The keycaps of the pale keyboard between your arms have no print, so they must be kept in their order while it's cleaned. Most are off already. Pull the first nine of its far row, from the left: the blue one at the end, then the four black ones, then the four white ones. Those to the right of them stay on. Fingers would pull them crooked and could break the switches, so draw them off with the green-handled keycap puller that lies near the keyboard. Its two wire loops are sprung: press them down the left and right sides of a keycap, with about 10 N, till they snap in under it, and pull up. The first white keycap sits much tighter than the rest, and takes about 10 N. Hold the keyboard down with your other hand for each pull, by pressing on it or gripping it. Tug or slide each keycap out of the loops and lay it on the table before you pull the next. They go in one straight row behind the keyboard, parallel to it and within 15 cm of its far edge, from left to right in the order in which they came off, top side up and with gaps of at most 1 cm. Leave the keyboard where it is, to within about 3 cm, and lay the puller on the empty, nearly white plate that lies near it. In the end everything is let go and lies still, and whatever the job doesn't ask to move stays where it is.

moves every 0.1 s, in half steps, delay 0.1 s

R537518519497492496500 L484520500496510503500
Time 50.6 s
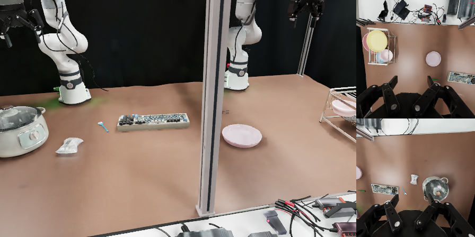C528 R371554476507600505403508476089e347504589 L627550528500600495403499475088e604503647

R573536540493484493500 L467538499491520505500
R606552559490476489495 L451554497487530508495
R619560577488472486495 L442562503483534511495
R618560587488472486492 L439562509481536511494
R611560590485472484500 L439560513481536511500
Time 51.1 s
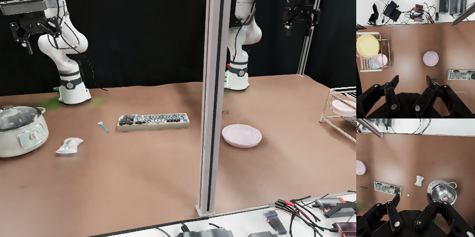C528 R387561481511599503407511466083e348503593 L621558526496599491401495488083e603502649

R607560589485472484500 L440558517481536511500
R604560587485472484500 L438558516479536509500
R604562585485472484496 L439558513479536509495
R606560583485472484495 L439558513479538509495
R605560581485472484494 L439558513479538511493
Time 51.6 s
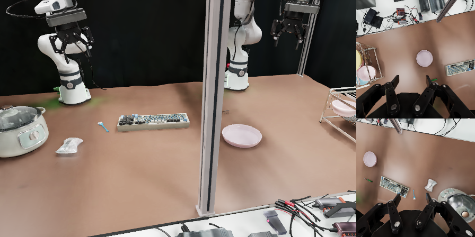C528 R411572494519598500416516449078e349501605 L611570526486598484401488511079e601501656

R605560579486474486500 L439556513479536511500
R605558577486474486500 L441556511479536511500
R606558575485472484500 L443556511479536509500
R606556573485472484495 L443556509479536509500
R604556573485472484495 L443554509479534509500
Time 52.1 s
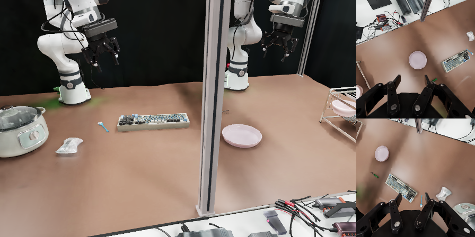C528 R434584508528596497428519434072e351500610 L600583526475595479408483534074e600500658

R606554571485472484494 L443554509479534509493
R608556569485472484500 L444554506479534509493
R611558564485472484500 L446554504479534511492
R613560562487472484500 L446556502481536511500
R615562562487472484495 L447560498481536509500
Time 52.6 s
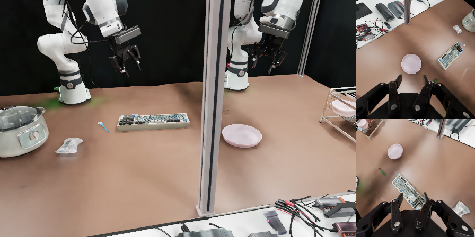C528 R455594522537593495442519421066e354500610 L589594528464590477419482555066e599500658

R616562559487472484495 L448562494481534509500
R618562559488472486495 L448564492481534509496
R618562559490472485500 L448564492481534509500
R620562559489472483495 L448564492481534509494
R624558556489472483500 L448564492481534509500
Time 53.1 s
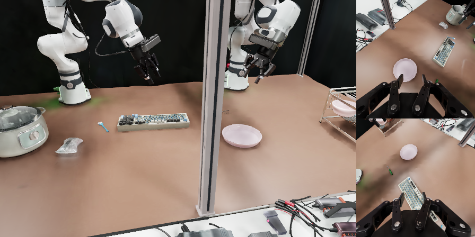C528 R477606535544589496458517411058e361503603 L579605528453585478435483574060e600501653

R627556553489472483500 L446564490481534509495
R633554553489472483500 L446564490481534509500
R635556550487472484496 L444564490481534509500
R637558550487472484500 L444564488479534509500
R637560550487470484494 L443564486479534509496
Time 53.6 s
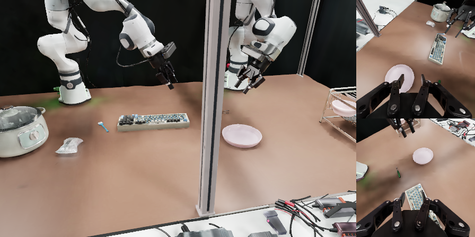C528 R500618549553585499477513404052e373510592 L568618529442579483456487589055e600504643

R637560550487470484500 L445562482479534509500
R639560548487470484500 L444562480481534509494
R639560548487472484500 L442562476481534511500
R634564544487474484495 L440562477481534511495
R629570539487476484495 L438562479482534513500
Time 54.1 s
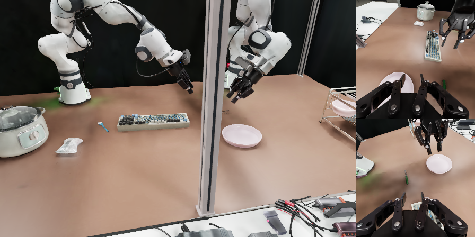C528 R520628561559581504494509401048e387521584 L560629530435575487474494596048e600508634

R621578534488478486500 L455542481487524510500
R616584531488480488500 L471522480491514509500
R609590526488482488500 L485502480495508507500
R607594524488484488500 L489492483495504507500
R603596523490486489500 L492488487497502505500
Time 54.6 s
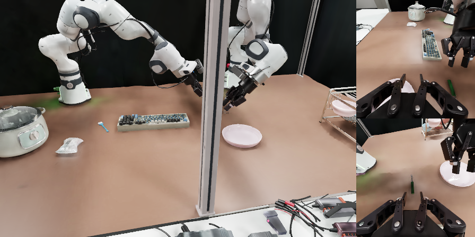C528 R538642571563577509507505400043e401537581 L554637529431572492486498599046e600513626

R600598521490488489500 L494490489
R578568508491492491500 L497494492
R556538496491494491500 L497498494
R536512486491496493500
R524496482493498495500
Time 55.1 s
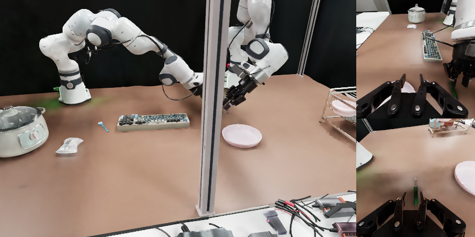C528 R550657577565575511513503401043e411554582 L553636527430571491487500599046e600513626

R516490483493498495500
R510494488493498497500
R507498493494498499500
R503504495
R502504500
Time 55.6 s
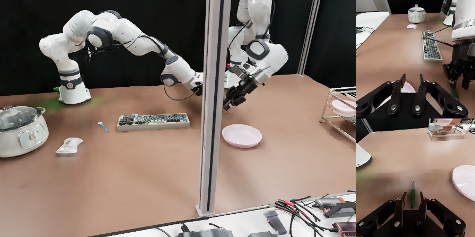C528 R553656575566574509514500401043e412556582 L553636527430571491487499599046e600513625

hold
hold
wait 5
R500518502
R503538506
R505556507502500500495
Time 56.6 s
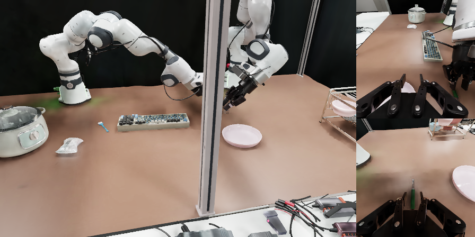C528 R553657575566575509514500401043e413557583 L553636527430571491487500599046e600513625

R509566509502502498495
R511554506500502498492
R511538504
R510522500500500498494
R510512498
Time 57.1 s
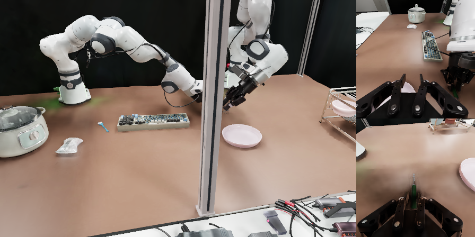C528 R553667576566575509513500401034e415563583 L553636527430571491487500599046e600513625

R506512497
R502516500
R500518502
R498520502
R499520504500498502491
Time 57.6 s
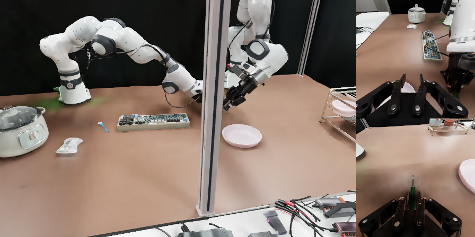C528 R554667576567574508513499401032e415565583 L553636527430571491487500599046e600513625

R497520505502498502491
R497520505502498502490
R495520507
R495518507503498504492
R493518509503498504495
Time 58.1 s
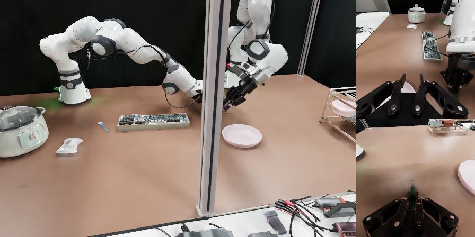C528 R555667575567573508513499401018e415565583 L553636527430571491487500599046e600513625

R493516509503498504487
R493514509503498504489
R493510509503498504485
R493508509503498504485
R493482509503498504485
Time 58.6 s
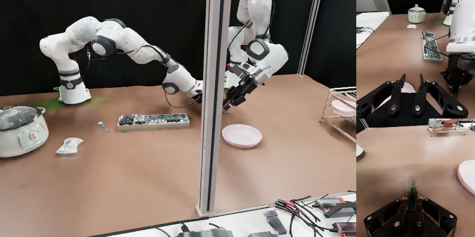C528 R555667575567573508513499401015e415565583 L553636527430571491487500599046e600513625

R493458509
R493424509
R491390509
R487370510503498506490
R477364512505500507490
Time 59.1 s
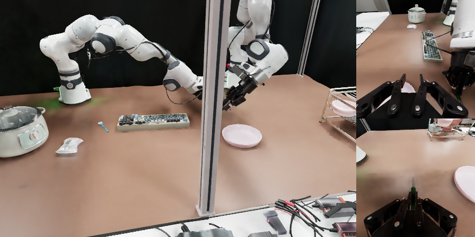C528 R557659575569572507514497401015e414561584 L553636527430571491487500599046e600513625

R471366510505500507490
R465372509505502509490
R460412506505502509490
R460450506505502509490
R460482506505504509490
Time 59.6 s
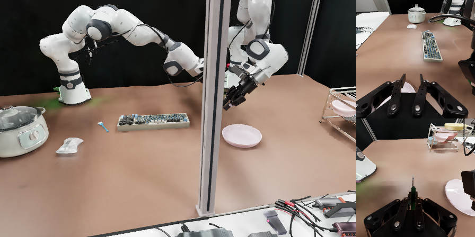C528 R558636576569572508515497401015e410548585 L553636527430571491487500599046e600513625

R464498505505504509490
R468498505505504507490
R472492504505504507490
R476490504505502505490
R480490503503502506490
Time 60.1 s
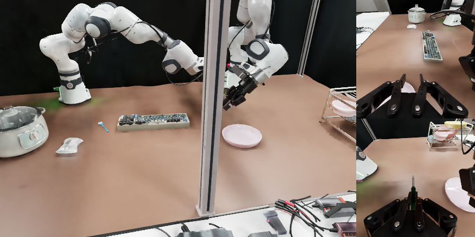C528 R556636576567574508514499401015e409545586 L553636527430571491487500599046e600513625

R486494502
R492500503
R498504502
R504506501
R506504499
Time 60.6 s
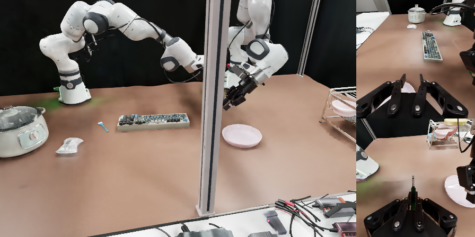C528 R553635576566575509513500401015e407542586 L553636527430571491487500599046e600513626

R508502499
R508500501
R508500501
R508500501
R508500501
R508500501
R508500499
R508500499
R508502497
R506502497
R504504497
R504502499
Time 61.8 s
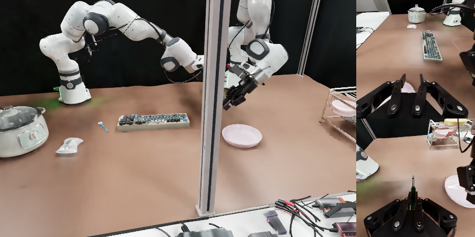C528 R554635576566575509513500401015e408543586 L553636527430571491487499599046e600513626

hold
hold
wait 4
R495502497502502500490e497498494
R489504492509508503490e495496495
R479510481519520505490e493492495
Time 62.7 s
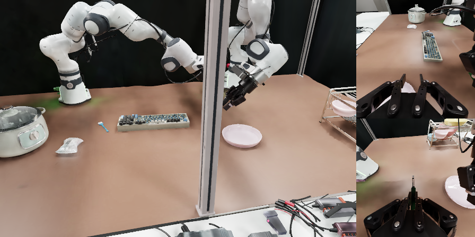C528 R554635576566575509513500401015e408543586 L553636527430571491487499599046e600513626

R467516469530532510490e489484496
R451520459543546514490e483478494
R436522453553558518490e479468495
R421520449562568523490e471458498
R405518450570576524490e465448499
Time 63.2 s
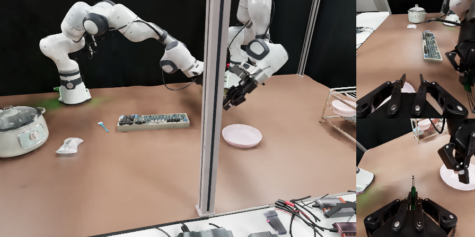C528 R550639569564576509487522403015e408543586 L553636527430571491487499599046e600513626

R393512449577586525490e460438500
R386506453583592524490e454434503
R380502456589598525490e452430503
R379498460592602522490e448430506
R379490464596606520490e446430506
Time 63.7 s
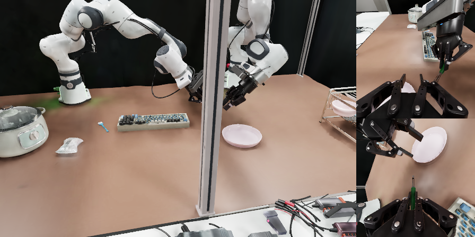C528 R535644555561578513433560455015e403537585 L553636527430571491487499599046e600513626

R384484469598608518490e445430508
R389478474599606515490e445432510
R395472477601604511490e443434511
R404466478598602507490e443436513
R412460479595598502490e443440513
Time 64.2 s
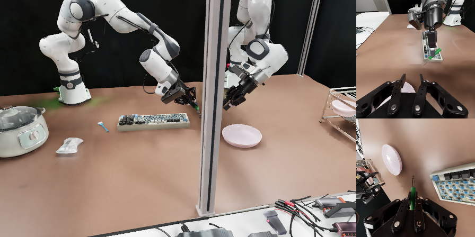C528 R522642547566573516427558536015e398530585 L553636527430571491487499599046e600513626

R418456482591590500490e445444512
R427456485587582497490e448446514
R433456486580574494490e449452514
R442458489570564493490e453456513
R448464494560554493490e457462513
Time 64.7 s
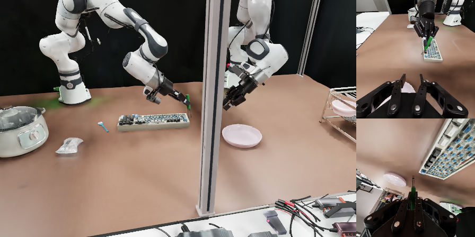C528 R512635539577563512465525591015e392523586 L553636527430571491487499599046e600513626

R455470499550540494490e463466512
R462478506536528495490e469472509
R468484513524516496490e475478508
R472490516516508498490
R475492520512504500490
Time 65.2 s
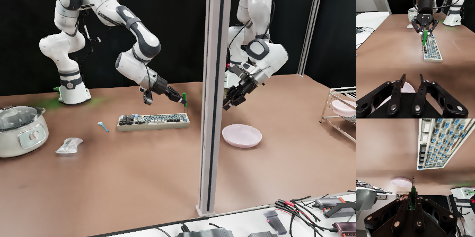C528 R509631536581558508486505599015e389521587 L553636527430571491487499599046e600513626

R476494518510504500490
R476494518508502501490
R476496518506502501490
R478494515
R485494510
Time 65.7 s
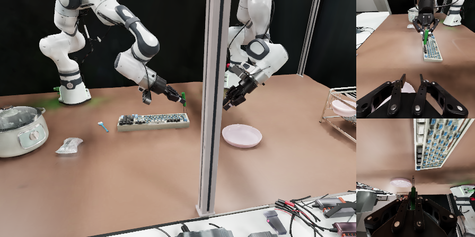C528 R507631537581558509488501599015e388519588 L553636527430571491487499599046e600513626

R491494505
hold
hold
R506504501
R506504499
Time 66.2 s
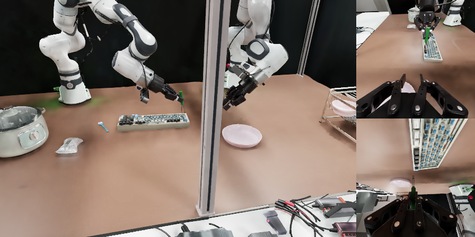C528 R505630538581558510488500599015e386518588 L553636527430571491487499599046e600513626

R506504499
R503504495
R503504495
R503504495
R503504495
R503504495
R504504497
R504504497
R506504497
R505502495
R505502495
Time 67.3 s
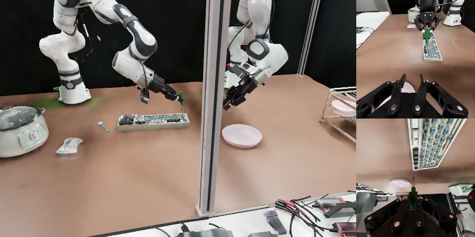C528 R506630538581558510488500599015e386518588 L553636527430571491487499599046e600513626

R503500495
hold
hold
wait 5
R501506504 L476508518
R501510506 L452514534
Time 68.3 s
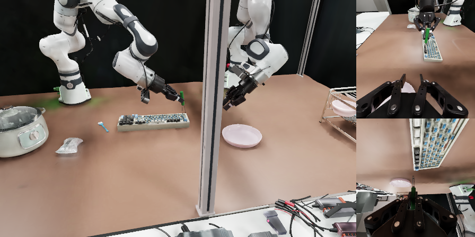C528 R506630538581558509488501599015e386518588 L553636528430571491487499599046e600513626

R501514508502500498490 L442518541
R501516508 L431518549
R502516510 L427516552
R502514510 L434512546
R503512510 L435514548
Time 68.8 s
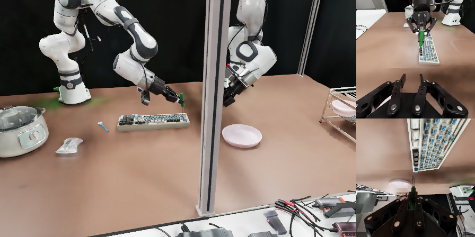C528 R506633539581558509488500599015e387519588 L540641536431572493487497599046e597512627

R503512510 L433514549494502503500
R503510510 L438512546494502503500
R503512510 L434516546494502503500
R503512510 L432518547
R503510508 L439514540
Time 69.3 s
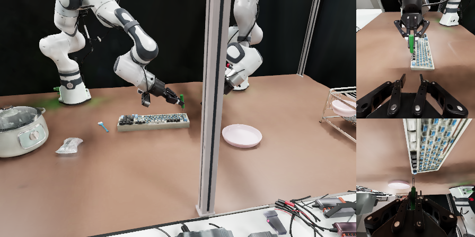C528 R506636540581558510488500599015e388520587 L529644545430571493488497599046e593512628

R505508505 L435520536
R505508505 L434524532
R505504503 L446522520
R505504503 L449528514
R505502503 L454530505
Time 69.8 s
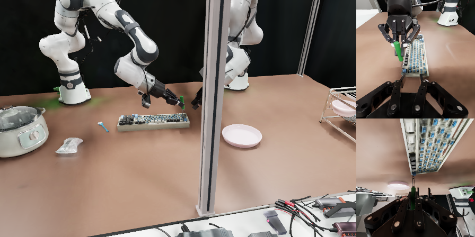C528 R506637541581558510488500599015e389521587 L517647553431572493488498599046e589512628

R505502503 L456532501
R503502504 L463528494
L464524487
L465522483
R502500502 L467520483
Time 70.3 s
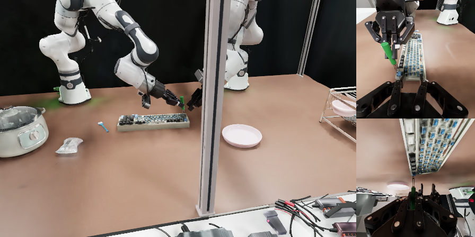C528 R506638541581558510488500599015e389521587 L513651555431572494489498599046e587514626

L467520483
R502500502 L467520485
R502502502 L467520485
R502502502 L467520485
L473518484
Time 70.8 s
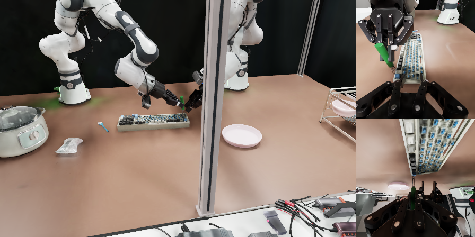C528 R506638541581557509488500599015e389521587 L510653556431572493489498599046e586515624

L477514483
L481512483
L483510482
L485508482
L485508482
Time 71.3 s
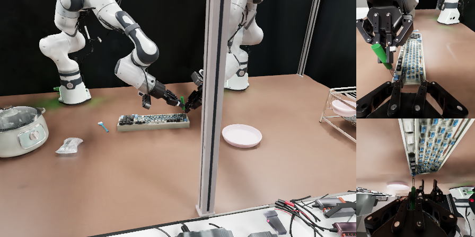C528 R507638541582557510488500599015e390522586 L508654556431572493489498599046e585516623

L486508486
L490508489
L495506493
L501502496
L504500497
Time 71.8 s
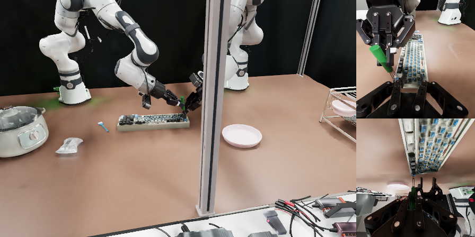C528 R507638541582557510488500599015e390522586 L506655554430571492488499599046e585518621

L504496499
L502496502
L501496504
L501496504
L501496504
L503496504
L502496502
L502496502
L503496504
L501496504
L501496504
L501496504
L501496504
L501498504
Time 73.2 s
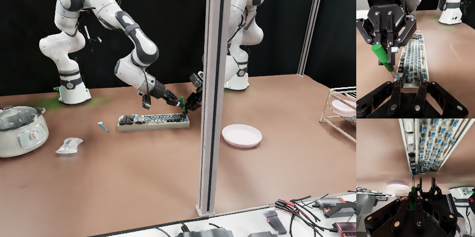C528 R507638541582557510488500599015e390522587 L506655553430571492488500599046e585518621

L501498506
L501500506
hold
hold
hold
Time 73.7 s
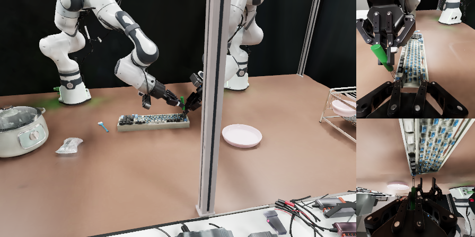C528 R507638541582557510488500599015e390522587 L507655554430571492488500599046e584518621

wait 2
R502512502501500504490 L493510497
R502524502499502508490 L490520498
R500536502498502510490 L483530496
R498540500498502512490 L481540495
R495540497498502510490 L484546490
R491550497498502512490 L488546486
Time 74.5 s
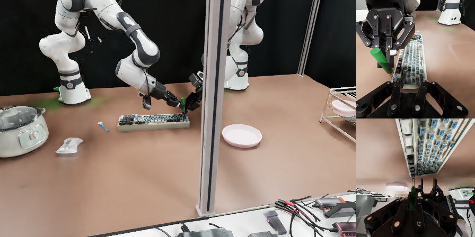C528 R507640542581558510488500599015e391522587 L505656555429570492488499599046e584518621

R493552497500502512490 L491540481
R500554498500502512490 L493534479
R504554499500502512490 L495530479
R508556501500502514490 L495528479
R510556500498502516490 L497528480
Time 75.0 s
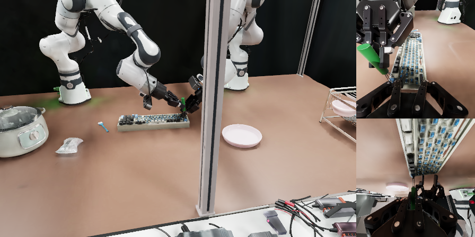C528 R508640542581558510488501599015e391523587 L504659556429570493488498599046e584520619

R510556500499502518490 L497528480
R510552500499502518490 L497530480
R510548498499500518490 L497530480
R508544499500500516490 L495530481
R508534497500500514490 L495530483
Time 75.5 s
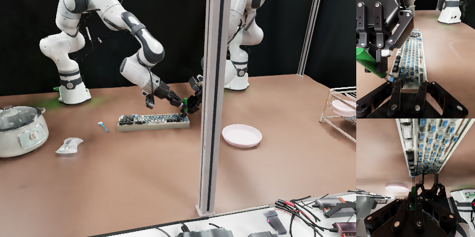C528 R510642543578562509488501599015e393524587 L505660556429570493488498599046e583521618

R507522495500502512490 L497530482
R505514495500502510490 L497530482
R499522494500502510490 L497530480
R495532495500502510490 L497528480
R489540496500502510490 L499532480
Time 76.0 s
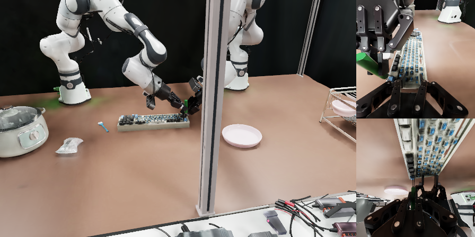C528 R511644543576564509488500599015e394525588 L505662556429570493489498599046e583522617

R485546496500502512490 L501536482
R479548497498502512490 L505538481
R475550496498502512490 L505540481
R473548496498502514490 L505538481
R471544494498502516490 L505538481
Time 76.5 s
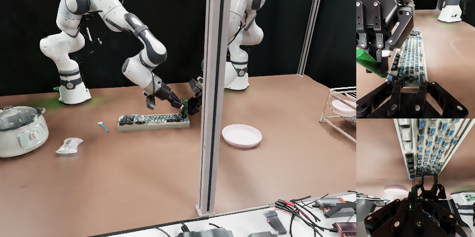C528 R511644543576564509488500599015e394525588 L505663556429570493489499599046e583522616

R475524494500502512490 L503538481
R480504491499502508490 L505538481
R486484490499502504490 L505538481
R492464489500502500490 L503538481
R496446486499502496490 L503538481
R502426486501502494490 L503538481
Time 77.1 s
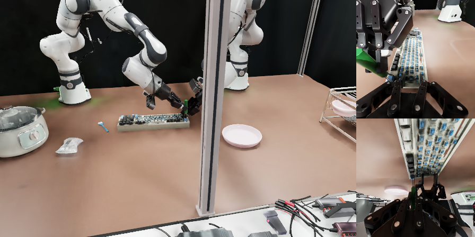C528 R511643543576564509488500599015e394525588 L505663556429570493489499599046e583522616

R502428486501502494490 L503538481
R498440488 L503538481
R495468466 L511510480
R493492442 L517484479
R494500446 L517484479
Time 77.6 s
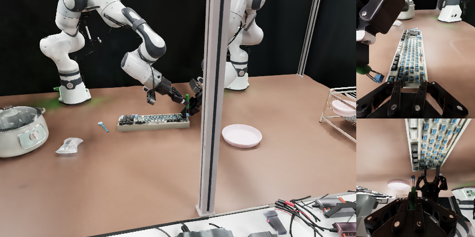C528 R512635538578562508489502599015e392523588 L505663555429570492489499599046e584521617

R499506429 L524462474
R506512422 L529448475
R511512438 L526456482
R512512444 L536466468
R513512450 L543478453
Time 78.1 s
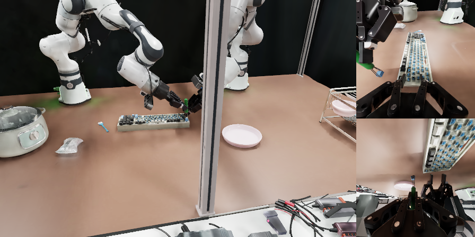C528 R511636527578561508489501599015e393525584 L508656550429570490487501599046e585519620

R512510460 L543488451504502497500
R511508466 L544494433
R510508470 L540498419
R509506476 L532502418
R506504483 L522512408
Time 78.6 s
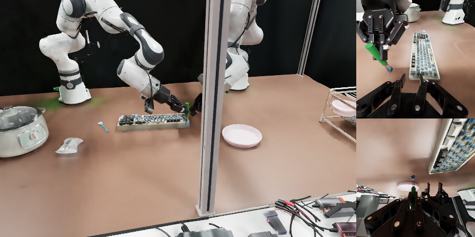C528 R512638521579561508489501599015e394529581 L516651541430570490488501599046e588518620

R504502487 L511522401
R503500491 L502528419
R503500493 L494532420
R503500493 L489534425
R501500494 L488532431
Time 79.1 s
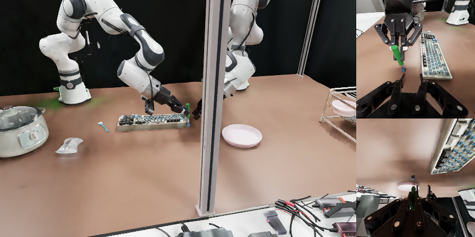C528 R512638520578561508489501599015e395530581 L519650528429570490488501599046e589522615

R501500494 L479530441
L475530453
L470530462
L479528471
R503500504 L484528474
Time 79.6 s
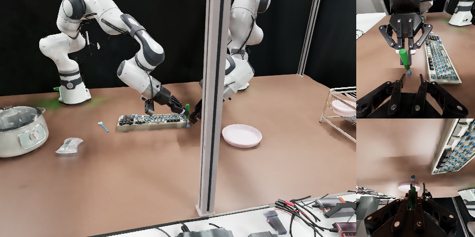C528 R512638519578562509489500599015e395530580 L515651522429569491488501599046e588526611

R503498504 L486528476
L486528476503500495500
L484528476503500495500
L482528476503500493500
L487528478501500494500
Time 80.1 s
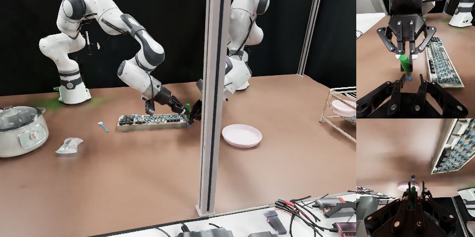C528 R512638519578562509489500599015e395530580 L511651521428569492488500599046e586528610

L495528479
L501528478
L505528477501498494500
L505528477501498494500
L505528479501500494500
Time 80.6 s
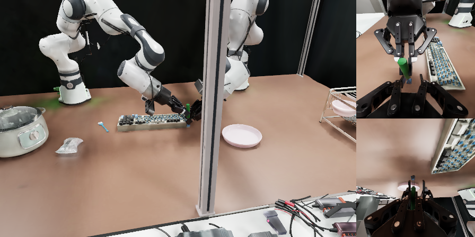C528 R512638519578562509489500599015e395530580 L510651520428569492489500599046e585529610

L503524481
L502518486
L499510492
hold
hold
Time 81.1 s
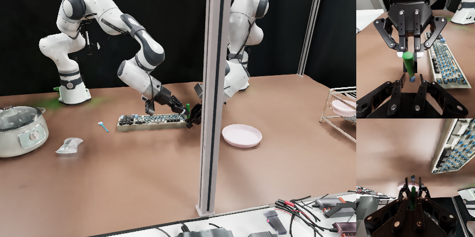C528 R512638519578562509489500599015e395530580 L510655518430571492489499599046e585532607

L500494502
L501494504
L503494504
L503496504
L503496504
L503496504
L503496504
L503496504
L503496504
L503496506
L503496506
L503498506
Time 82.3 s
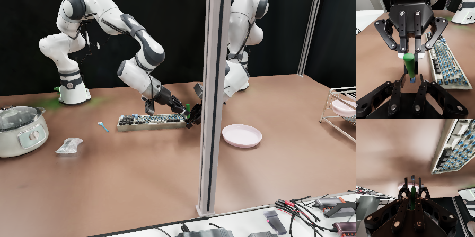C528 R512638519578562509489500599015e395530580 L510654517430571492489500599046e585532607

L503500506
L503500506
L503500504
hold
hold
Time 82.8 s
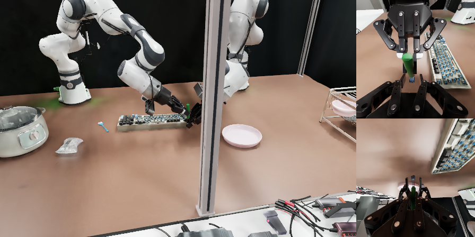C528 R512638519578562509489500599015e395530580 L510654518430571492489500599046e585531607

hold
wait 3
L498500500500500500460
L498500500500500500460
L498500500500500500460
L498500500500500500467
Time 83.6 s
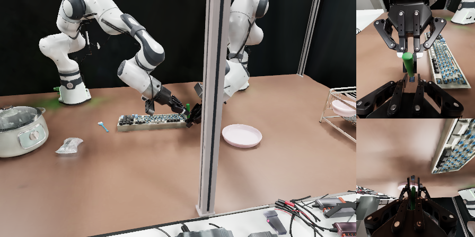C528 R512638519578562509489500599015e395530580 L510654518430571492489500599028e585531608

R497472496500500498490 L499520504500500500477
R496442488499500494490 L497538507500500502486
R496440488499500494490 L497540509500500502486
R495410483500500490490 L498560510500500500486
R496382476500502488490 L500580512
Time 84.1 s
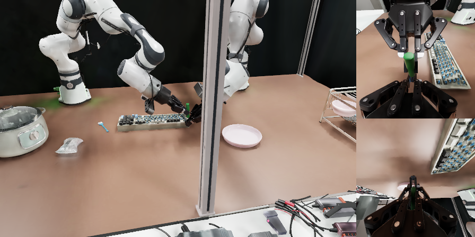C528 R512637520577563509488501599015e394529580 L510654518430571492489500599014e585531607

R500382476502502488490 L502584512
R499398478502502488490 L502580512
R491440483503502493490 L495558507
R487482496 L493532495
R488506504506498501490 L490514485495498505490
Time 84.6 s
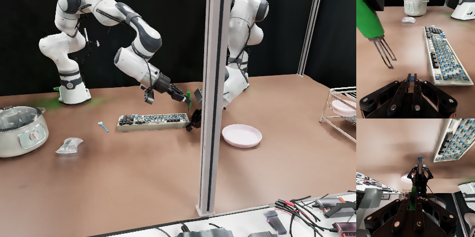C528 R513621516581558506490504599015e390524582 L511664522431572495489497599014e585535605

R477524532506498499490 L489506483493498505490
R465530552506498497490 L489506483493498505490
R465528560 L492508485494498503490
R462522572501500494490 L494512485
R459516579499500492490 L496512484
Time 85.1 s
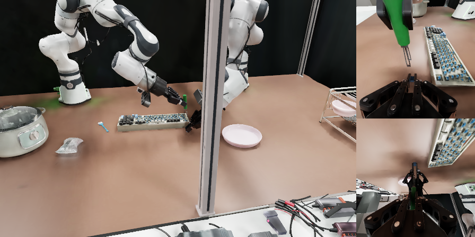C528 R508628523580559510488499599015e388522583 L510664521430571492489499599014e585536604

R462512572497500492490 L498510486
R462512567497502494490 L498510486
R466512556497502494490 L500508488
R471510547495502495490 L500508490
R479504534495502495490 L501506492
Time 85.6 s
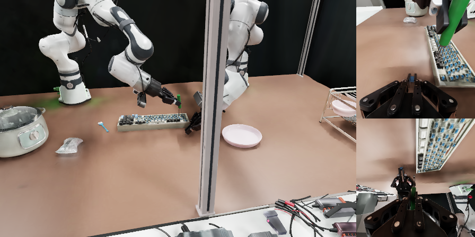C528 R501633536582557511488499599015e386519586 L510666519430571492488500599014e585537603

R484504527495502495490 L501506494
R491504520495502497490 L501506496
R494504515495502497490 L501506496
R500498510495502497490 L502504498
R503500506497504494490 L502506498
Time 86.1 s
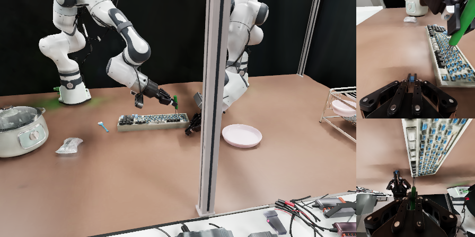C528 R498636540582557511487499599015e385518587 L510666518430571492488500599014e585538602

R504502501497504494490 L502506498
R506502499495504495490 L502506498
R508502499495502497490 L501504496
R510502497 L501502496
R510504497
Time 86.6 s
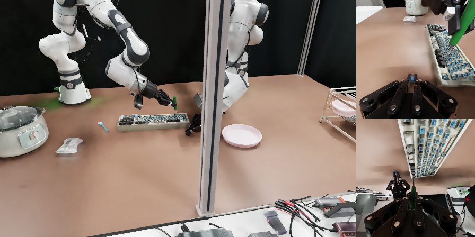C528 R497638540582557510488499599015e385518587 L510667518430571492488500599014e585539602

R510508497
R510508497
R512506496
R513504494
R513502494
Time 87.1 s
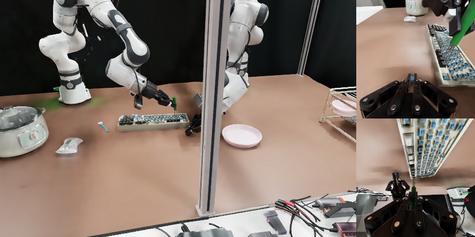C528 R497638541582557510488500599015e385518587 L510667518430571492488500599014e585539602

R511504494
R511502494
R511502494
R509500495
R507500495
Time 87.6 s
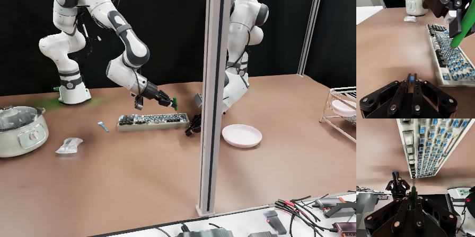C528 R498639541583555509488501599015e385518587 L510667518430571492488500599014e585539602

R503500495
hold
hold
hold
hold
hold
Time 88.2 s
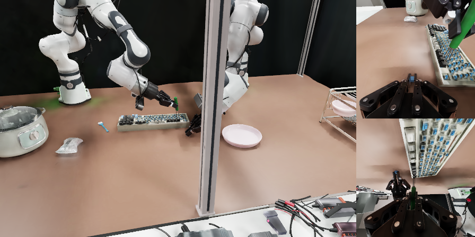C528 R499638540583555509488501599015e386519586 L510667518430571492488500599014e585539602

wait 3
R498510502498500500490 L498504502
R496520503496500501490 L498508502
R492530503496500503490 L498506502500502500514
R490538503497500505490 L498504500500500500513
R486542504497500509490 L502474500500500500526
R484552504498500510490 L504444501500500500518
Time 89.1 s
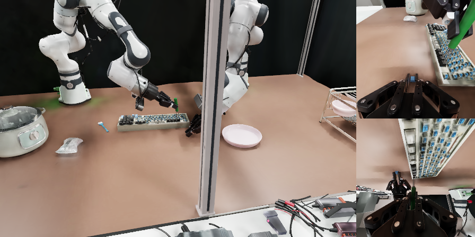C528 R499640540583555508489503599015e386519586 L511668518430571492488500599025e585539602

R489552506498500510490 L503422522500500500517
R493554505500500510490 L505406546502500500507
R491554505499500508490 L506422554506500499506
R493556505499500508490 L502442583508500499500
R495556505500500510490 L499462603508500501500
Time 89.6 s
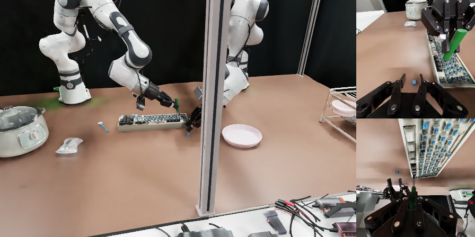C528 R500640540583556507489503599015e387519587 L510658518430571490489503599046e585533606

R497556505500498510490 L499476599508498501500
R501554506500498510490 L500494591
R505554507500498512490 L502508579
R505550505500498514490 L505520560
R507546505500498514490 L507526544
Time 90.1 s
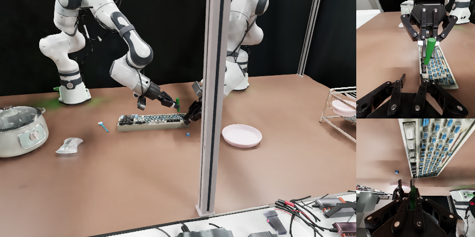C528 R501640540582557506490504599015e388520587 L508658531429570493490499599046e586528610

R507542505502498514490 L508520527
R505534503504498514490 L506514515
R507520503503498510490 L506512511
R504514501503498506490 L503512510
R498522502503498506490 L502512510
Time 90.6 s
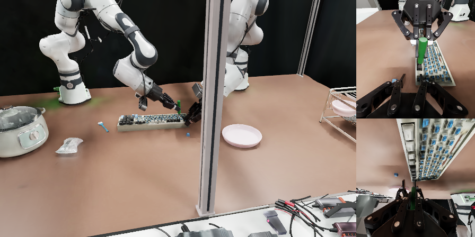C528 R502643541579561506489504599015e390522587 L509661535430571493490499599046e586528610

R492530503503498508490 L501512508
R488538504501498508490 L501512508
R483546505502498510490 L501516508
R478548503502498510490 L503520510
R472548502502498510490 L506526513
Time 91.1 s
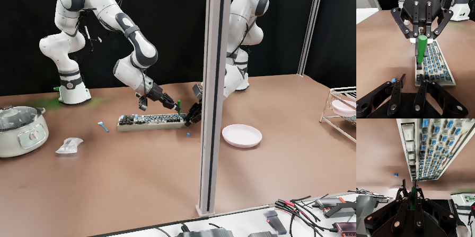C528 R502643541579561506489504599015e390522587 L509662535429571493490499599046e586528610

R470546503502498512490 L508530515
R468542503502498514490 L511536517
R474522500502498510490 L511536517
R480502499503500506490 L511536517
R485482496502500502490 L511536517
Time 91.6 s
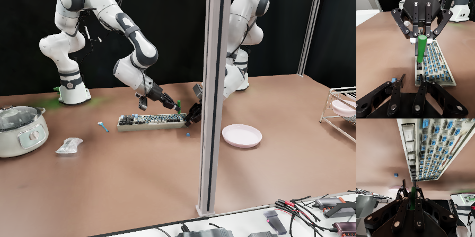C528 R502643541578562506489504599015e390521587 L509662535429570492489500599046e586528609

R489462496504500497490 L511536517
R495444495503498493490 L511536517
R499426494502498490490 L511536517
R499430494503498491490 L511536517
R493444497503498493490 L511536517
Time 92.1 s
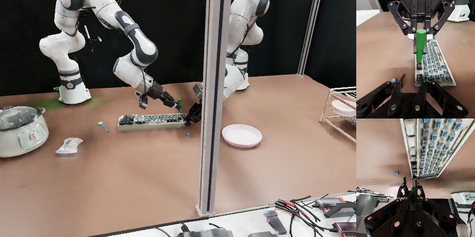C528 R503639540580560505490505599015e389521588 L509662535429570492489500599046e587528609

R496472476506496497490 L512510512
R501496451506496499490 L513482508
R501502453506496499490 L513482508
R508510436506496497490 L514460498
R515516427506496499490 L515442490
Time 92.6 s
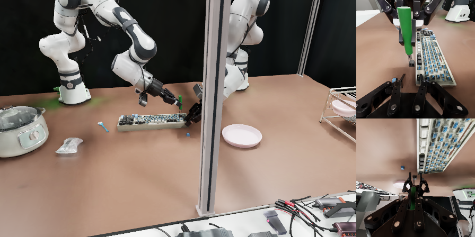C528 R504634534581559504491505599015e387520587 L509661534429570492489500599046e587528610

R515516441506496499490 L513446494
R516516443506496499490 L514452474
R517516449506496499490 L516464457
R514516457504496499490 L515480441
R509514464504496499490 L510490436
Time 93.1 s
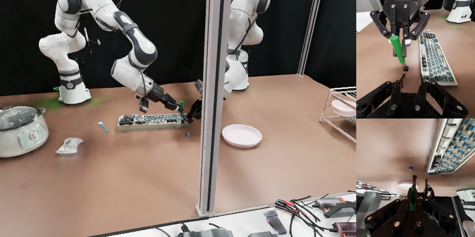C528 R506636523581558505491505599015e390525582 L512654528430571491489502599046e587526611

R505512477506496501490 L504500447
R502508488506496501490 L484508460506498501500
R501502494506496501490 L471512472506500501500
R500500498504496499490 L465510481506500499500
R498500498504496499490 L464508489506500499500
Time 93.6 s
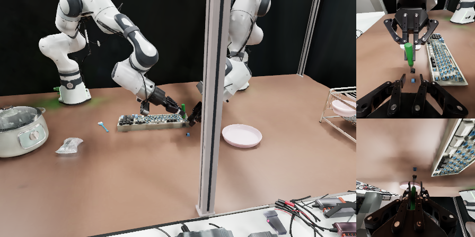C528 R507638519581558504491505599015e392527580 L512653519430570491489502599046e587530608

R496502499504496501490 L469506493506498499500
R496502499504496501490 L473506496506498499500
L477506495
L479506495
L479506495
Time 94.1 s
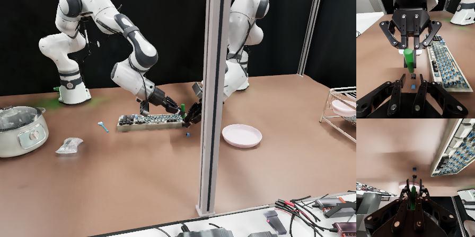C528 R507638519581559507489503599015e392527579 L507654518429570492490501599046e586532607

L485506496
L490504498
L495504497
L498504498503496495500
L498504498503496495500
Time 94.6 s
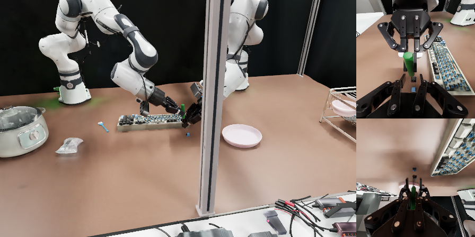C528 R507638519581559507489503599015e392528579 L505654518429570492490501599046e585533606

L498504498503498495500
L498504498
hold
hold
hold
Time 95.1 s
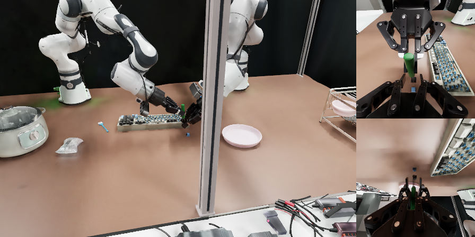C528 R507638519581559507489503599015e392528579 L505654517430571492489500599046e584533606

hold
hold
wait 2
L500498502500500500460
L500498502500500500460
L500498502500500500460
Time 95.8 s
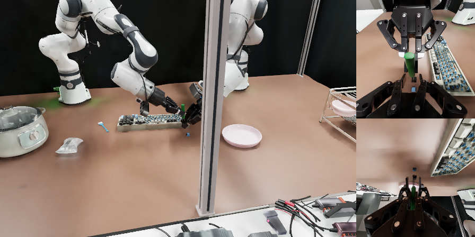C528 R507638519581559507489503599015e392528579 L505654517430571492489500599038e584533606

L500498502500500500467
R499470496500500498490 L499518504500500500477
R499440492501500496490 L501538506500500502486
R499438492 L501538506500500502486
R498408486501500492490 L499558508500500500486
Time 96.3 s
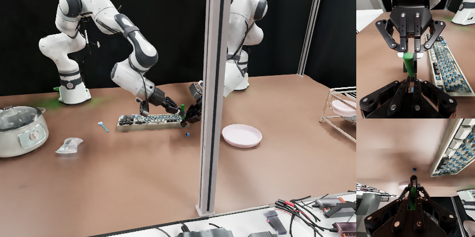C528 R507638519580559508489503599015e391527579 L504654517430571492489500599014e584533606

R499378482500500488490 L502578512
R502376484500502488490 L504580514
R502386486500502488490 L507576517
R492426489499502492490 L500548514
R485466496 L495518505
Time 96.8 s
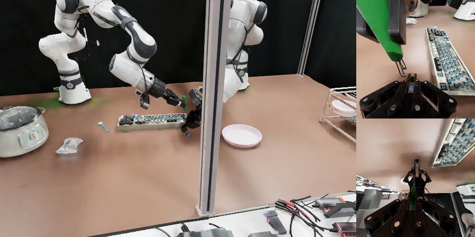C528 R509623516583556507489504599015e388524581 L506665519432573494489498599014e583537604

R482494503 L491496495495500507490
R470512531 L491490493495500507490
R460522555502500498490 L493492497497498505490
R459520563
R457518577 L502502498
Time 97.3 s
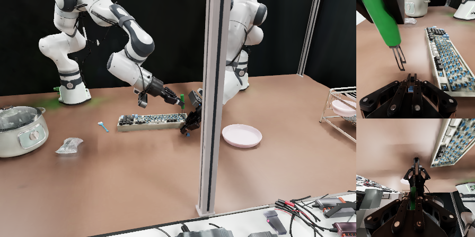C528 R505626518582556508489502599015e387522582 L504664519430571492489499599014e583539603

R456518584497500494490 L504506497
R459512577497500492490 L504508497
R458514573497500494490 L501512496
R463510562495500495490 L499512494
R468506555495502495490 L499512494
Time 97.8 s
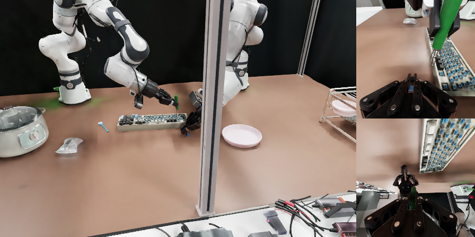C528 R498633532583555509488501599015e384518585 L505665518430571492488500599014e584539602

R476500542495502495490 L499510494
R481500535495502495490 L499510496
R486502528495500495490 L501510496
R487502524495500495490 L502508498
R493498517 L502508498
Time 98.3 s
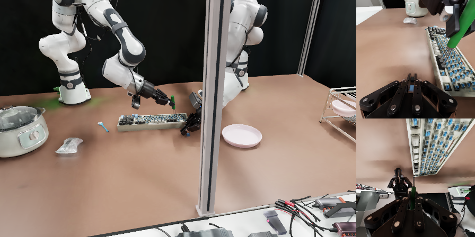C528 R495636538584554509488501599015e383517587 L505666518430571492488500599014e584540602

R496500511 L500508498
R499502506 L500508498
R501502506 L500508498
R501502504 L500508498
R503504504 L500506498
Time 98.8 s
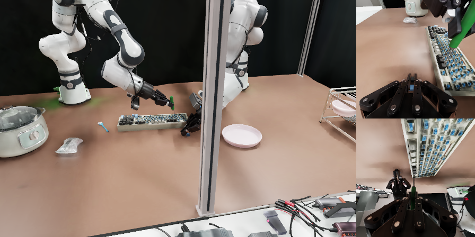C528 R494637539584554509488502599015e383517587 L505667518430571492488500599014e584540602

R502506502 L500506498
R504508501 L500504498
R504508501 L500504498
R504506499 L500504498
R506504499
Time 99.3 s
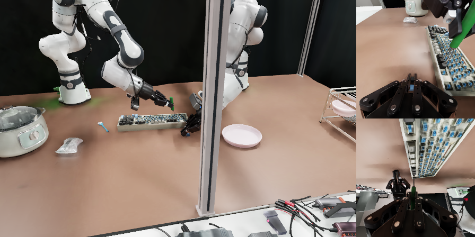C528 R494638540584554509488502599015e383517587 L505667517430571492488499599014e584541601

R506502499
R506502499
R504502499
R504502501
hold
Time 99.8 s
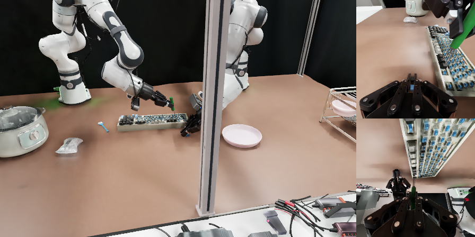C528 R494638539585553508489503599015e383517587 L505667517430571492488499599014e584541601

hold
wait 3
R500510498 L500504502
R498522498498502502490 L500508502
R496532499 L500506502500500500514
R492540501499500506490 L500504502500500500513
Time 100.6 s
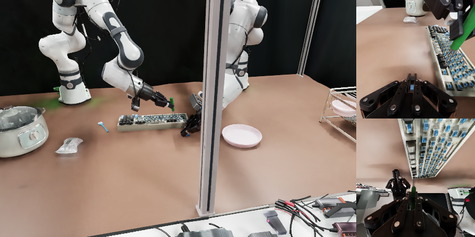C528 R494639540585552507489504599015e383517586 L505668517430571492488499599014e584541601

R490542502499500508490 L502474502500502500526
R488552502500500510490 L505446503500502500518
R492554503500500512490 L508424523500502500517
R496554503500500512490 L509408545502502500508
R494554503500500512490 L512424553504500499506
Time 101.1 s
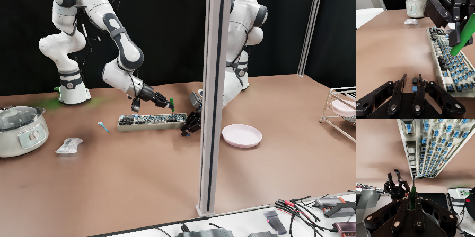C528 R495640540585552507489504599015e384518586 L504663516430571490488502599043e584539602

R497556505500500512490 L513444583
R501556504500500512490 L512464603506500499500
R501556504500500512490 L513478599506498499500
R505556503498500514490 L512496591
R509554505498502516490 L510508581
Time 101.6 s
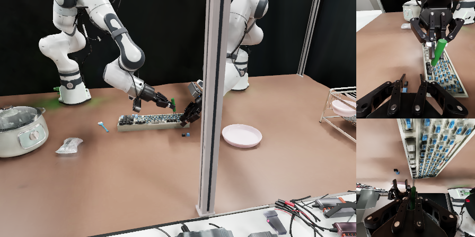C528 R496640540585552507489504599015e385518586 L503656526430571492488500599046e585531608

R511550504499502518490 L511520561
R512546502501502518490 L511526545
R510542502501502518490 L512520528
R508536501502500516490 L513514516
R508530501502500512490 L510512511
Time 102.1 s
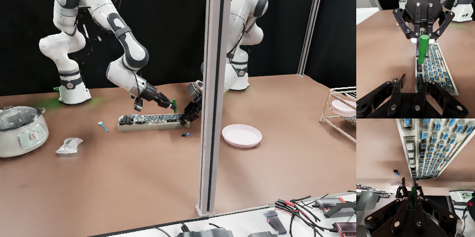C528 R497643541582556506489505599015e386519587 L503661534430571492489500599046e585529609

R506520497502500510490 L507510509
R502524498502500510490 L505510509
R496530499502500512490 L505512509
R492538499502500512490 L505512509
R486546500502500514490 L505516509
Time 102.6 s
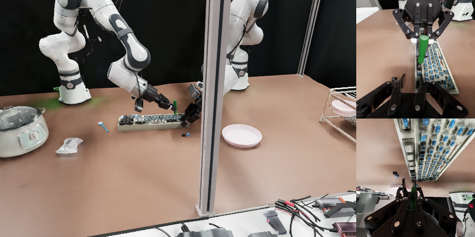C528 R497643541582557506489505599015e387520586 L504662535430571492489500599046e585530609

R482548499500500514490 L508522511
R476550500500500514490 L510526513
R473546498500500516490 L513532516
R471544498501500518490 L515536518
R477522495502500514490 L515536518
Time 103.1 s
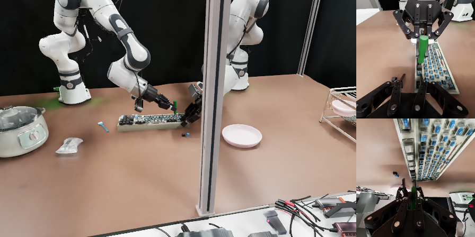C528 R497643541582557506489505599015e387520586 L504662535430571492488500599046e586530608

R483502494502500510490 L515536518
R489482494503500506490 L515536518
R493464491502500500490 L515536518
R498444490501500496490 L515536518
R504426489503500493490 L515536518
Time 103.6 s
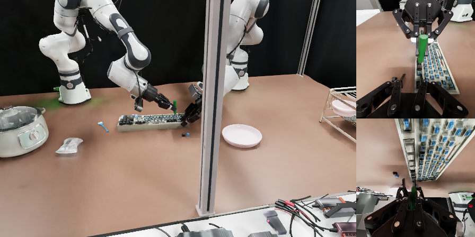C528 R497643541581558506489505599015e387519587 L504662535429570491488500599046e586530608

R502428490503500493490 L515536518
R499444492 L515536518
R499474470 L516510514
R502496445 L517484507
R502502447 L517482507
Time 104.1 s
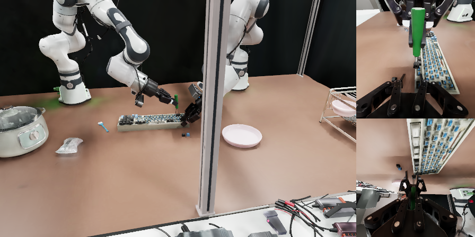C528 R499635538583555506490506599015e384517587 L504662535429570491488500599046e586530608

R509510428 L518462499
R516516419 L519442491
R516516435 L517446493
R517518437 L516452473
R517518441 L518464457
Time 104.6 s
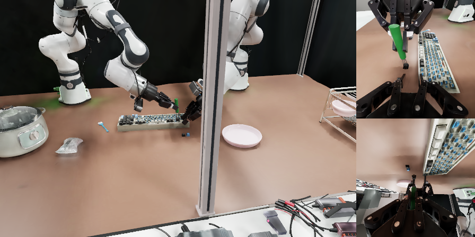C528 R500635526584555506490506599015e386521583 L505657531430571490488502599046e587528610

R515516449 L515478441506502501500
R512514458 L510488436506502501500
R508510471 L504500445506502501500
R505508481 L486508460506500501500
R504504487 L472512474506500501500
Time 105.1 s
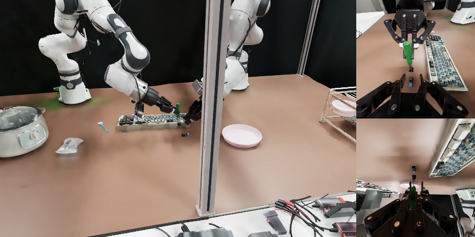C528 R501637520584554506490506599015e388525579 L508652520430571490488503599046e587529609

R503502491 L465512485506502501500
R501502492 L466510491506502499500
R501502492 L475508494506502499500
R501502492 L479506495
R501502496 L483506494
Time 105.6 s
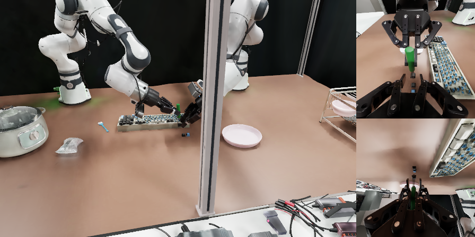C528 R502638519583555507489505599015e389525579 L503654518430570491489502599046e585533606

L483506496
L483506496
L490506498
L496504499
L500504498
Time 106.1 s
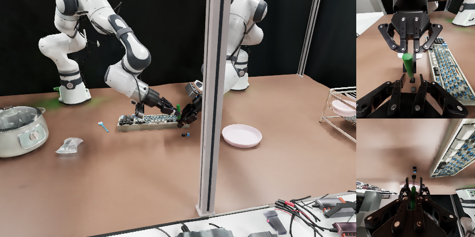C528 R502638518583555507489504599015e389526579 L499654517429570491489501599046e584534605

L502504500
L502504500
L502504502
L502504502
hold
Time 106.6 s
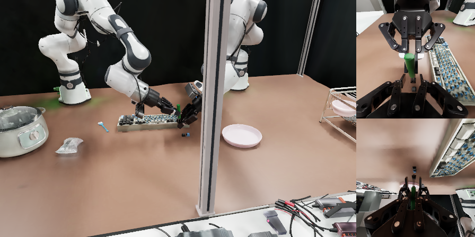C528 R502638518583555507489504599015e389526579 L500654516430571491488501599046e583535605

hold
hold
hold
hold
hold
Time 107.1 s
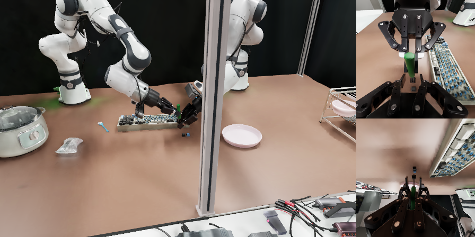C528 R502638518583555507489504599015e389526579 L500654517430571492489500599046e583535605

hold
L500498500500500500460
L500498500500500500460
L500498500500500500460
L500498500500500500467
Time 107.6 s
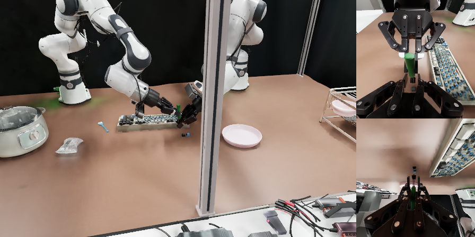C528 R502638518583555507489504599015e389526579 L500654517430571492489500599028e583535605

R497470494 L499518504500500500477
R496440488502500498490 L497538507500498500486
R496436488 L497540507500498500486
R498408484501502494490 L499560508500498500486
R501382482500502490490 L502582514
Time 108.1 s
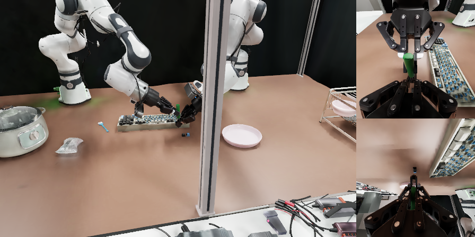C528 R501637518582557508488503599015e388525579 L498654516429570492489500599014e583536605

R504382485500502490490 L505586517
R502398490498500490490 L506578515
R492438489497502494490 L500548512
R488478498 L496518501
R487502508 L495496491492498503490
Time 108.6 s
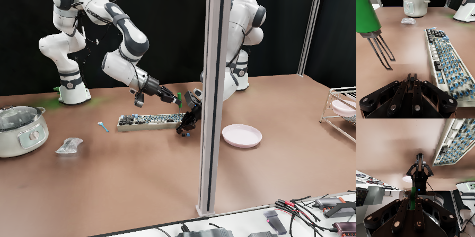C528 R503622514585553506490504599015e385520582 L500665519431572495489496599014e582540602

R475520536 L495490491492498503490
R466528558502498500490 L497494494494498503490
R465524566
R465520576499498494490 L504504497
R462516583499500492490 L504508497
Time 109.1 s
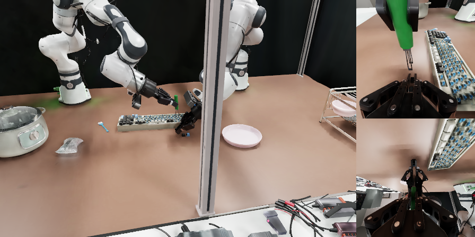C528 R499627520583555508489502599015e384519583 L498664518430571492488500599014e582541602

R465512576497500490490 L504510499
R466512572497500492490 L502512498
R469508563497500492490 L499512496
R474506555497500492490 L499512494
R482500541495500493490 L499510492
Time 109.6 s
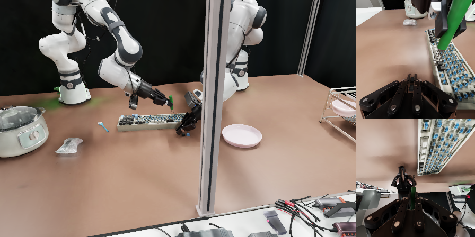C528 R493633533584553509489501599015e381516586 L499665518430571492488500599014e583541601

R486500530495500493490 L499510494
R491500524495500495490 L499510496
R493500521495502495490 L499510496
R498496514495502495490 L499508496
R502498510497502494490 L499510496
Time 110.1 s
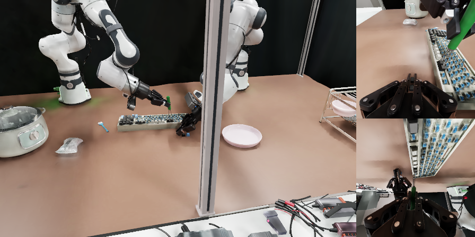C528 R490636538585552509489501599015e380515587 L499666517430571492488500599014e583542601

R503500506497500494490 L499510496
R505500503495500495490 L500510498
R504502501495500495490 L500510498
R506502499495502495490 L500508498
R506504499497502494490 L499506496
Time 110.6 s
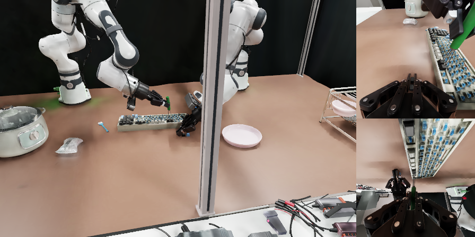C528 R489637539585552509488501599015e381515587 L499667517430571492488500599014e583543600

R506508499497502494490 L497504496
R508506499 L497504496
R508506497495502497490 L498504498
R507502495495502497490 L498504498
R509502495495502497490
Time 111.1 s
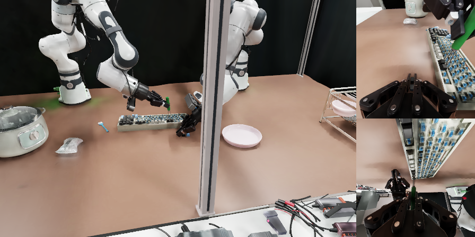C528 R489638540585552509489501599015e381515587 L499667517430570492488500599014e583543600

R509502495495502497490
R509502495495502497490
R508502497
R506502497
R506502497
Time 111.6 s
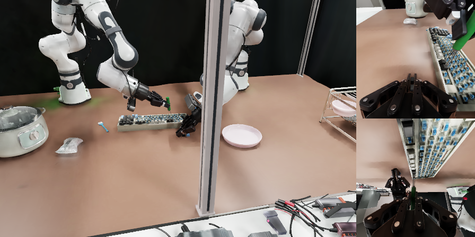C528 R490638540586551508489503599015e381515587 L499667516429570492488500599014e583544600

R503500495
R503500493
R503500493
R501500494
hold
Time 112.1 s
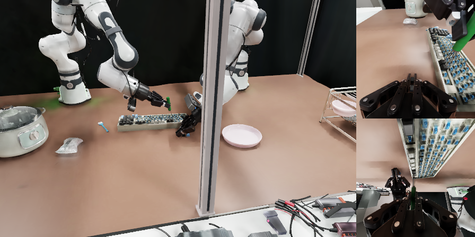C528 R490638539586550508489503599015e381516587 L499667517429570492488500599014e582544600

hold
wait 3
R498510500 L502504502
R498522500 L502508502
R494532501498500502490 L502506502500500500514
R494538501499500504490 L502504502500500500513
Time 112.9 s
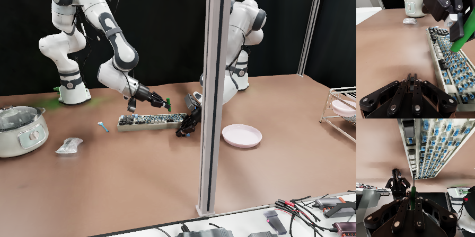C528 R490639539586551507489503599015e381516586 L499668517430571492489500599014e582543600

R490542502499498506490 L504476501500500500526
R484552502499500508490 L507446503500500500518
R488552504500500510490 L512424523500500500517
R490554503500500510490 L517408544502500500508
R490554503500500510490 L518424552504500499506
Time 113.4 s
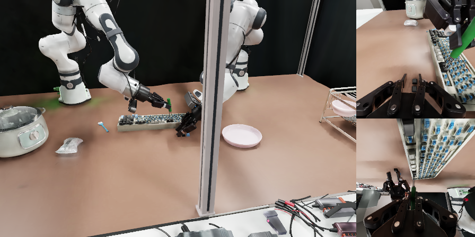C528 R491640539586550507489504599015e382517586 L499662515430571491488501599046e583540602

R495556505500500510490 L516444580
R499556504500500510490 L516464603
R499556506500500510490 L515478599
R501554506500500512490 L514496591
R505554507500500514490 L512510579
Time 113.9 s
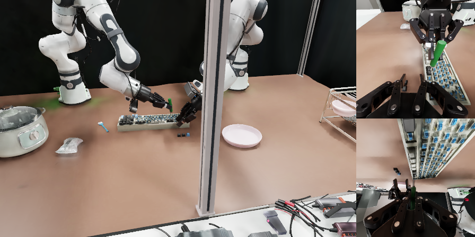C528 R492640539586550507489504599015e383517585 L499656527430571493489498599046e584532607

R507550507500500516490 L511520559
R509546507500500516490 L510528541
R509534509502498514490 L510520525
R509516509503498510490 L510516513
R505512507503498510490 L507512509
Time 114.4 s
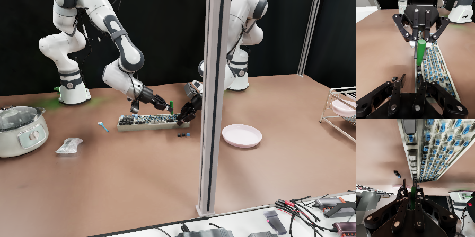C528 R493643539584555506490506599015e385519585 L499660534430572494489498599046e585531608

R503514508503498508490 L507512507
R499522508503498508490 L505512507
R495530509503498508490 L503512508
R489538510503498510490 L503512506
R483546511504498512490 L503516508
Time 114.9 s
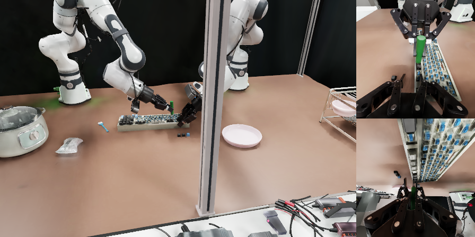C528 R493643539583556505490505599015e385519585 L500662534430571494489498599046e585532607

R479548509504498512490 L505522509
R473550510502498512490 L508526511
R471546508502498514490 L512532514
R469544509502498516490 L515536516
R475522508504498512490 L513536516
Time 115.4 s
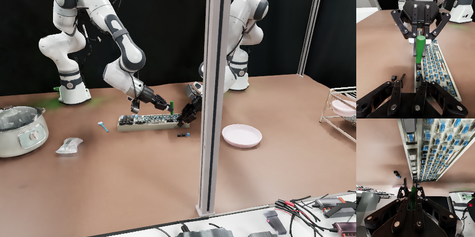C528 R493643539583556505490505599015e385519585 L500662534429571493489499599046e585532607

R481502505503498508490 L513536516
R486482504505498503490 L513536516
R490464503504498499490 L513536516
R496444501503498495490 L513536516
R502426500505498491490 L513536516
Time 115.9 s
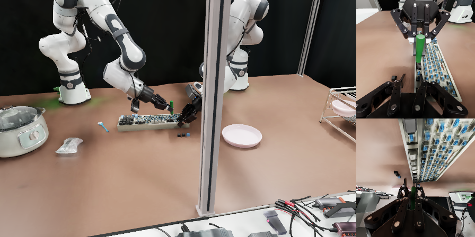C528 R493643539582556506489505599015e385518586 L500662534429570493489499599046e586532607

R500428500505498491490 L513536516
R496442503503498493490 L513536516
R495470479506498497490 L514510512
R497492456506496499490 L515484506
R498498458506496499490 L515482506
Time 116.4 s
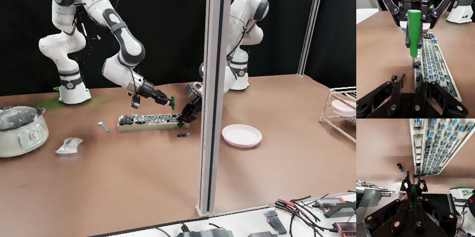C528 R495635535584554505490506599015e383517586 L500662534429570493489499599046e586531607

R503506439506496499490 L518462497
R510512430506496499490 L516442487
R510512448506496499490 L517446491
R513514450506496499490 L516452471
R511516454506496501490 L515464453
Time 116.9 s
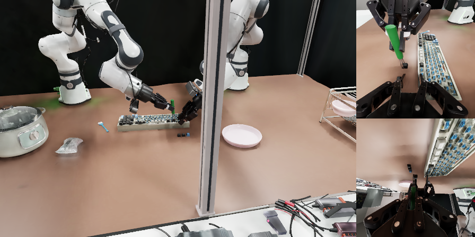C528 R495636523585553504491506599015e384520582 L501656531430571491488501599046e586530608

R510514462506496501490 L511480438
R508510471506496501490 L504490433
R506508483506496501490 L495500442
R503504495506496501490 L479508457
R502502502506496501490 L467512471
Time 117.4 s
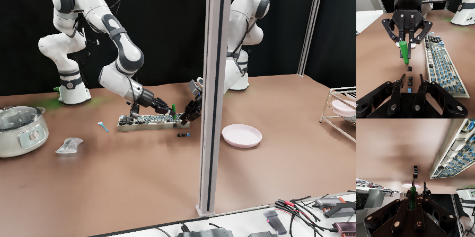C528 R497638517585553504491506599015e386523578 L503653520430571491488501599046e586531607

R501500506506494501490 L464510479
R499498506506494501490 L465508485
R499498506506494501490 L472506488
R497500505 L476506489
R499500504 L478506491
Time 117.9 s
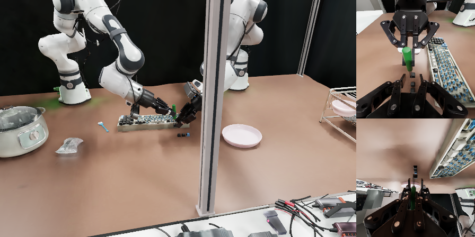C528 R497638517585553507489504599015e386524578 L497654517430571492488500599046e583535605

R501502504 L481506493
R501502504 L481506493
L487504494
L493504493
L497504494
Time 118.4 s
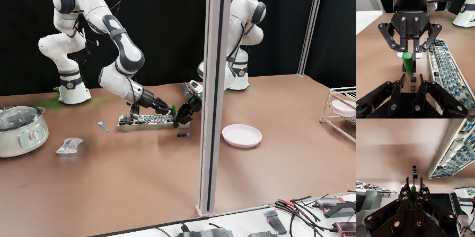C528 R497638518584553508488503599015e386524578 L495654517430571492489500599046e582536605

L499504494
L499504496
L499504496
L500504498
hold
hold
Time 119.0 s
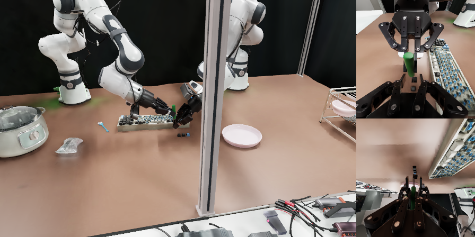C528 R497638518584553508489503599015e386524578 L494654516430571492488499599046e582537604

hold
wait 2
L501498504500500500494
L499498508500500500494
L499498508500500500491
L499498508
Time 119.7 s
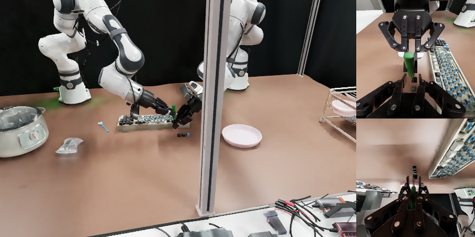C528 R497638518584553508489503599015e386524578 L494655516430571492488499599039e582537604

L501498508
L501498508
L503498508
L503498508
L503498506
L503496506
L503496504
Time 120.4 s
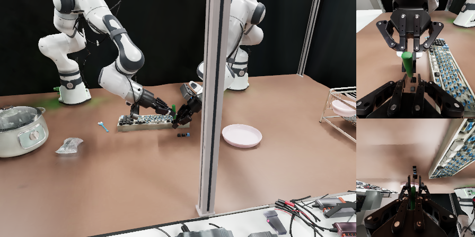C528 R497638518584553508489503599015e386524578 L494655517430571493488499599035e582537604

L502494502
L502494502498500500465
L502494500498500500465
L502494500498500500468
L502496500500500500478
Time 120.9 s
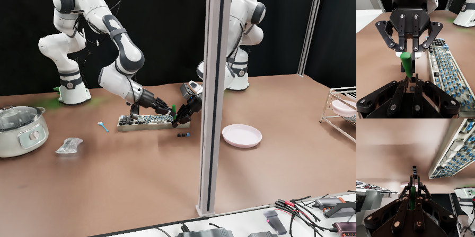C528 R497638518584553508489503599015e386524578 L494655517430571492488499599019e582537604

L500498502500500502485
L498500502500500502486
L498500502500502502486
hold
hold
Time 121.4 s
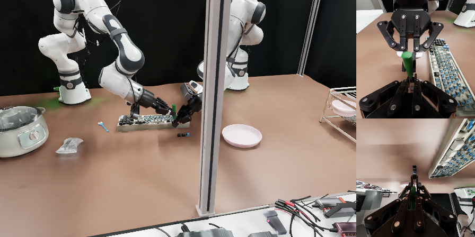C528 R497638518584553508488503599015e386524578 L495654517430571492488499599014e582536604

hold
hold
hold
hold
R497472494 L496518503
R496442488500502498490 L497538505
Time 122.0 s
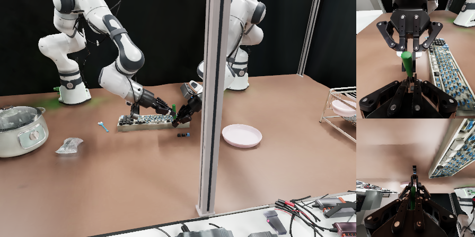C528 R497638518584553508488503599015e386524578 L495654517430571492488500599014e582536604

R496438488 L496540503
R495412483 L497560505
R497384478499504494490 L499582506
R497384478499504492490 L499588506
R501388480500504490490 L505590507503500493490
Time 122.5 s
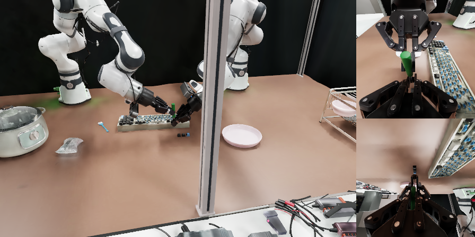C528 R496636517583555509487503599015e385523579 L493653516428569491488501599014e583536604

R506394483500504488490 L510596511505500491490
R510396484500504488490 L514598514505500491490
R510396486500504488490 L516598514505500491490
R500408512500504486490 L516598514505500491490
R490422538500504484490 L519600515504500489490
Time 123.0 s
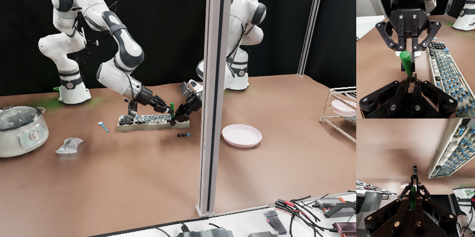C528 R495632516583555509487502599015e383521580 L492653516427568491488501599014e583538603

R479456550498504488490 L514590514505500491490
R462510572497502494490 L507566503501500494490
R456554594 L506540485499498494490
R458568595 L503520477497498494490
R461570593500496502490 L500512472495498497490
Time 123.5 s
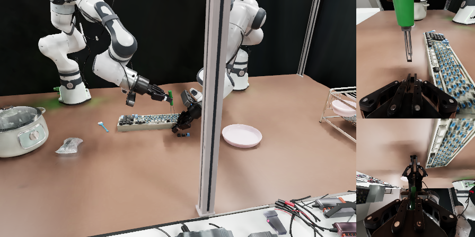C528 R492623523587548507491503600015e378515585 L494664520429570494489498599014e582542601

R466560582 L499512470495498497490
R471552573 L499514470
R477544560 L500516472
R480542554 L500518474
R483542547496498501490 L500518474
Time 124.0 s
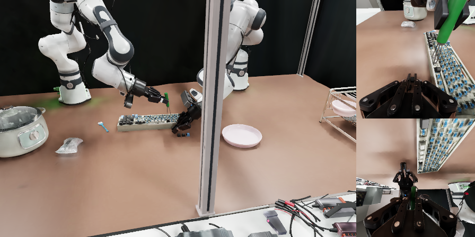C528 R488630533587548507490502600015e377513587 L494665519428570494489498599014e582542601

R484542543 L502516475
R487540536 L502514475497498494490
R490540530 L502514475497498494490
R494542525 L500516476495500495490
R496542525 L500516476
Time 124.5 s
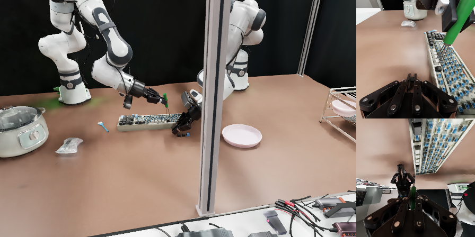C528 R486632535588547507491503600015e377513587 L494666519429570493489498599014e582543600

R495544523 L499516480
R495546523 L500512484
R497548523 L500510486
R497550521 L500508486
R497548521 L500508486
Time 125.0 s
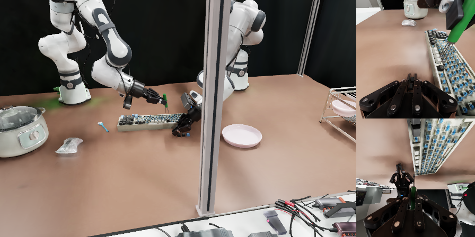C528 R486632536588547507491503600015e377513587 L494667518429570493489499599014e582544600

R499546520 L498506488
R499544520 L499506492
R499544518 L499504496
R499544518
R499540518
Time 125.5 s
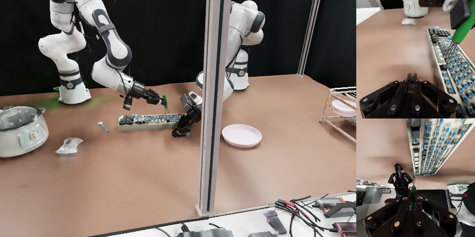C528 R486634537588547507490503599015e377513587 L494668516430571492490501599014e581545599

R500528512
R501512506
hold
R501492496
R503492495
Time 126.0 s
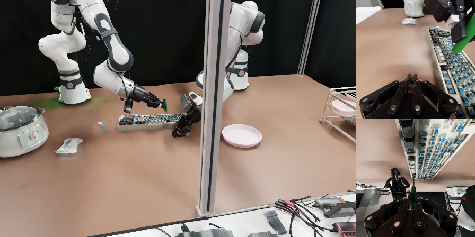C528 R486639539587549508489504599015e379515586 L494668516430571492489500599014e581546599

R503492495
R501492496
R501494496
R500494498
R498496498
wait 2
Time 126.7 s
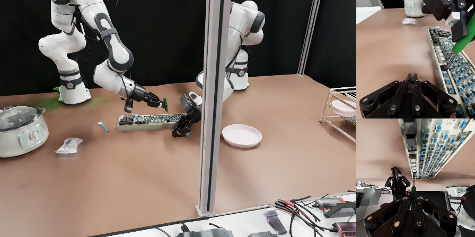C528 R486638539587548508489504599015e379515586 L494668516430571492489500599014e581546599

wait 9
R496512503 L500502502
R494522503 L500506502
R492532503502500502490 L500504502502500500514
R492540501501500504490 L500504502502500500513
R494544501 L503476504502500500526
R496548501499498506490 L505446503500500502518
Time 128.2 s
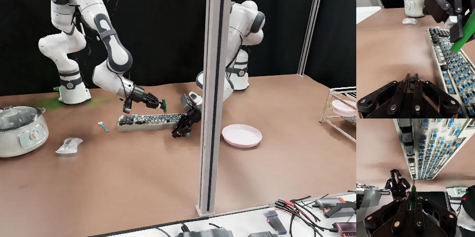C528 R484640539587549507490503599015e379515586 L494668516430571492489500599025e581545600

R500550502499498506490 L510424523500500502517
R504552501499498506490 L515414546502500502507
R504552501499498506490 L516432552504500501506
R510552502499498506490 L517454574
R515554504499498506490 L514472591
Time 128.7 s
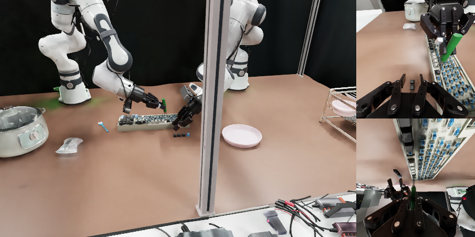C528 R484640539587549507490503599015e379515586 L495656519431572491489501599046e583537604

R517554504499498506490 L511486585
R523554505497498509490 L508504578
R527554504498498510490 L504516566
R527550504498498512490 L501528546
R527546502498498514490 L500534528
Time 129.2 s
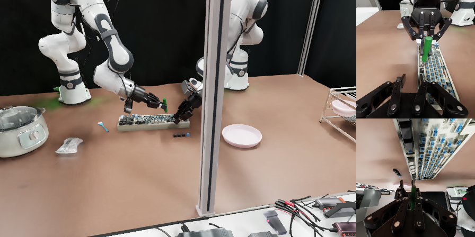C528 R486640539587549507490503599015e380515586 L496657532431572493488498599046e585531608

R524542500498498514490 L500526512
R522538501500498512490 L498522500495500505500
R516540502500498512490 L497518494497500505500
R514542500500496510490 L497518494497498505500
R508550501500496510490 L495518493497498505500
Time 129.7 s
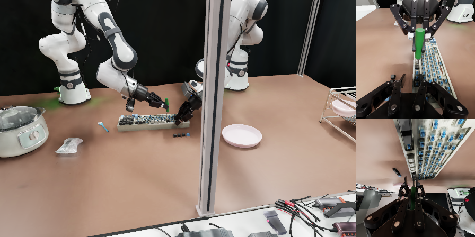C528 R488640539585552506491503600015e381515587 L497661535431573494489498599046e585531607

R504558501500496512490 L495518493497498505500
R498566502498496514490 L493518493497498505500
R492574503498496514490 L493518493497498507500
R488574502498496514490 L493520493497498507500
R484576502498496514490 L495524497497498507500
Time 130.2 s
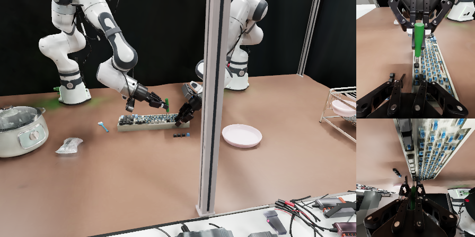C528 R488640539585553506491503600015e381516587 L497662536432573494489498599046e585532607

R484568502498496516490 L498528498497498505500
R488550502498494512490 L500534500
R497518496497494509490 L500534500
R501500496499494504490 L500534500
R507480493498496500490 L500534500
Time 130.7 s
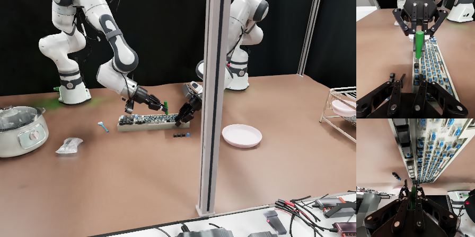C528 R486644540583555506490503600015e382516586 L497662536431572493489499599046e586532606

R511462492499498496490 L500534500
R515444490499498492490 L500534500
R517430489500496490490 L500534500
R513446494501496492490 L500534500
R508468501501496496490 L500534500
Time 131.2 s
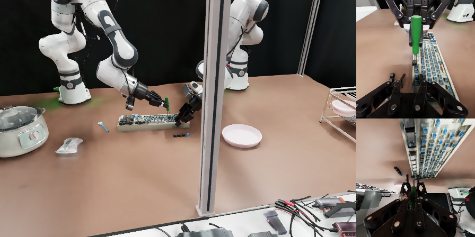C528 R488636538585552506491503600015e380515587 L497662536430572493489499599046e586532606

R507494477 L501508496
R507510452502494500490 L503482491
R509512452502494500490 L503480491
R516518431 L503458481
R522526420 L504442473
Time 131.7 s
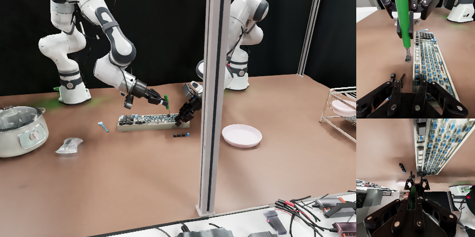C528 R487632531586551505492504600015e379514586 L497661535431572492488499599046e586532607

R525528438502494500490 L505450479
R527532439500494500490 L504460459
R526532443500494500490 L503472443
R525530452502494500490 L497486426
R524528460502494500490 L490496419
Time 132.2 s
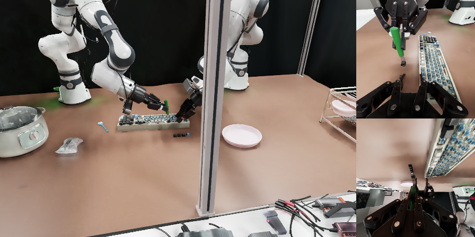C528 R488634521586551505492504600015e381518582 L499654529431572491488501599046e586529609

R522526472502494500490 L483504430
R520522483502494500490 L467514444
R517520491502494500490 L459520458
R516516496500494500490 L454518464
R516516496500494500490 L457516472
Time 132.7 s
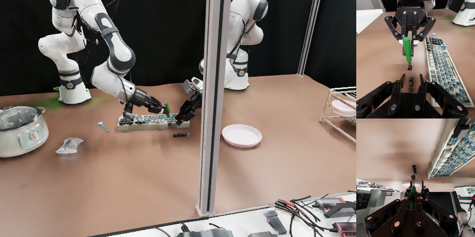C528 R489636517586551505492503600015e382520579 L497652519431572491488501599046e584533606

R516514496500494500490 L462514475
R514514496 L468514478
R510512497 L471514480
R504508497 L471514480
L473514482
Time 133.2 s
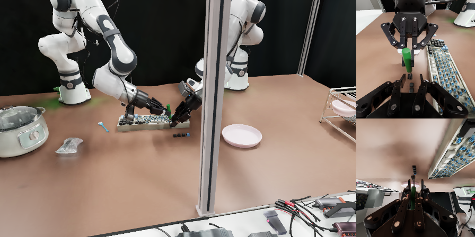C528 R491638517586551507490503599015e384522578 L492653518431572491488500599046e582535605

L479514483
R498494500 L485512484
R498494500 L489512483
R498496502 L491512483
R496496503 L492512487
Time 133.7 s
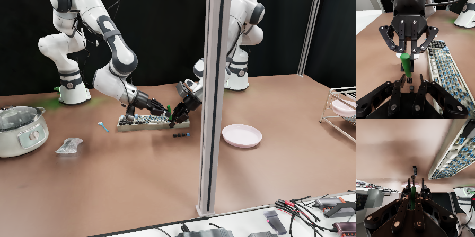C528 R491638517586551507489503599015e384523578 L490653517431572491488500599046e581537604

R496496503 L493508493
R496496503 L493504497
R496496503
R496496503 L500496500
R496496503 L502496502
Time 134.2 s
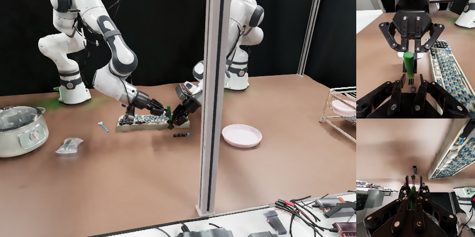C528 R491638517586551507489503599015e384523578 L489655515430571492488500599046e580539603

R496496503 L503496504
R497498505 L503498504
R497498505 L503498504
R497500505 L503498504
R497500505 L503498504
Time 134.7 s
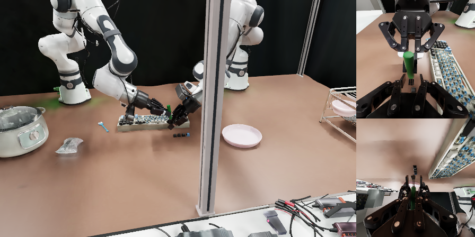C528 R491638516586551507489504599015e384522578 L489655515430571492488500599046e580539603

R499502504 L503498504
L503498504
L503498504
L503498504
L503498504
L503498504
L503498504
L503498504
L503498504
L503498504
L503498504
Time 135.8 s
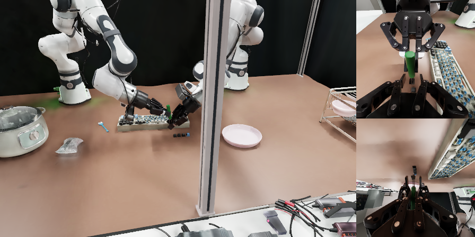C528 R491638517586551507489503599015e384522578 L489655515430571492488500599046e580539603

hold
hold
hold
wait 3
L504500499500500502494
L508500499500500502494
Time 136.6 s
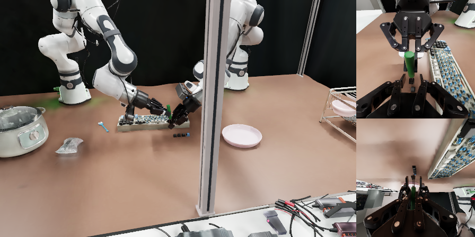C528 R491638517586551508489503599015e384522578 L489654516430571492488499599045e580539603

L506500499500500502491
hold
hold
L496498503
L494498503
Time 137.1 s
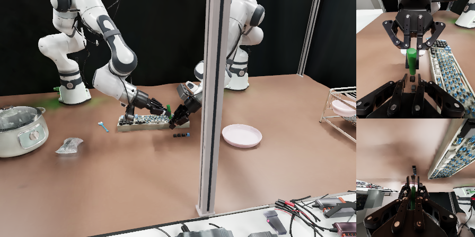C528 R491638517586551508489503599015e384522578 L491655515430571492487499599035e581539603

L496498503
L496498503
hold
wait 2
L500498498498502500464
L500500498498500500464
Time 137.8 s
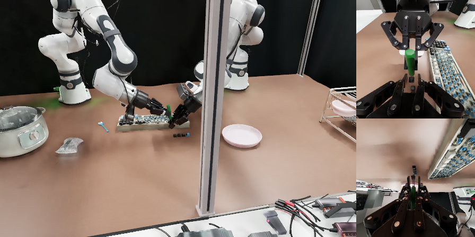C528 R491638517586551508489503599015e384522578 L490654516430571492488499599034e581539603

L500500498498500500467
L498500498500500500477
L498500500500500500486
L498500500500500500486
L498500500500500500486
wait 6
R497470490500500502490 L494518503
R496440486499500506490 L493538505
R496438486499500506490 L493540505
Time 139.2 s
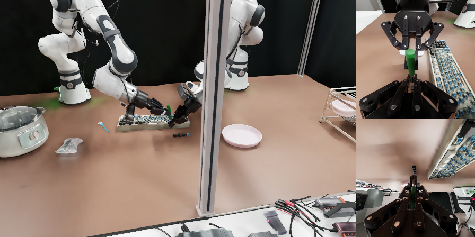C528 R491638517586551508489503599015e384522578 L490654516430571492489500599014e581539603

R497412482499500506490 L493560507
R499388480499500506490 L497584509
R501392482 L502592510
R506396483 L506596511503500493490
R504418485 L506588511503500493490
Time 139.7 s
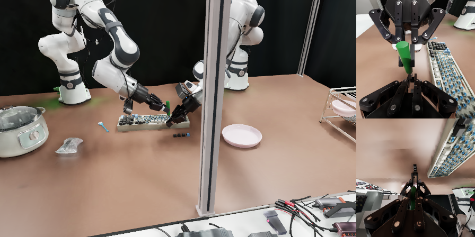C528 R490630516582556508488503599015e381519581 L488655516429569491488500599014e581540603

R496454484 L499564508
R491488495 L499536494
R480518531505498503490 L502518484
R473534559 L501510482
R468536572 L500508484
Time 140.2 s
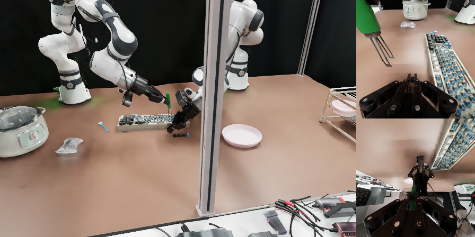C528 R490623514584555506490504599015e378516583 L489664519430571493489499599014e580544601

R464532582502498498490 L498510488
R463526589 L498512490
R464518580499500494490 L499512494
R465516576497500494490 L501510494
R468512568497500494490 L501508494
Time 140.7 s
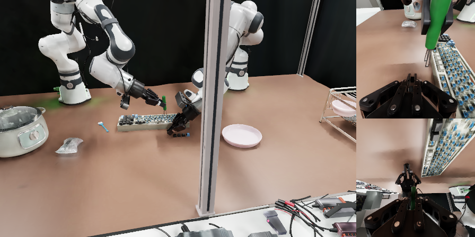C528 R485631527583555508489502599015e377514586 L489665516430571492489500599014e580546600

R473510561497500494490 L501506494
R479504548497500494490 L501504496
R484504539497500494490 L502504500
R489504532497500494490 L504504501
R492504528497500494490 L504504501
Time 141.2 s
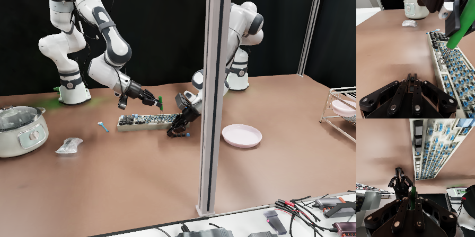C528 R480635535583555508489502599015e376512588 L488666515430571492488500599014e580547599

R495500523497498494490 L504504501
R499500518497498494490 L504504501
R502502514497500494490 L504506501
R504502512497500494490 L504504501
R506502511499500494490 L504502501
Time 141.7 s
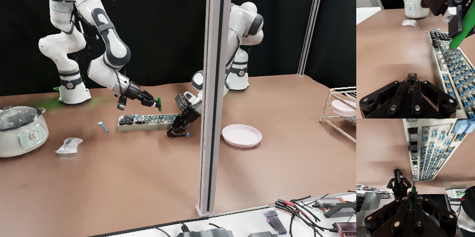C528 R479637536583555508489502599015e376512588 L488667515430571492488500599014e580548599

R505504509499498494490 L504502501
R507506509499498494490 L504500501
R507510507 L504500501
R507508505
R507506505
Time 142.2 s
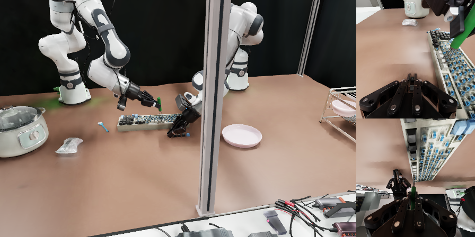C528 R479638537584554508489502599015e376512588 L489668515430571492488500599014e580548598

R507504503
R507502503
R507502503 L501498504
R507502503 L501498504
R504502501 L501498504
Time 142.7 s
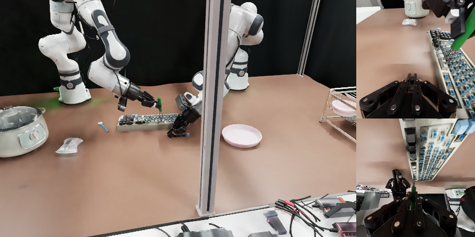C528 R479638538584553508489503599015e376513588 L489668515430571492488500599014e580548598

L501498504
hold
hold
hold
hold
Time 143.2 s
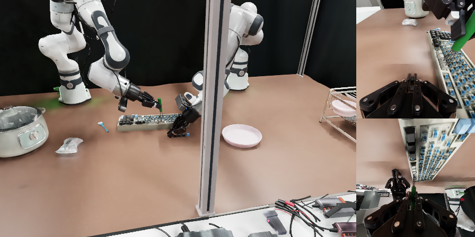C528 R479639538585552508489503599015e377513587 L489668515430571492488500599014e580548598

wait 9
R496510499500500498490 L500502500
R494520499 L500506500
R490530502 L500506500500500502514
R486540504500500502490 L500504500500500502513
R487544506 L502474500500500502526
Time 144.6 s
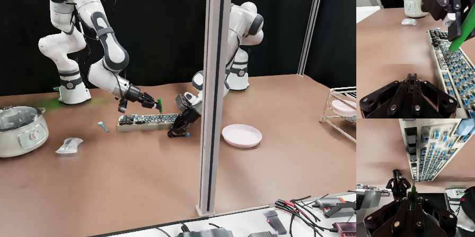C528 R479639537586551508489503599015e377513587 L489668516430571492489500599017e580547599

R483552507499500508490 L504444499500500502518
R485554506500500510490 L507424519500500502517
R489556508500500510490 L512414541502498500507
R489556508500500510490 L513436543502498500506
R493556509500500512490 L508456566
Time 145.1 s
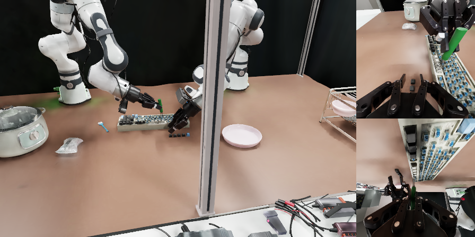C528 R480640537586550507490504599015e377514586 L490658518431572492490501599046e581541602

R497556509500498512490 L504476582
R499556508500498512490 L501488575
R503556510500498514490 L500506567
R508556511500500516490 L496518555
R507552509499500518490 L497528535
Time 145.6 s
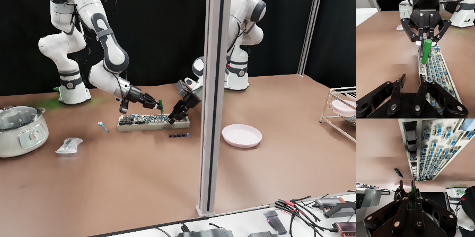C528 R481640538586550507489504599015e378514586 L490656530431572494489498599046e583533607

R509548509499500518490 L497534519
R509544509501500518490 L496528501496498503500
R509538507503500518490 L495524491497496505500
R505536507502500516490 L492520485495496505500
R503530508504498512490 L490520485495496505500
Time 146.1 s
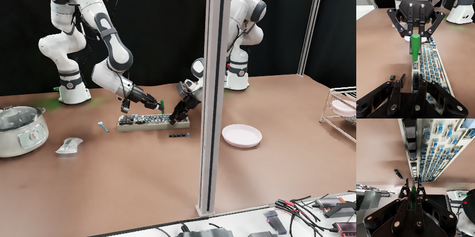C528 R482641538584554506490505599015e379515586 L491660536431573495490498599046e583533606

R497532509502498512490 L488518486495496505500
R493538507502498512490 L488518486497496505500
R487544508502498514490 L487518484497496505500
R485548508502498514490 L487518482497496505500
R479550509502498514490 L492524485495496505500
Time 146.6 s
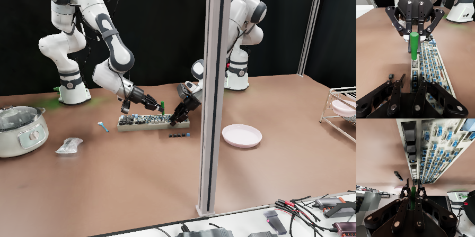C528 R482643538583555506490505599015e380515586 L491662536431573495490498600046e584534606

R473552508502498514490 L494530487495496505500
R475542506502498510490 L498538490495496505500
R476534504503498506490 L501544492497494505500
R476528504503498504490 L503548493496494503500
R480524503503498506490 L501548494
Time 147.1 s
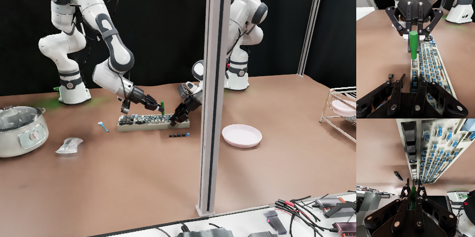C528 R482643538584555506490504599015e380515586 L491662536430571494490498600046e585535605

R486520504501498508490 L501548494
R488518504501498508490 L501548494
R493514505502498510490 L501548494
R497510505500498512490 L501548494
R497508505500498512490 L501548494
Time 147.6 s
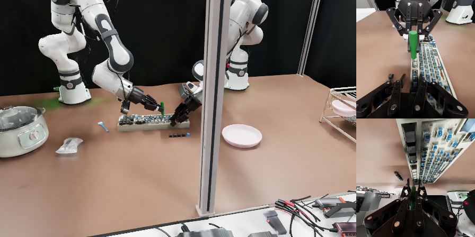C528 R482643538584555506490504599015e380515586 L491662536429570494490498599046e586535604

R497508505500498512490 L501548494
R495508505502498512490 L501548494
R495508505502498510490 L501548494
R495508505502498510490 L501548494
R495508505501498508490 L501548494
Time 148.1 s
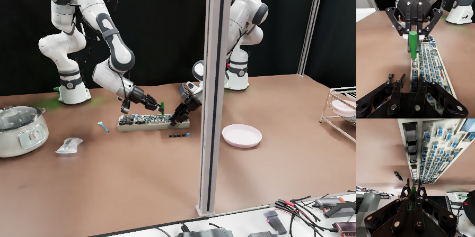C528 R482643538582556507489504599015e380515586 L491662536429570494490498599046e586535604

R495508505501500508490 L501548494
R495508505 L501548494
R493508505 L501548494
R493508505 L501548494
R493508505 L501548494
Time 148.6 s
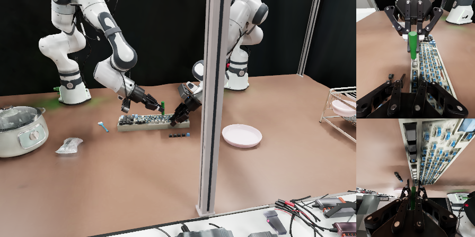C528 R482643538581559507489504599015e380515587 L491662536429570494490498599046e586535604

R493508505 L501548494
R497480505502498498490 L501548494
R500450502501498496490 L501548494
R504422501501498492490 L501548494
R510394498502500488490 L501548494
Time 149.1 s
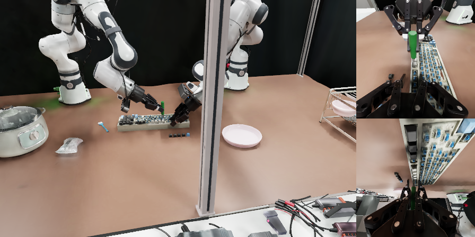C528 R482643537580560508488503599015e379514588 L491662536429570494490498599046e586535604

R512396500500502486490 L501548494
R506410499500502486490 L501548494
R499444504500500490490 L501548494
R493470507501500494490 L501548494
R497492478501498494490 L501548494
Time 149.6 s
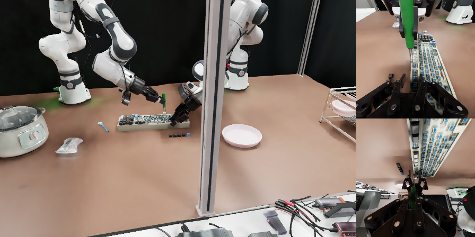C528 R484632537582557507489504599015e376511590 L491662536429570494490498599046e586535604

R502502449501498494490 L501548494
R504502445501498492490 L501548494
R513514423501500492490 L502520488
R519522412503500491490 L501490482
R523520424501500492490 L501486482
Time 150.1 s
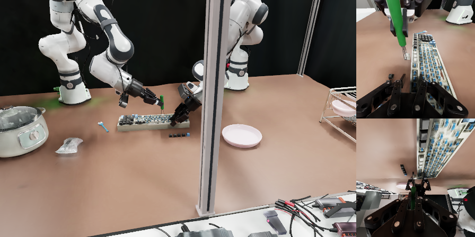C528 R482633531582556507489504599015e376513588 L491662536429570494490498599046e586535605

R525522425501500492490 L502462471
R526520429501498494490 L500440462
R525514438501498494490 L501442439
R522510444501498494490 L500450423
R520504459501500492490 L497472411
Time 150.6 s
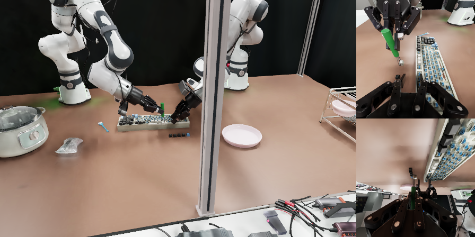C528 R483638520583556507489503599015e380518582 L493655530430571492489500599046e585532606

R518500471501500492490 L490490410
R515496480501500494490 L484502423
R516492483501498494490 L468512436
R514492484501498494490 L456518448
R512494484 L451520457
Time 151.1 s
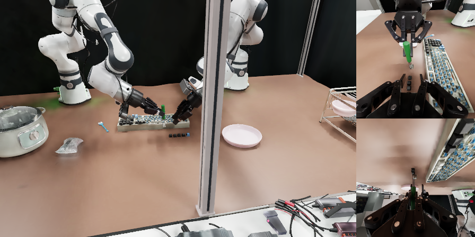C528 R484638518583555507489503599015e381519580 L494652521431572492489500599046e584533606

R506498489 L452518463
R503502493 L457516468
L461516470
L465514471
R501498504 L467514471
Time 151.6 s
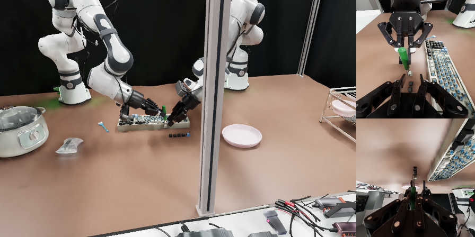C528 R485638516584553508489503599015e382521578 L488653519431572493489500599046e581537604

R501498504 L467514471
R501498504 L473514472
R501498504 L478514475
R499498504 L482514476
R498498502 L486514476
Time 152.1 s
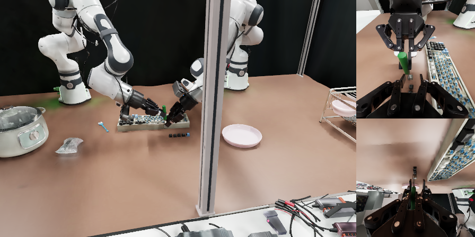C528 R486638516584553508488503599015e382521578 L486653518431572493489500599046e580538604

L486512476
L486512476
L487512478
L489508483
L492504489
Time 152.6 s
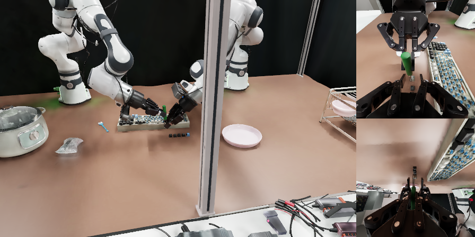C528 R486638516584553508488503599015e382521578 L484654516430571492489499599046e579540603

L497500494
hold
L502496502
L503496504
L503496504
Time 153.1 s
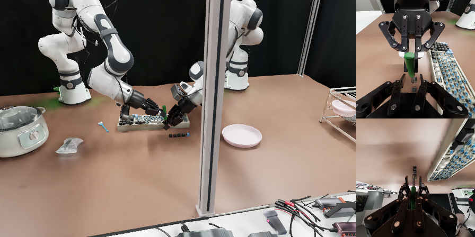C528 R486638516584553508488503599015e382521578 L484655514430571492488500599046e579542602

L503496504
L503496504
L503496504
L503496506
L503498506
L503498506
L503498506
L505498505
L505498505
L505498503
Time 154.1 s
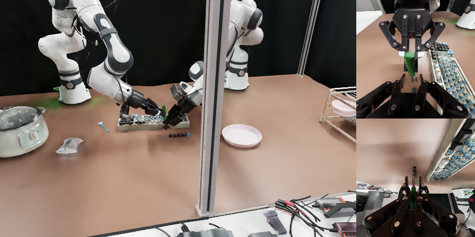C528 R485638516584553508489503599015e382520579 L483655514430571492488500599046e579542602

L503498504
hold
hold
hold
hold
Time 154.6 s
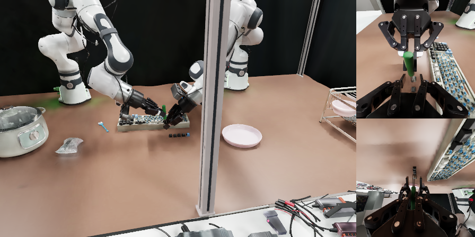C528 R485638516584553508489503599015e382520579 L484654515430571492488500599046e579541602

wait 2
L500500498500500500460
L500500498500500500460
L500500498500500500460
L500500498500500500467
R499470494 L500520502500502500477
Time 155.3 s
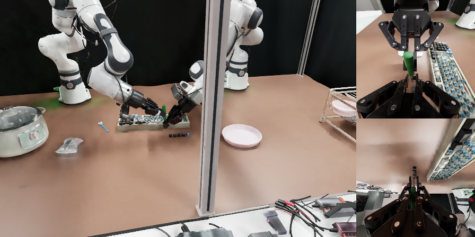C528 R485638516584553508489503599015e382520579 L484654515430571492488500599019e579541602

R501440492 L502538502500500500485
R501438492 L502540502500500500485
R502410486501502494490 L505562505500500500486
R503386481501502492490 L507586509
R505388481500502490490 L511592508
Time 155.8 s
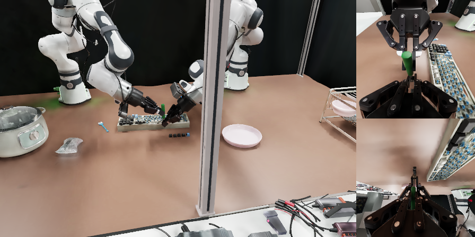C528 R484636516582556509488502599015e381519580 L482653515429570492488500599014e579541602

R509392480500504488490 L515596508
R513398482500504486490 L520602509
R515402481500504484490 L522606511501502494490
R515402481500504484490 L524606511501502494490
R507414507500502484490 L524606511501502494490
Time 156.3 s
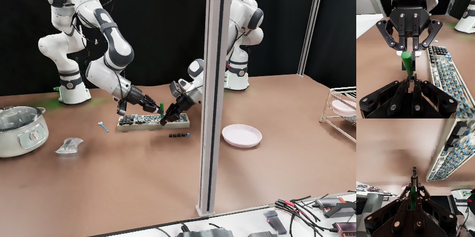C528 R483634516581558509488502599015e379517581 L481651515428569491488500599014e580542602

R497428535501502482490 L526608512501502494490
R493440550501502482490 L529614516503502491490
R478480570500500488490 L522602509501502494490
R459542589497498496490 L501554494
R457578589 L483504482
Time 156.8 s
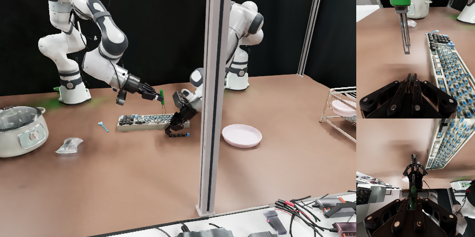C528 R483619519587549507490502599015e373512586 L486665518431572493488498599014e580546599

R460592585498498502490 L487500484
R465586574 L489500481
R471576563 L485490478
R477566550 L483486480
R482562541 L485488482
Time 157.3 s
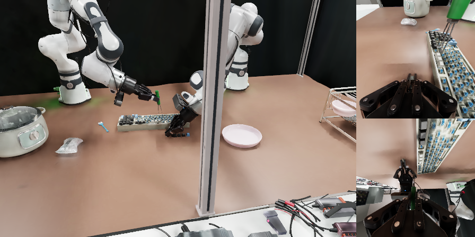C528 R477626532587548508490502600015e371509590 L486668517431572493488498599014e580549598

R485562535 L485490484
R487562532 L485492484
R488560526 L485492484
R491560520 L486494486
R492562515 L486496486
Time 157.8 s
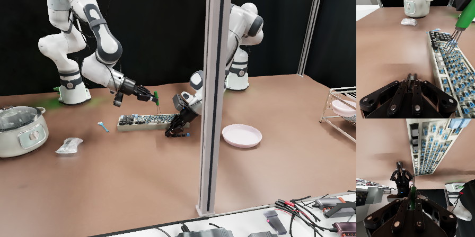C528 R475629535587548508490502600015e370509590 L486668517431572493488498599014e580549598

R494562513 L486496486
R496564513 L486496486
R496566513 L486496486
R496568511 L486496486
R498570510 L486496486
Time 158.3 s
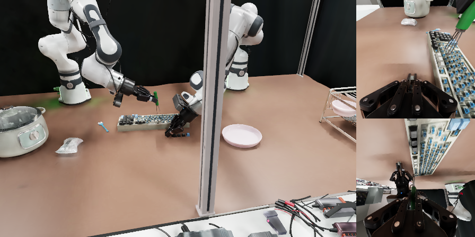C528 R475629536588548507490502600015e370509590 L486668517431572493488498599014e580549598

R498570510 L486496486
R497568509 L486496488
R497566509 L486496488
R497564509 L486496488
R499562508 L486496488
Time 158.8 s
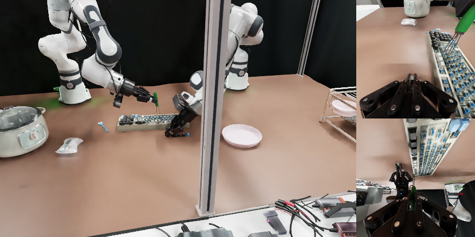C528 R475630536588548508490502600015e371509590 L486668517431572493488498599014e580549598

R499562508 L486496488
R499558508 L486496488
R499548506 L486496488
R502530500 L486496488
R505512495 L486496488
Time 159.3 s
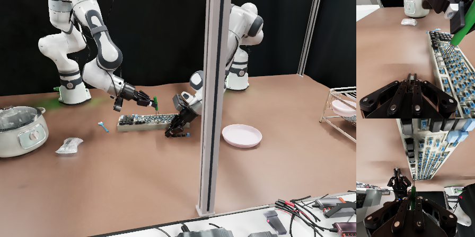C528 R474637538586550508489502599015e373511588 L486668517431572493488498599014e580549598

R505498493 L486496488
R503492493 L486496488
R499494496 L486496488
R496496499 L486496488
R494498501 L486496488
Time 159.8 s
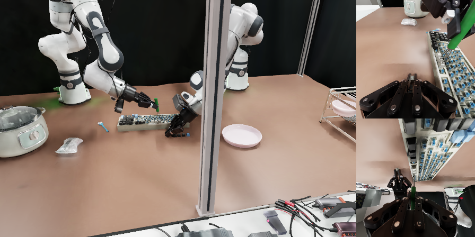C528 R475638537587550508489503599015e375512587 L486668517431572493488498599014e580549598

R494498501 L486496488
R494498501 L486496488
R496498503 L486496488
R496498503 L486496488
R497498505 L486496488
R497498505 L486496488
R496498503 L486496488
R496498503 L486496488
R496498503 L486496488
R496498503 L486496488
R496498503 L486496488
L486496488
L486496488
L486496488
L486496488
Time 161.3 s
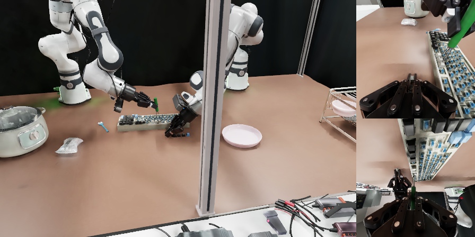C528 R475638537586550508490503599015e374512587 L486668517431572493488498599014e580549598

L486496488
R498512500501498496490 L486500488
R496522501 L486504488
R494534503 L486502488496502503514
R496540501500498498490 L486502488496502503513
R498544500498498500490 L488472490498502502526
R496550499 L492444489498500502525
R500552500 L495420509498500502522
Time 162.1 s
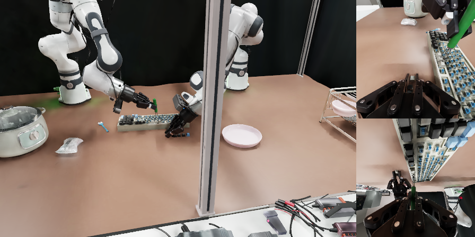C528 R473639538586550508490502599015e374512587 L486668516431572493488499599028e580549598

R504554501497498505490 L498398529498500502513
R504554501 L499404533498500502505
R508556501 L499416561
R512556502 L498434583
R512556502 L498448583
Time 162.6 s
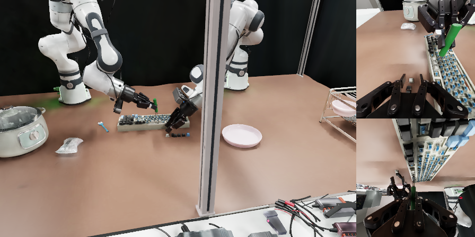C528 R474640538587549508490502599015e375512587 L486660520431571492488500599046e581543601

R516556502497498507490 L496468580
R520556501497498509490 L494482570
R522552501498498510490 L495492549
R524548498498500510490 L495502533
R524544498498500510490 L496498517
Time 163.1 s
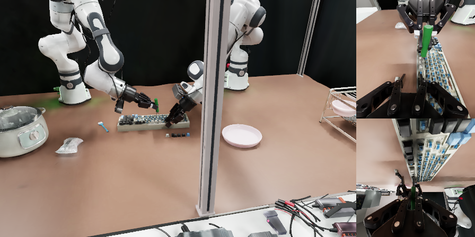C528 R475640539586550508489503599015e375512587 L486661532431572492488499599046e583538603

R524540496500500510490 L493494507
R520540497502500510490 L493498507
R516542496501500508490 L493502507
R508550497501498508490 L493506507
R501558496500498510490 L495510507
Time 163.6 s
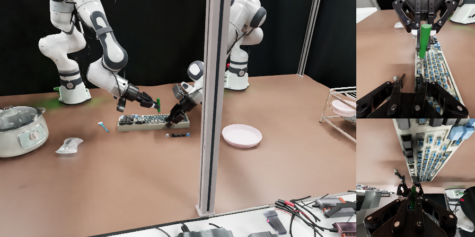C528 R478640539585552507489503599015e376512588 L486662532431572492488500599046e584538603

R493566497500498510490 L495512509
R487574496500498512490 L495516509
R483574496500498512490 L498522510
R477576495500498514490 L500526512
R475574496500498514490 L502532516
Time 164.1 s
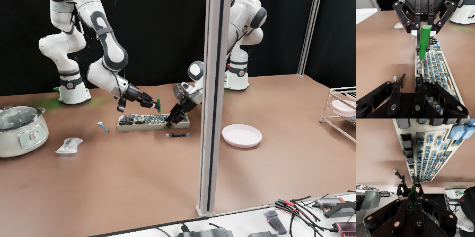C528 R478640539585552507489503599015e376512588 L486662532430571492488500599046e584539602

R473570494500498516490 L505536517
R479550493500498512490 L505536517
R485530492499498508490 L505536517
R488510490501498504490 L505536517
R494490489500500500490 L505536517
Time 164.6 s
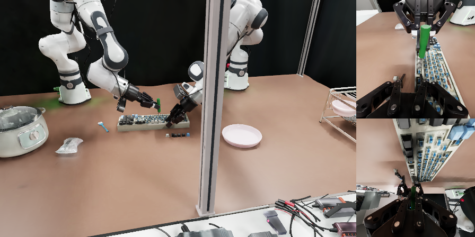C528 R477640539585553508489503599015e376512588 L486662532429570491488500599046e585539602

R500470488501500496490 L505536517
R506452489501498492490 L505536517
R507458493501498494490 L505536517
R504470497501496496490 L505536517
R504490471 L506510513
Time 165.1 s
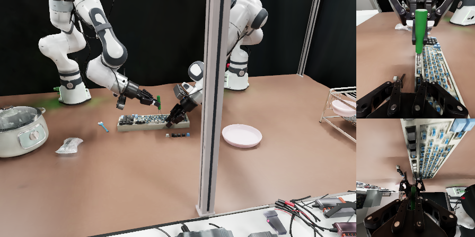C528 R478634537586551506491503600015e374511589 L486662532429570491488500599046e585539602

R503508443 L507484507
R505510443 L507482507
R513516425 L508462497
R520526416 L508440489
R522526432503496495490 L508440489
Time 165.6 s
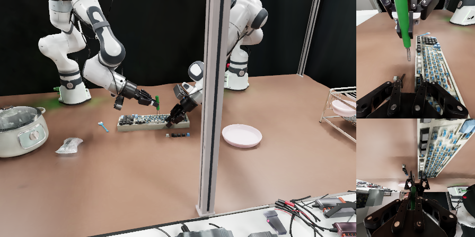C528 R477633528585552506491503600015e374512587 L487662532430571491487501599046e585539602

R524530434503496495490 L503438467
R523530436502496498490 L498442448
R522528446502494498490 L489452431
R519526455502494498490 L482458424
R517522467504494497490 L476464435
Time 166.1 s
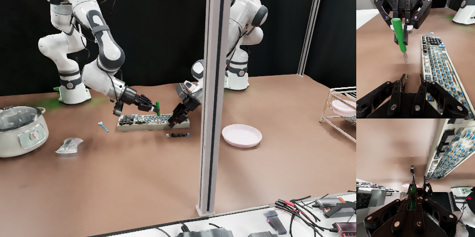C528 R478635518586551506491504600015e377516582 L490657523431572490488501599046e584538603

R515520478504496497490 L460472449
R514518486504496497490 L450478461505502503500
R513516490502494498490 L447480470505502503500
R511514490502494498490 L448480476503502506500
R511514490502494498490 L453478481
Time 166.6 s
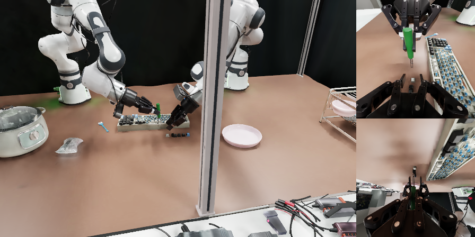C528 R479636517586551506491503600015e378517580 L487657517431572491488501599046e581541602

R509512491 L457476482
R507510493 L459476484
R506506497 L461474484
L461474486
R503498504 L468472487
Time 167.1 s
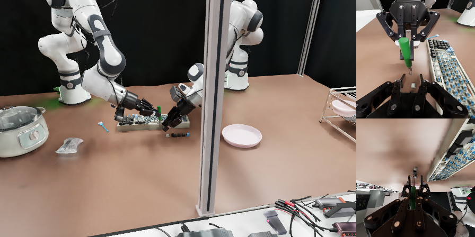C528 R480638515586550508489502599015e380519578 L482658516431572491488501599046e579544601

R501496504 L472472488
R499496504 L478472489
R498496502 L480472489
R496496503 L480472491
R496496501 L483476493
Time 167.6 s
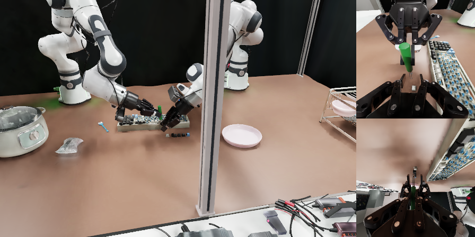C528 R481638516586550509488502599015e380520578 L480657515430571491488501599046e578544601

R496496501 L489482496
R496496503 L496492499
R498496502
R498496502
R498496502
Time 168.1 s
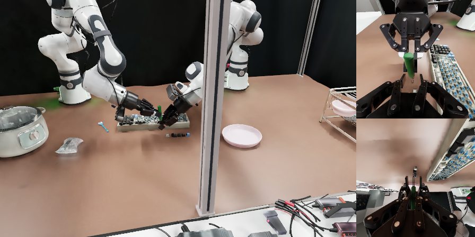C528 R481638515586550509489502599015e380520578 L478654514429570492488500599046e577544601

R496498503
R496500503
R496502503
R496504503
R496502503
R496502503
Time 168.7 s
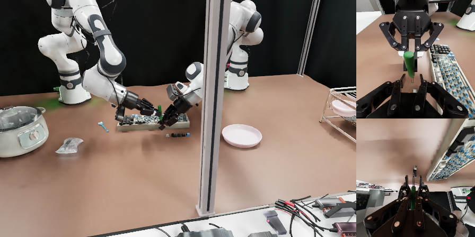C528 R481637515586550509489502599015e379519578 L478655514430570492488500599046e577544601

hold
hold
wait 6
R496494499 L519496503
R491486497 L535494507
R486480504 L554490508
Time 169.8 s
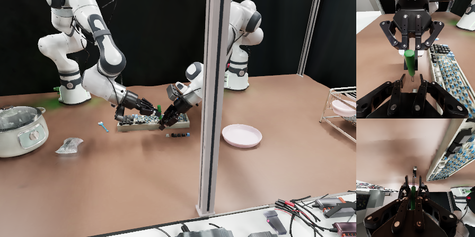C528 R480637516586550509489502599015e379519578 L479655514430571492488499599046e578544601

R481476509 L564486508
R480478531501502496490 L548488511
R480482552503502493490 L528492512
R481486574503502491490 L510498513
R484486583500502490490 L500502512
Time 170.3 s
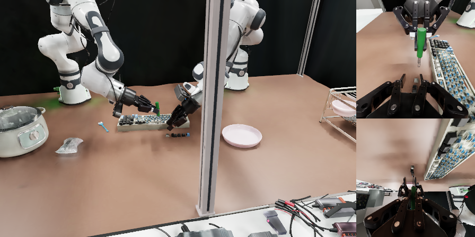C528 R477635520586550509489502599015e376516581 L488656514431572492487499599046e582542601

R488486567498502490490 L497500509
R491486558498502490490 L499500504
R493486548498502488490 L500500500
R496486543498502488490 L500502498
R499492536498502488490 L500504498
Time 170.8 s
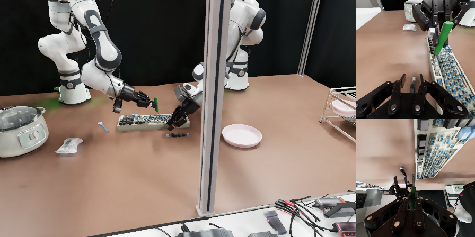C528 R475635533587548510489501599015e373512586 L488657516431572493488499599046e582541601

R502496528498502490490 L499506496
R504496516498502490490 L499506496
R507500505498502490490 L497504494
R508502499497502490490 L495504495
R510504497497502492490 L495502493
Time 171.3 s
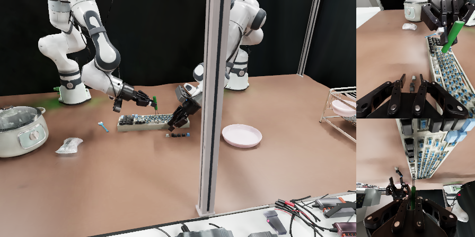C528 R474636538588547510488500599015e373511587 L489658516431572493489499599046e583542601

R509506495497502492490 L495502493
R511506492499502492490 L495502493
R513508492499502492490 L495502493
R513510490499502492490 L495502493
R515510490499502492490 L495500493
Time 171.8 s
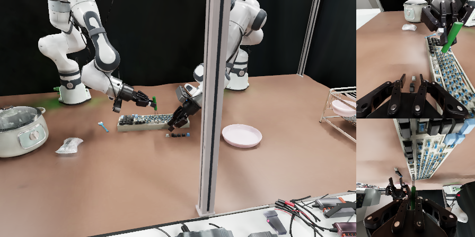C528 R473637538588547510488501599015e373511587 L489658516430571493489499599046e583542601

R515508490499502492490 L495498493
R514506488499502492490 L495498495
R514504488497502492490 L497498494
R514502488497502492490 L499500494
R512504486499502492490 L499500496
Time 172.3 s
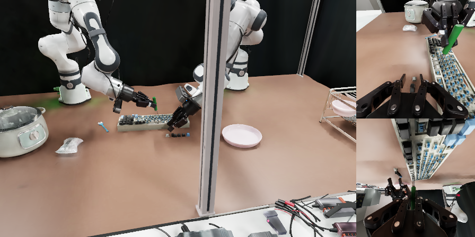C528 R473638539588546510488501599015e373512586 L489658516430570492488500599046e584542600

R510504486
R508502487
R504500489
R503498495
hold
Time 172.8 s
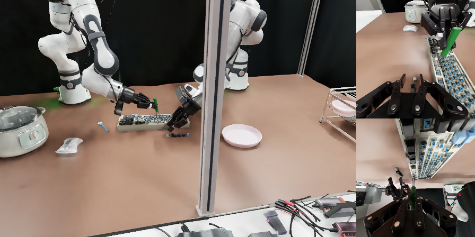C528 R475638537590544509489502599015e375513585 L489658515429570492488500599046e583543600

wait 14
R496510501501500504490 L497494521
R494522503501500506490 L492488540
R492532503501500508490 L491484558
R490542503500500510490 L491478574
R490546502500500512490 L496472581
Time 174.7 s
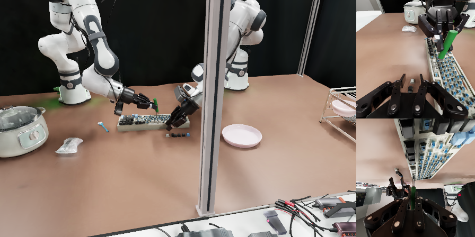C528 R474639537589544509489501599015e375513585 L486658518429570492488499599046e583542601

R488552502500500512490 L501468585
R494554503500500512490 L509476575
R498556502500500512490 L514486567
R503556504500500512490 L518502550
R509558505498500514490 L516516536
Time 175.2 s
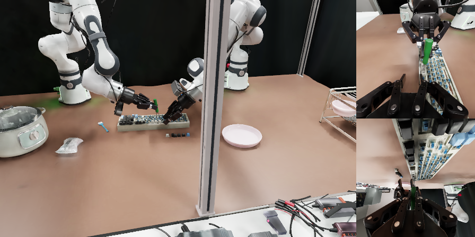C528 R475639538589544509489501599015e375513585 L483656529429570492488499599046e584537603

R515558504498500516490 L514524526
R519556505498500516490 L511528519
R519552503498500516490 L506524515
R516546502500500516490 L504520512
R514542500500500516490 L503514510
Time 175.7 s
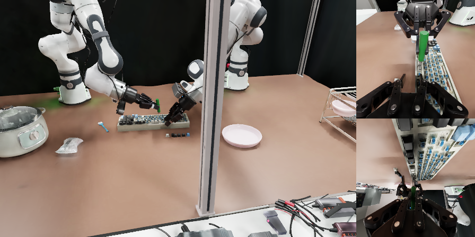C528 R477640538588547508489503599015e376513586 L485660532430571492489500599046e584538603

R514538500502500516490 L503508506
R512538498502498514490 L501506506
R512534500502498512490 L501504504
R506538499502496510490 L501506504
R502542500500496510490 L501510504
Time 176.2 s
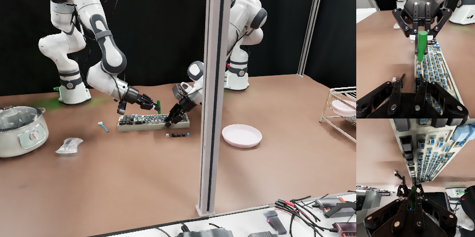C528 R478642538586550507490502600015e378514586 L485662533430571493489500599046e585539602

R494548501500496512490 L501512506
R488550500500496512490 L503516506
R486548500500496512490 L505520507
R480550499500496512490 L507526509
R478546499500496514490 L510530513
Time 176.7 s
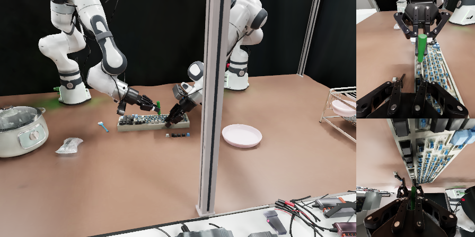C528 R477643538586551507491501600015e378514586 L485662533429570492489500599046e585539602

R475544498498496514490 L512536514
R481522497500496510490 L512536514
R487502496499496508490 L512536514
R493482493501498504490 L512536514
R499464492502498500490 L512536514
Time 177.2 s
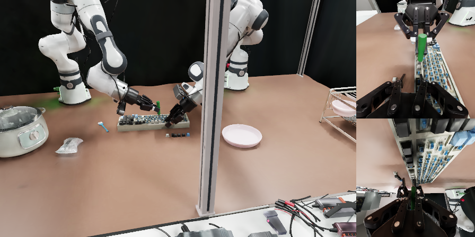C528 R477643538585552508490502599015e378514586 L485662533429569492489500599046e586540601

R505444491501498496490 L512536514
R508428489501498492490 L512536514
R505438491501498492490 L512536514
R499458496 L512536514
R498486474 L512510510
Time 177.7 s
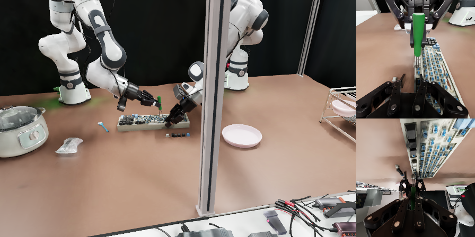C528 R479635536587548507491502600015e375512588 L485662533428569492489500599046e586540601

R498506448 L513482504
R498508448 L513482504
R507516428 L516460496
R514522417 L516442487
R516524435 L515446490
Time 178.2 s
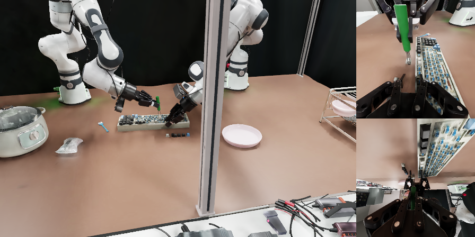C528 R478633529588548507491502600015e375513586 L485660531429569491488501599046e586539602

R516526435 L512454472
R517528439502494502490 L511468456503502495500
R514526447502494502490 L507482438505502495500
R513524455 L500490433
R511520468 L496496444
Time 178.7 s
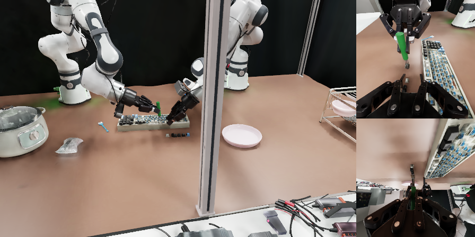C528 R479635519588548507491502600015e378517581 L487654523430570491488502599046e585537603

R509518480 L480504461
R508514487 L470512474
R507512491 L465514481
R505510491 L466512487
R505510491 L470510490
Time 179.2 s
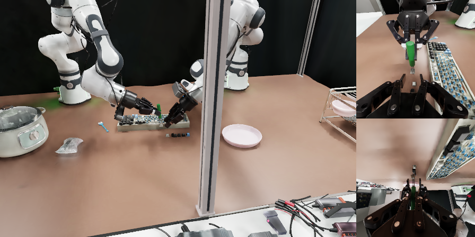C528 R480637517588548507490502600015e379519579 L484653516430571491488501599046e581540602

R505508491 L477508493
R503508493 L479508495
R504504497 L481506495
L481506495
R503498504 L487506496
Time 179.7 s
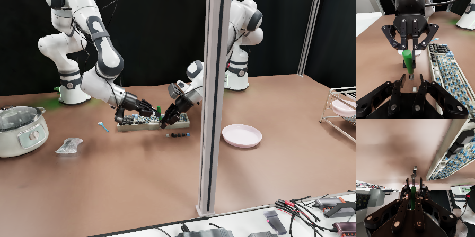C528 R480638515587548509489501599015e380520577 L480654515430571491488501599046e579543601

R501496504 L494506499
R501496504 L498506500
R498498502 L500506500
L500506500
L500504502
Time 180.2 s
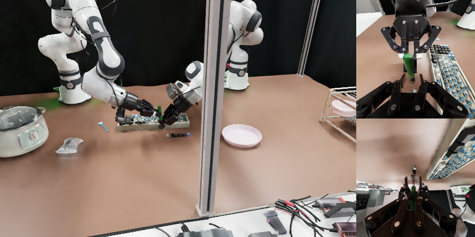C528 R481638516587548510488501599015e380520577 L478654514430571491488501599046e578544601

L500504502
hold
hold
hold
hold
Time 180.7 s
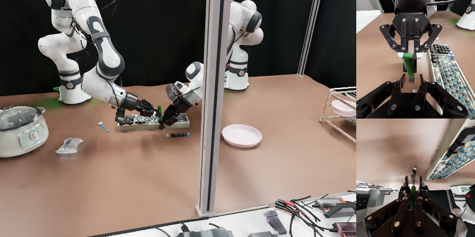C528 R481638516587548510488501599015e380520577 L478655514430571492488499599046e578544601

hold
hold
hold
hold
hold
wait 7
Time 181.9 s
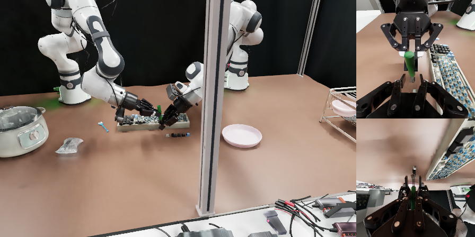C528 R480638516587548510489501599015e379520577 L479655514430571492488499599046e578544601

hold
L500498500500500502460
L500498500500500500460
L502500500500500500460
L500502500500500500467
R499470494 L501520504500500500477
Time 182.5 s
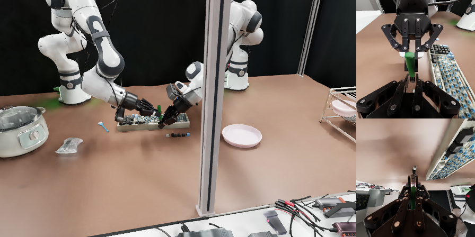C528 R480638516587548510489501599015e379519577 L478654514430571492488499599014e578545601

R498440488 L499540506500500500486
R498438488 L499542506500500500486
R499412482 L502564510498500498486
R503386477 L504588514
R507388479501502492490 L508592513
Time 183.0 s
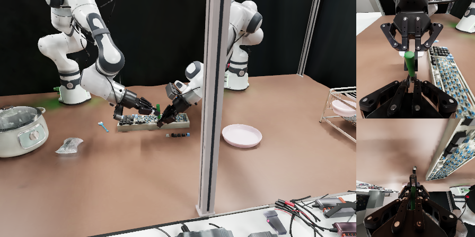C528 R479633515586550510488501599015e377517579 L477655515429570493489499599014e578546600

R502414484501502494490 L507574509
R494456489 L500540502
R490494498 L497510490
R490510502 L496496486494498501490
R484524527 L496496486
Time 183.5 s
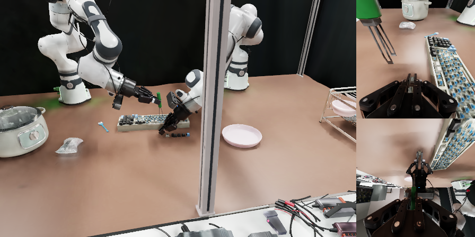C528 R480621513588547508490503599015e373513583 L479665517430571494489498599014e578550598

R475532550504498499490 L497500490
R474532558 L499504496
R475528573 L499508496
R476522581499498492490 L499510494
R479514572498498490490 L499510494
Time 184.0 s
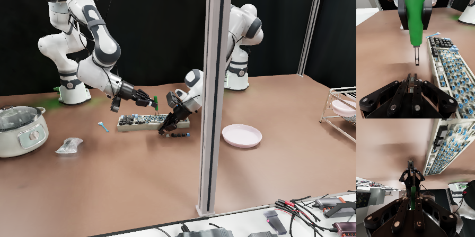C528 R476628521587549509489500599015e373513584 L478664516430571492489500599014e578551598

R480514568498500490490 L499510492
R482510557498500490490 L499508492
R485508551498500490490 L499508492
R494502537497500492490 L499506494
R496502529497500492490 L499508496
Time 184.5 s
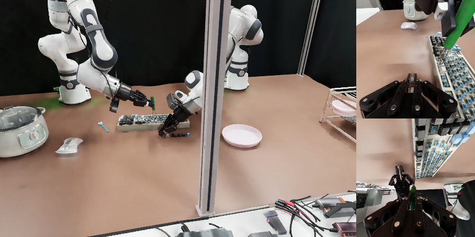C528 R471634533587547510488500599015e371511587 L478666515430571492488500599014e578552597

R501500522497502492490 L500508498
R503502518499502492490 L500508500
R506504511499502492490 L500508500
R507506505497500492490 L500508500
R510504500497500492490 L500508498
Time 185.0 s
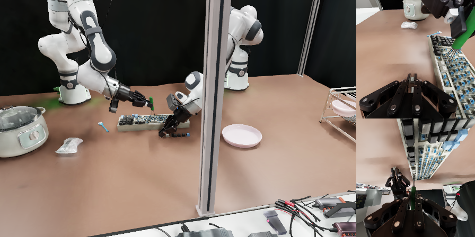C528 R469636537588547510489500599015e371510587 L479667515430571492488500599014e578553597

R512504498497500494490 L500506498
R512506496499502494490 L500504498
R513508494499502494490
R513512494499502494490
R513510494499500494490
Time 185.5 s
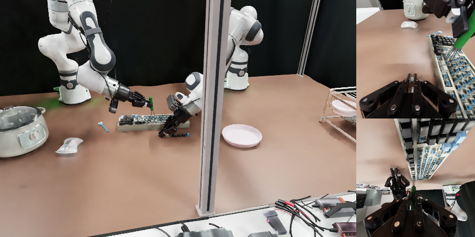C528 R469637537588547510489500599015e371511587 L479667514430571492488500599014e578553597

R513508494497500494490
R515504494497500494490
R515502492497500494490
R515502492499502494490
R515502492499502494490
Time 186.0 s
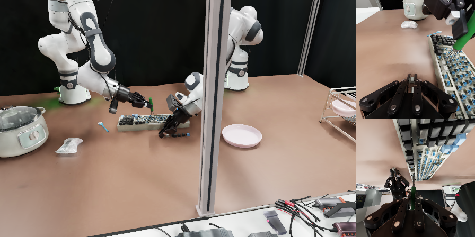C528 R469638537588547510489500599015e372511587 L478668514430571492488500599014e578554597

R513504492
R511504492
R509502493
R507500493
R503500495
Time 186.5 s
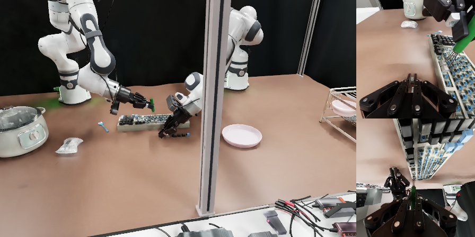C528 R470638537589545509489501599015e372512586 L478668514430571492488500599014e577554597

hold
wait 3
L500502502
hold
L500502502502500500514
L500502502500500500513
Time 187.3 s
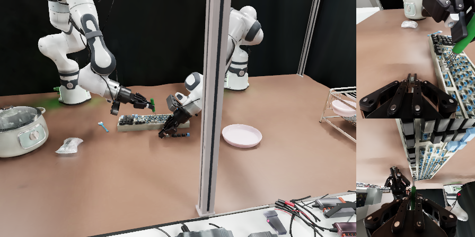C528 R471638536589545509489501599015e373512585 L479668514430571492488500599014e577554597

L500498502500500500523
L500492502500500500516
L513492506500500500508
L526492510
L539492514
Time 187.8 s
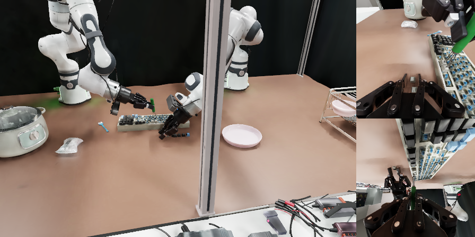C528 R471638536589545509489501599015e373512585 L479668514430571492488500599037e578554597

L550492521
L542488522
L532490523
L519492521
L511494521
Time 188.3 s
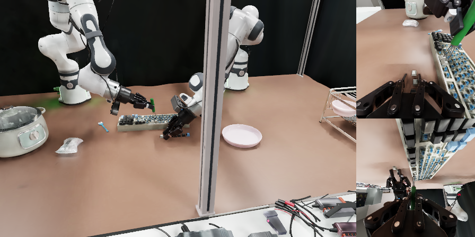C528 R471638536589545509489501599015e373512585 L484668514430571492487499599037e581553596

L509496521
L509496521500502500485
L509496521500502500485
L509496521500502498488
L511496521
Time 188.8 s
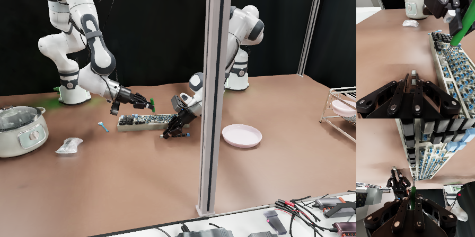C528 R471638536589545509489501599015e373512585 L484668514430570492487499599023e581552596

L511496519
L511496517
L510496511
L507496505
L504496499
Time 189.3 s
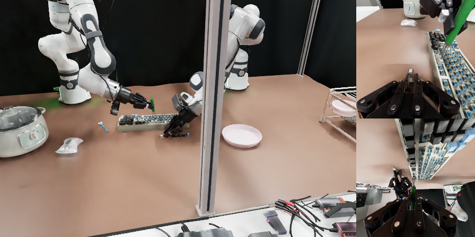C528 R471638537589545509489501599015e373512585 L485668517430571493488499599022e582551597

L499496496
L497496494
L495496495498500502489
L495496495498500502489
L497498494498500502491
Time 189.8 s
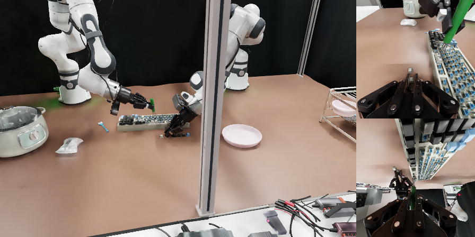C528 R471638537589545509489501599015e373512586 L485668517430571492488499599017e582550597

L499500494
L499502496
L497502496
L496502499
L496504499
L498504498
L498504498
L498504498500500500487
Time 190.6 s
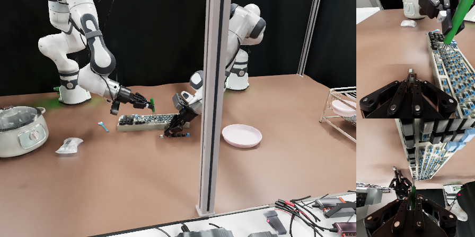C528 R470638537589545509489501599015e373512586 L485667517430571492488500599013e583550597

L498504498500500500487
L497502496500500500487
L497502496
L497500496
L499500496
L499500496
L497500496
hold
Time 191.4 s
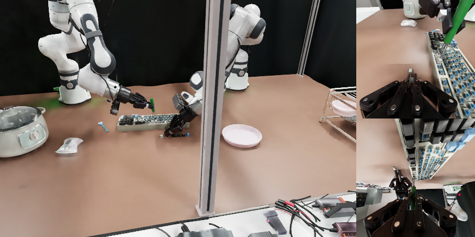C528 R470638537589545509489501599015e373512586 L485668517430571492488500599013e583550597

L498492498
L498484498
L493484497
L491488495
L491492495
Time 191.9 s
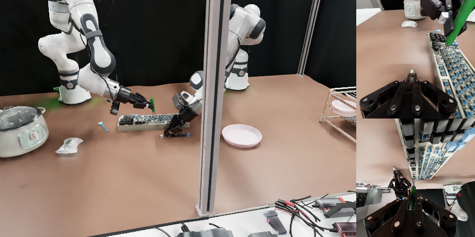C528 R470638537589545509489501599015e373512586 L485667515429570491488500599014e583550597

L491496495
L496502499
L500508500
L503512504
L505512503
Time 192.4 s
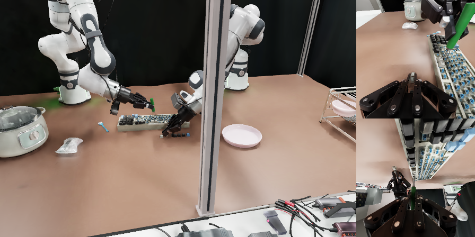C528 R470638537589545509489501599015e373512586 L483666515429570491488501599014e582551597

L505510503
L504506501
L504504501
L504502501
L502502502
L503502504
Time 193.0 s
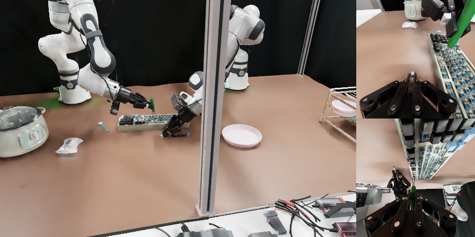C528 R470638537589545509489501599015e373512586 L483667515429570491488501599014e582552596

L501500504
L501500504
hold
hold
L502496502
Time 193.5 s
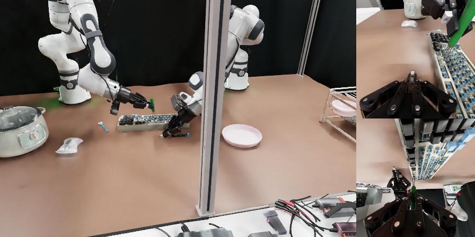C528 R470638537589545509489501599015e373512586 L483667515430571492488500599014e581552597

L500496502
L500496502
hold
hold
hold
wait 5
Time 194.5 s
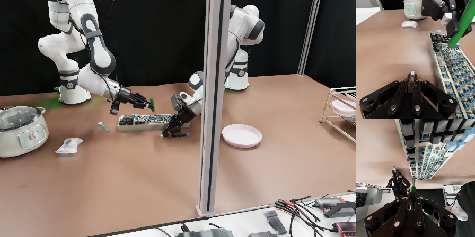C528 R470638537589545509489501599015e373512586 L483667515430571492488500599014e581551597

L503502504
L503502504
L503502504
L503502504
R498510500498500498490 L503506504
R496522501 L502508502
R494532503 L502506500500500500514
R490542503496498501490 L502504498500500500513
R490548502494498503490 L504474499500500500526
R488552502495498507490 L506446501500500500518
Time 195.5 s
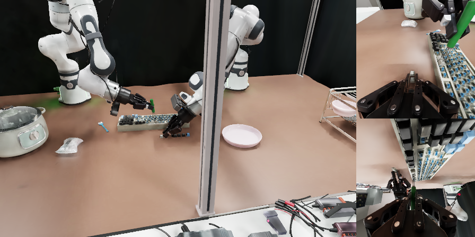C528 R470639537589544509490500599015e373512585 L483667515430571492489500599025e581551597

R492554501495498507490 L503424520500500500517
R496554503495498509490 L500414540500500500508
R500556502495498509490 L496434569500500500506
R505556503495498509490 L492458592
R507556503495498509490 L494480582
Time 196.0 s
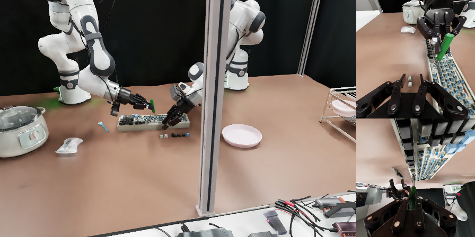C528 R471639537590544509490501599015e374513585 L481655521430571493489499599046e582542601

R510556502496498511490 L497506571
R515556504496498513490 L499522559
R514552502496500515490 L502532538
R516548500496500515490 L501536520
R512544498496500517490 L500528502
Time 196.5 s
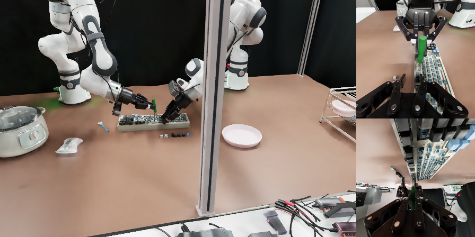C528 R473639538589544509489502599015e374513585 L481658533431572494489498599046e584538603

R510540497498500516490 L497522492495498505500
R506540497498500514490 L494518487495498505500
R502542498498500514490 L492516487495498505500
R496550499498500514490 L490514487495498505500
R490558500498500514490 L490514485495496505500
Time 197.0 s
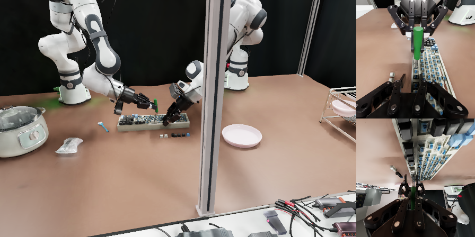C528 R474640538588546509489502599015e375513586 L482661535432573495490498599046e584540602

R484566500496500517490 L490516485495496505500
R480574501497500519490 L490516485495496505500
R474576500497500519490 L492518487495498507500
R469578499497500519490 L494522489495498507500
R467574499497500521490 L497528490495498505500
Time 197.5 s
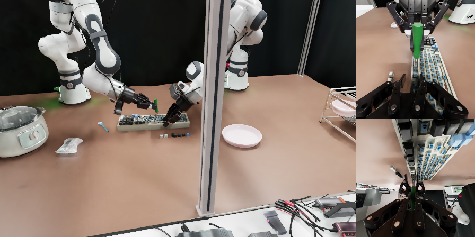C528 R474640538588546509489502599015e375513586 L482662535431573494490498599046e585540601

R465572499497500521490 L499532494495496505500
R469552497496500517490 L499532494494496503500
R475532496498500514490 L499532494494496503500
R481512495498500510490 L499532494
R487492492499498506490 L499532494
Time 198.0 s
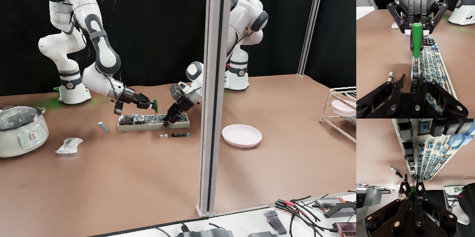C528 R474639538588547508490502599015e375513586 L482662535430572494489498599046e586541601

R493472493498498502490 L499532494
R499454494500498498490 L499532494
R499460496 L499532494
R496474499 L499532494
R492494473 L500506488
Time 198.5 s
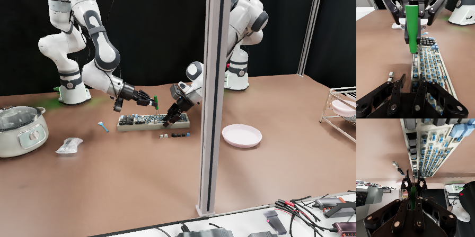C528 R475634536589545508491502600015e373511588 L482662535430572494489498599046e586541601

R492512445 L502480484
R494514444 L502478484
R505518426 L502458473
R512526417 L501440467
R516526433 L500448472
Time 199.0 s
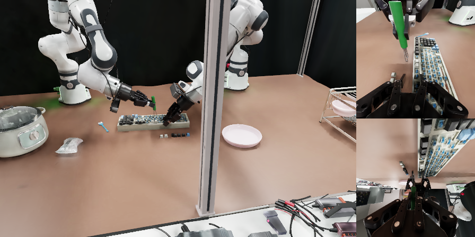C528 R473633527588546507491502600015e372512585 L483659533430571492488499599046e586540601

R516530435 L499458452
R517532439 L496472434
R516530447 L491486416
R515528455 L485494411
R513524468 L478500422
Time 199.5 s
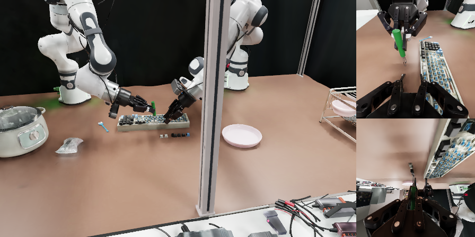C528 R473635518588546507491502600015e375515581 L484653525431572492488500599046e585537603

R511522478 L464508437
R510518486 L454516450
R508516489 L451518459
R509514491 L452518465
R509514491 L459516468
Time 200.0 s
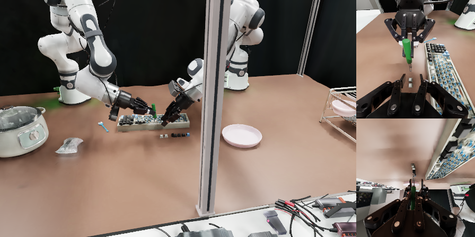C528 R474636516588546507491502600015e376517579 L481652518431572492488500599046e581541602

R507514491 L463514471
R505510493 L468514473
R501506496 L468512475
L468512475
L474512478
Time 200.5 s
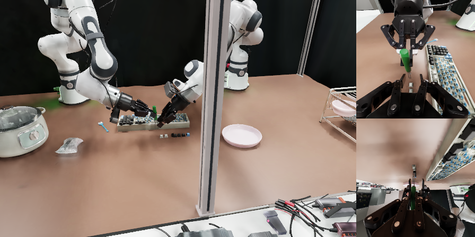C528 R475638515588546509489502599015e377519577 L476653516431572492488500599046e578543601

R500496502 L481512479
R500496502 L485512480
R498496502 L489512479
R499496504 L489512479
R499498504 L489510481
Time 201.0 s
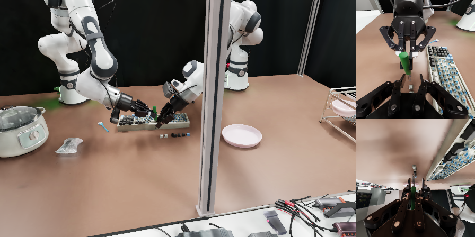C528 R475638515588546509489502599015e377519577 L475653515431572492488500599046e577545601

R499498504 L490508487
R499498504 L493504493
R499498504 L495500497
R499498504
R499498504 L500496502
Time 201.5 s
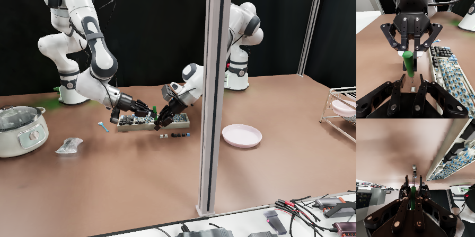C528 R475638515588546509489502599015e377519577 L473655513430571491488500599046e576548600

R499498504 L503496504
R499498504 L503498504
R499498504 L503498504
R499498504 L503498504
R499498504 L503498504
L503498504
L503498504
L503498504
L503498504
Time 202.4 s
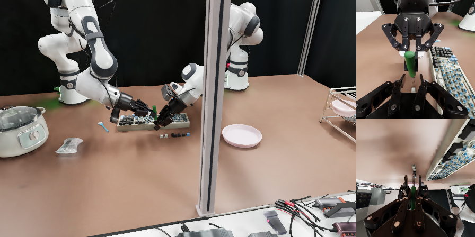C528 R475638515588546509489502599015e377519577 L473655513430571491488500599046e576548600

L503498504
L503498504
L503498504
L503498504
L503498504
R495494497 L521496507
R491486495 L540494508
R486480502 L556492508
R481478507 L562490509
R478480530500500498490 L546494509
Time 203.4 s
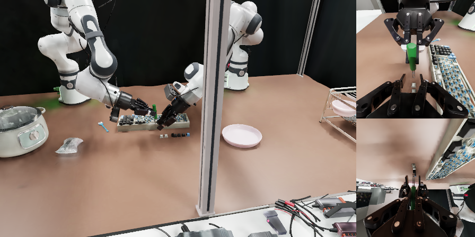C528 R475636516588546509489502599015e376517579 L479654513431572491487499599046e579546600

R478484552501500496490 L528500510
R481486574 L510506511
R486488583499500492490 L499510508
R490488568497500492490 L495508505
R491490558497502492490 L496506499
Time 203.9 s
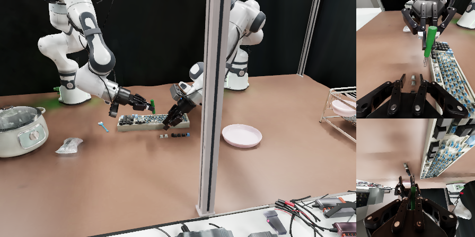C528 R472634528589545510488500599015e373513583 L483656515431572493488498599046e582544600

R493490548497502492490 L495506497
R494490541497502492490 L497508494
R495496533497502492490 L497512494
R498502525497502492490 L497514492
R500502514497502494490 L497514492497500505500
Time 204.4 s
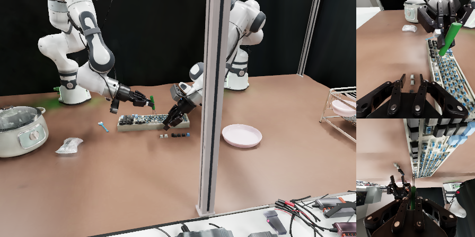C528 R471634536590543511488500599015e371511586 L484656516432573493488498599046e583544600

R501506504497502494490 L495512491497500505500
R504508497495502495490 L494510489497500505500
R505510493495502495490 L492510489497500505500
R505512493 L492510489497500505500
R507514491 L492510489497500505500
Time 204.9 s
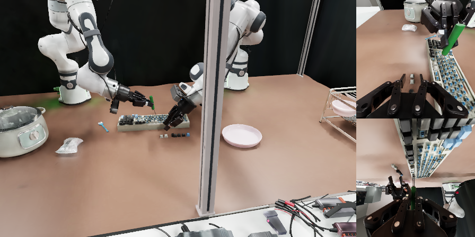C528 R470636538590542510488501599015e371511586 L484657516432573493488498599046e583544600

R507516491 L492508489497500505500
R509518491 L492504487497498507500
R508516489 L492500487497498505500
R508514489 L494498487
R508510489 L495498491
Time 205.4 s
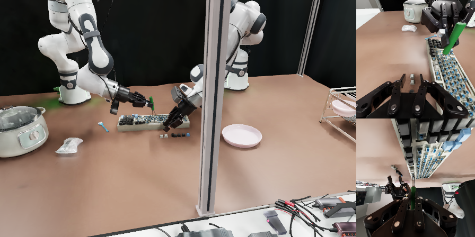C528 R470637538590542510488501599015e372511586 L484658516430571493489499599046e583545599

R508508487 L497496496
R510508486 L498498500
R510508486
R508508489
R506506489
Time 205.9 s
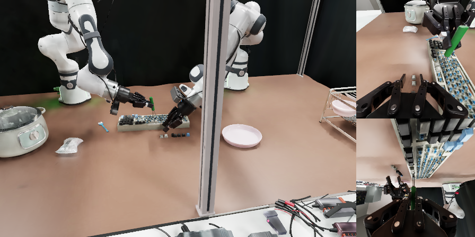C528 R470637538590541510489502599015e372512585 L483658515430571492488500599046e583546599

R506504489
R504500489
R503500493
R499498496
hold
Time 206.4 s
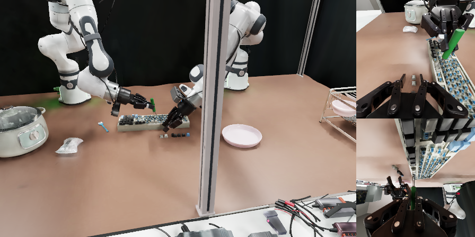C528 R471638537591541509489502599015e373513584 L483658515430571492488500599046e583546599

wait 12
R498500502502500502490
R496500503503500504490
R496500503
R496500503503500506490
R496500503503500506490
R496500503501500506490
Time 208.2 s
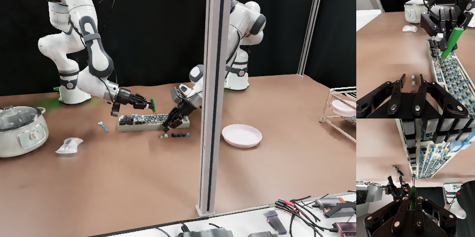C528 R471638536591541509489502599015e373513584 L483658515430571492488500599046e583546599

R496500503501498506490
hold
hold
hold
hold
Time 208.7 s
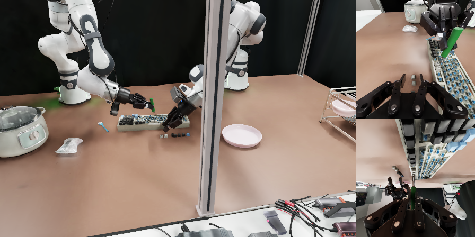C528 R470638537590543510489501599015e373512585 L483658515430571492488500599046e583546599

hold
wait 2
R498512498 L497494519
R498522498498502498490 L494488539
R494532501498502500490 L492482556
R494542499498500502490 L490478566
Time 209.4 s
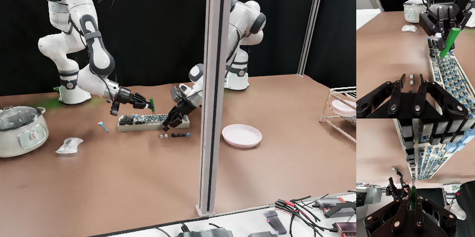C528 R470639537589544510489500599015e373512585 L483658517430571492488499599046e583544600

R495546497496500503490 L490476570
R493552497497500505490 L494474570
R498554498497500505490 L499482559
R504554497497502505490 L501490548
R508556499497502507490 L501506532
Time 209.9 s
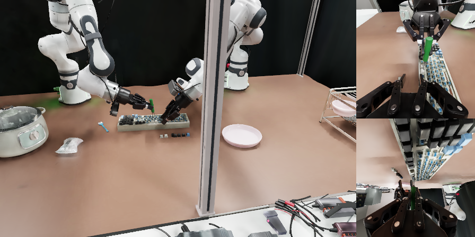C528 R470639538589544510489500599015e373512585 L480655529431572492488499599046e584538603

R514556500497502507490 L501518518
R520556499495500509490 L497526507
R524556500496502511490 L494530499
R524552498496502511490 L489526494499500506500
R524548496498502510490 L487522492499500506500
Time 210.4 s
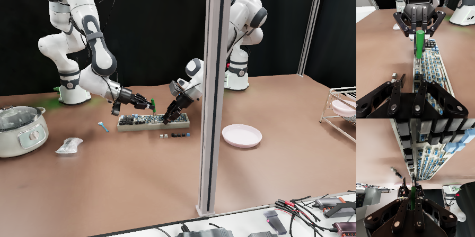C528 R472640538589545510488501599015e374512585 L482660534432573493489499599046e585538603

R519544495500504510490 L484516488499500508500
R519538493500504510490 L484510486497500509500
R515538494499504508490 L483508484497498509500
R511540494499502506490 L483508484497498509500
R505546493501502506490 L481508485497498509500
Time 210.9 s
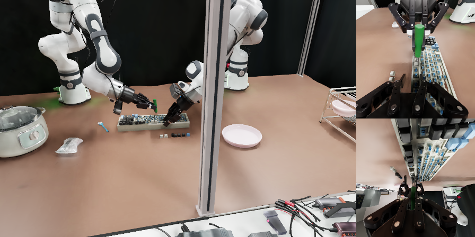C528 R473640539587548510488502599015e375513586 L483662535432573493489499599046e585540601

R501554494501502508490 L481508485499500508500
R493562495500502510490 L481510485499500506500
R487570494500502510490 L484514486499500506500
R481572495500502510490 L486518488499500506500
R485558496499500506490 L488524490499500506500
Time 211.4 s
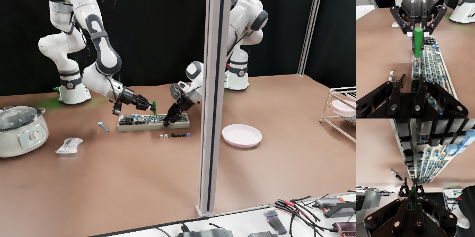C528 R472643538586550509489501599015e375513586 L483662535432573493488499599046e586540601

R487542494499500506490 L491528493499500506500
R485538492497500509490 L493534495499500506500
R491518491499500504490 L493534495499500506500
R496498488498500500490 L493534495
R500478488499500496490 L493534495
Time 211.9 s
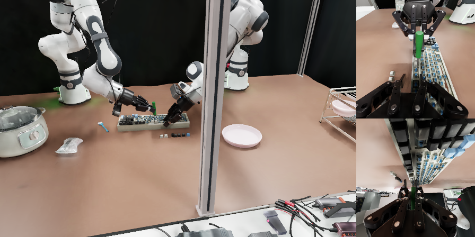C528 R472644539586551510488501599015e376513586 L483662535431572493489499599046e587541601

R506458485499502494490 L493534495
R510440484500502490490 L493534495
R514426484500502486490 L493534495
R512436484500502488490 L493534495
R507458491500500490490 L493534495
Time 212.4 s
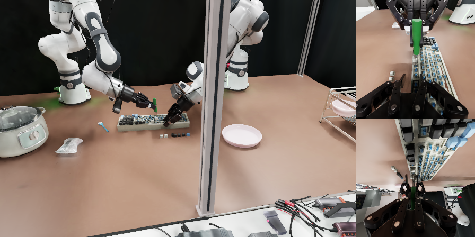C528 R473637537587549509489502599015e374512587 L483662535431572493489499599046e587541600

R503486469503498493490 L494506489
R501504443503498493490 L496480484
R504506445503500493490 L496480484
R511514424501500494490 L496458474
R515522415 L495440468
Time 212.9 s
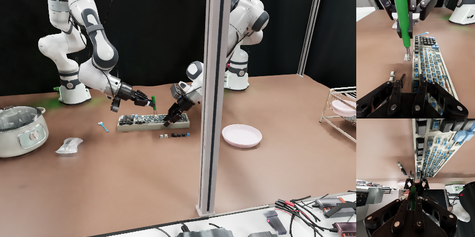C528 R472633530588547508490502599015e372511586 L483661534431572492489500599046e587540601

R520522432 L494444473
R520524432503498495490 L492454451
R521524436503498495490 L492468432
R520522446503496495490 L485484415
R519520455503498495490 L481494412
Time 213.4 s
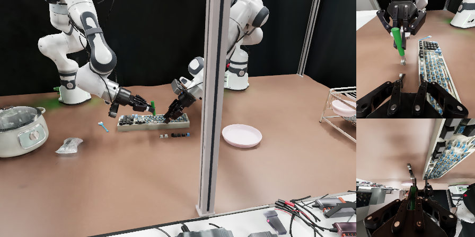C528 R473635520588547507490502599015e375515582 L484654527431572491488500599046e586537603

R517520467503498495490 L476500425
R515516478503498495490 L463510441
R514514486503496495490 L453516455
R512510488501496494490 L450520463
R512508488501498494490 L453520469
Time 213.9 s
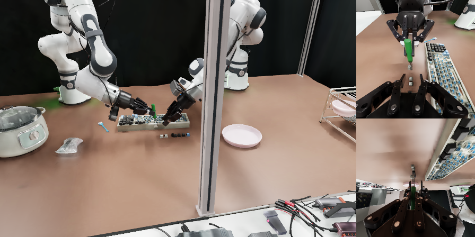C528 R474637516588547508490502599015e376517579 L481652518431572491488501599046e582540602

R510508488501498494490 L460518474
R510508488501498494490 L464516475
R509510491 L468516477
R507508493 L468514478
R506506497 L469516480
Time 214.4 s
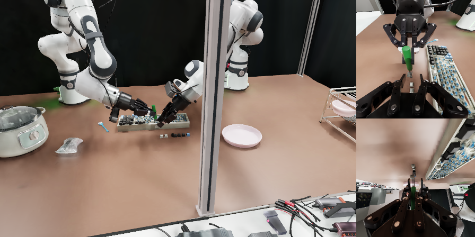C528 R474637515589546509490501599015e377518578 L477652516431571491488501599046e579543601

R504500499 L475516482
R502496502 L481516483
R502494502 L487516482
R501496504 L489514483
R501496504 L491512483
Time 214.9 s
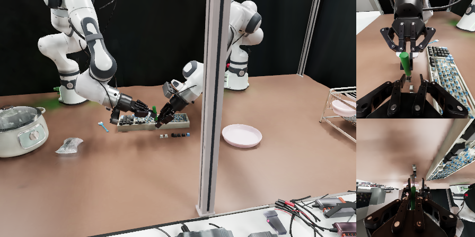C528 R475638515589545509489502599015e378519576 L474654515430571492489500599046e578546600

R498496502 L492506487
R498496500 L495502491
R496496501 L495496497
R496496501 L496494501
R498498500 L497494505
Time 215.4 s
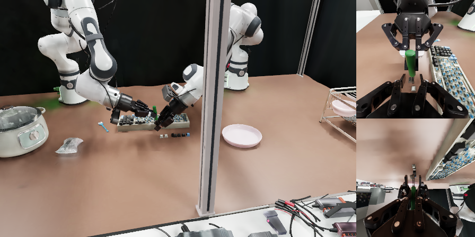C528 R475638515589545509489502599015e378519576 L474655513430571492488499599046e578549599

L499494504
L501496504
R498498502 L503498504
R496498503 L505498503
R496498503 L505498503
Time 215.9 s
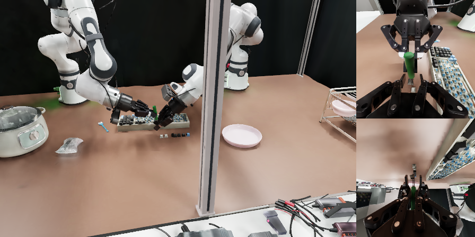C528 R476638515589545509489502599015e377519576 L473655513430571493489499599046e577549599

R496500503 L505498503
R496500503 L505498503
L505498503
L505498503
L505498503
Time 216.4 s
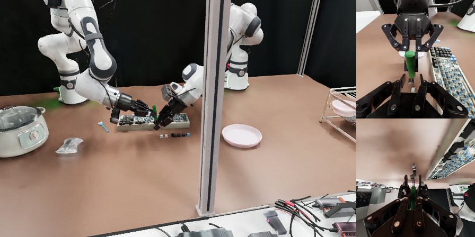C528 R475637515589545509489502599015e377519577 L473655513430571493489499599046e577548599

L505498503
L505498503
L503498504
hold
hold
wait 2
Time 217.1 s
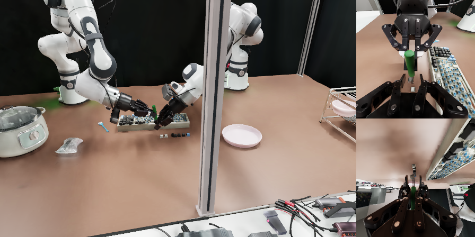C528 R475637515589545509489502599015e377519577 L473654514430571493489499599046e578548599

hold
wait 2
L501502492498498500494
L502502488500498500494
L500502490500498500491
L499502492500500500495
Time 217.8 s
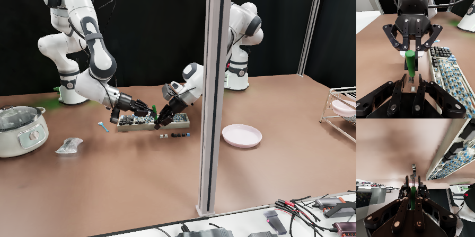C528 R475637515589545509489502599015e377519577 L474654513430571492488499599039e578548599

L499502492
L497502492
L497502492
L497502492
L497502492
L497502492
L497502494
L495504497
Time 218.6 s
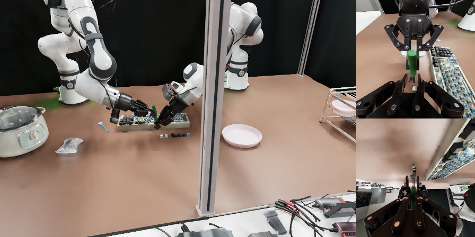C528 R475637515589545509489502599015e377519577 L474654513430571492488500599035e578548599

L494504499500500500465
L494506501500500500465
L494506501500500502468
L498504498500500502478
L499504496500500502486
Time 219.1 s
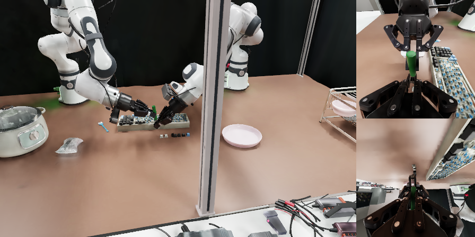C528 R475638515589545508489502599015e377519577 L473654513430571492488500599014e577548599

L500502498500500502486
R504498501 L502502498500500500486
R504498501
R504498501
R504498501
R504498501
R504498501
R504498501
R502470498502498502490 L501520504
R501440492 L497540509
R501438492 L497542509
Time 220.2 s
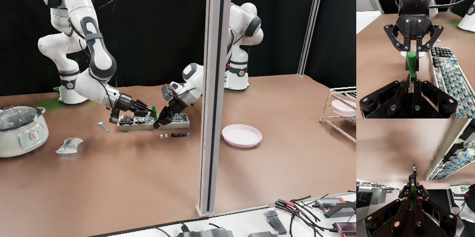C528 R475638515589546508489502599015e377518577 L473654513430571492488499599014e577549599

R500408486503500504490 L496562515
R499380482 L501582520
R499384482 L503580520
R488424488 L498550514
R478474491501502508490 L491512507
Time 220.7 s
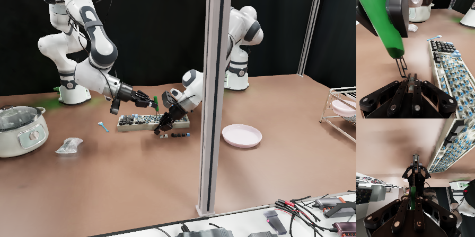C528 R477623513589545509488502599015e373514581 L474665515431572493488498599014e577553597

R473510496503500510490 L488486500494502503490
R473524498503500510490 L488478500494502503490
R469530523503502508490 L490482502
R469534549 L499492504
R474530558500502500490 L505498505
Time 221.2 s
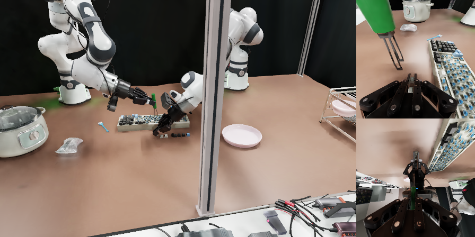C528 R474623514588547510488500599015e372513583 L472665514430571492488499599014e577555596

R476524570 L509502503
R475520575495502495490 L508506501
R478512566495502495490 L506506501
R479510562495502493490 L504508501
R482506553493502493490 L502512500
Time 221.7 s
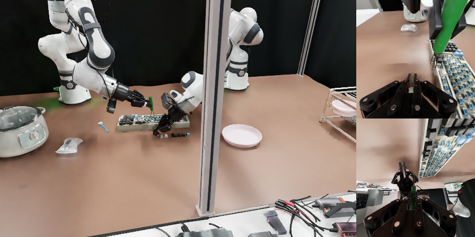C528 R469631527587548512488498599015e371511585 L472665514430571492488500599014e577555596

R485504547493502493490 L502512500
R491498534495502493490 L502514500
R496498527495502493490 L502516500
R499496518495502493490 L502516500
R500498516495502493490 L502518500
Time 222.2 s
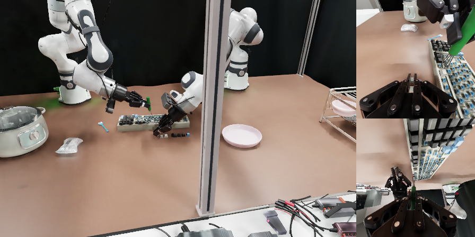C528 R466635534587547512488498599015e370510587 L472665514430571492488500599014e577555596

R503498510495502493490 L502518498
R507500505495502493490 L502518498
R510498500495502493490 L502518498
R510498498495502493490 L502516498
R512500498495502493490 L501514496
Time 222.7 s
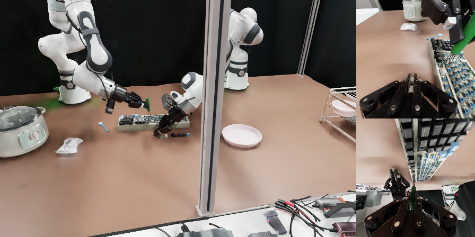C528 R465637536587547511488499599015e370510587 L473666514430571492488500599014e577556596

R512502498497502492490 L499512496
R514504498497502492490 L499512496
R514502496497502492490 L499512496
R513500494495500493490 L499510496
R513498494495500493490 L499508496
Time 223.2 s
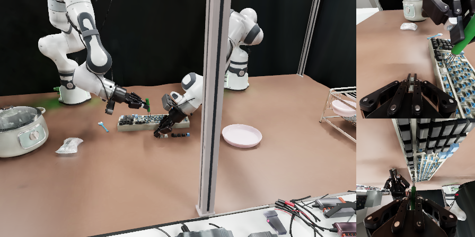C528 R465638537588547511489499599015e371510587 L473667514430571492488499599014e577556596

R513496494495502493490 L498504498
R513496494497502492490
R511498494497502494490
R507500495
R505500493
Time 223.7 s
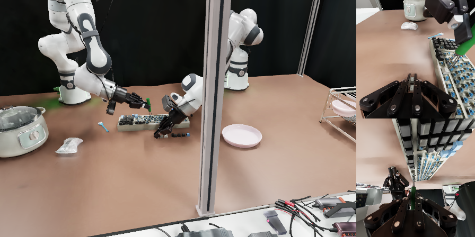C528 R466638537589545510489500599015e371511586 L473668513430571492488500599014e577557596

R503498491
R503498491
R501498494
hold
hold
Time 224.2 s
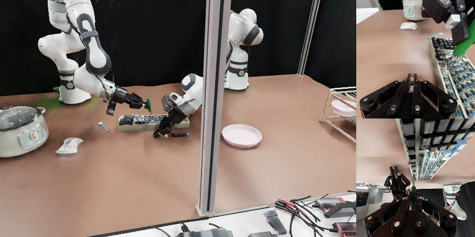C528 R466638536589544509490501599015e371511586 L473668514430571492488500599014e577558596

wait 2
R498512502 L502504500
R496522503498498498490 L502508500
R494532503498498500490 L502506500500500500514
R492538503496500503490 L502506500500500500513
R490538502497500505490 L504476501500500500526
R486548502497500509490 L507448503500498500518
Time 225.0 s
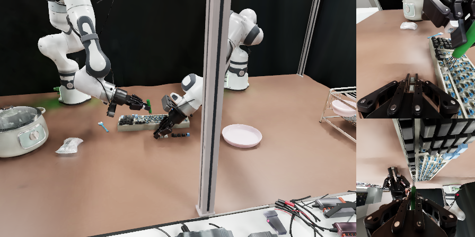C528 R466640536590543509489502599015e372512584 L473668514430571492489500599028e577556596

R488548504498500510490 L513426522500498500517
R492550503500502510490 L523410543502498500508
R492550503500502510490 L526424553504498499506
R497552505500500510490 L532446578
R501552504498500512490 L533466598
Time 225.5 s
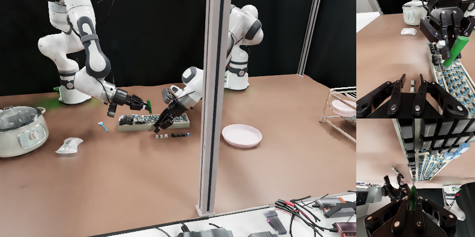C528 R467640537590543509489502599015e372512584 L473658515429570492490501599046e579551598

R501552504498500512490 L531480596
R507554505498500514490 L524500591
R511554506498500516490 L519514582
R513550506499500518490 L515524560
R515546504499500518490 L513528543
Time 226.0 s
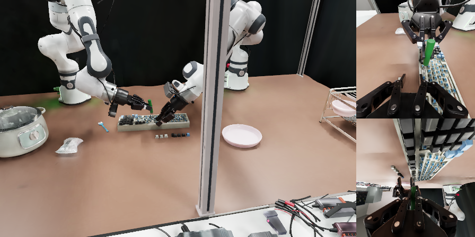C528 R468640537590543509489503599015e373513584 L475658528429571493489498599046e583544599

R513540504499502518490 L512522523
R513524504500502514490 L510516513
R509514503502502512490 L507510507
R505514503502502510490 L505508507
R499522504502502512490 L505508507
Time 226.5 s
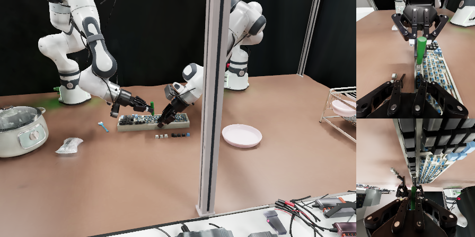C528 R470643537588548509488504599015e375513584 L476662532430572494490499599046e584545599

R493530505502502512490 L505510507
R486538504500502514490 L505512507
R481546505500502516490 L505516507
R474548504500502516490 L507522509
R468550505500502516490 L510526513
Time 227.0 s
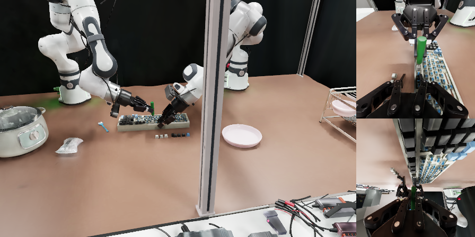C528 R470643537587548509488504599015e375513584 L476662532430571494490499599046e585546598

R468546503501502518490 L512532514
R466544503501502518490 L515536516
R472524502500502514490 L515536516
R476502500502502512490 L515536516
R482482499501502508490 L515536516
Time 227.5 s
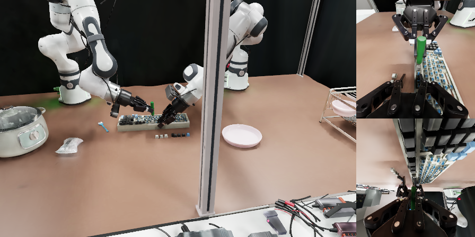C528 R470643537587548509488503599015e375513584 L476662532429570493489499599046e586546598

R485464496503502504490 L515536516
R491444497502500500490 L515536516
R497426496501500496490 L515536516
R497430496 L515536516
R494446499 L515536516
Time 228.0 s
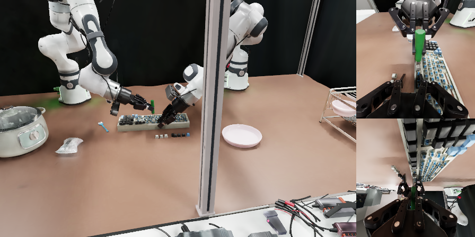C528 R471639536588547508489503599015e373512585 L476662532429570493489499599046e586546598

R486474476 L516510512
R483494452 L517484507
R483500452 L517482507
R488506433 L518462497
R493514424 L516442487
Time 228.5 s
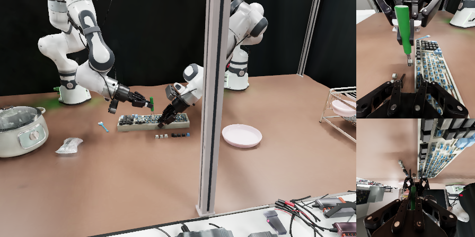C528 R470634528589545507490505599015e372512585 L476661531429570493489499599046e586545598

R497516442 L515444492
R500518443 L512452470
R500518447505498503490 L509464450
R502516457505498503490 L502480433
R501514465505498503490 L493488426
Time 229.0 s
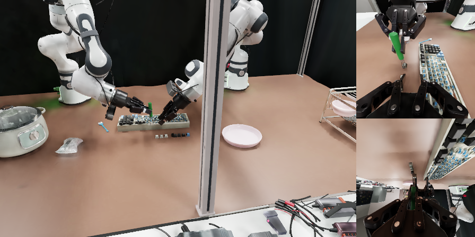C528 R470636518589545507490505599015e374515580 L478655525429570492489500599046e585543600

R499510478505496503490 L487494439
R498506488505496503490 L473500454
R497504494505496503490 L465506467
R496502499505498503490 L462510473
R494500501505498503490 L469508482
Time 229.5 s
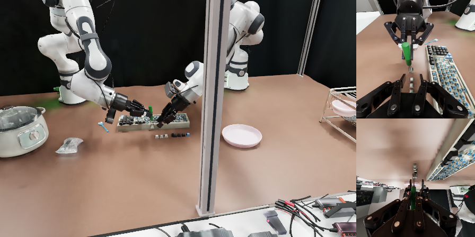C528 R470638514589545507490504599015e375518577 L476653516430571492489500599046e581545599

R494500501505498503490 L474506486
R494500501505498503490 L476504487
R494500501 L478504489
L476504489
L476504491
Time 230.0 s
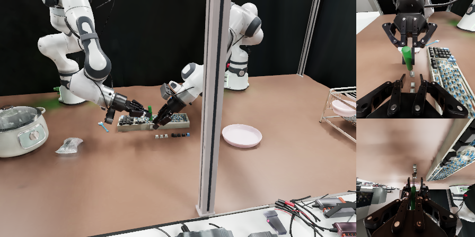C528 R470638514589545508490502599015e375518577 L471654514430571492489500599046e578548599

R501500504 L476504491
R503498504 L483502493
L489502494
L493502495
L497502494
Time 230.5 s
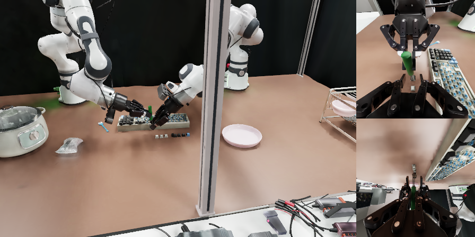C528 R470638514588546509489502599015e375518577 L468654514430571492489501599046e576550599

L497502494
L497500496
hold
hold
hold
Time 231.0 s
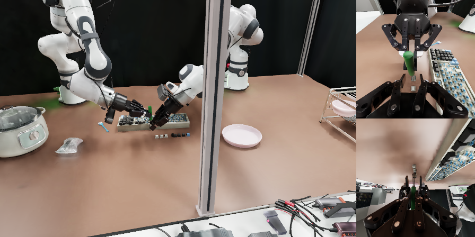C528 R470638514588546509489502599015e375518577 L468654513430571492488499599046e576551599

hold
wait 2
L496500501500502500494
L492500499500502500494
L492500499500500500490
L496502499500500500495
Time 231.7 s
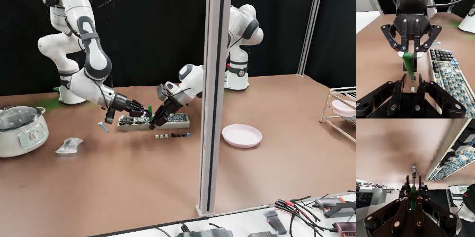C528 R470638514588546509489502599015e375518577 L468654513430571492488499599039e575551599

L498502498
hold
hold
hold
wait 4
L500500500500500500465
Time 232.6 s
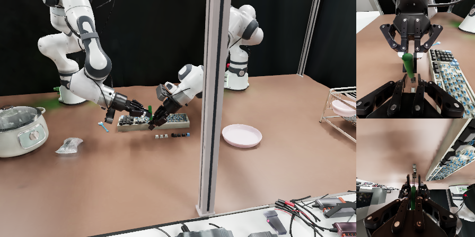C528 R470637514588546509489502599015e375518577 L467654513430571492488499599035e575551598

L500500500500500500465
L500500500500500500468
L500500500500500500478
L502500498498500500486
L502500498498500500486
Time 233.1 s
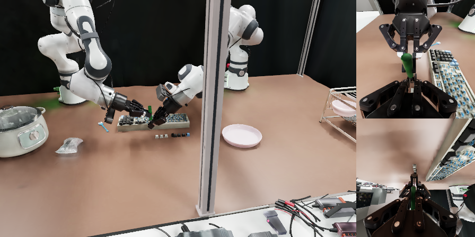C528 R470637514588546508489502599015e375517578 L467654513430571492489499599014e575552598

L502500498498500500486
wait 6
R500472498 L502512500
R497442492 L500526502
R497430490 L501530504
R500404486 L505546507
R504386485 L510562511
R506376483501500492490 L514576514
R502400486499500492490 L512566514
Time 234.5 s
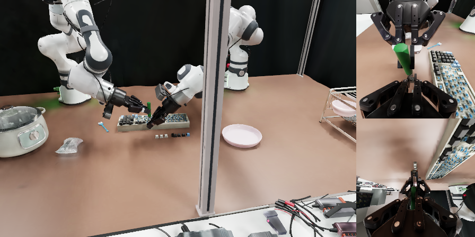C528 R469630513587549509489502599015e372514580 L466656512429570491488501599014e575553598

R497440490 L502538514
R493480497 L495510507
R492502499 L492494503
R493506497 L492490503
R493512497 L495494505
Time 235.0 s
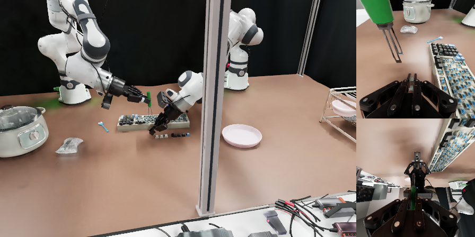C528 R469620512588547508489503599015e368511584 L467663514430571492488500599014e575556597

R491516497 L497496505
R492522501 L500508502
R492528503 L504516499
R494530501 L506524497
R494528499 L505528495
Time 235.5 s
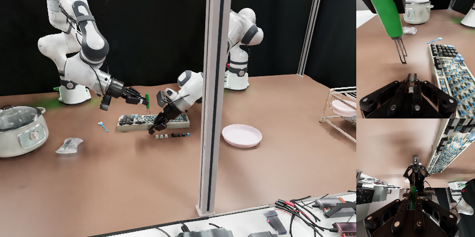C528 R467622513588547509489501599015e368511584 L467663514430571492489500599014e575557597

R497522496 L505526493
R499520494 L505522491
R499518494 L505518491
R499518494497500494490 L503514493
R503514491497502494490 L503514495
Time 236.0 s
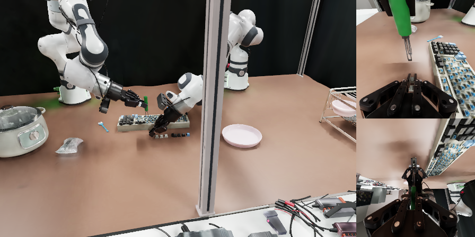C528 R465626515587548510488501599015e369511583 L467666514430571492489500599014e575559596

R504508489497502494490 L505514495
R506504489497502494490 L503512495
R508502489497502494490 L503510495
R508502489497502494490 L503510495
R508502489497502494490 L503508495
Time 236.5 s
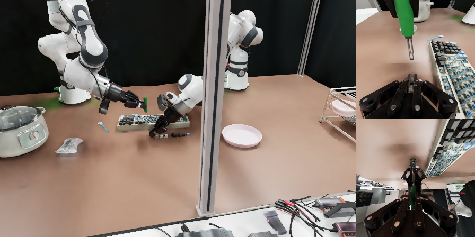C528 R465627515587548510488501599015e369512583 L467667514430571492489500599014e575559596

R506502489497502494490 L503508495
R505502491 L503508495
R505502493 L504506497
R505500495
R505498495
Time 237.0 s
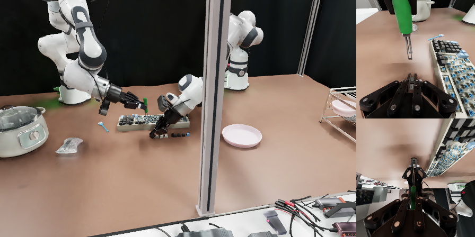C528 R465628514588546509489502599015e369512582 L468668513430571492489500599014e575560596

R505498495
R504500497
hold
hold
hold
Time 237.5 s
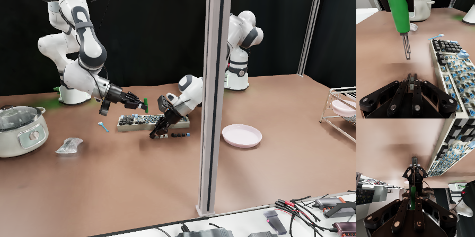C528 R466628513588546508489502599015e370512582 L468668513430571492489500599014e575560595

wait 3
L498502500
L496504501
L496504501502500500514
L496502501502500500513
L504476501502500500522
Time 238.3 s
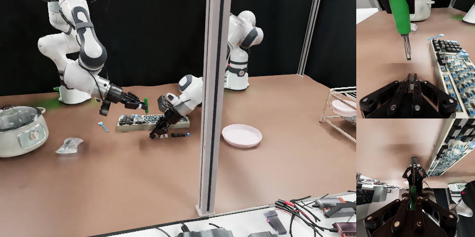C528 R466628513588546509489502599015e370512582 L468668513430571492489500599021e575560595

L513450504502500500514
L529428508501500504511
L549412515501500508500
R516510502500500498490 L572414523502500512500
R533522503501500496490 L590422533502500516500
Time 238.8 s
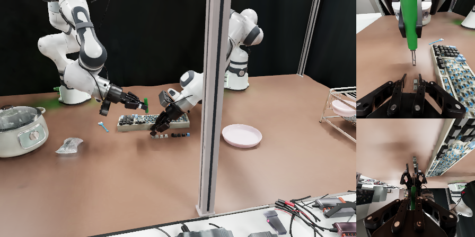C528 R466628513588546508489502599015e370513582 L470659511427568490488501599039e579556596

R537528504 L582444536502500514500
R546538507499498494490 L583448540502500514500
R552544506499498492490 L579448543502502516500
R545536505497498492490 L561454539502502514500
R549540505499498492490 L550446537502502514500
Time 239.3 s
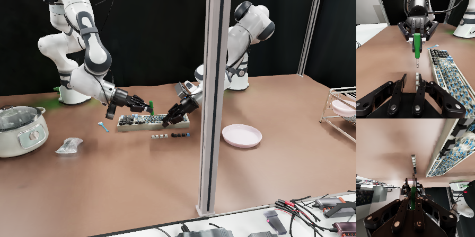C528 R473633515590543508490501600015e375517579 L485648511420559489488501599039e598549596

R555540506499498492490 L540440536502502516500
R555538504499498492490 L516430536503502518500
R553536504497498492490 L501430532502502516500
R539528502497498494490 L494446529502502512500
R531520501 L484458527503502510500
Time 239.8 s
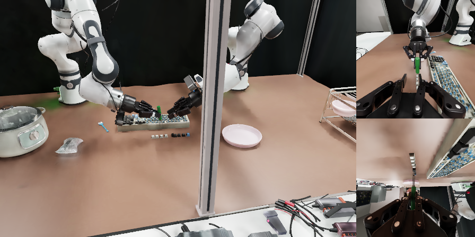C528 R481639516591540509490501600015e380522575 L489638512415551489487501599039e607547597

R522514501 L480466525503502508500
R518506499 L483474523503502506500
R512504502 L483482521
R509502503 L484490517
R507502503 L484496515
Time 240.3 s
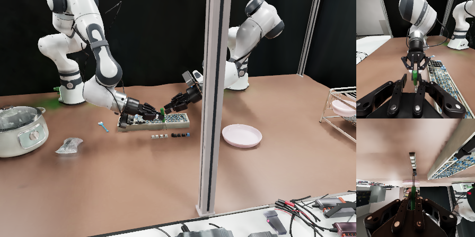C528 R484641516592539509490501599015e382524574 L485633513413548489488501599039e608546597

R505502503 L480500513
R505502503 L477500510
R504502501 L477502506
R502502500 L480504501
L486504498
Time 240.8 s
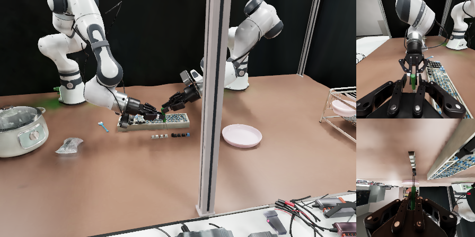C528 R485641516592539509489502599015e383524574 L482633515413548490490501599039e606546597

R497500496 L491506495504496501500
R497500496 L493506495504496501500
L495506497504496501500
L495504497
L496502499
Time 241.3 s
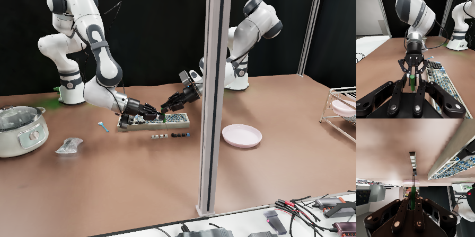C528 R485641516592538509490502599015e382525573 L481633515413547490489500599039e605546597

hold
hold
hold
hold
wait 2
L500500502500500500461
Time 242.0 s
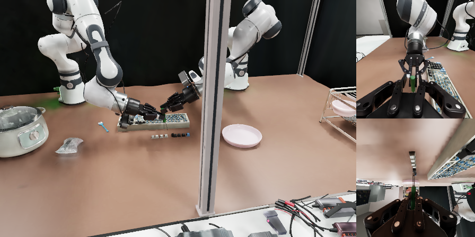C528 R485641516592538509489502599015e382525573 L481634514412547490488500599039e604546597

L500502502500500500461
L500502502500500500463
L500500502500500500473
L500502502500500500484
L500500502500500500485
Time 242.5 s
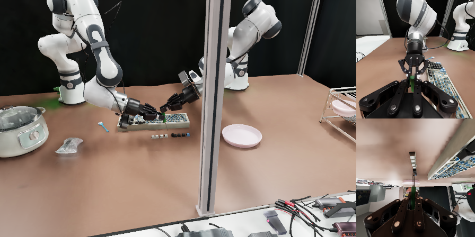C528 R485641516592539509490502599015e382525573 L481634514412547490488500599015e604546597

R500498502500500500523 L500500502500500500485
R500498502500500500523 L500500502500500500485
R500498500500500500522
R500498500500500500513
R500498502
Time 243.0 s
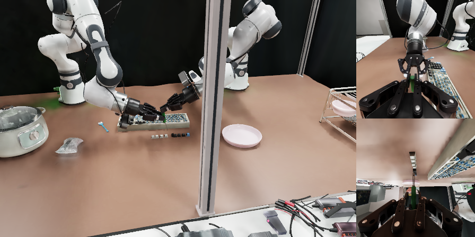C528 R485641516592539509490502599035e382525573 L481634514412547490488500599015e604546597

R498500502
R498500502
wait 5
R494502501 L527490504502500486490
R490506500500500502500 L554482506502502473490
R490510500501500506500 L582484506504502457490
R490512500500500510500 L598486507506504446490
R492516501500498516500 L607490510507504440490
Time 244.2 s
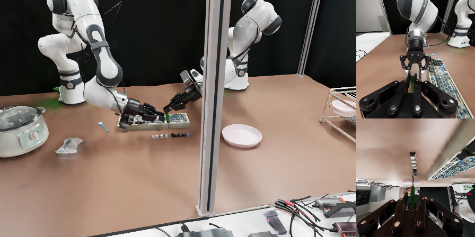C528 R484642515591540508490503599037e383525573 L486634513417555490488501599015e603541600

R497518505501498518500 L609494512507504438490
R503518506501496522500 L609500512507502436490
R509518505502496524500 L609504512509502438490
R512522502500498528500 L611506511509500438490
R514526500500498528500 L611508510507500438490
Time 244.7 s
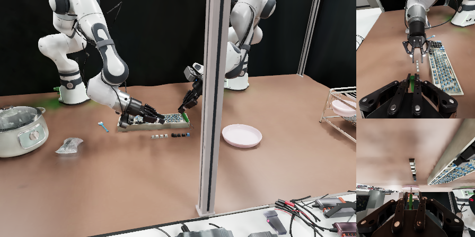C528 R484646516587549508490503599037e384525575 L504635513440579493492503600015e594528609

R516528500501498530500 L612506505507500438490
R516532498501498530500 L610504504507498440490
R517538493501498530500 L609502500507498440490
R517542491501500530500 L609502496505498441490
R517546489500500528500 L608508494505498441490
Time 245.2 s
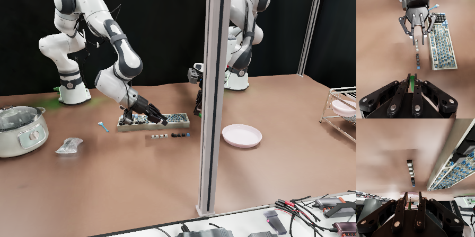C528 R487650518577564508489502599037e388525578 L522638514470595497496502600015e588524614

R517546489500500526500 L606512494503498443490
R516544487501500520500 L606522492504498445490
R514540488500500516500 L606530490502496445490
R508532487502500512500 L579522488502496459490
R506530485501500508500 L575532485500496462490
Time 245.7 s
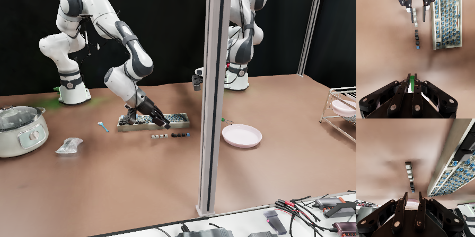C528 R490655519568573507489501599037e393528580 L540643514502600499498501600015e583524614

R506528485 L578540484500496462490
R504524487 L570534483501496465490
R506526487 L572538483501496464490
R506524489 L570536481501496464490
R506524489 L570532479499498464490
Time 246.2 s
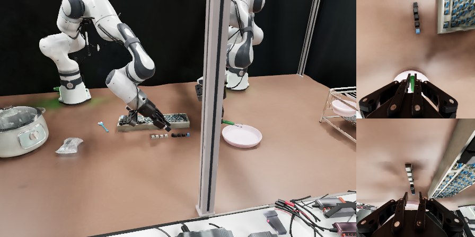C528 R491658518567573507489501599037e394530579 L551651515518598501499499600015e581528612

R506520489 L554520480498498472490
R505516491 L548514481498496474490
R505514491 L546510481498496476490
R505512491 L546508481496496474490
R505510491 L544506481496496476490
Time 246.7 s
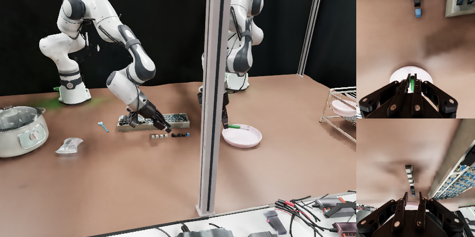C528 R491659518567574507489500599037e395531579 L556656514526596502499498600015e579531609

R505510491 L540506484497496478490
R503510491 L538504482497496478490
R501510494 L538502482497498478490
R499506496 L538500482497498478490
L534498483497496480490
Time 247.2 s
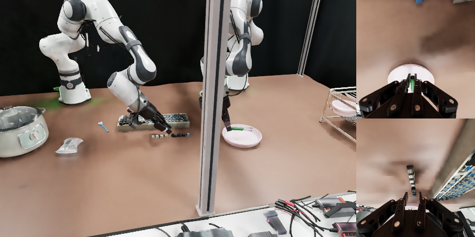C528 R491660517567574507489500599037e396533578 L560659514532595502500498600015e578533608

L530494483495496483490
L526492482496496484490
L524490482496496486490
L522488483496496486490
L522488485496496486490
L522488485496496486490
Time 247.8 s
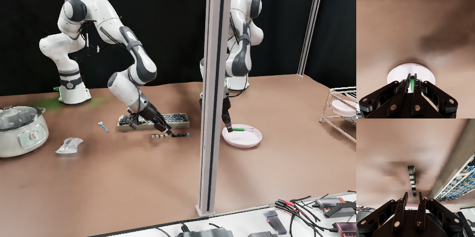C528 R491661517566575507489500599037e396533578 L562660513535594502499498600015e577534608

L518492487497498490490
L511496490497498494490
L505498495
hold
hold
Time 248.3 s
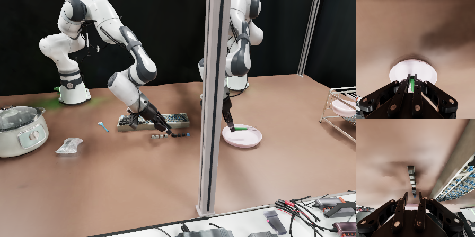C528 R491661517566575507489500599037e396533578 L564659512539592501498500600015e576535607

hold
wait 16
R506510501 L498512500
R510520500 L496526501
R516528500 L492538499
R520538499 L490550498
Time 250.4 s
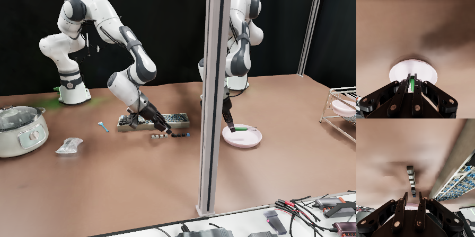C528 R491661517566574508488500599037e396533578 L564659512539592501497500600015e576535607

R522538499498500500495 L489552494
R523536494498500498495 L491550491
R525530490498500498495 L492538487
R526526488 L494528485
R526522488497502496491 L493520483
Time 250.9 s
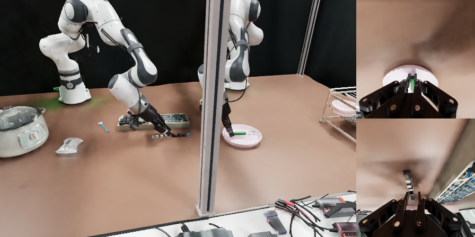C528 R491664519565575509488499599031e397534578 L564666514539592503498498600015e575538605

R525520488497502496492 L493518483
R525518488497502496483 L495516483
R525518488497502496489 L495514483
R525516488497502496492 L495512483
R521516489 L495510483
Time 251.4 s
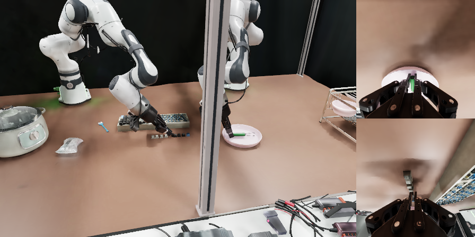C528 R492665519565575509488499599010e398535578 L563668513539592503498498600015e575539605

R513512490 L496510484
R507508491 L498508490
R501502492 L499506494
R497502496 L500506498
R494502499 L500506500
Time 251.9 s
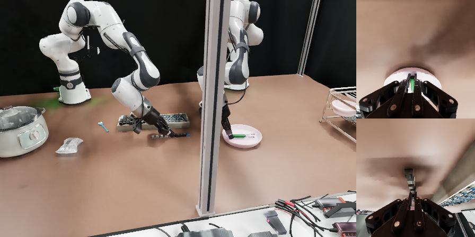C528 R495667517567574508488500599011e399538577 L563668511539592501498500600015e575540604

R494502501 L500506502
R494502501500500500489 L500506502502500500521
R494502501500500502489 L500504502502500500521
R494486501500500502493 L500502502502500500521
R492472501 L501500506502500500512
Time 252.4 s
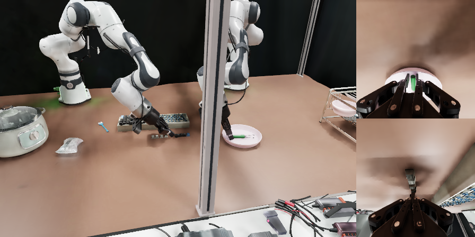C528 R495667517567574508489500599000e399538577 L563668510539592500498500600028e575541604

R486446502 L502474510
R482422503 L502446510
R481426507486480500500 L504420514
R477442512471464498500 L509394519
R476464518447436498500 L512378526
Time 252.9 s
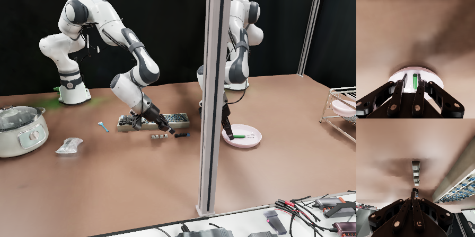C528 R495660515568573506483508598000e398535577 L563664509539592500497502600036e575539605

R475480520429416497500 L513372534
R476486518445432498500 L510402539506504501500
R480486517443432499500 L511412545508504501500
R482482517443430497500 L513422547509504503500
R484482517441430497500 L513426547509504503500
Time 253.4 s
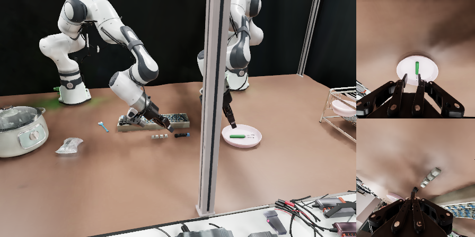C528 R494659515567574506446544572000e397534578 L563649509540591498497503600036e577532609

R484482517457448498500 L513440543509504503500
R484482517445434496500 L511454543509504503500
R487482518428414495500 L508468541509504503500
R487480518414400493500 L506474540509502503500
R486480516434422494500 L506476538509502503500
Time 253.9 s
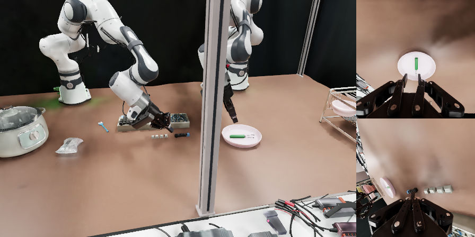C528 R494660515567574506428564526000e396534578 L564644510540591498497503600036e578529612

R486480516428416495500 L505476536509502503500
R486480514420406494500 L505476530507502503500
R486480516410398491500 L501480522505502503500
R486480516432420494500 L500488514
R486480514428416495500 L499496506
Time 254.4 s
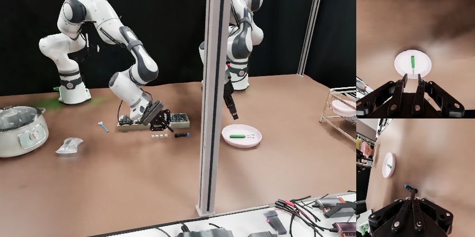C528 R494660515567574507437562453000e396534577 L565641514540592500498500600036e579526614

R486480514418406492500 L498504502
R486478514412398491500 L497506496
R486478514408396492500 L497506494
R486478514420408494500 L497504492
R486480516430420494500 L497504492
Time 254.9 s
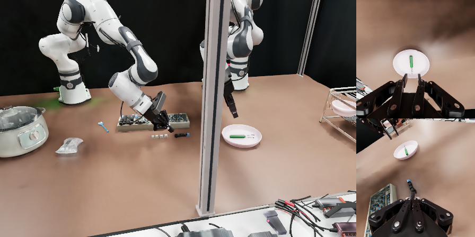C528 R494660515567574507489520403000e395534576 L565641515539592501498499600036e579525615

R484490517454446491500 L497504492
R482498515474468490500 L497504492
R482498513490484489500 L497504492
R484502513496492488500 L497504492
R490502514500494488500 L497504492
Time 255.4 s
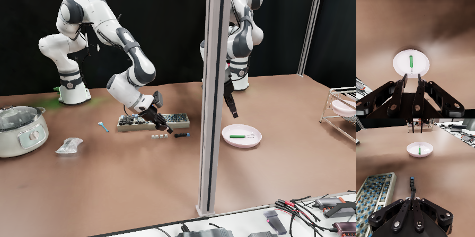C528 R492661515570572506509500400000e394534574 L565641515539592501498499600036e579525615

R494506515502494488500 L497504492
R496504515502494490500 L497502492
R498502512503494491500 L497502494
R500498512503494493500 L499500496
R502496512503496493500
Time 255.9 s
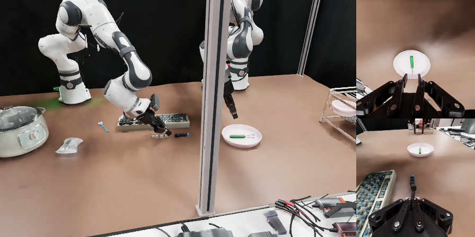C528 R491664515572569507510500401000e393535572 L565641514539592501498500600036e579526614

R504496512501496496500
R503494510501496496500
R503490510501496496500
R503488508501496496500
R503488508
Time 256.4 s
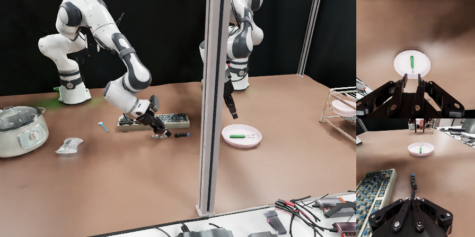C528 R491665516573568507510500401000e393536571 L565641514539592501498500600036e579526614

R503488508
R503488506
R501490504
R498490502
R498492500
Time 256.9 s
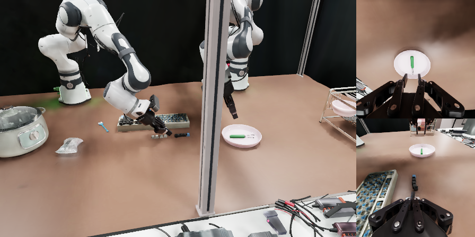C528 R492665517574567509512500401000e393536571 L565641514539592501498500600036e579526614

R498492500
R496494501
R496496501
R494500503
R494502503
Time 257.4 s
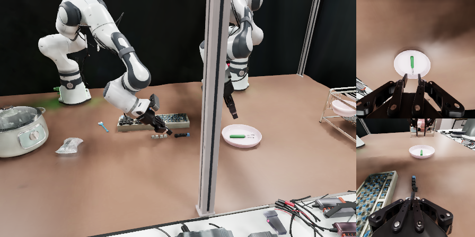C528 R492663516574567509512500401000e393535571 L565641514539592501498500600036e579526614

R495502505
R497502505
hold
hold
hold
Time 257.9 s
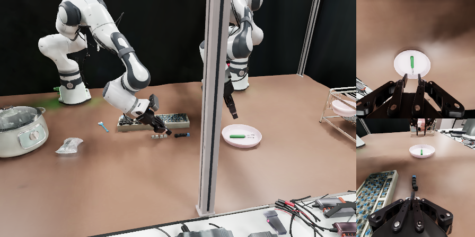C528 R491664517574567509512500401000e393535572 L565641514539592501498500600036e579526614

hold
R506498499500500500514 L482504503498498514500
R510498498500500500513 L464508505498498529500
R514496496500500500523 L451512509498496541500
R519496495500500500513 L448510516499498547500
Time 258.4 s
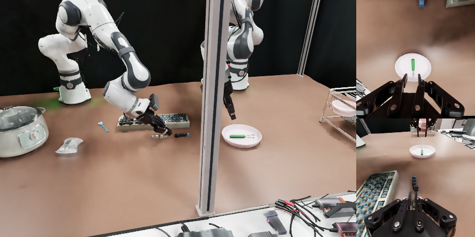C528 R492663517574567509512500401014e393535572 L561642513533595500496501600036e580526614

R527498492500498500517 L448506520499500549500
R535502491500496500508 L447504522499502549500
R539506490500494502511 L445502525499502549500
R543514487502492502505 L443504525497502549500
R539524488503494504500 L443506525497502547500
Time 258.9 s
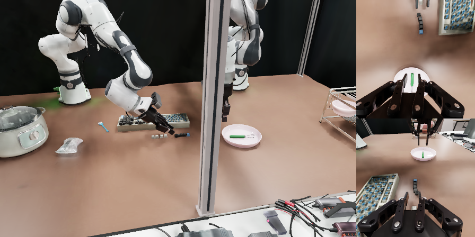C528 R495661518574566511515499401038e394535573 L549646514500600499493501600036e587523614

R534532487503496504500 L443508525497502547500
R528538486 L443510525497502545500
R524538486 L443512523497500545500
R522534487 L444514521497500545500
R520530485 L442520517495500545500
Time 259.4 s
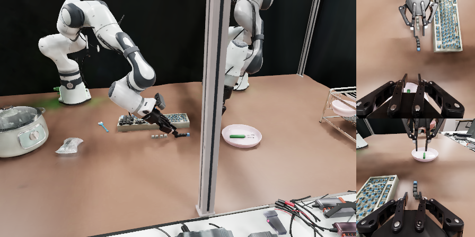C528 R498663518574566512517499401037e395538572 L540648516473596497491500600036e593523614

R518526485 L441526513495500545500
R516526485 L439530509495500545500
R516524487 L454522505497502533500
R514524488 L456520503497502531500
R514522488 L458514500496500529500
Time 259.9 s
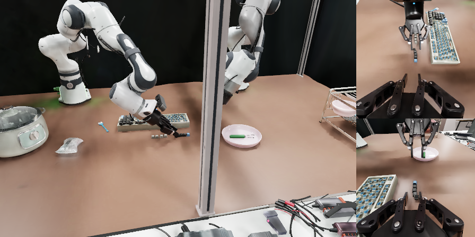C528 R499664518574566512517499401037e396539572 L531652519451587495489500599036e601526610

R514522488 L453512499494500529500
R514522488 L465508499495500523500
R514522488 L469508499495502521500
R512520488 L471506498497502519500
R509514491 L471504498497500519500
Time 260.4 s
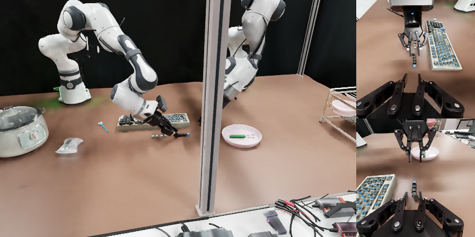C528 R500666517574566513517500401037e397541571 L526655519440579494488499599036e607531606

R505508493 L471502498497500519500
R501502496 L471502496495500519500
L471502496495500519500
R496502501 L477500495496500515500
R496502501 L483498494498500512500
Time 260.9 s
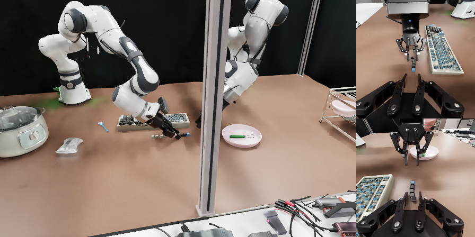C528 R502667516573567513517500401037e398543570 L522656520433574493488499599036e611535604

R496502501 L487494494497500509500
R496502501 L489490492497500507500
R496502501 L489490492497500507500
R496502501 L489490492497500507500
R496502501 L491492491
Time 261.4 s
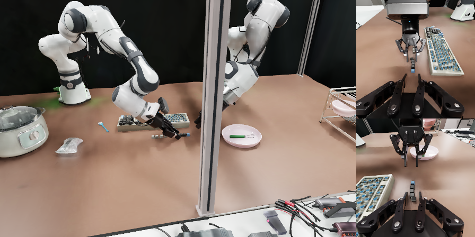C528 R502667516573567513517500401037e398543570 L521656520431572493488499599036e613537603

R496502501 L495496493
R496502501 L497498494
R496502501 L497500496
R496502501
R496502501
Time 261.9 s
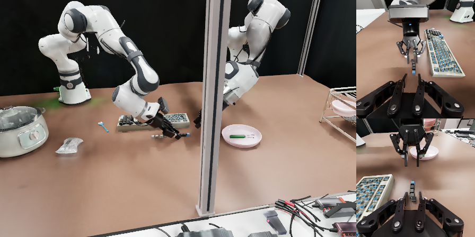C528 R502667516573567513517500401037e398543570 L521656519430571492488499599036e613538603

R496502501
R496502501
R496502501
R494500501498500500495
R494500501498500500495
R492500503500500500494
R493498507
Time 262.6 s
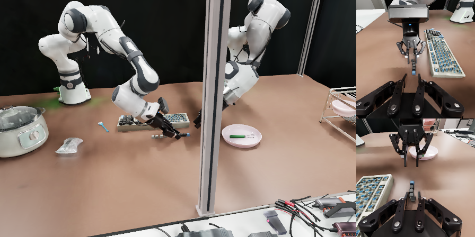C528 R501667516573567513517500401032e398543570 L520656519429570492488499599036e614538603

R493498507500498500490
R493498507500498500492
R493498507500498500495
R493500509
R493500509
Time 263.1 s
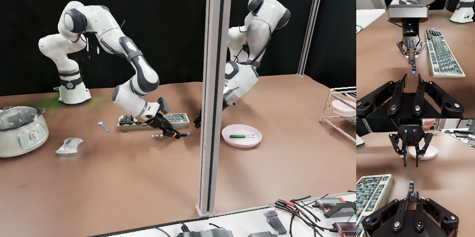C528 R501667515573567512517500401021e398543570 L520656519429570492488499599036e614538603

R493500509
R493500509
R493500509
R493500509
R493500509
R493500509500498500489
R495500507500500500489
R497500507500500500492
R499500504
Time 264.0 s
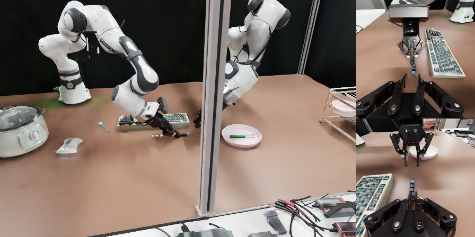C528 R501667516573567513517500401014e398542571 L520656519429570492488499599036e613538603

hold
hold
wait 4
R500500502500500500486
hold
hold
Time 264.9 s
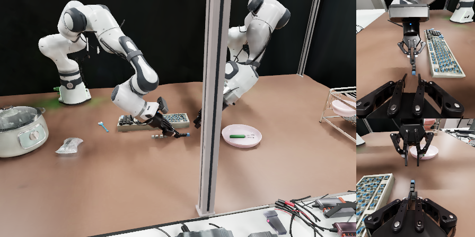C528 R500667516573567513517500401014e397542571 L520656519429570492488499599036e613538603

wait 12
R498498502
R496496503
R492496503
R488496502500502500490
R486496502500504498490
R482494501500508498490
R484494498500508498490
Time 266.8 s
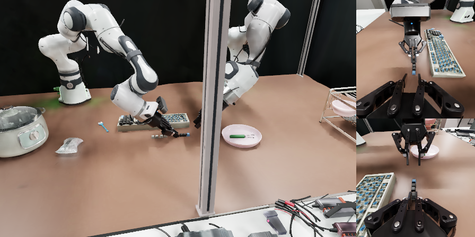C528 R499667517573568513517500401014e397541571 L520656519430571492488499599036e613538603

R484494498500510498490
R487494496500508498490
R489494496500508498490
R495494495500508498490
R497494492498506498490
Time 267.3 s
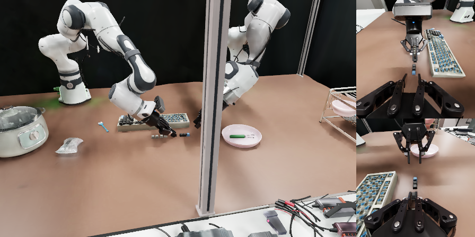C528 R496667518573568512515501401014e396539572 L520656519430571492488499599036e613538603

R501494492497506496490
R501494492497506496490
R503494491499506496490
R503494491500506498490
R503494491
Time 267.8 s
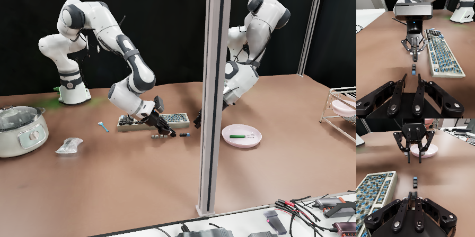C528 R496667518573568511514501401014e396539572 L520656519430571492488499599036e613538603

R503494491
R503494491
R503494491
R503494493
R506494497
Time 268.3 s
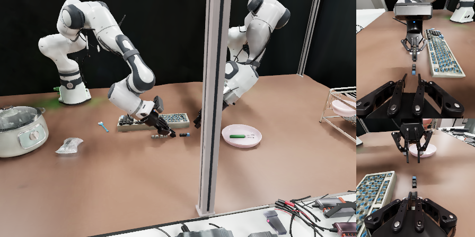C528 R496667517573568509512500401014e396539572 L520656519430571492488499599036e613538603

R506494499
R508494501
R508496501
R506496501
R506496499
R506496497
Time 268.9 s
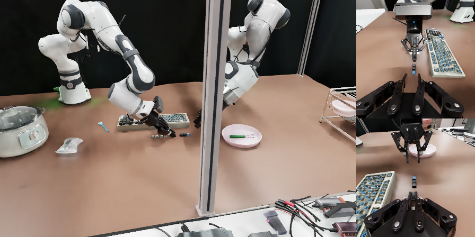C528 R496667518573567509512501401014e396539571 L520656519430571492488499599036e613538603

R504496497
R504498497
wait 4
R500502502
hold
R500502502500500500514
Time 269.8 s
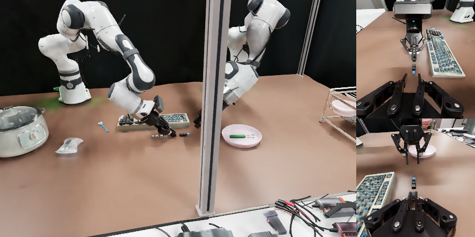C528 R496666517574567509512500401014e396538571 L520656519430571492488499599036e613538603

R500502502500500500510
R496502503500500500512
R494502503
R492502503
R490502503
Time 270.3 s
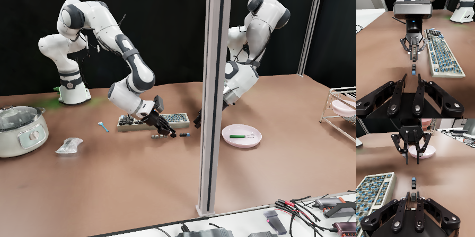C528 R496666517574567509511500401025e396538571 L520656519430571492488499599036e613538603

R490502503
R490502503
R490502503
R490502503
R490502503
R490500503
R492498503
R496496501
R498494500
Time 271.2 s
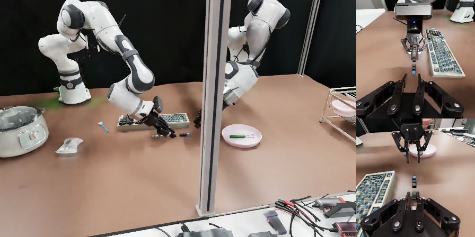C528 R495667518574567509512500401025e395538571 L520656519430571492488499599036e613538603

R498494500
R500496502
hold
hold
hold
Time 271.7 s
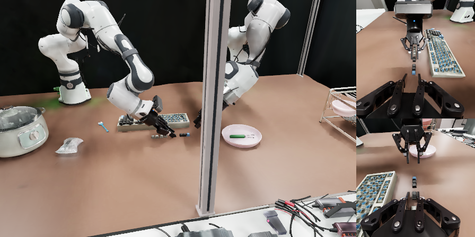C528 R495666518574567509512500401025e395538572 L520656519430571492488499599036e613538603

hold
R500502498
R502502498
R501502496
R501504494
R501504494500500500492
R501504494500500500492
R501504494500500500495
R501504496
R501504496
R503504495
R503504495
R503504495
R504504497
R504504497
R504504497500498500491
R504504497500498500491
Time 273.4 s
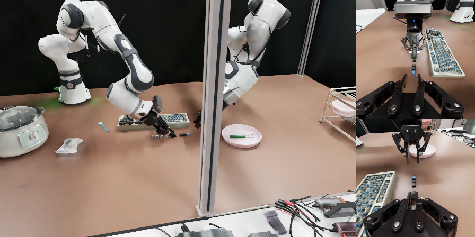C528 R495666517574567509512500401016e395538571 L520656519430571492488499599036e613538603

R504504497500498500494
R502504498
R502504498
hold
hold
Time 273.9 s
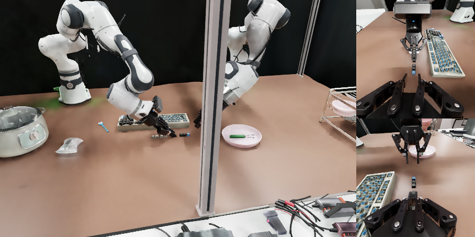C528 R495666517574567509512500401014e395538571 L520656519430571492488499599036e613538603

hold
hold
hold
R498502500500502502487
hold
hold
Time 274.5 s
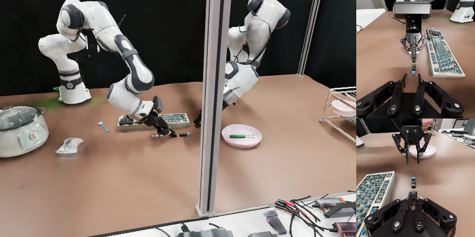C528 R495666517574567510513500401014e395538571 L520656519430571492488499599036e613538603

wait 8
R496498501
R494494501
R492488501
R492480499
R490470500
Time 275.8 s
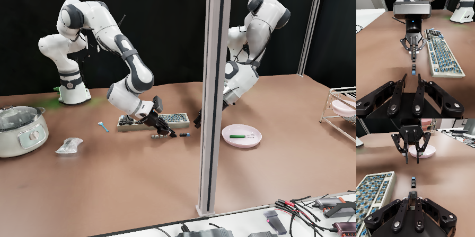C528 R495666517574567509512501401014e395538571 L520656519430571492488499599036e613538603

R488460502
R490462503
R491462507
R491468509
R492470511
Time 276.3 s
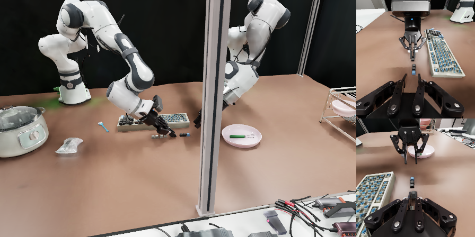C528 R495665515573568508511500401014e395537572 L520656519430571492488499599036e613538603

R492472511
R492472511
R493474509
R495480509
R497490507
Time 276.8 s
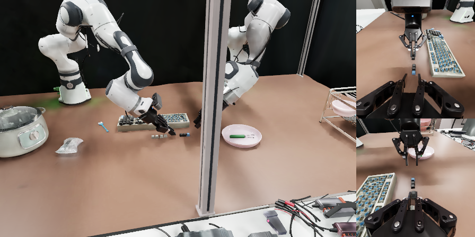C528 R494662516573568508511500401014e394536572 L520656519430571492488499599036e613538603

R499498504
R501504504
R502504502
R504504499
R506502497
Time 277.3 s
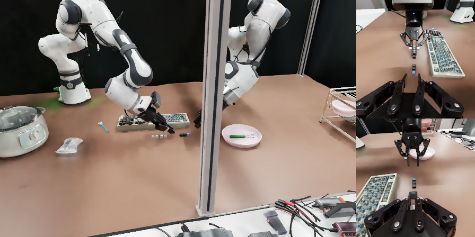C528 R493661517573568509512500401014e393534573 L520656519430571492488499599036e613538603

R506502497
R504502497
R504502497
R503502495
R503502495
R503502495
R504502497
R504502497
R504502497
R504502497
R504504497
R504504497
R502502498
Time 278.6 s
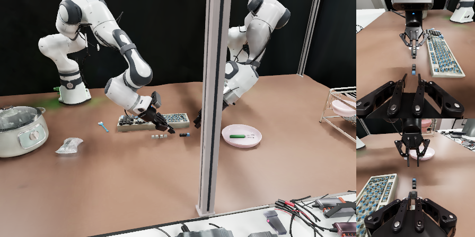C528 R494661517573567509512500401014e393534573 L520656519430571492488499599036e613538603

hold
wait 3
R502506502
R504514501
R506520501
R508524501
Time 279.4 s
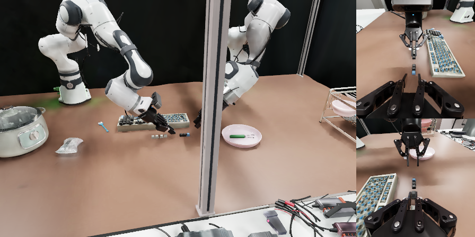C528 R494662517573567509512500401014e394535573 L520656519430571492488499599036e613538603

R508518501
R508514499
R508510499
R506508497
R506506497
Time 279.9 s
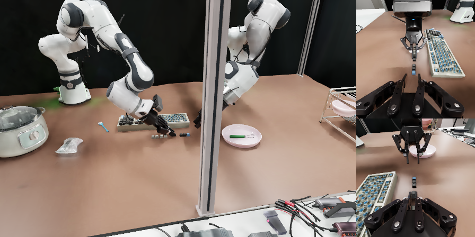C528 R495665517573568510512501401014e395537572 L520656519430571492488499599036e613538603

R506506497
R506506499
R504506499
R504504499
R502504500
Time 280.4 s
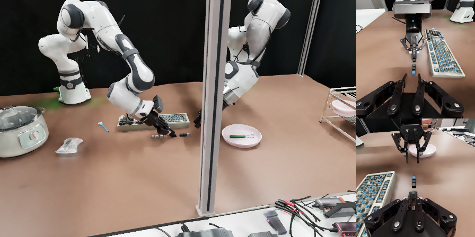C528 R495666517573568510512501401014e395538572 L520656519430571492488499599036e613538603

hold
hold
hold
hold
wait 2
R500502500500500500514
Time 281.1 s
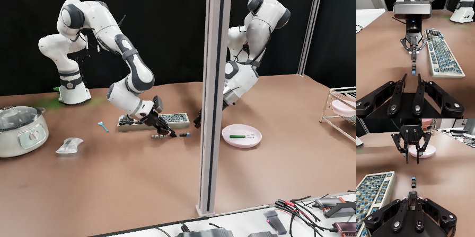C528 R496666517574567509512500401014e396538572 L520656519430571492488499599036e613538603

R500502500500500500509
R500502500500500500509
hold
R500494498
R500494498
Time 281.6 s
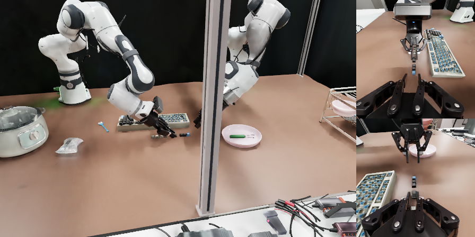C528 R495667517574567509512500401022e396539571 L520656519430571492488499599036e613538603

R500494498
R500494498
R500494498
R500494498
R498494498
R495494497
R493494497
R490494498
R491494497
R492494499
R492494501
R494494503
R494494503
R494494503
R494494503
R494494503
R495494505
R495496505
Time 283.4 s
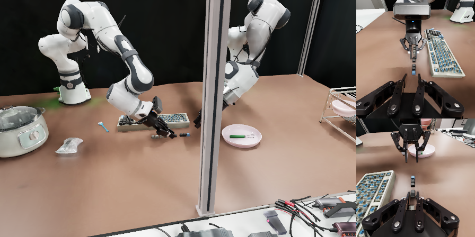C528 R495666516574567509512500401022e395538571 L520656519430571492488499599036e613538603

R495496507
R495498507
R497498505
hold
hold
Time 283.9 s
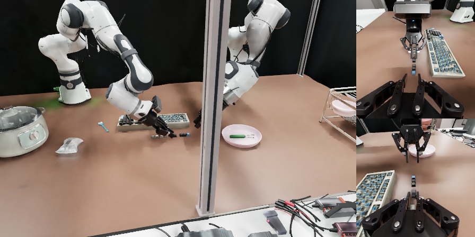C528 R494666517574567509512500401022e395538571 L520656519430571492488499599036e613538603

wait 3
R504502499
hold
R504502499
R504502497500500500495
R504502497500500500495
R504502497
R504502497
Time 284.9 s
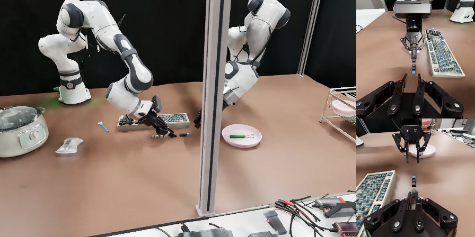C528 R494666517574567509512500401017e395538572 L520656519430571492488499599036e613538603

R504502497
R504502497
R504502497
R504502497
R504502497
R504502497
R502502498500500500491
R502504498500500500491
R502504500500500500494
R500504500
R500504500
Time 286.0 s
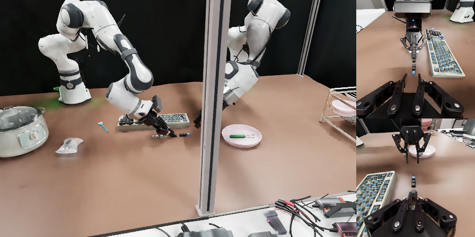C528 R495665517574567509512500401013e395538572 L520656519430571492488499599036e613538603

R500504500
hold
hold
hold
hold
R498504500500500500487
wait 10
R498498500
R496494501
R494486501
R492478499
R490468500
R490458500
R488458500
R488460502
R488464504
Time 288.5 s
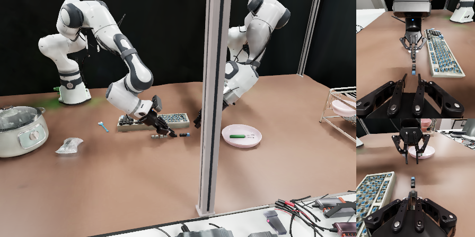C528 R495665516574566509512500401013e395537571 L520656519430571492488499599036e613538603

R487466506
R487468506
R487468506
R487472506
R487480506
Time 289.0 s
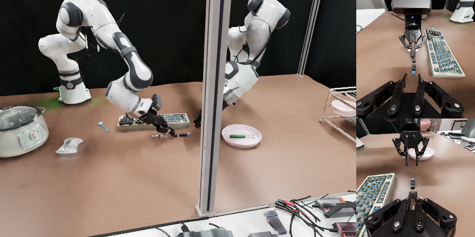C528 R495662516575566508512499401013e394536572 L520656519430571492488499599036e613538603

R491490507
R495498505
R499504504
R502506502
R504506499
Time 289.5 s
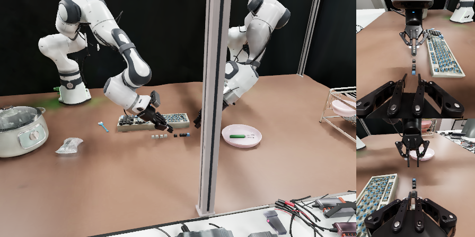C528 R493660517574567509512500401013e392533573 L520656519430571492488499599036e613538603

R506504497
R505504495
R505504495
R505504495
R505504495
R506504497
R506504497
R506504497
R506504497
R506502497
R504502497
hold
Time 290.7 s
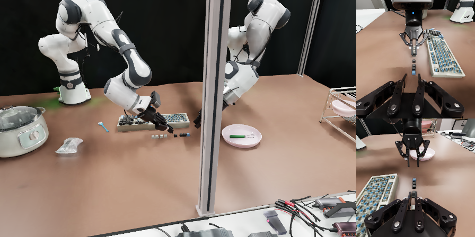C528 R493660517574567509512500401013e393534573 L520656519430571492488499599036e613538603

hold
hold
hold
R496498499498500514490
R492498499498500527490
R492496499496502537490
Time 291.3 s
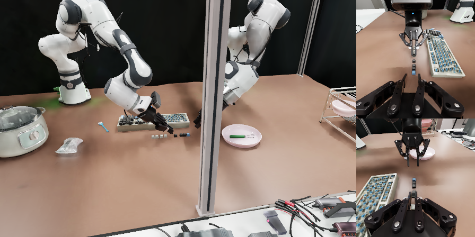C528 R493661517572569510513501401013e394534574 L520656519430571492488499599036e613538603

R492492501494502539490
R492488503492504542490
R486486502492504542490
R488486498517542532490
R489488496539582520490
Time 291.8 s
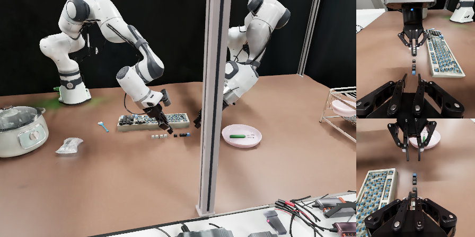C528 R492661517550586508509504401013e399534581 L520656519430571492488499599035e613538603

R487490496557610514490
R485494494566624510490
R486496498570628510490
R488500504574632507490
R491502507574634507490
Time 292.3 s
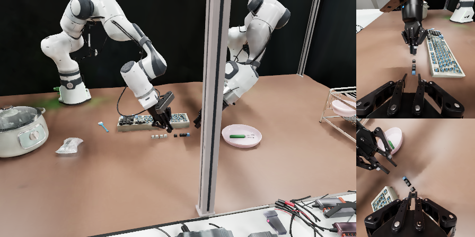C528 R492659516548588505439537430013e401533586 L520656519430571492488499599035e613538603

R493504507574634507490
R495504509576634507490
R495504509576636507490
R497502507576636505490
R497502505576636505490
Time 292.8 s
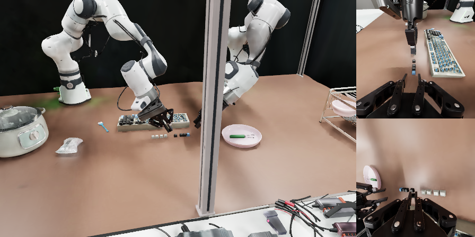C528 R491659516547588505413545520013e403534589 L520656519430571492488499599035e613538603

R497504505576636505490
R497504505576636507490
R499504504576636507490
R499504506576636505490
R501510506555598502490
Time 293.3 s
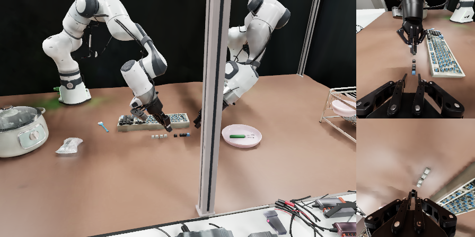C528 R491659516547588505456519588013e405534591 L520656519430571492488499599035e613538603

R501516504534558499490
R501516504518528497490
R500518502510514498490
R502518502508508497490
R504516501506506497490
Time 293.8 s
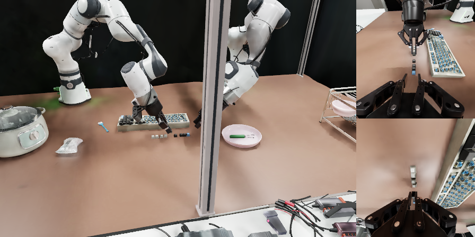C528 R490661517546589504486502599013e406536592 L520656519430571492488499599035e613538603

R504512501505506495490
R504508501505504495490
R504504501505504495490
R504502501505504495490
R504502501505504495490
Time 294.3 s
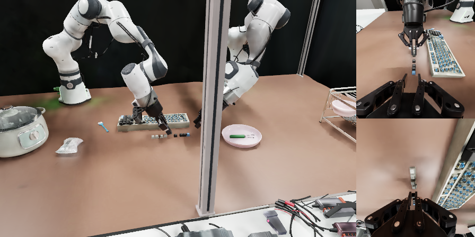C528 R491663517546588505487502599013e406537592 L520656519430571492488499599035e613538603

hold
hold
hold
hold
hold
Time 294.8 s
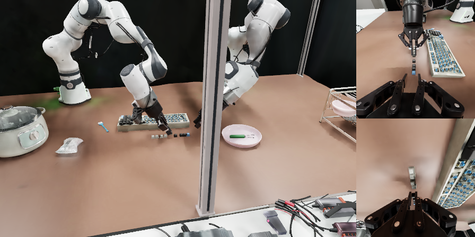C528 R491663516548588506489500599013e406537591 L520656519430571492488499599035e613538603

hold
R503500504
hold
hold
hold
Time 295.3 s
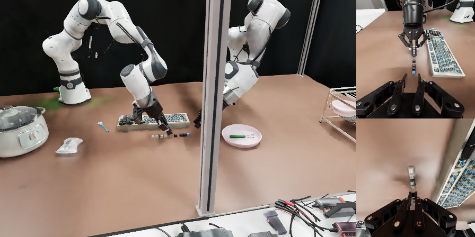C528 R491663517548588506489500599013e406537591 L520656519430571492488499599035e613538603

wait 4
R498502500499500504490
R498506500498500510490
R496508501496500515490
R494512501497500519490
R494514499496502517490
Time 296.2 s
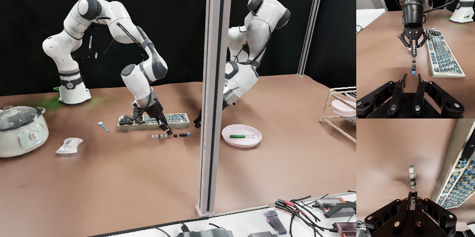C528 R491663517547588506487500599013e406537591 L520656519430571492488499599035e613538603

R491516497498502514490
R491514493498502512490
R489514492498502510490
R489510494498502510490
R491506493498502510490
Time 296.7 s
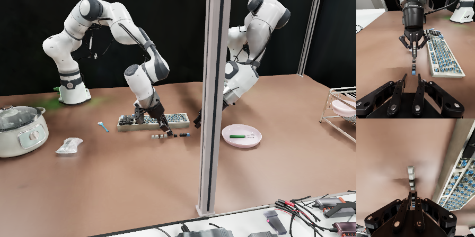C528 R491665517544590506487500599013e408539592 L520656519430571492488499599035e613538603

R491504495497502509514
R491504495497504509507
R491504495499504508507
R493504497499502508500
R496502499
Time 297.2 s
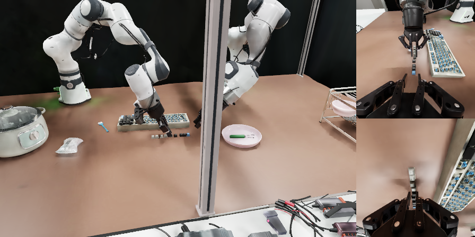C528 R491665517542591505488500599019e408539592 L520656519430571492488499599035e613538603

hold
hold
hold
hold
hold
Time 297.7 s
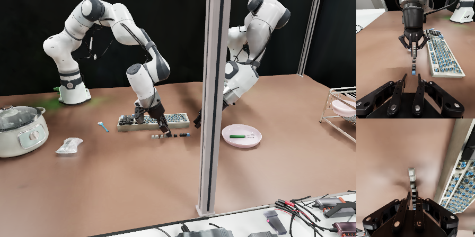C528 R490666517540592504488500599020e409540593 L520656519430571492488499599035e613538603

hold
R500500500500500498508
R500500500500500498508
R500500500500500498506
hold
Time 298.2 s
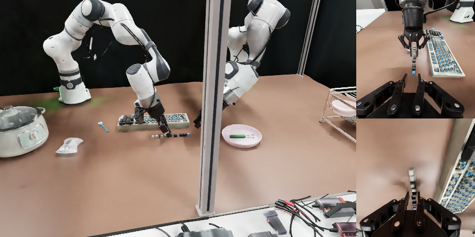C528 R490666517540592505488500599028e409540593 L520656519430571492488499599035e613538603

hold
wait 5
R498488502 L477502495
R492476499 L454506493
R486464498500500500509 L434508490
R477452497500500500509 L421510484
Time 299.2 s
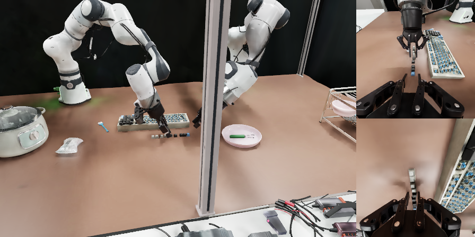C528 R490665516540591505488500599031e408539593 L517656521429570493489499599035e611538602

R462446500500500500508 L420514478
R446444502 L425518473
R436446508 L439524471
R435450510 L451526471
R439456513 L461524471
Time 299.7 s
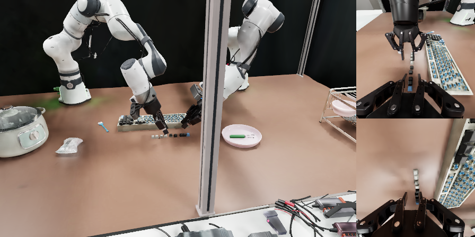C528 R486658513542591503489502599040e405534593 L503657520429570493489498599035e605542599

R452466517 L474520474
R456472519503496504504 L480516475
R461476520503496506500 L482516476
R462476518503496506500 L483514478
R462476516503498506500 L481514481
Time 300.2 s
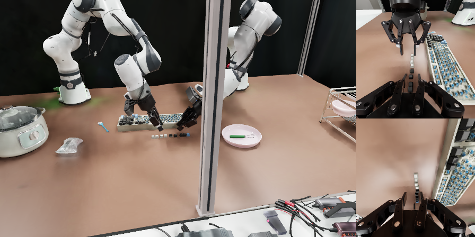C528 R481654513542591503489502599044e401529594 L500659519429570493489498599035e602545597

R464476516 L481514481
R464476516 L481514481
R466478517 L483514480
R470480517 L487512482
R476484518 L491512481
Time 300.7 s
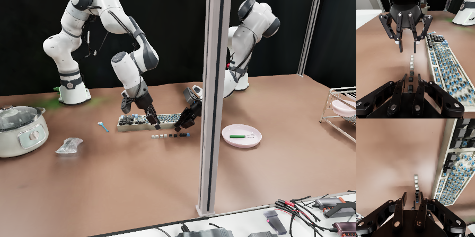C528 R478652513542591503490501599044e399527594 L497660519429570493489498599035e601546597

R478488517 L495510483
R480490517 L497508482
R480490515 L497508482
R482490515 L498508484
R484488513 L496506486
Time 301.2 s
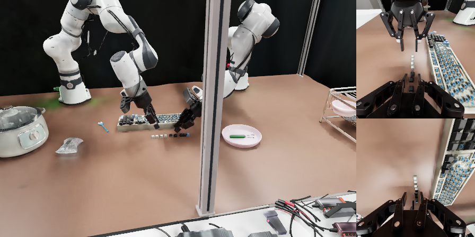C528 R477651514541591504489501599044e399526594 L497661518429570493489499599035e600547596

R489490510 L497506490
R495494505 L497504494
hold
hold
R502504498
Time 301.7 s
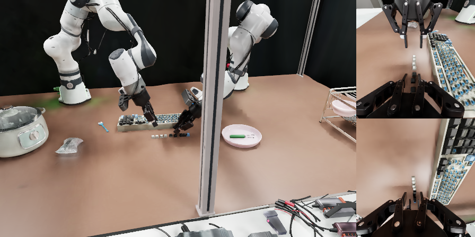C528 R475650515540591505488500599044e397524596 L496662516430571492488499599035e598548596

R504504497
R504504497
R504502497
R504502497
R502502498
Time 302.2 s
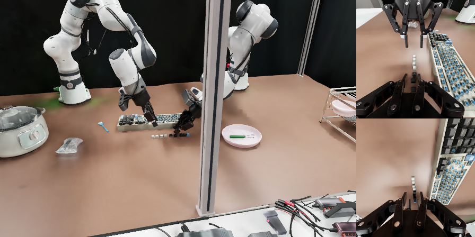C528 R475650515540592505488500599044e397524596 L496662516430571492488499599035e598548596

R501502496
R501502496
R501502496
R501502496
R501502496
R501502496
R501502496
R501502496
R501502496 L480498501
R503502495 L458500500
R503502495 L439502499
R503500495 L430506494
R502500498 L446508490
L459518486498498498495
L471522482498498498495
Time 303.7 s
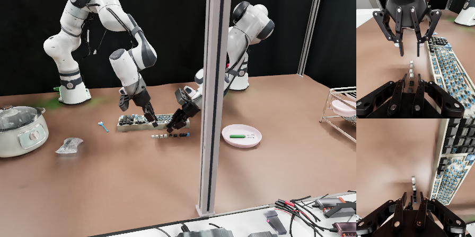C528 R475650515540592505488500599044e398525596 L487661518429571493489499599035e593549596

L479528483
L481530483
L485528484
L488524486
L492522487
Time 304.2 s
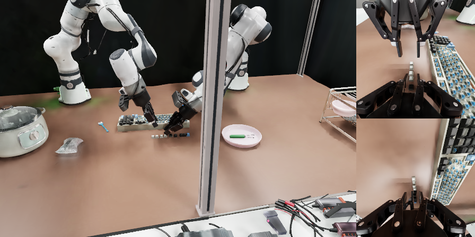C528 R475650515540592505488500599044e398525595 L484665517430571493489499599030e591553594

L492520487
L494516489498498498487
L492512489498500498487
L493510491498500498490
L493508491
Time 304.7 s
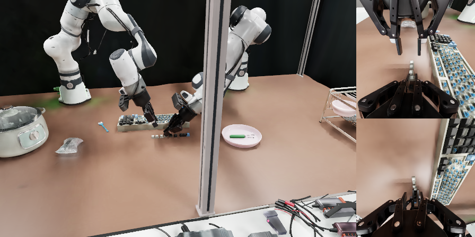C528 R475650515540592505488500599044e398525595 L484666516430571493489499599018e590554594

L495508491
L495508491
L495506493
L495504495
L497502496
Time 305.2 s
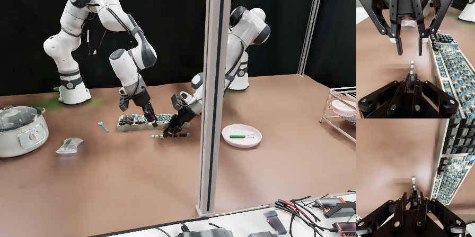C528 R475650515540592505488500599044e398525595 L484667516430571492489500599018e589555594

hold
hold
L502500500500500502491
L500498502500500502491
L500498502502500502492
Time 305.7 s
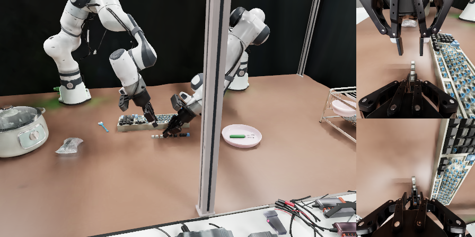C528 R475650515540592505488500599044e398525595 L483667515430571492489500599015e589555594

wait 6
L499498504
L499498504500500500487
hold
hold
hold
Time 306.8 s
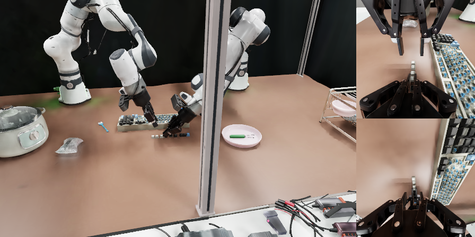C528 R475650515540592505488500599044e398525596 L483667515430571492488499599013e589556594

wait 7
L504496499
L506494497
L508494497
L510496497
L508498497
L506500497
L504500499
L504500499
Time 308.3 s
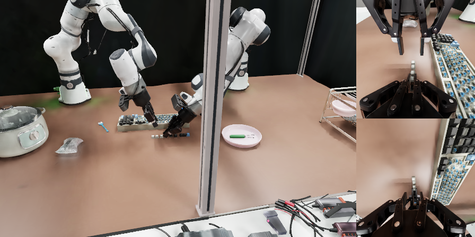C528 R475650515540592505488500599044e398525596 L484667515430571492488499599013e589555594

L504500499
L504500499
L504500499
L504500499
L504500499
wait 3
L504496501
L505494503
L505496503
L505498503
L503498504
hold
L501498504500502500514
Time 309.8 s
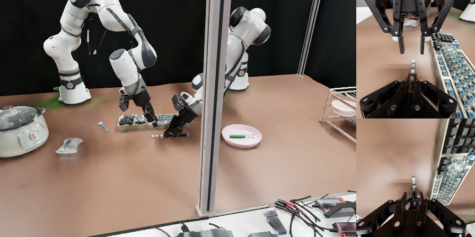C528 R475650515540592505488500599044e398525595 L485667515430571492487499599013e590555594

L501496504500502500509
L501494504500502500519
L498492502500502500511
L510482502500502500509
L521476503
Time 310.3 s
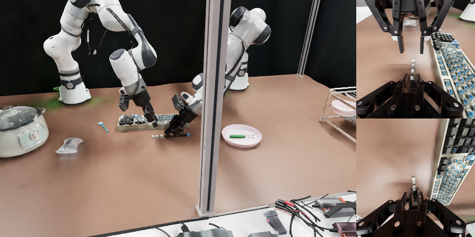C528 R475650515540592505488500599044e398525595 L485667515430571492488499599032e591555594

L543476506
L560480509
L552486510
L550492513
L541494516
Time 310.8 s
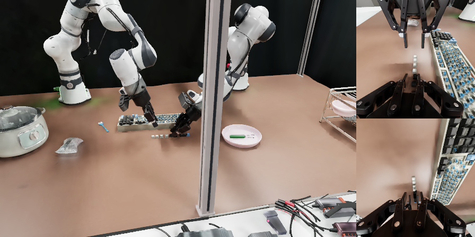C528 R475650515540592505488500599044e398525595 L494665515431571491487500599033e596551595

L535494515
L526492512
L518494509
L509496507
L501500506500502502494
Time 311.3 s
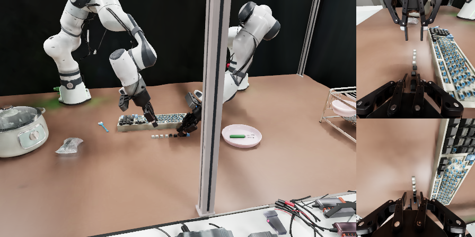C528 R475650515540592505488500599044e398525596 L501666516431572491487500599033e601550595

L497504505500502502494
L494502501501502504486
L494500499499502504491
L493498495499502504493
L491496495
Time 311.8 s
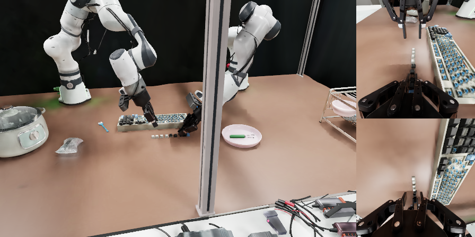C528 R475650515540592505488500599044e398525596 L502667518431572492488500599017e602549595

L491498495
L489498496
L491498495
L493500495
L495502495
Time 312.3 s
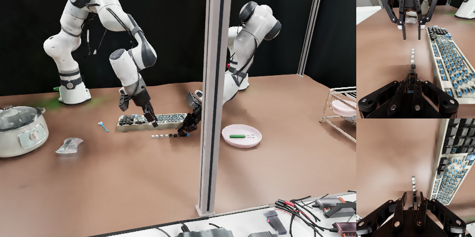C528 R475650515540592505488500599044e398525596 L501666518431572492489500599017e602549595

L495502495
L495500493500498502491
L495500493500498502491
L495498495500498500493
L497500496
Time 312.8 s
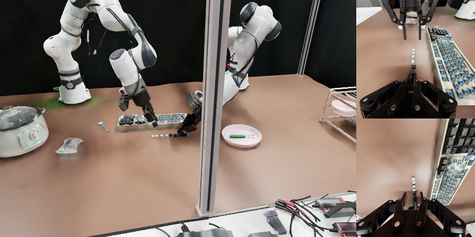C528 R475650515540592505488500599044e398525596 L501667517430571492488500599013e603550595

hold
hold
hold
hold
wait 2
L504502499500500498487
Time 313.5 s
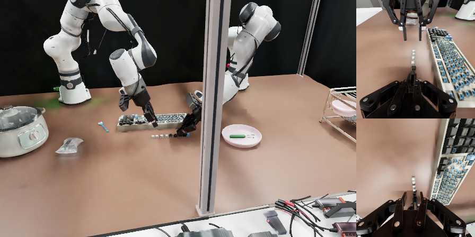C528 R475650515540592505488500599044e398525596 L500666517429570492488500599013e602551595

L504502499
L504502499
hold
hold
hold
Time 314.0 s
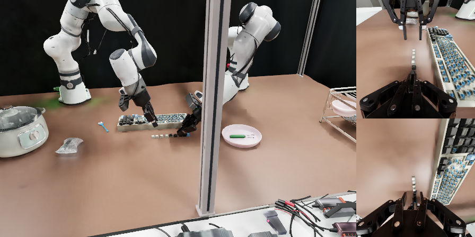C528 R475650515540592505489500599044e398525596 L500667517430571492488500599013e602551595

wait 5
L498496500
L494492499
L492494499
L490496500
L494500499
hold
hold
hold
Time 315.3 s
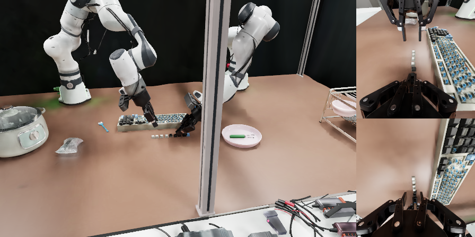C528 R475650515540592505489500599044e398525596 L499667517430571492489501599013e601551595

hold
hold
hold
hold
L500500502502500500514
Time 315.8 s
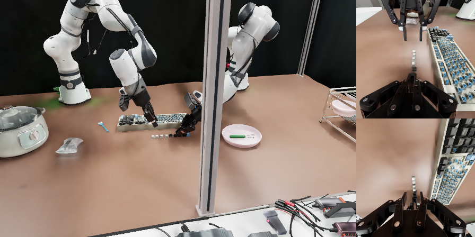C528 R475650515540592505489500599044e398525596 L499666517430571492488500599013e601551595

L500500502500500500509
L500500502500500500509
hold
hold
hold
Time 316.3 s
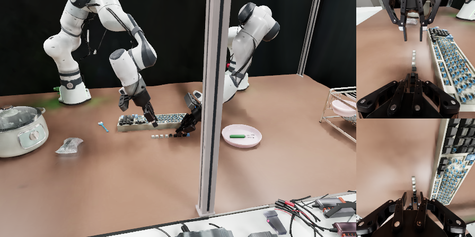C528 R475650515540592505489500599044e398525596 L499666517430571492488500599021e601551595

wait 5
L500498502500502500510
L500496502500502500510
L504484501500500500512
L509474503
L515462504500500500507
L523456507
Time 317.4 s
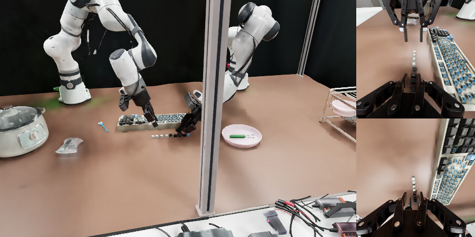C528 R475650515540592505489500599044e398525596 L499665516430571491488500599036e601550595

L534452513502502502505
L545450517
L554450522
L558448526
L561448527
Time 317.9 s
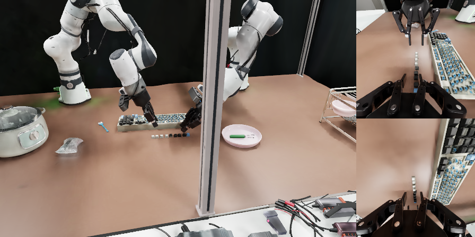C528 R475650515540592505489500599044e398525596 L505658515430571490487501599041e605544598

L561448529
L542460526
L524474525
L507484521
L499490518
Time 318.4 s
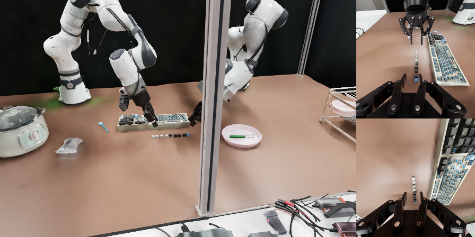C528 R475650515540592505489500599044e398525596 L514651516431571490487501599041e611538602

L496492517
L498492512
L500490510
L503492506
L502494502
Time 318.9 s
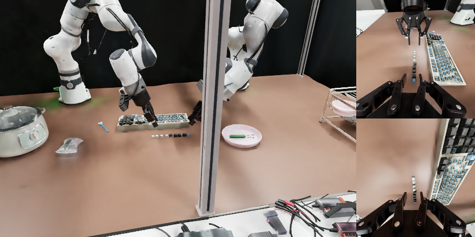C528 R475650515540592505488500599044e398525596 L514651518430571492488499599041e611537603

hold
hold
hold
hold
hold
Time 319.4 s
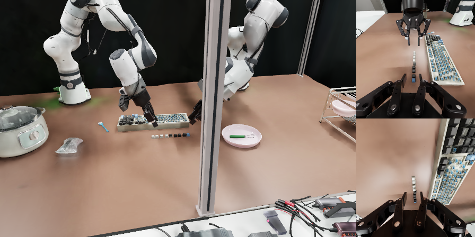C528 R475650515540592505488500599044e398525596 L514650519430571492489499599041e611536603

hold
hold
hold
hold
hold
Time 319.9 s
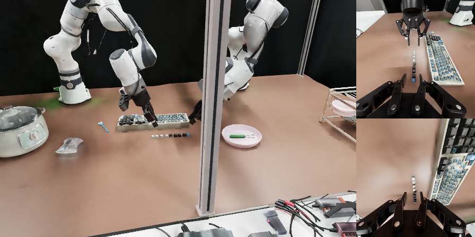C528 R475650515540592505488500599044e398525596 L514650519430571492489500599041e611536603

hold
hold
hold
hold
hold
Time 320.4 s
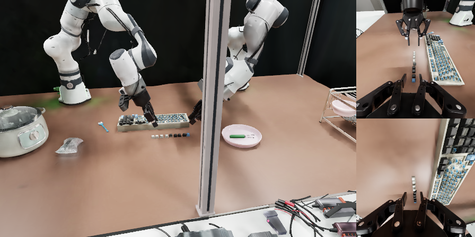C528 R475650515540592505488500599044e398525596 L514650519430571492489500599041e611536603

hold
hold
hold
hold
hold
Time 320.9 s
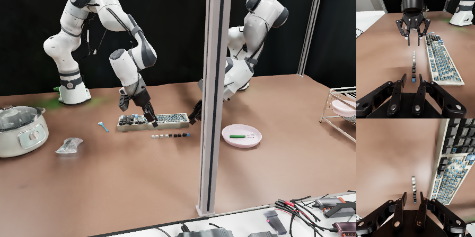C528 R475650515540592505488500599044e398525596 L514650519430571492489500599041e611536603

done
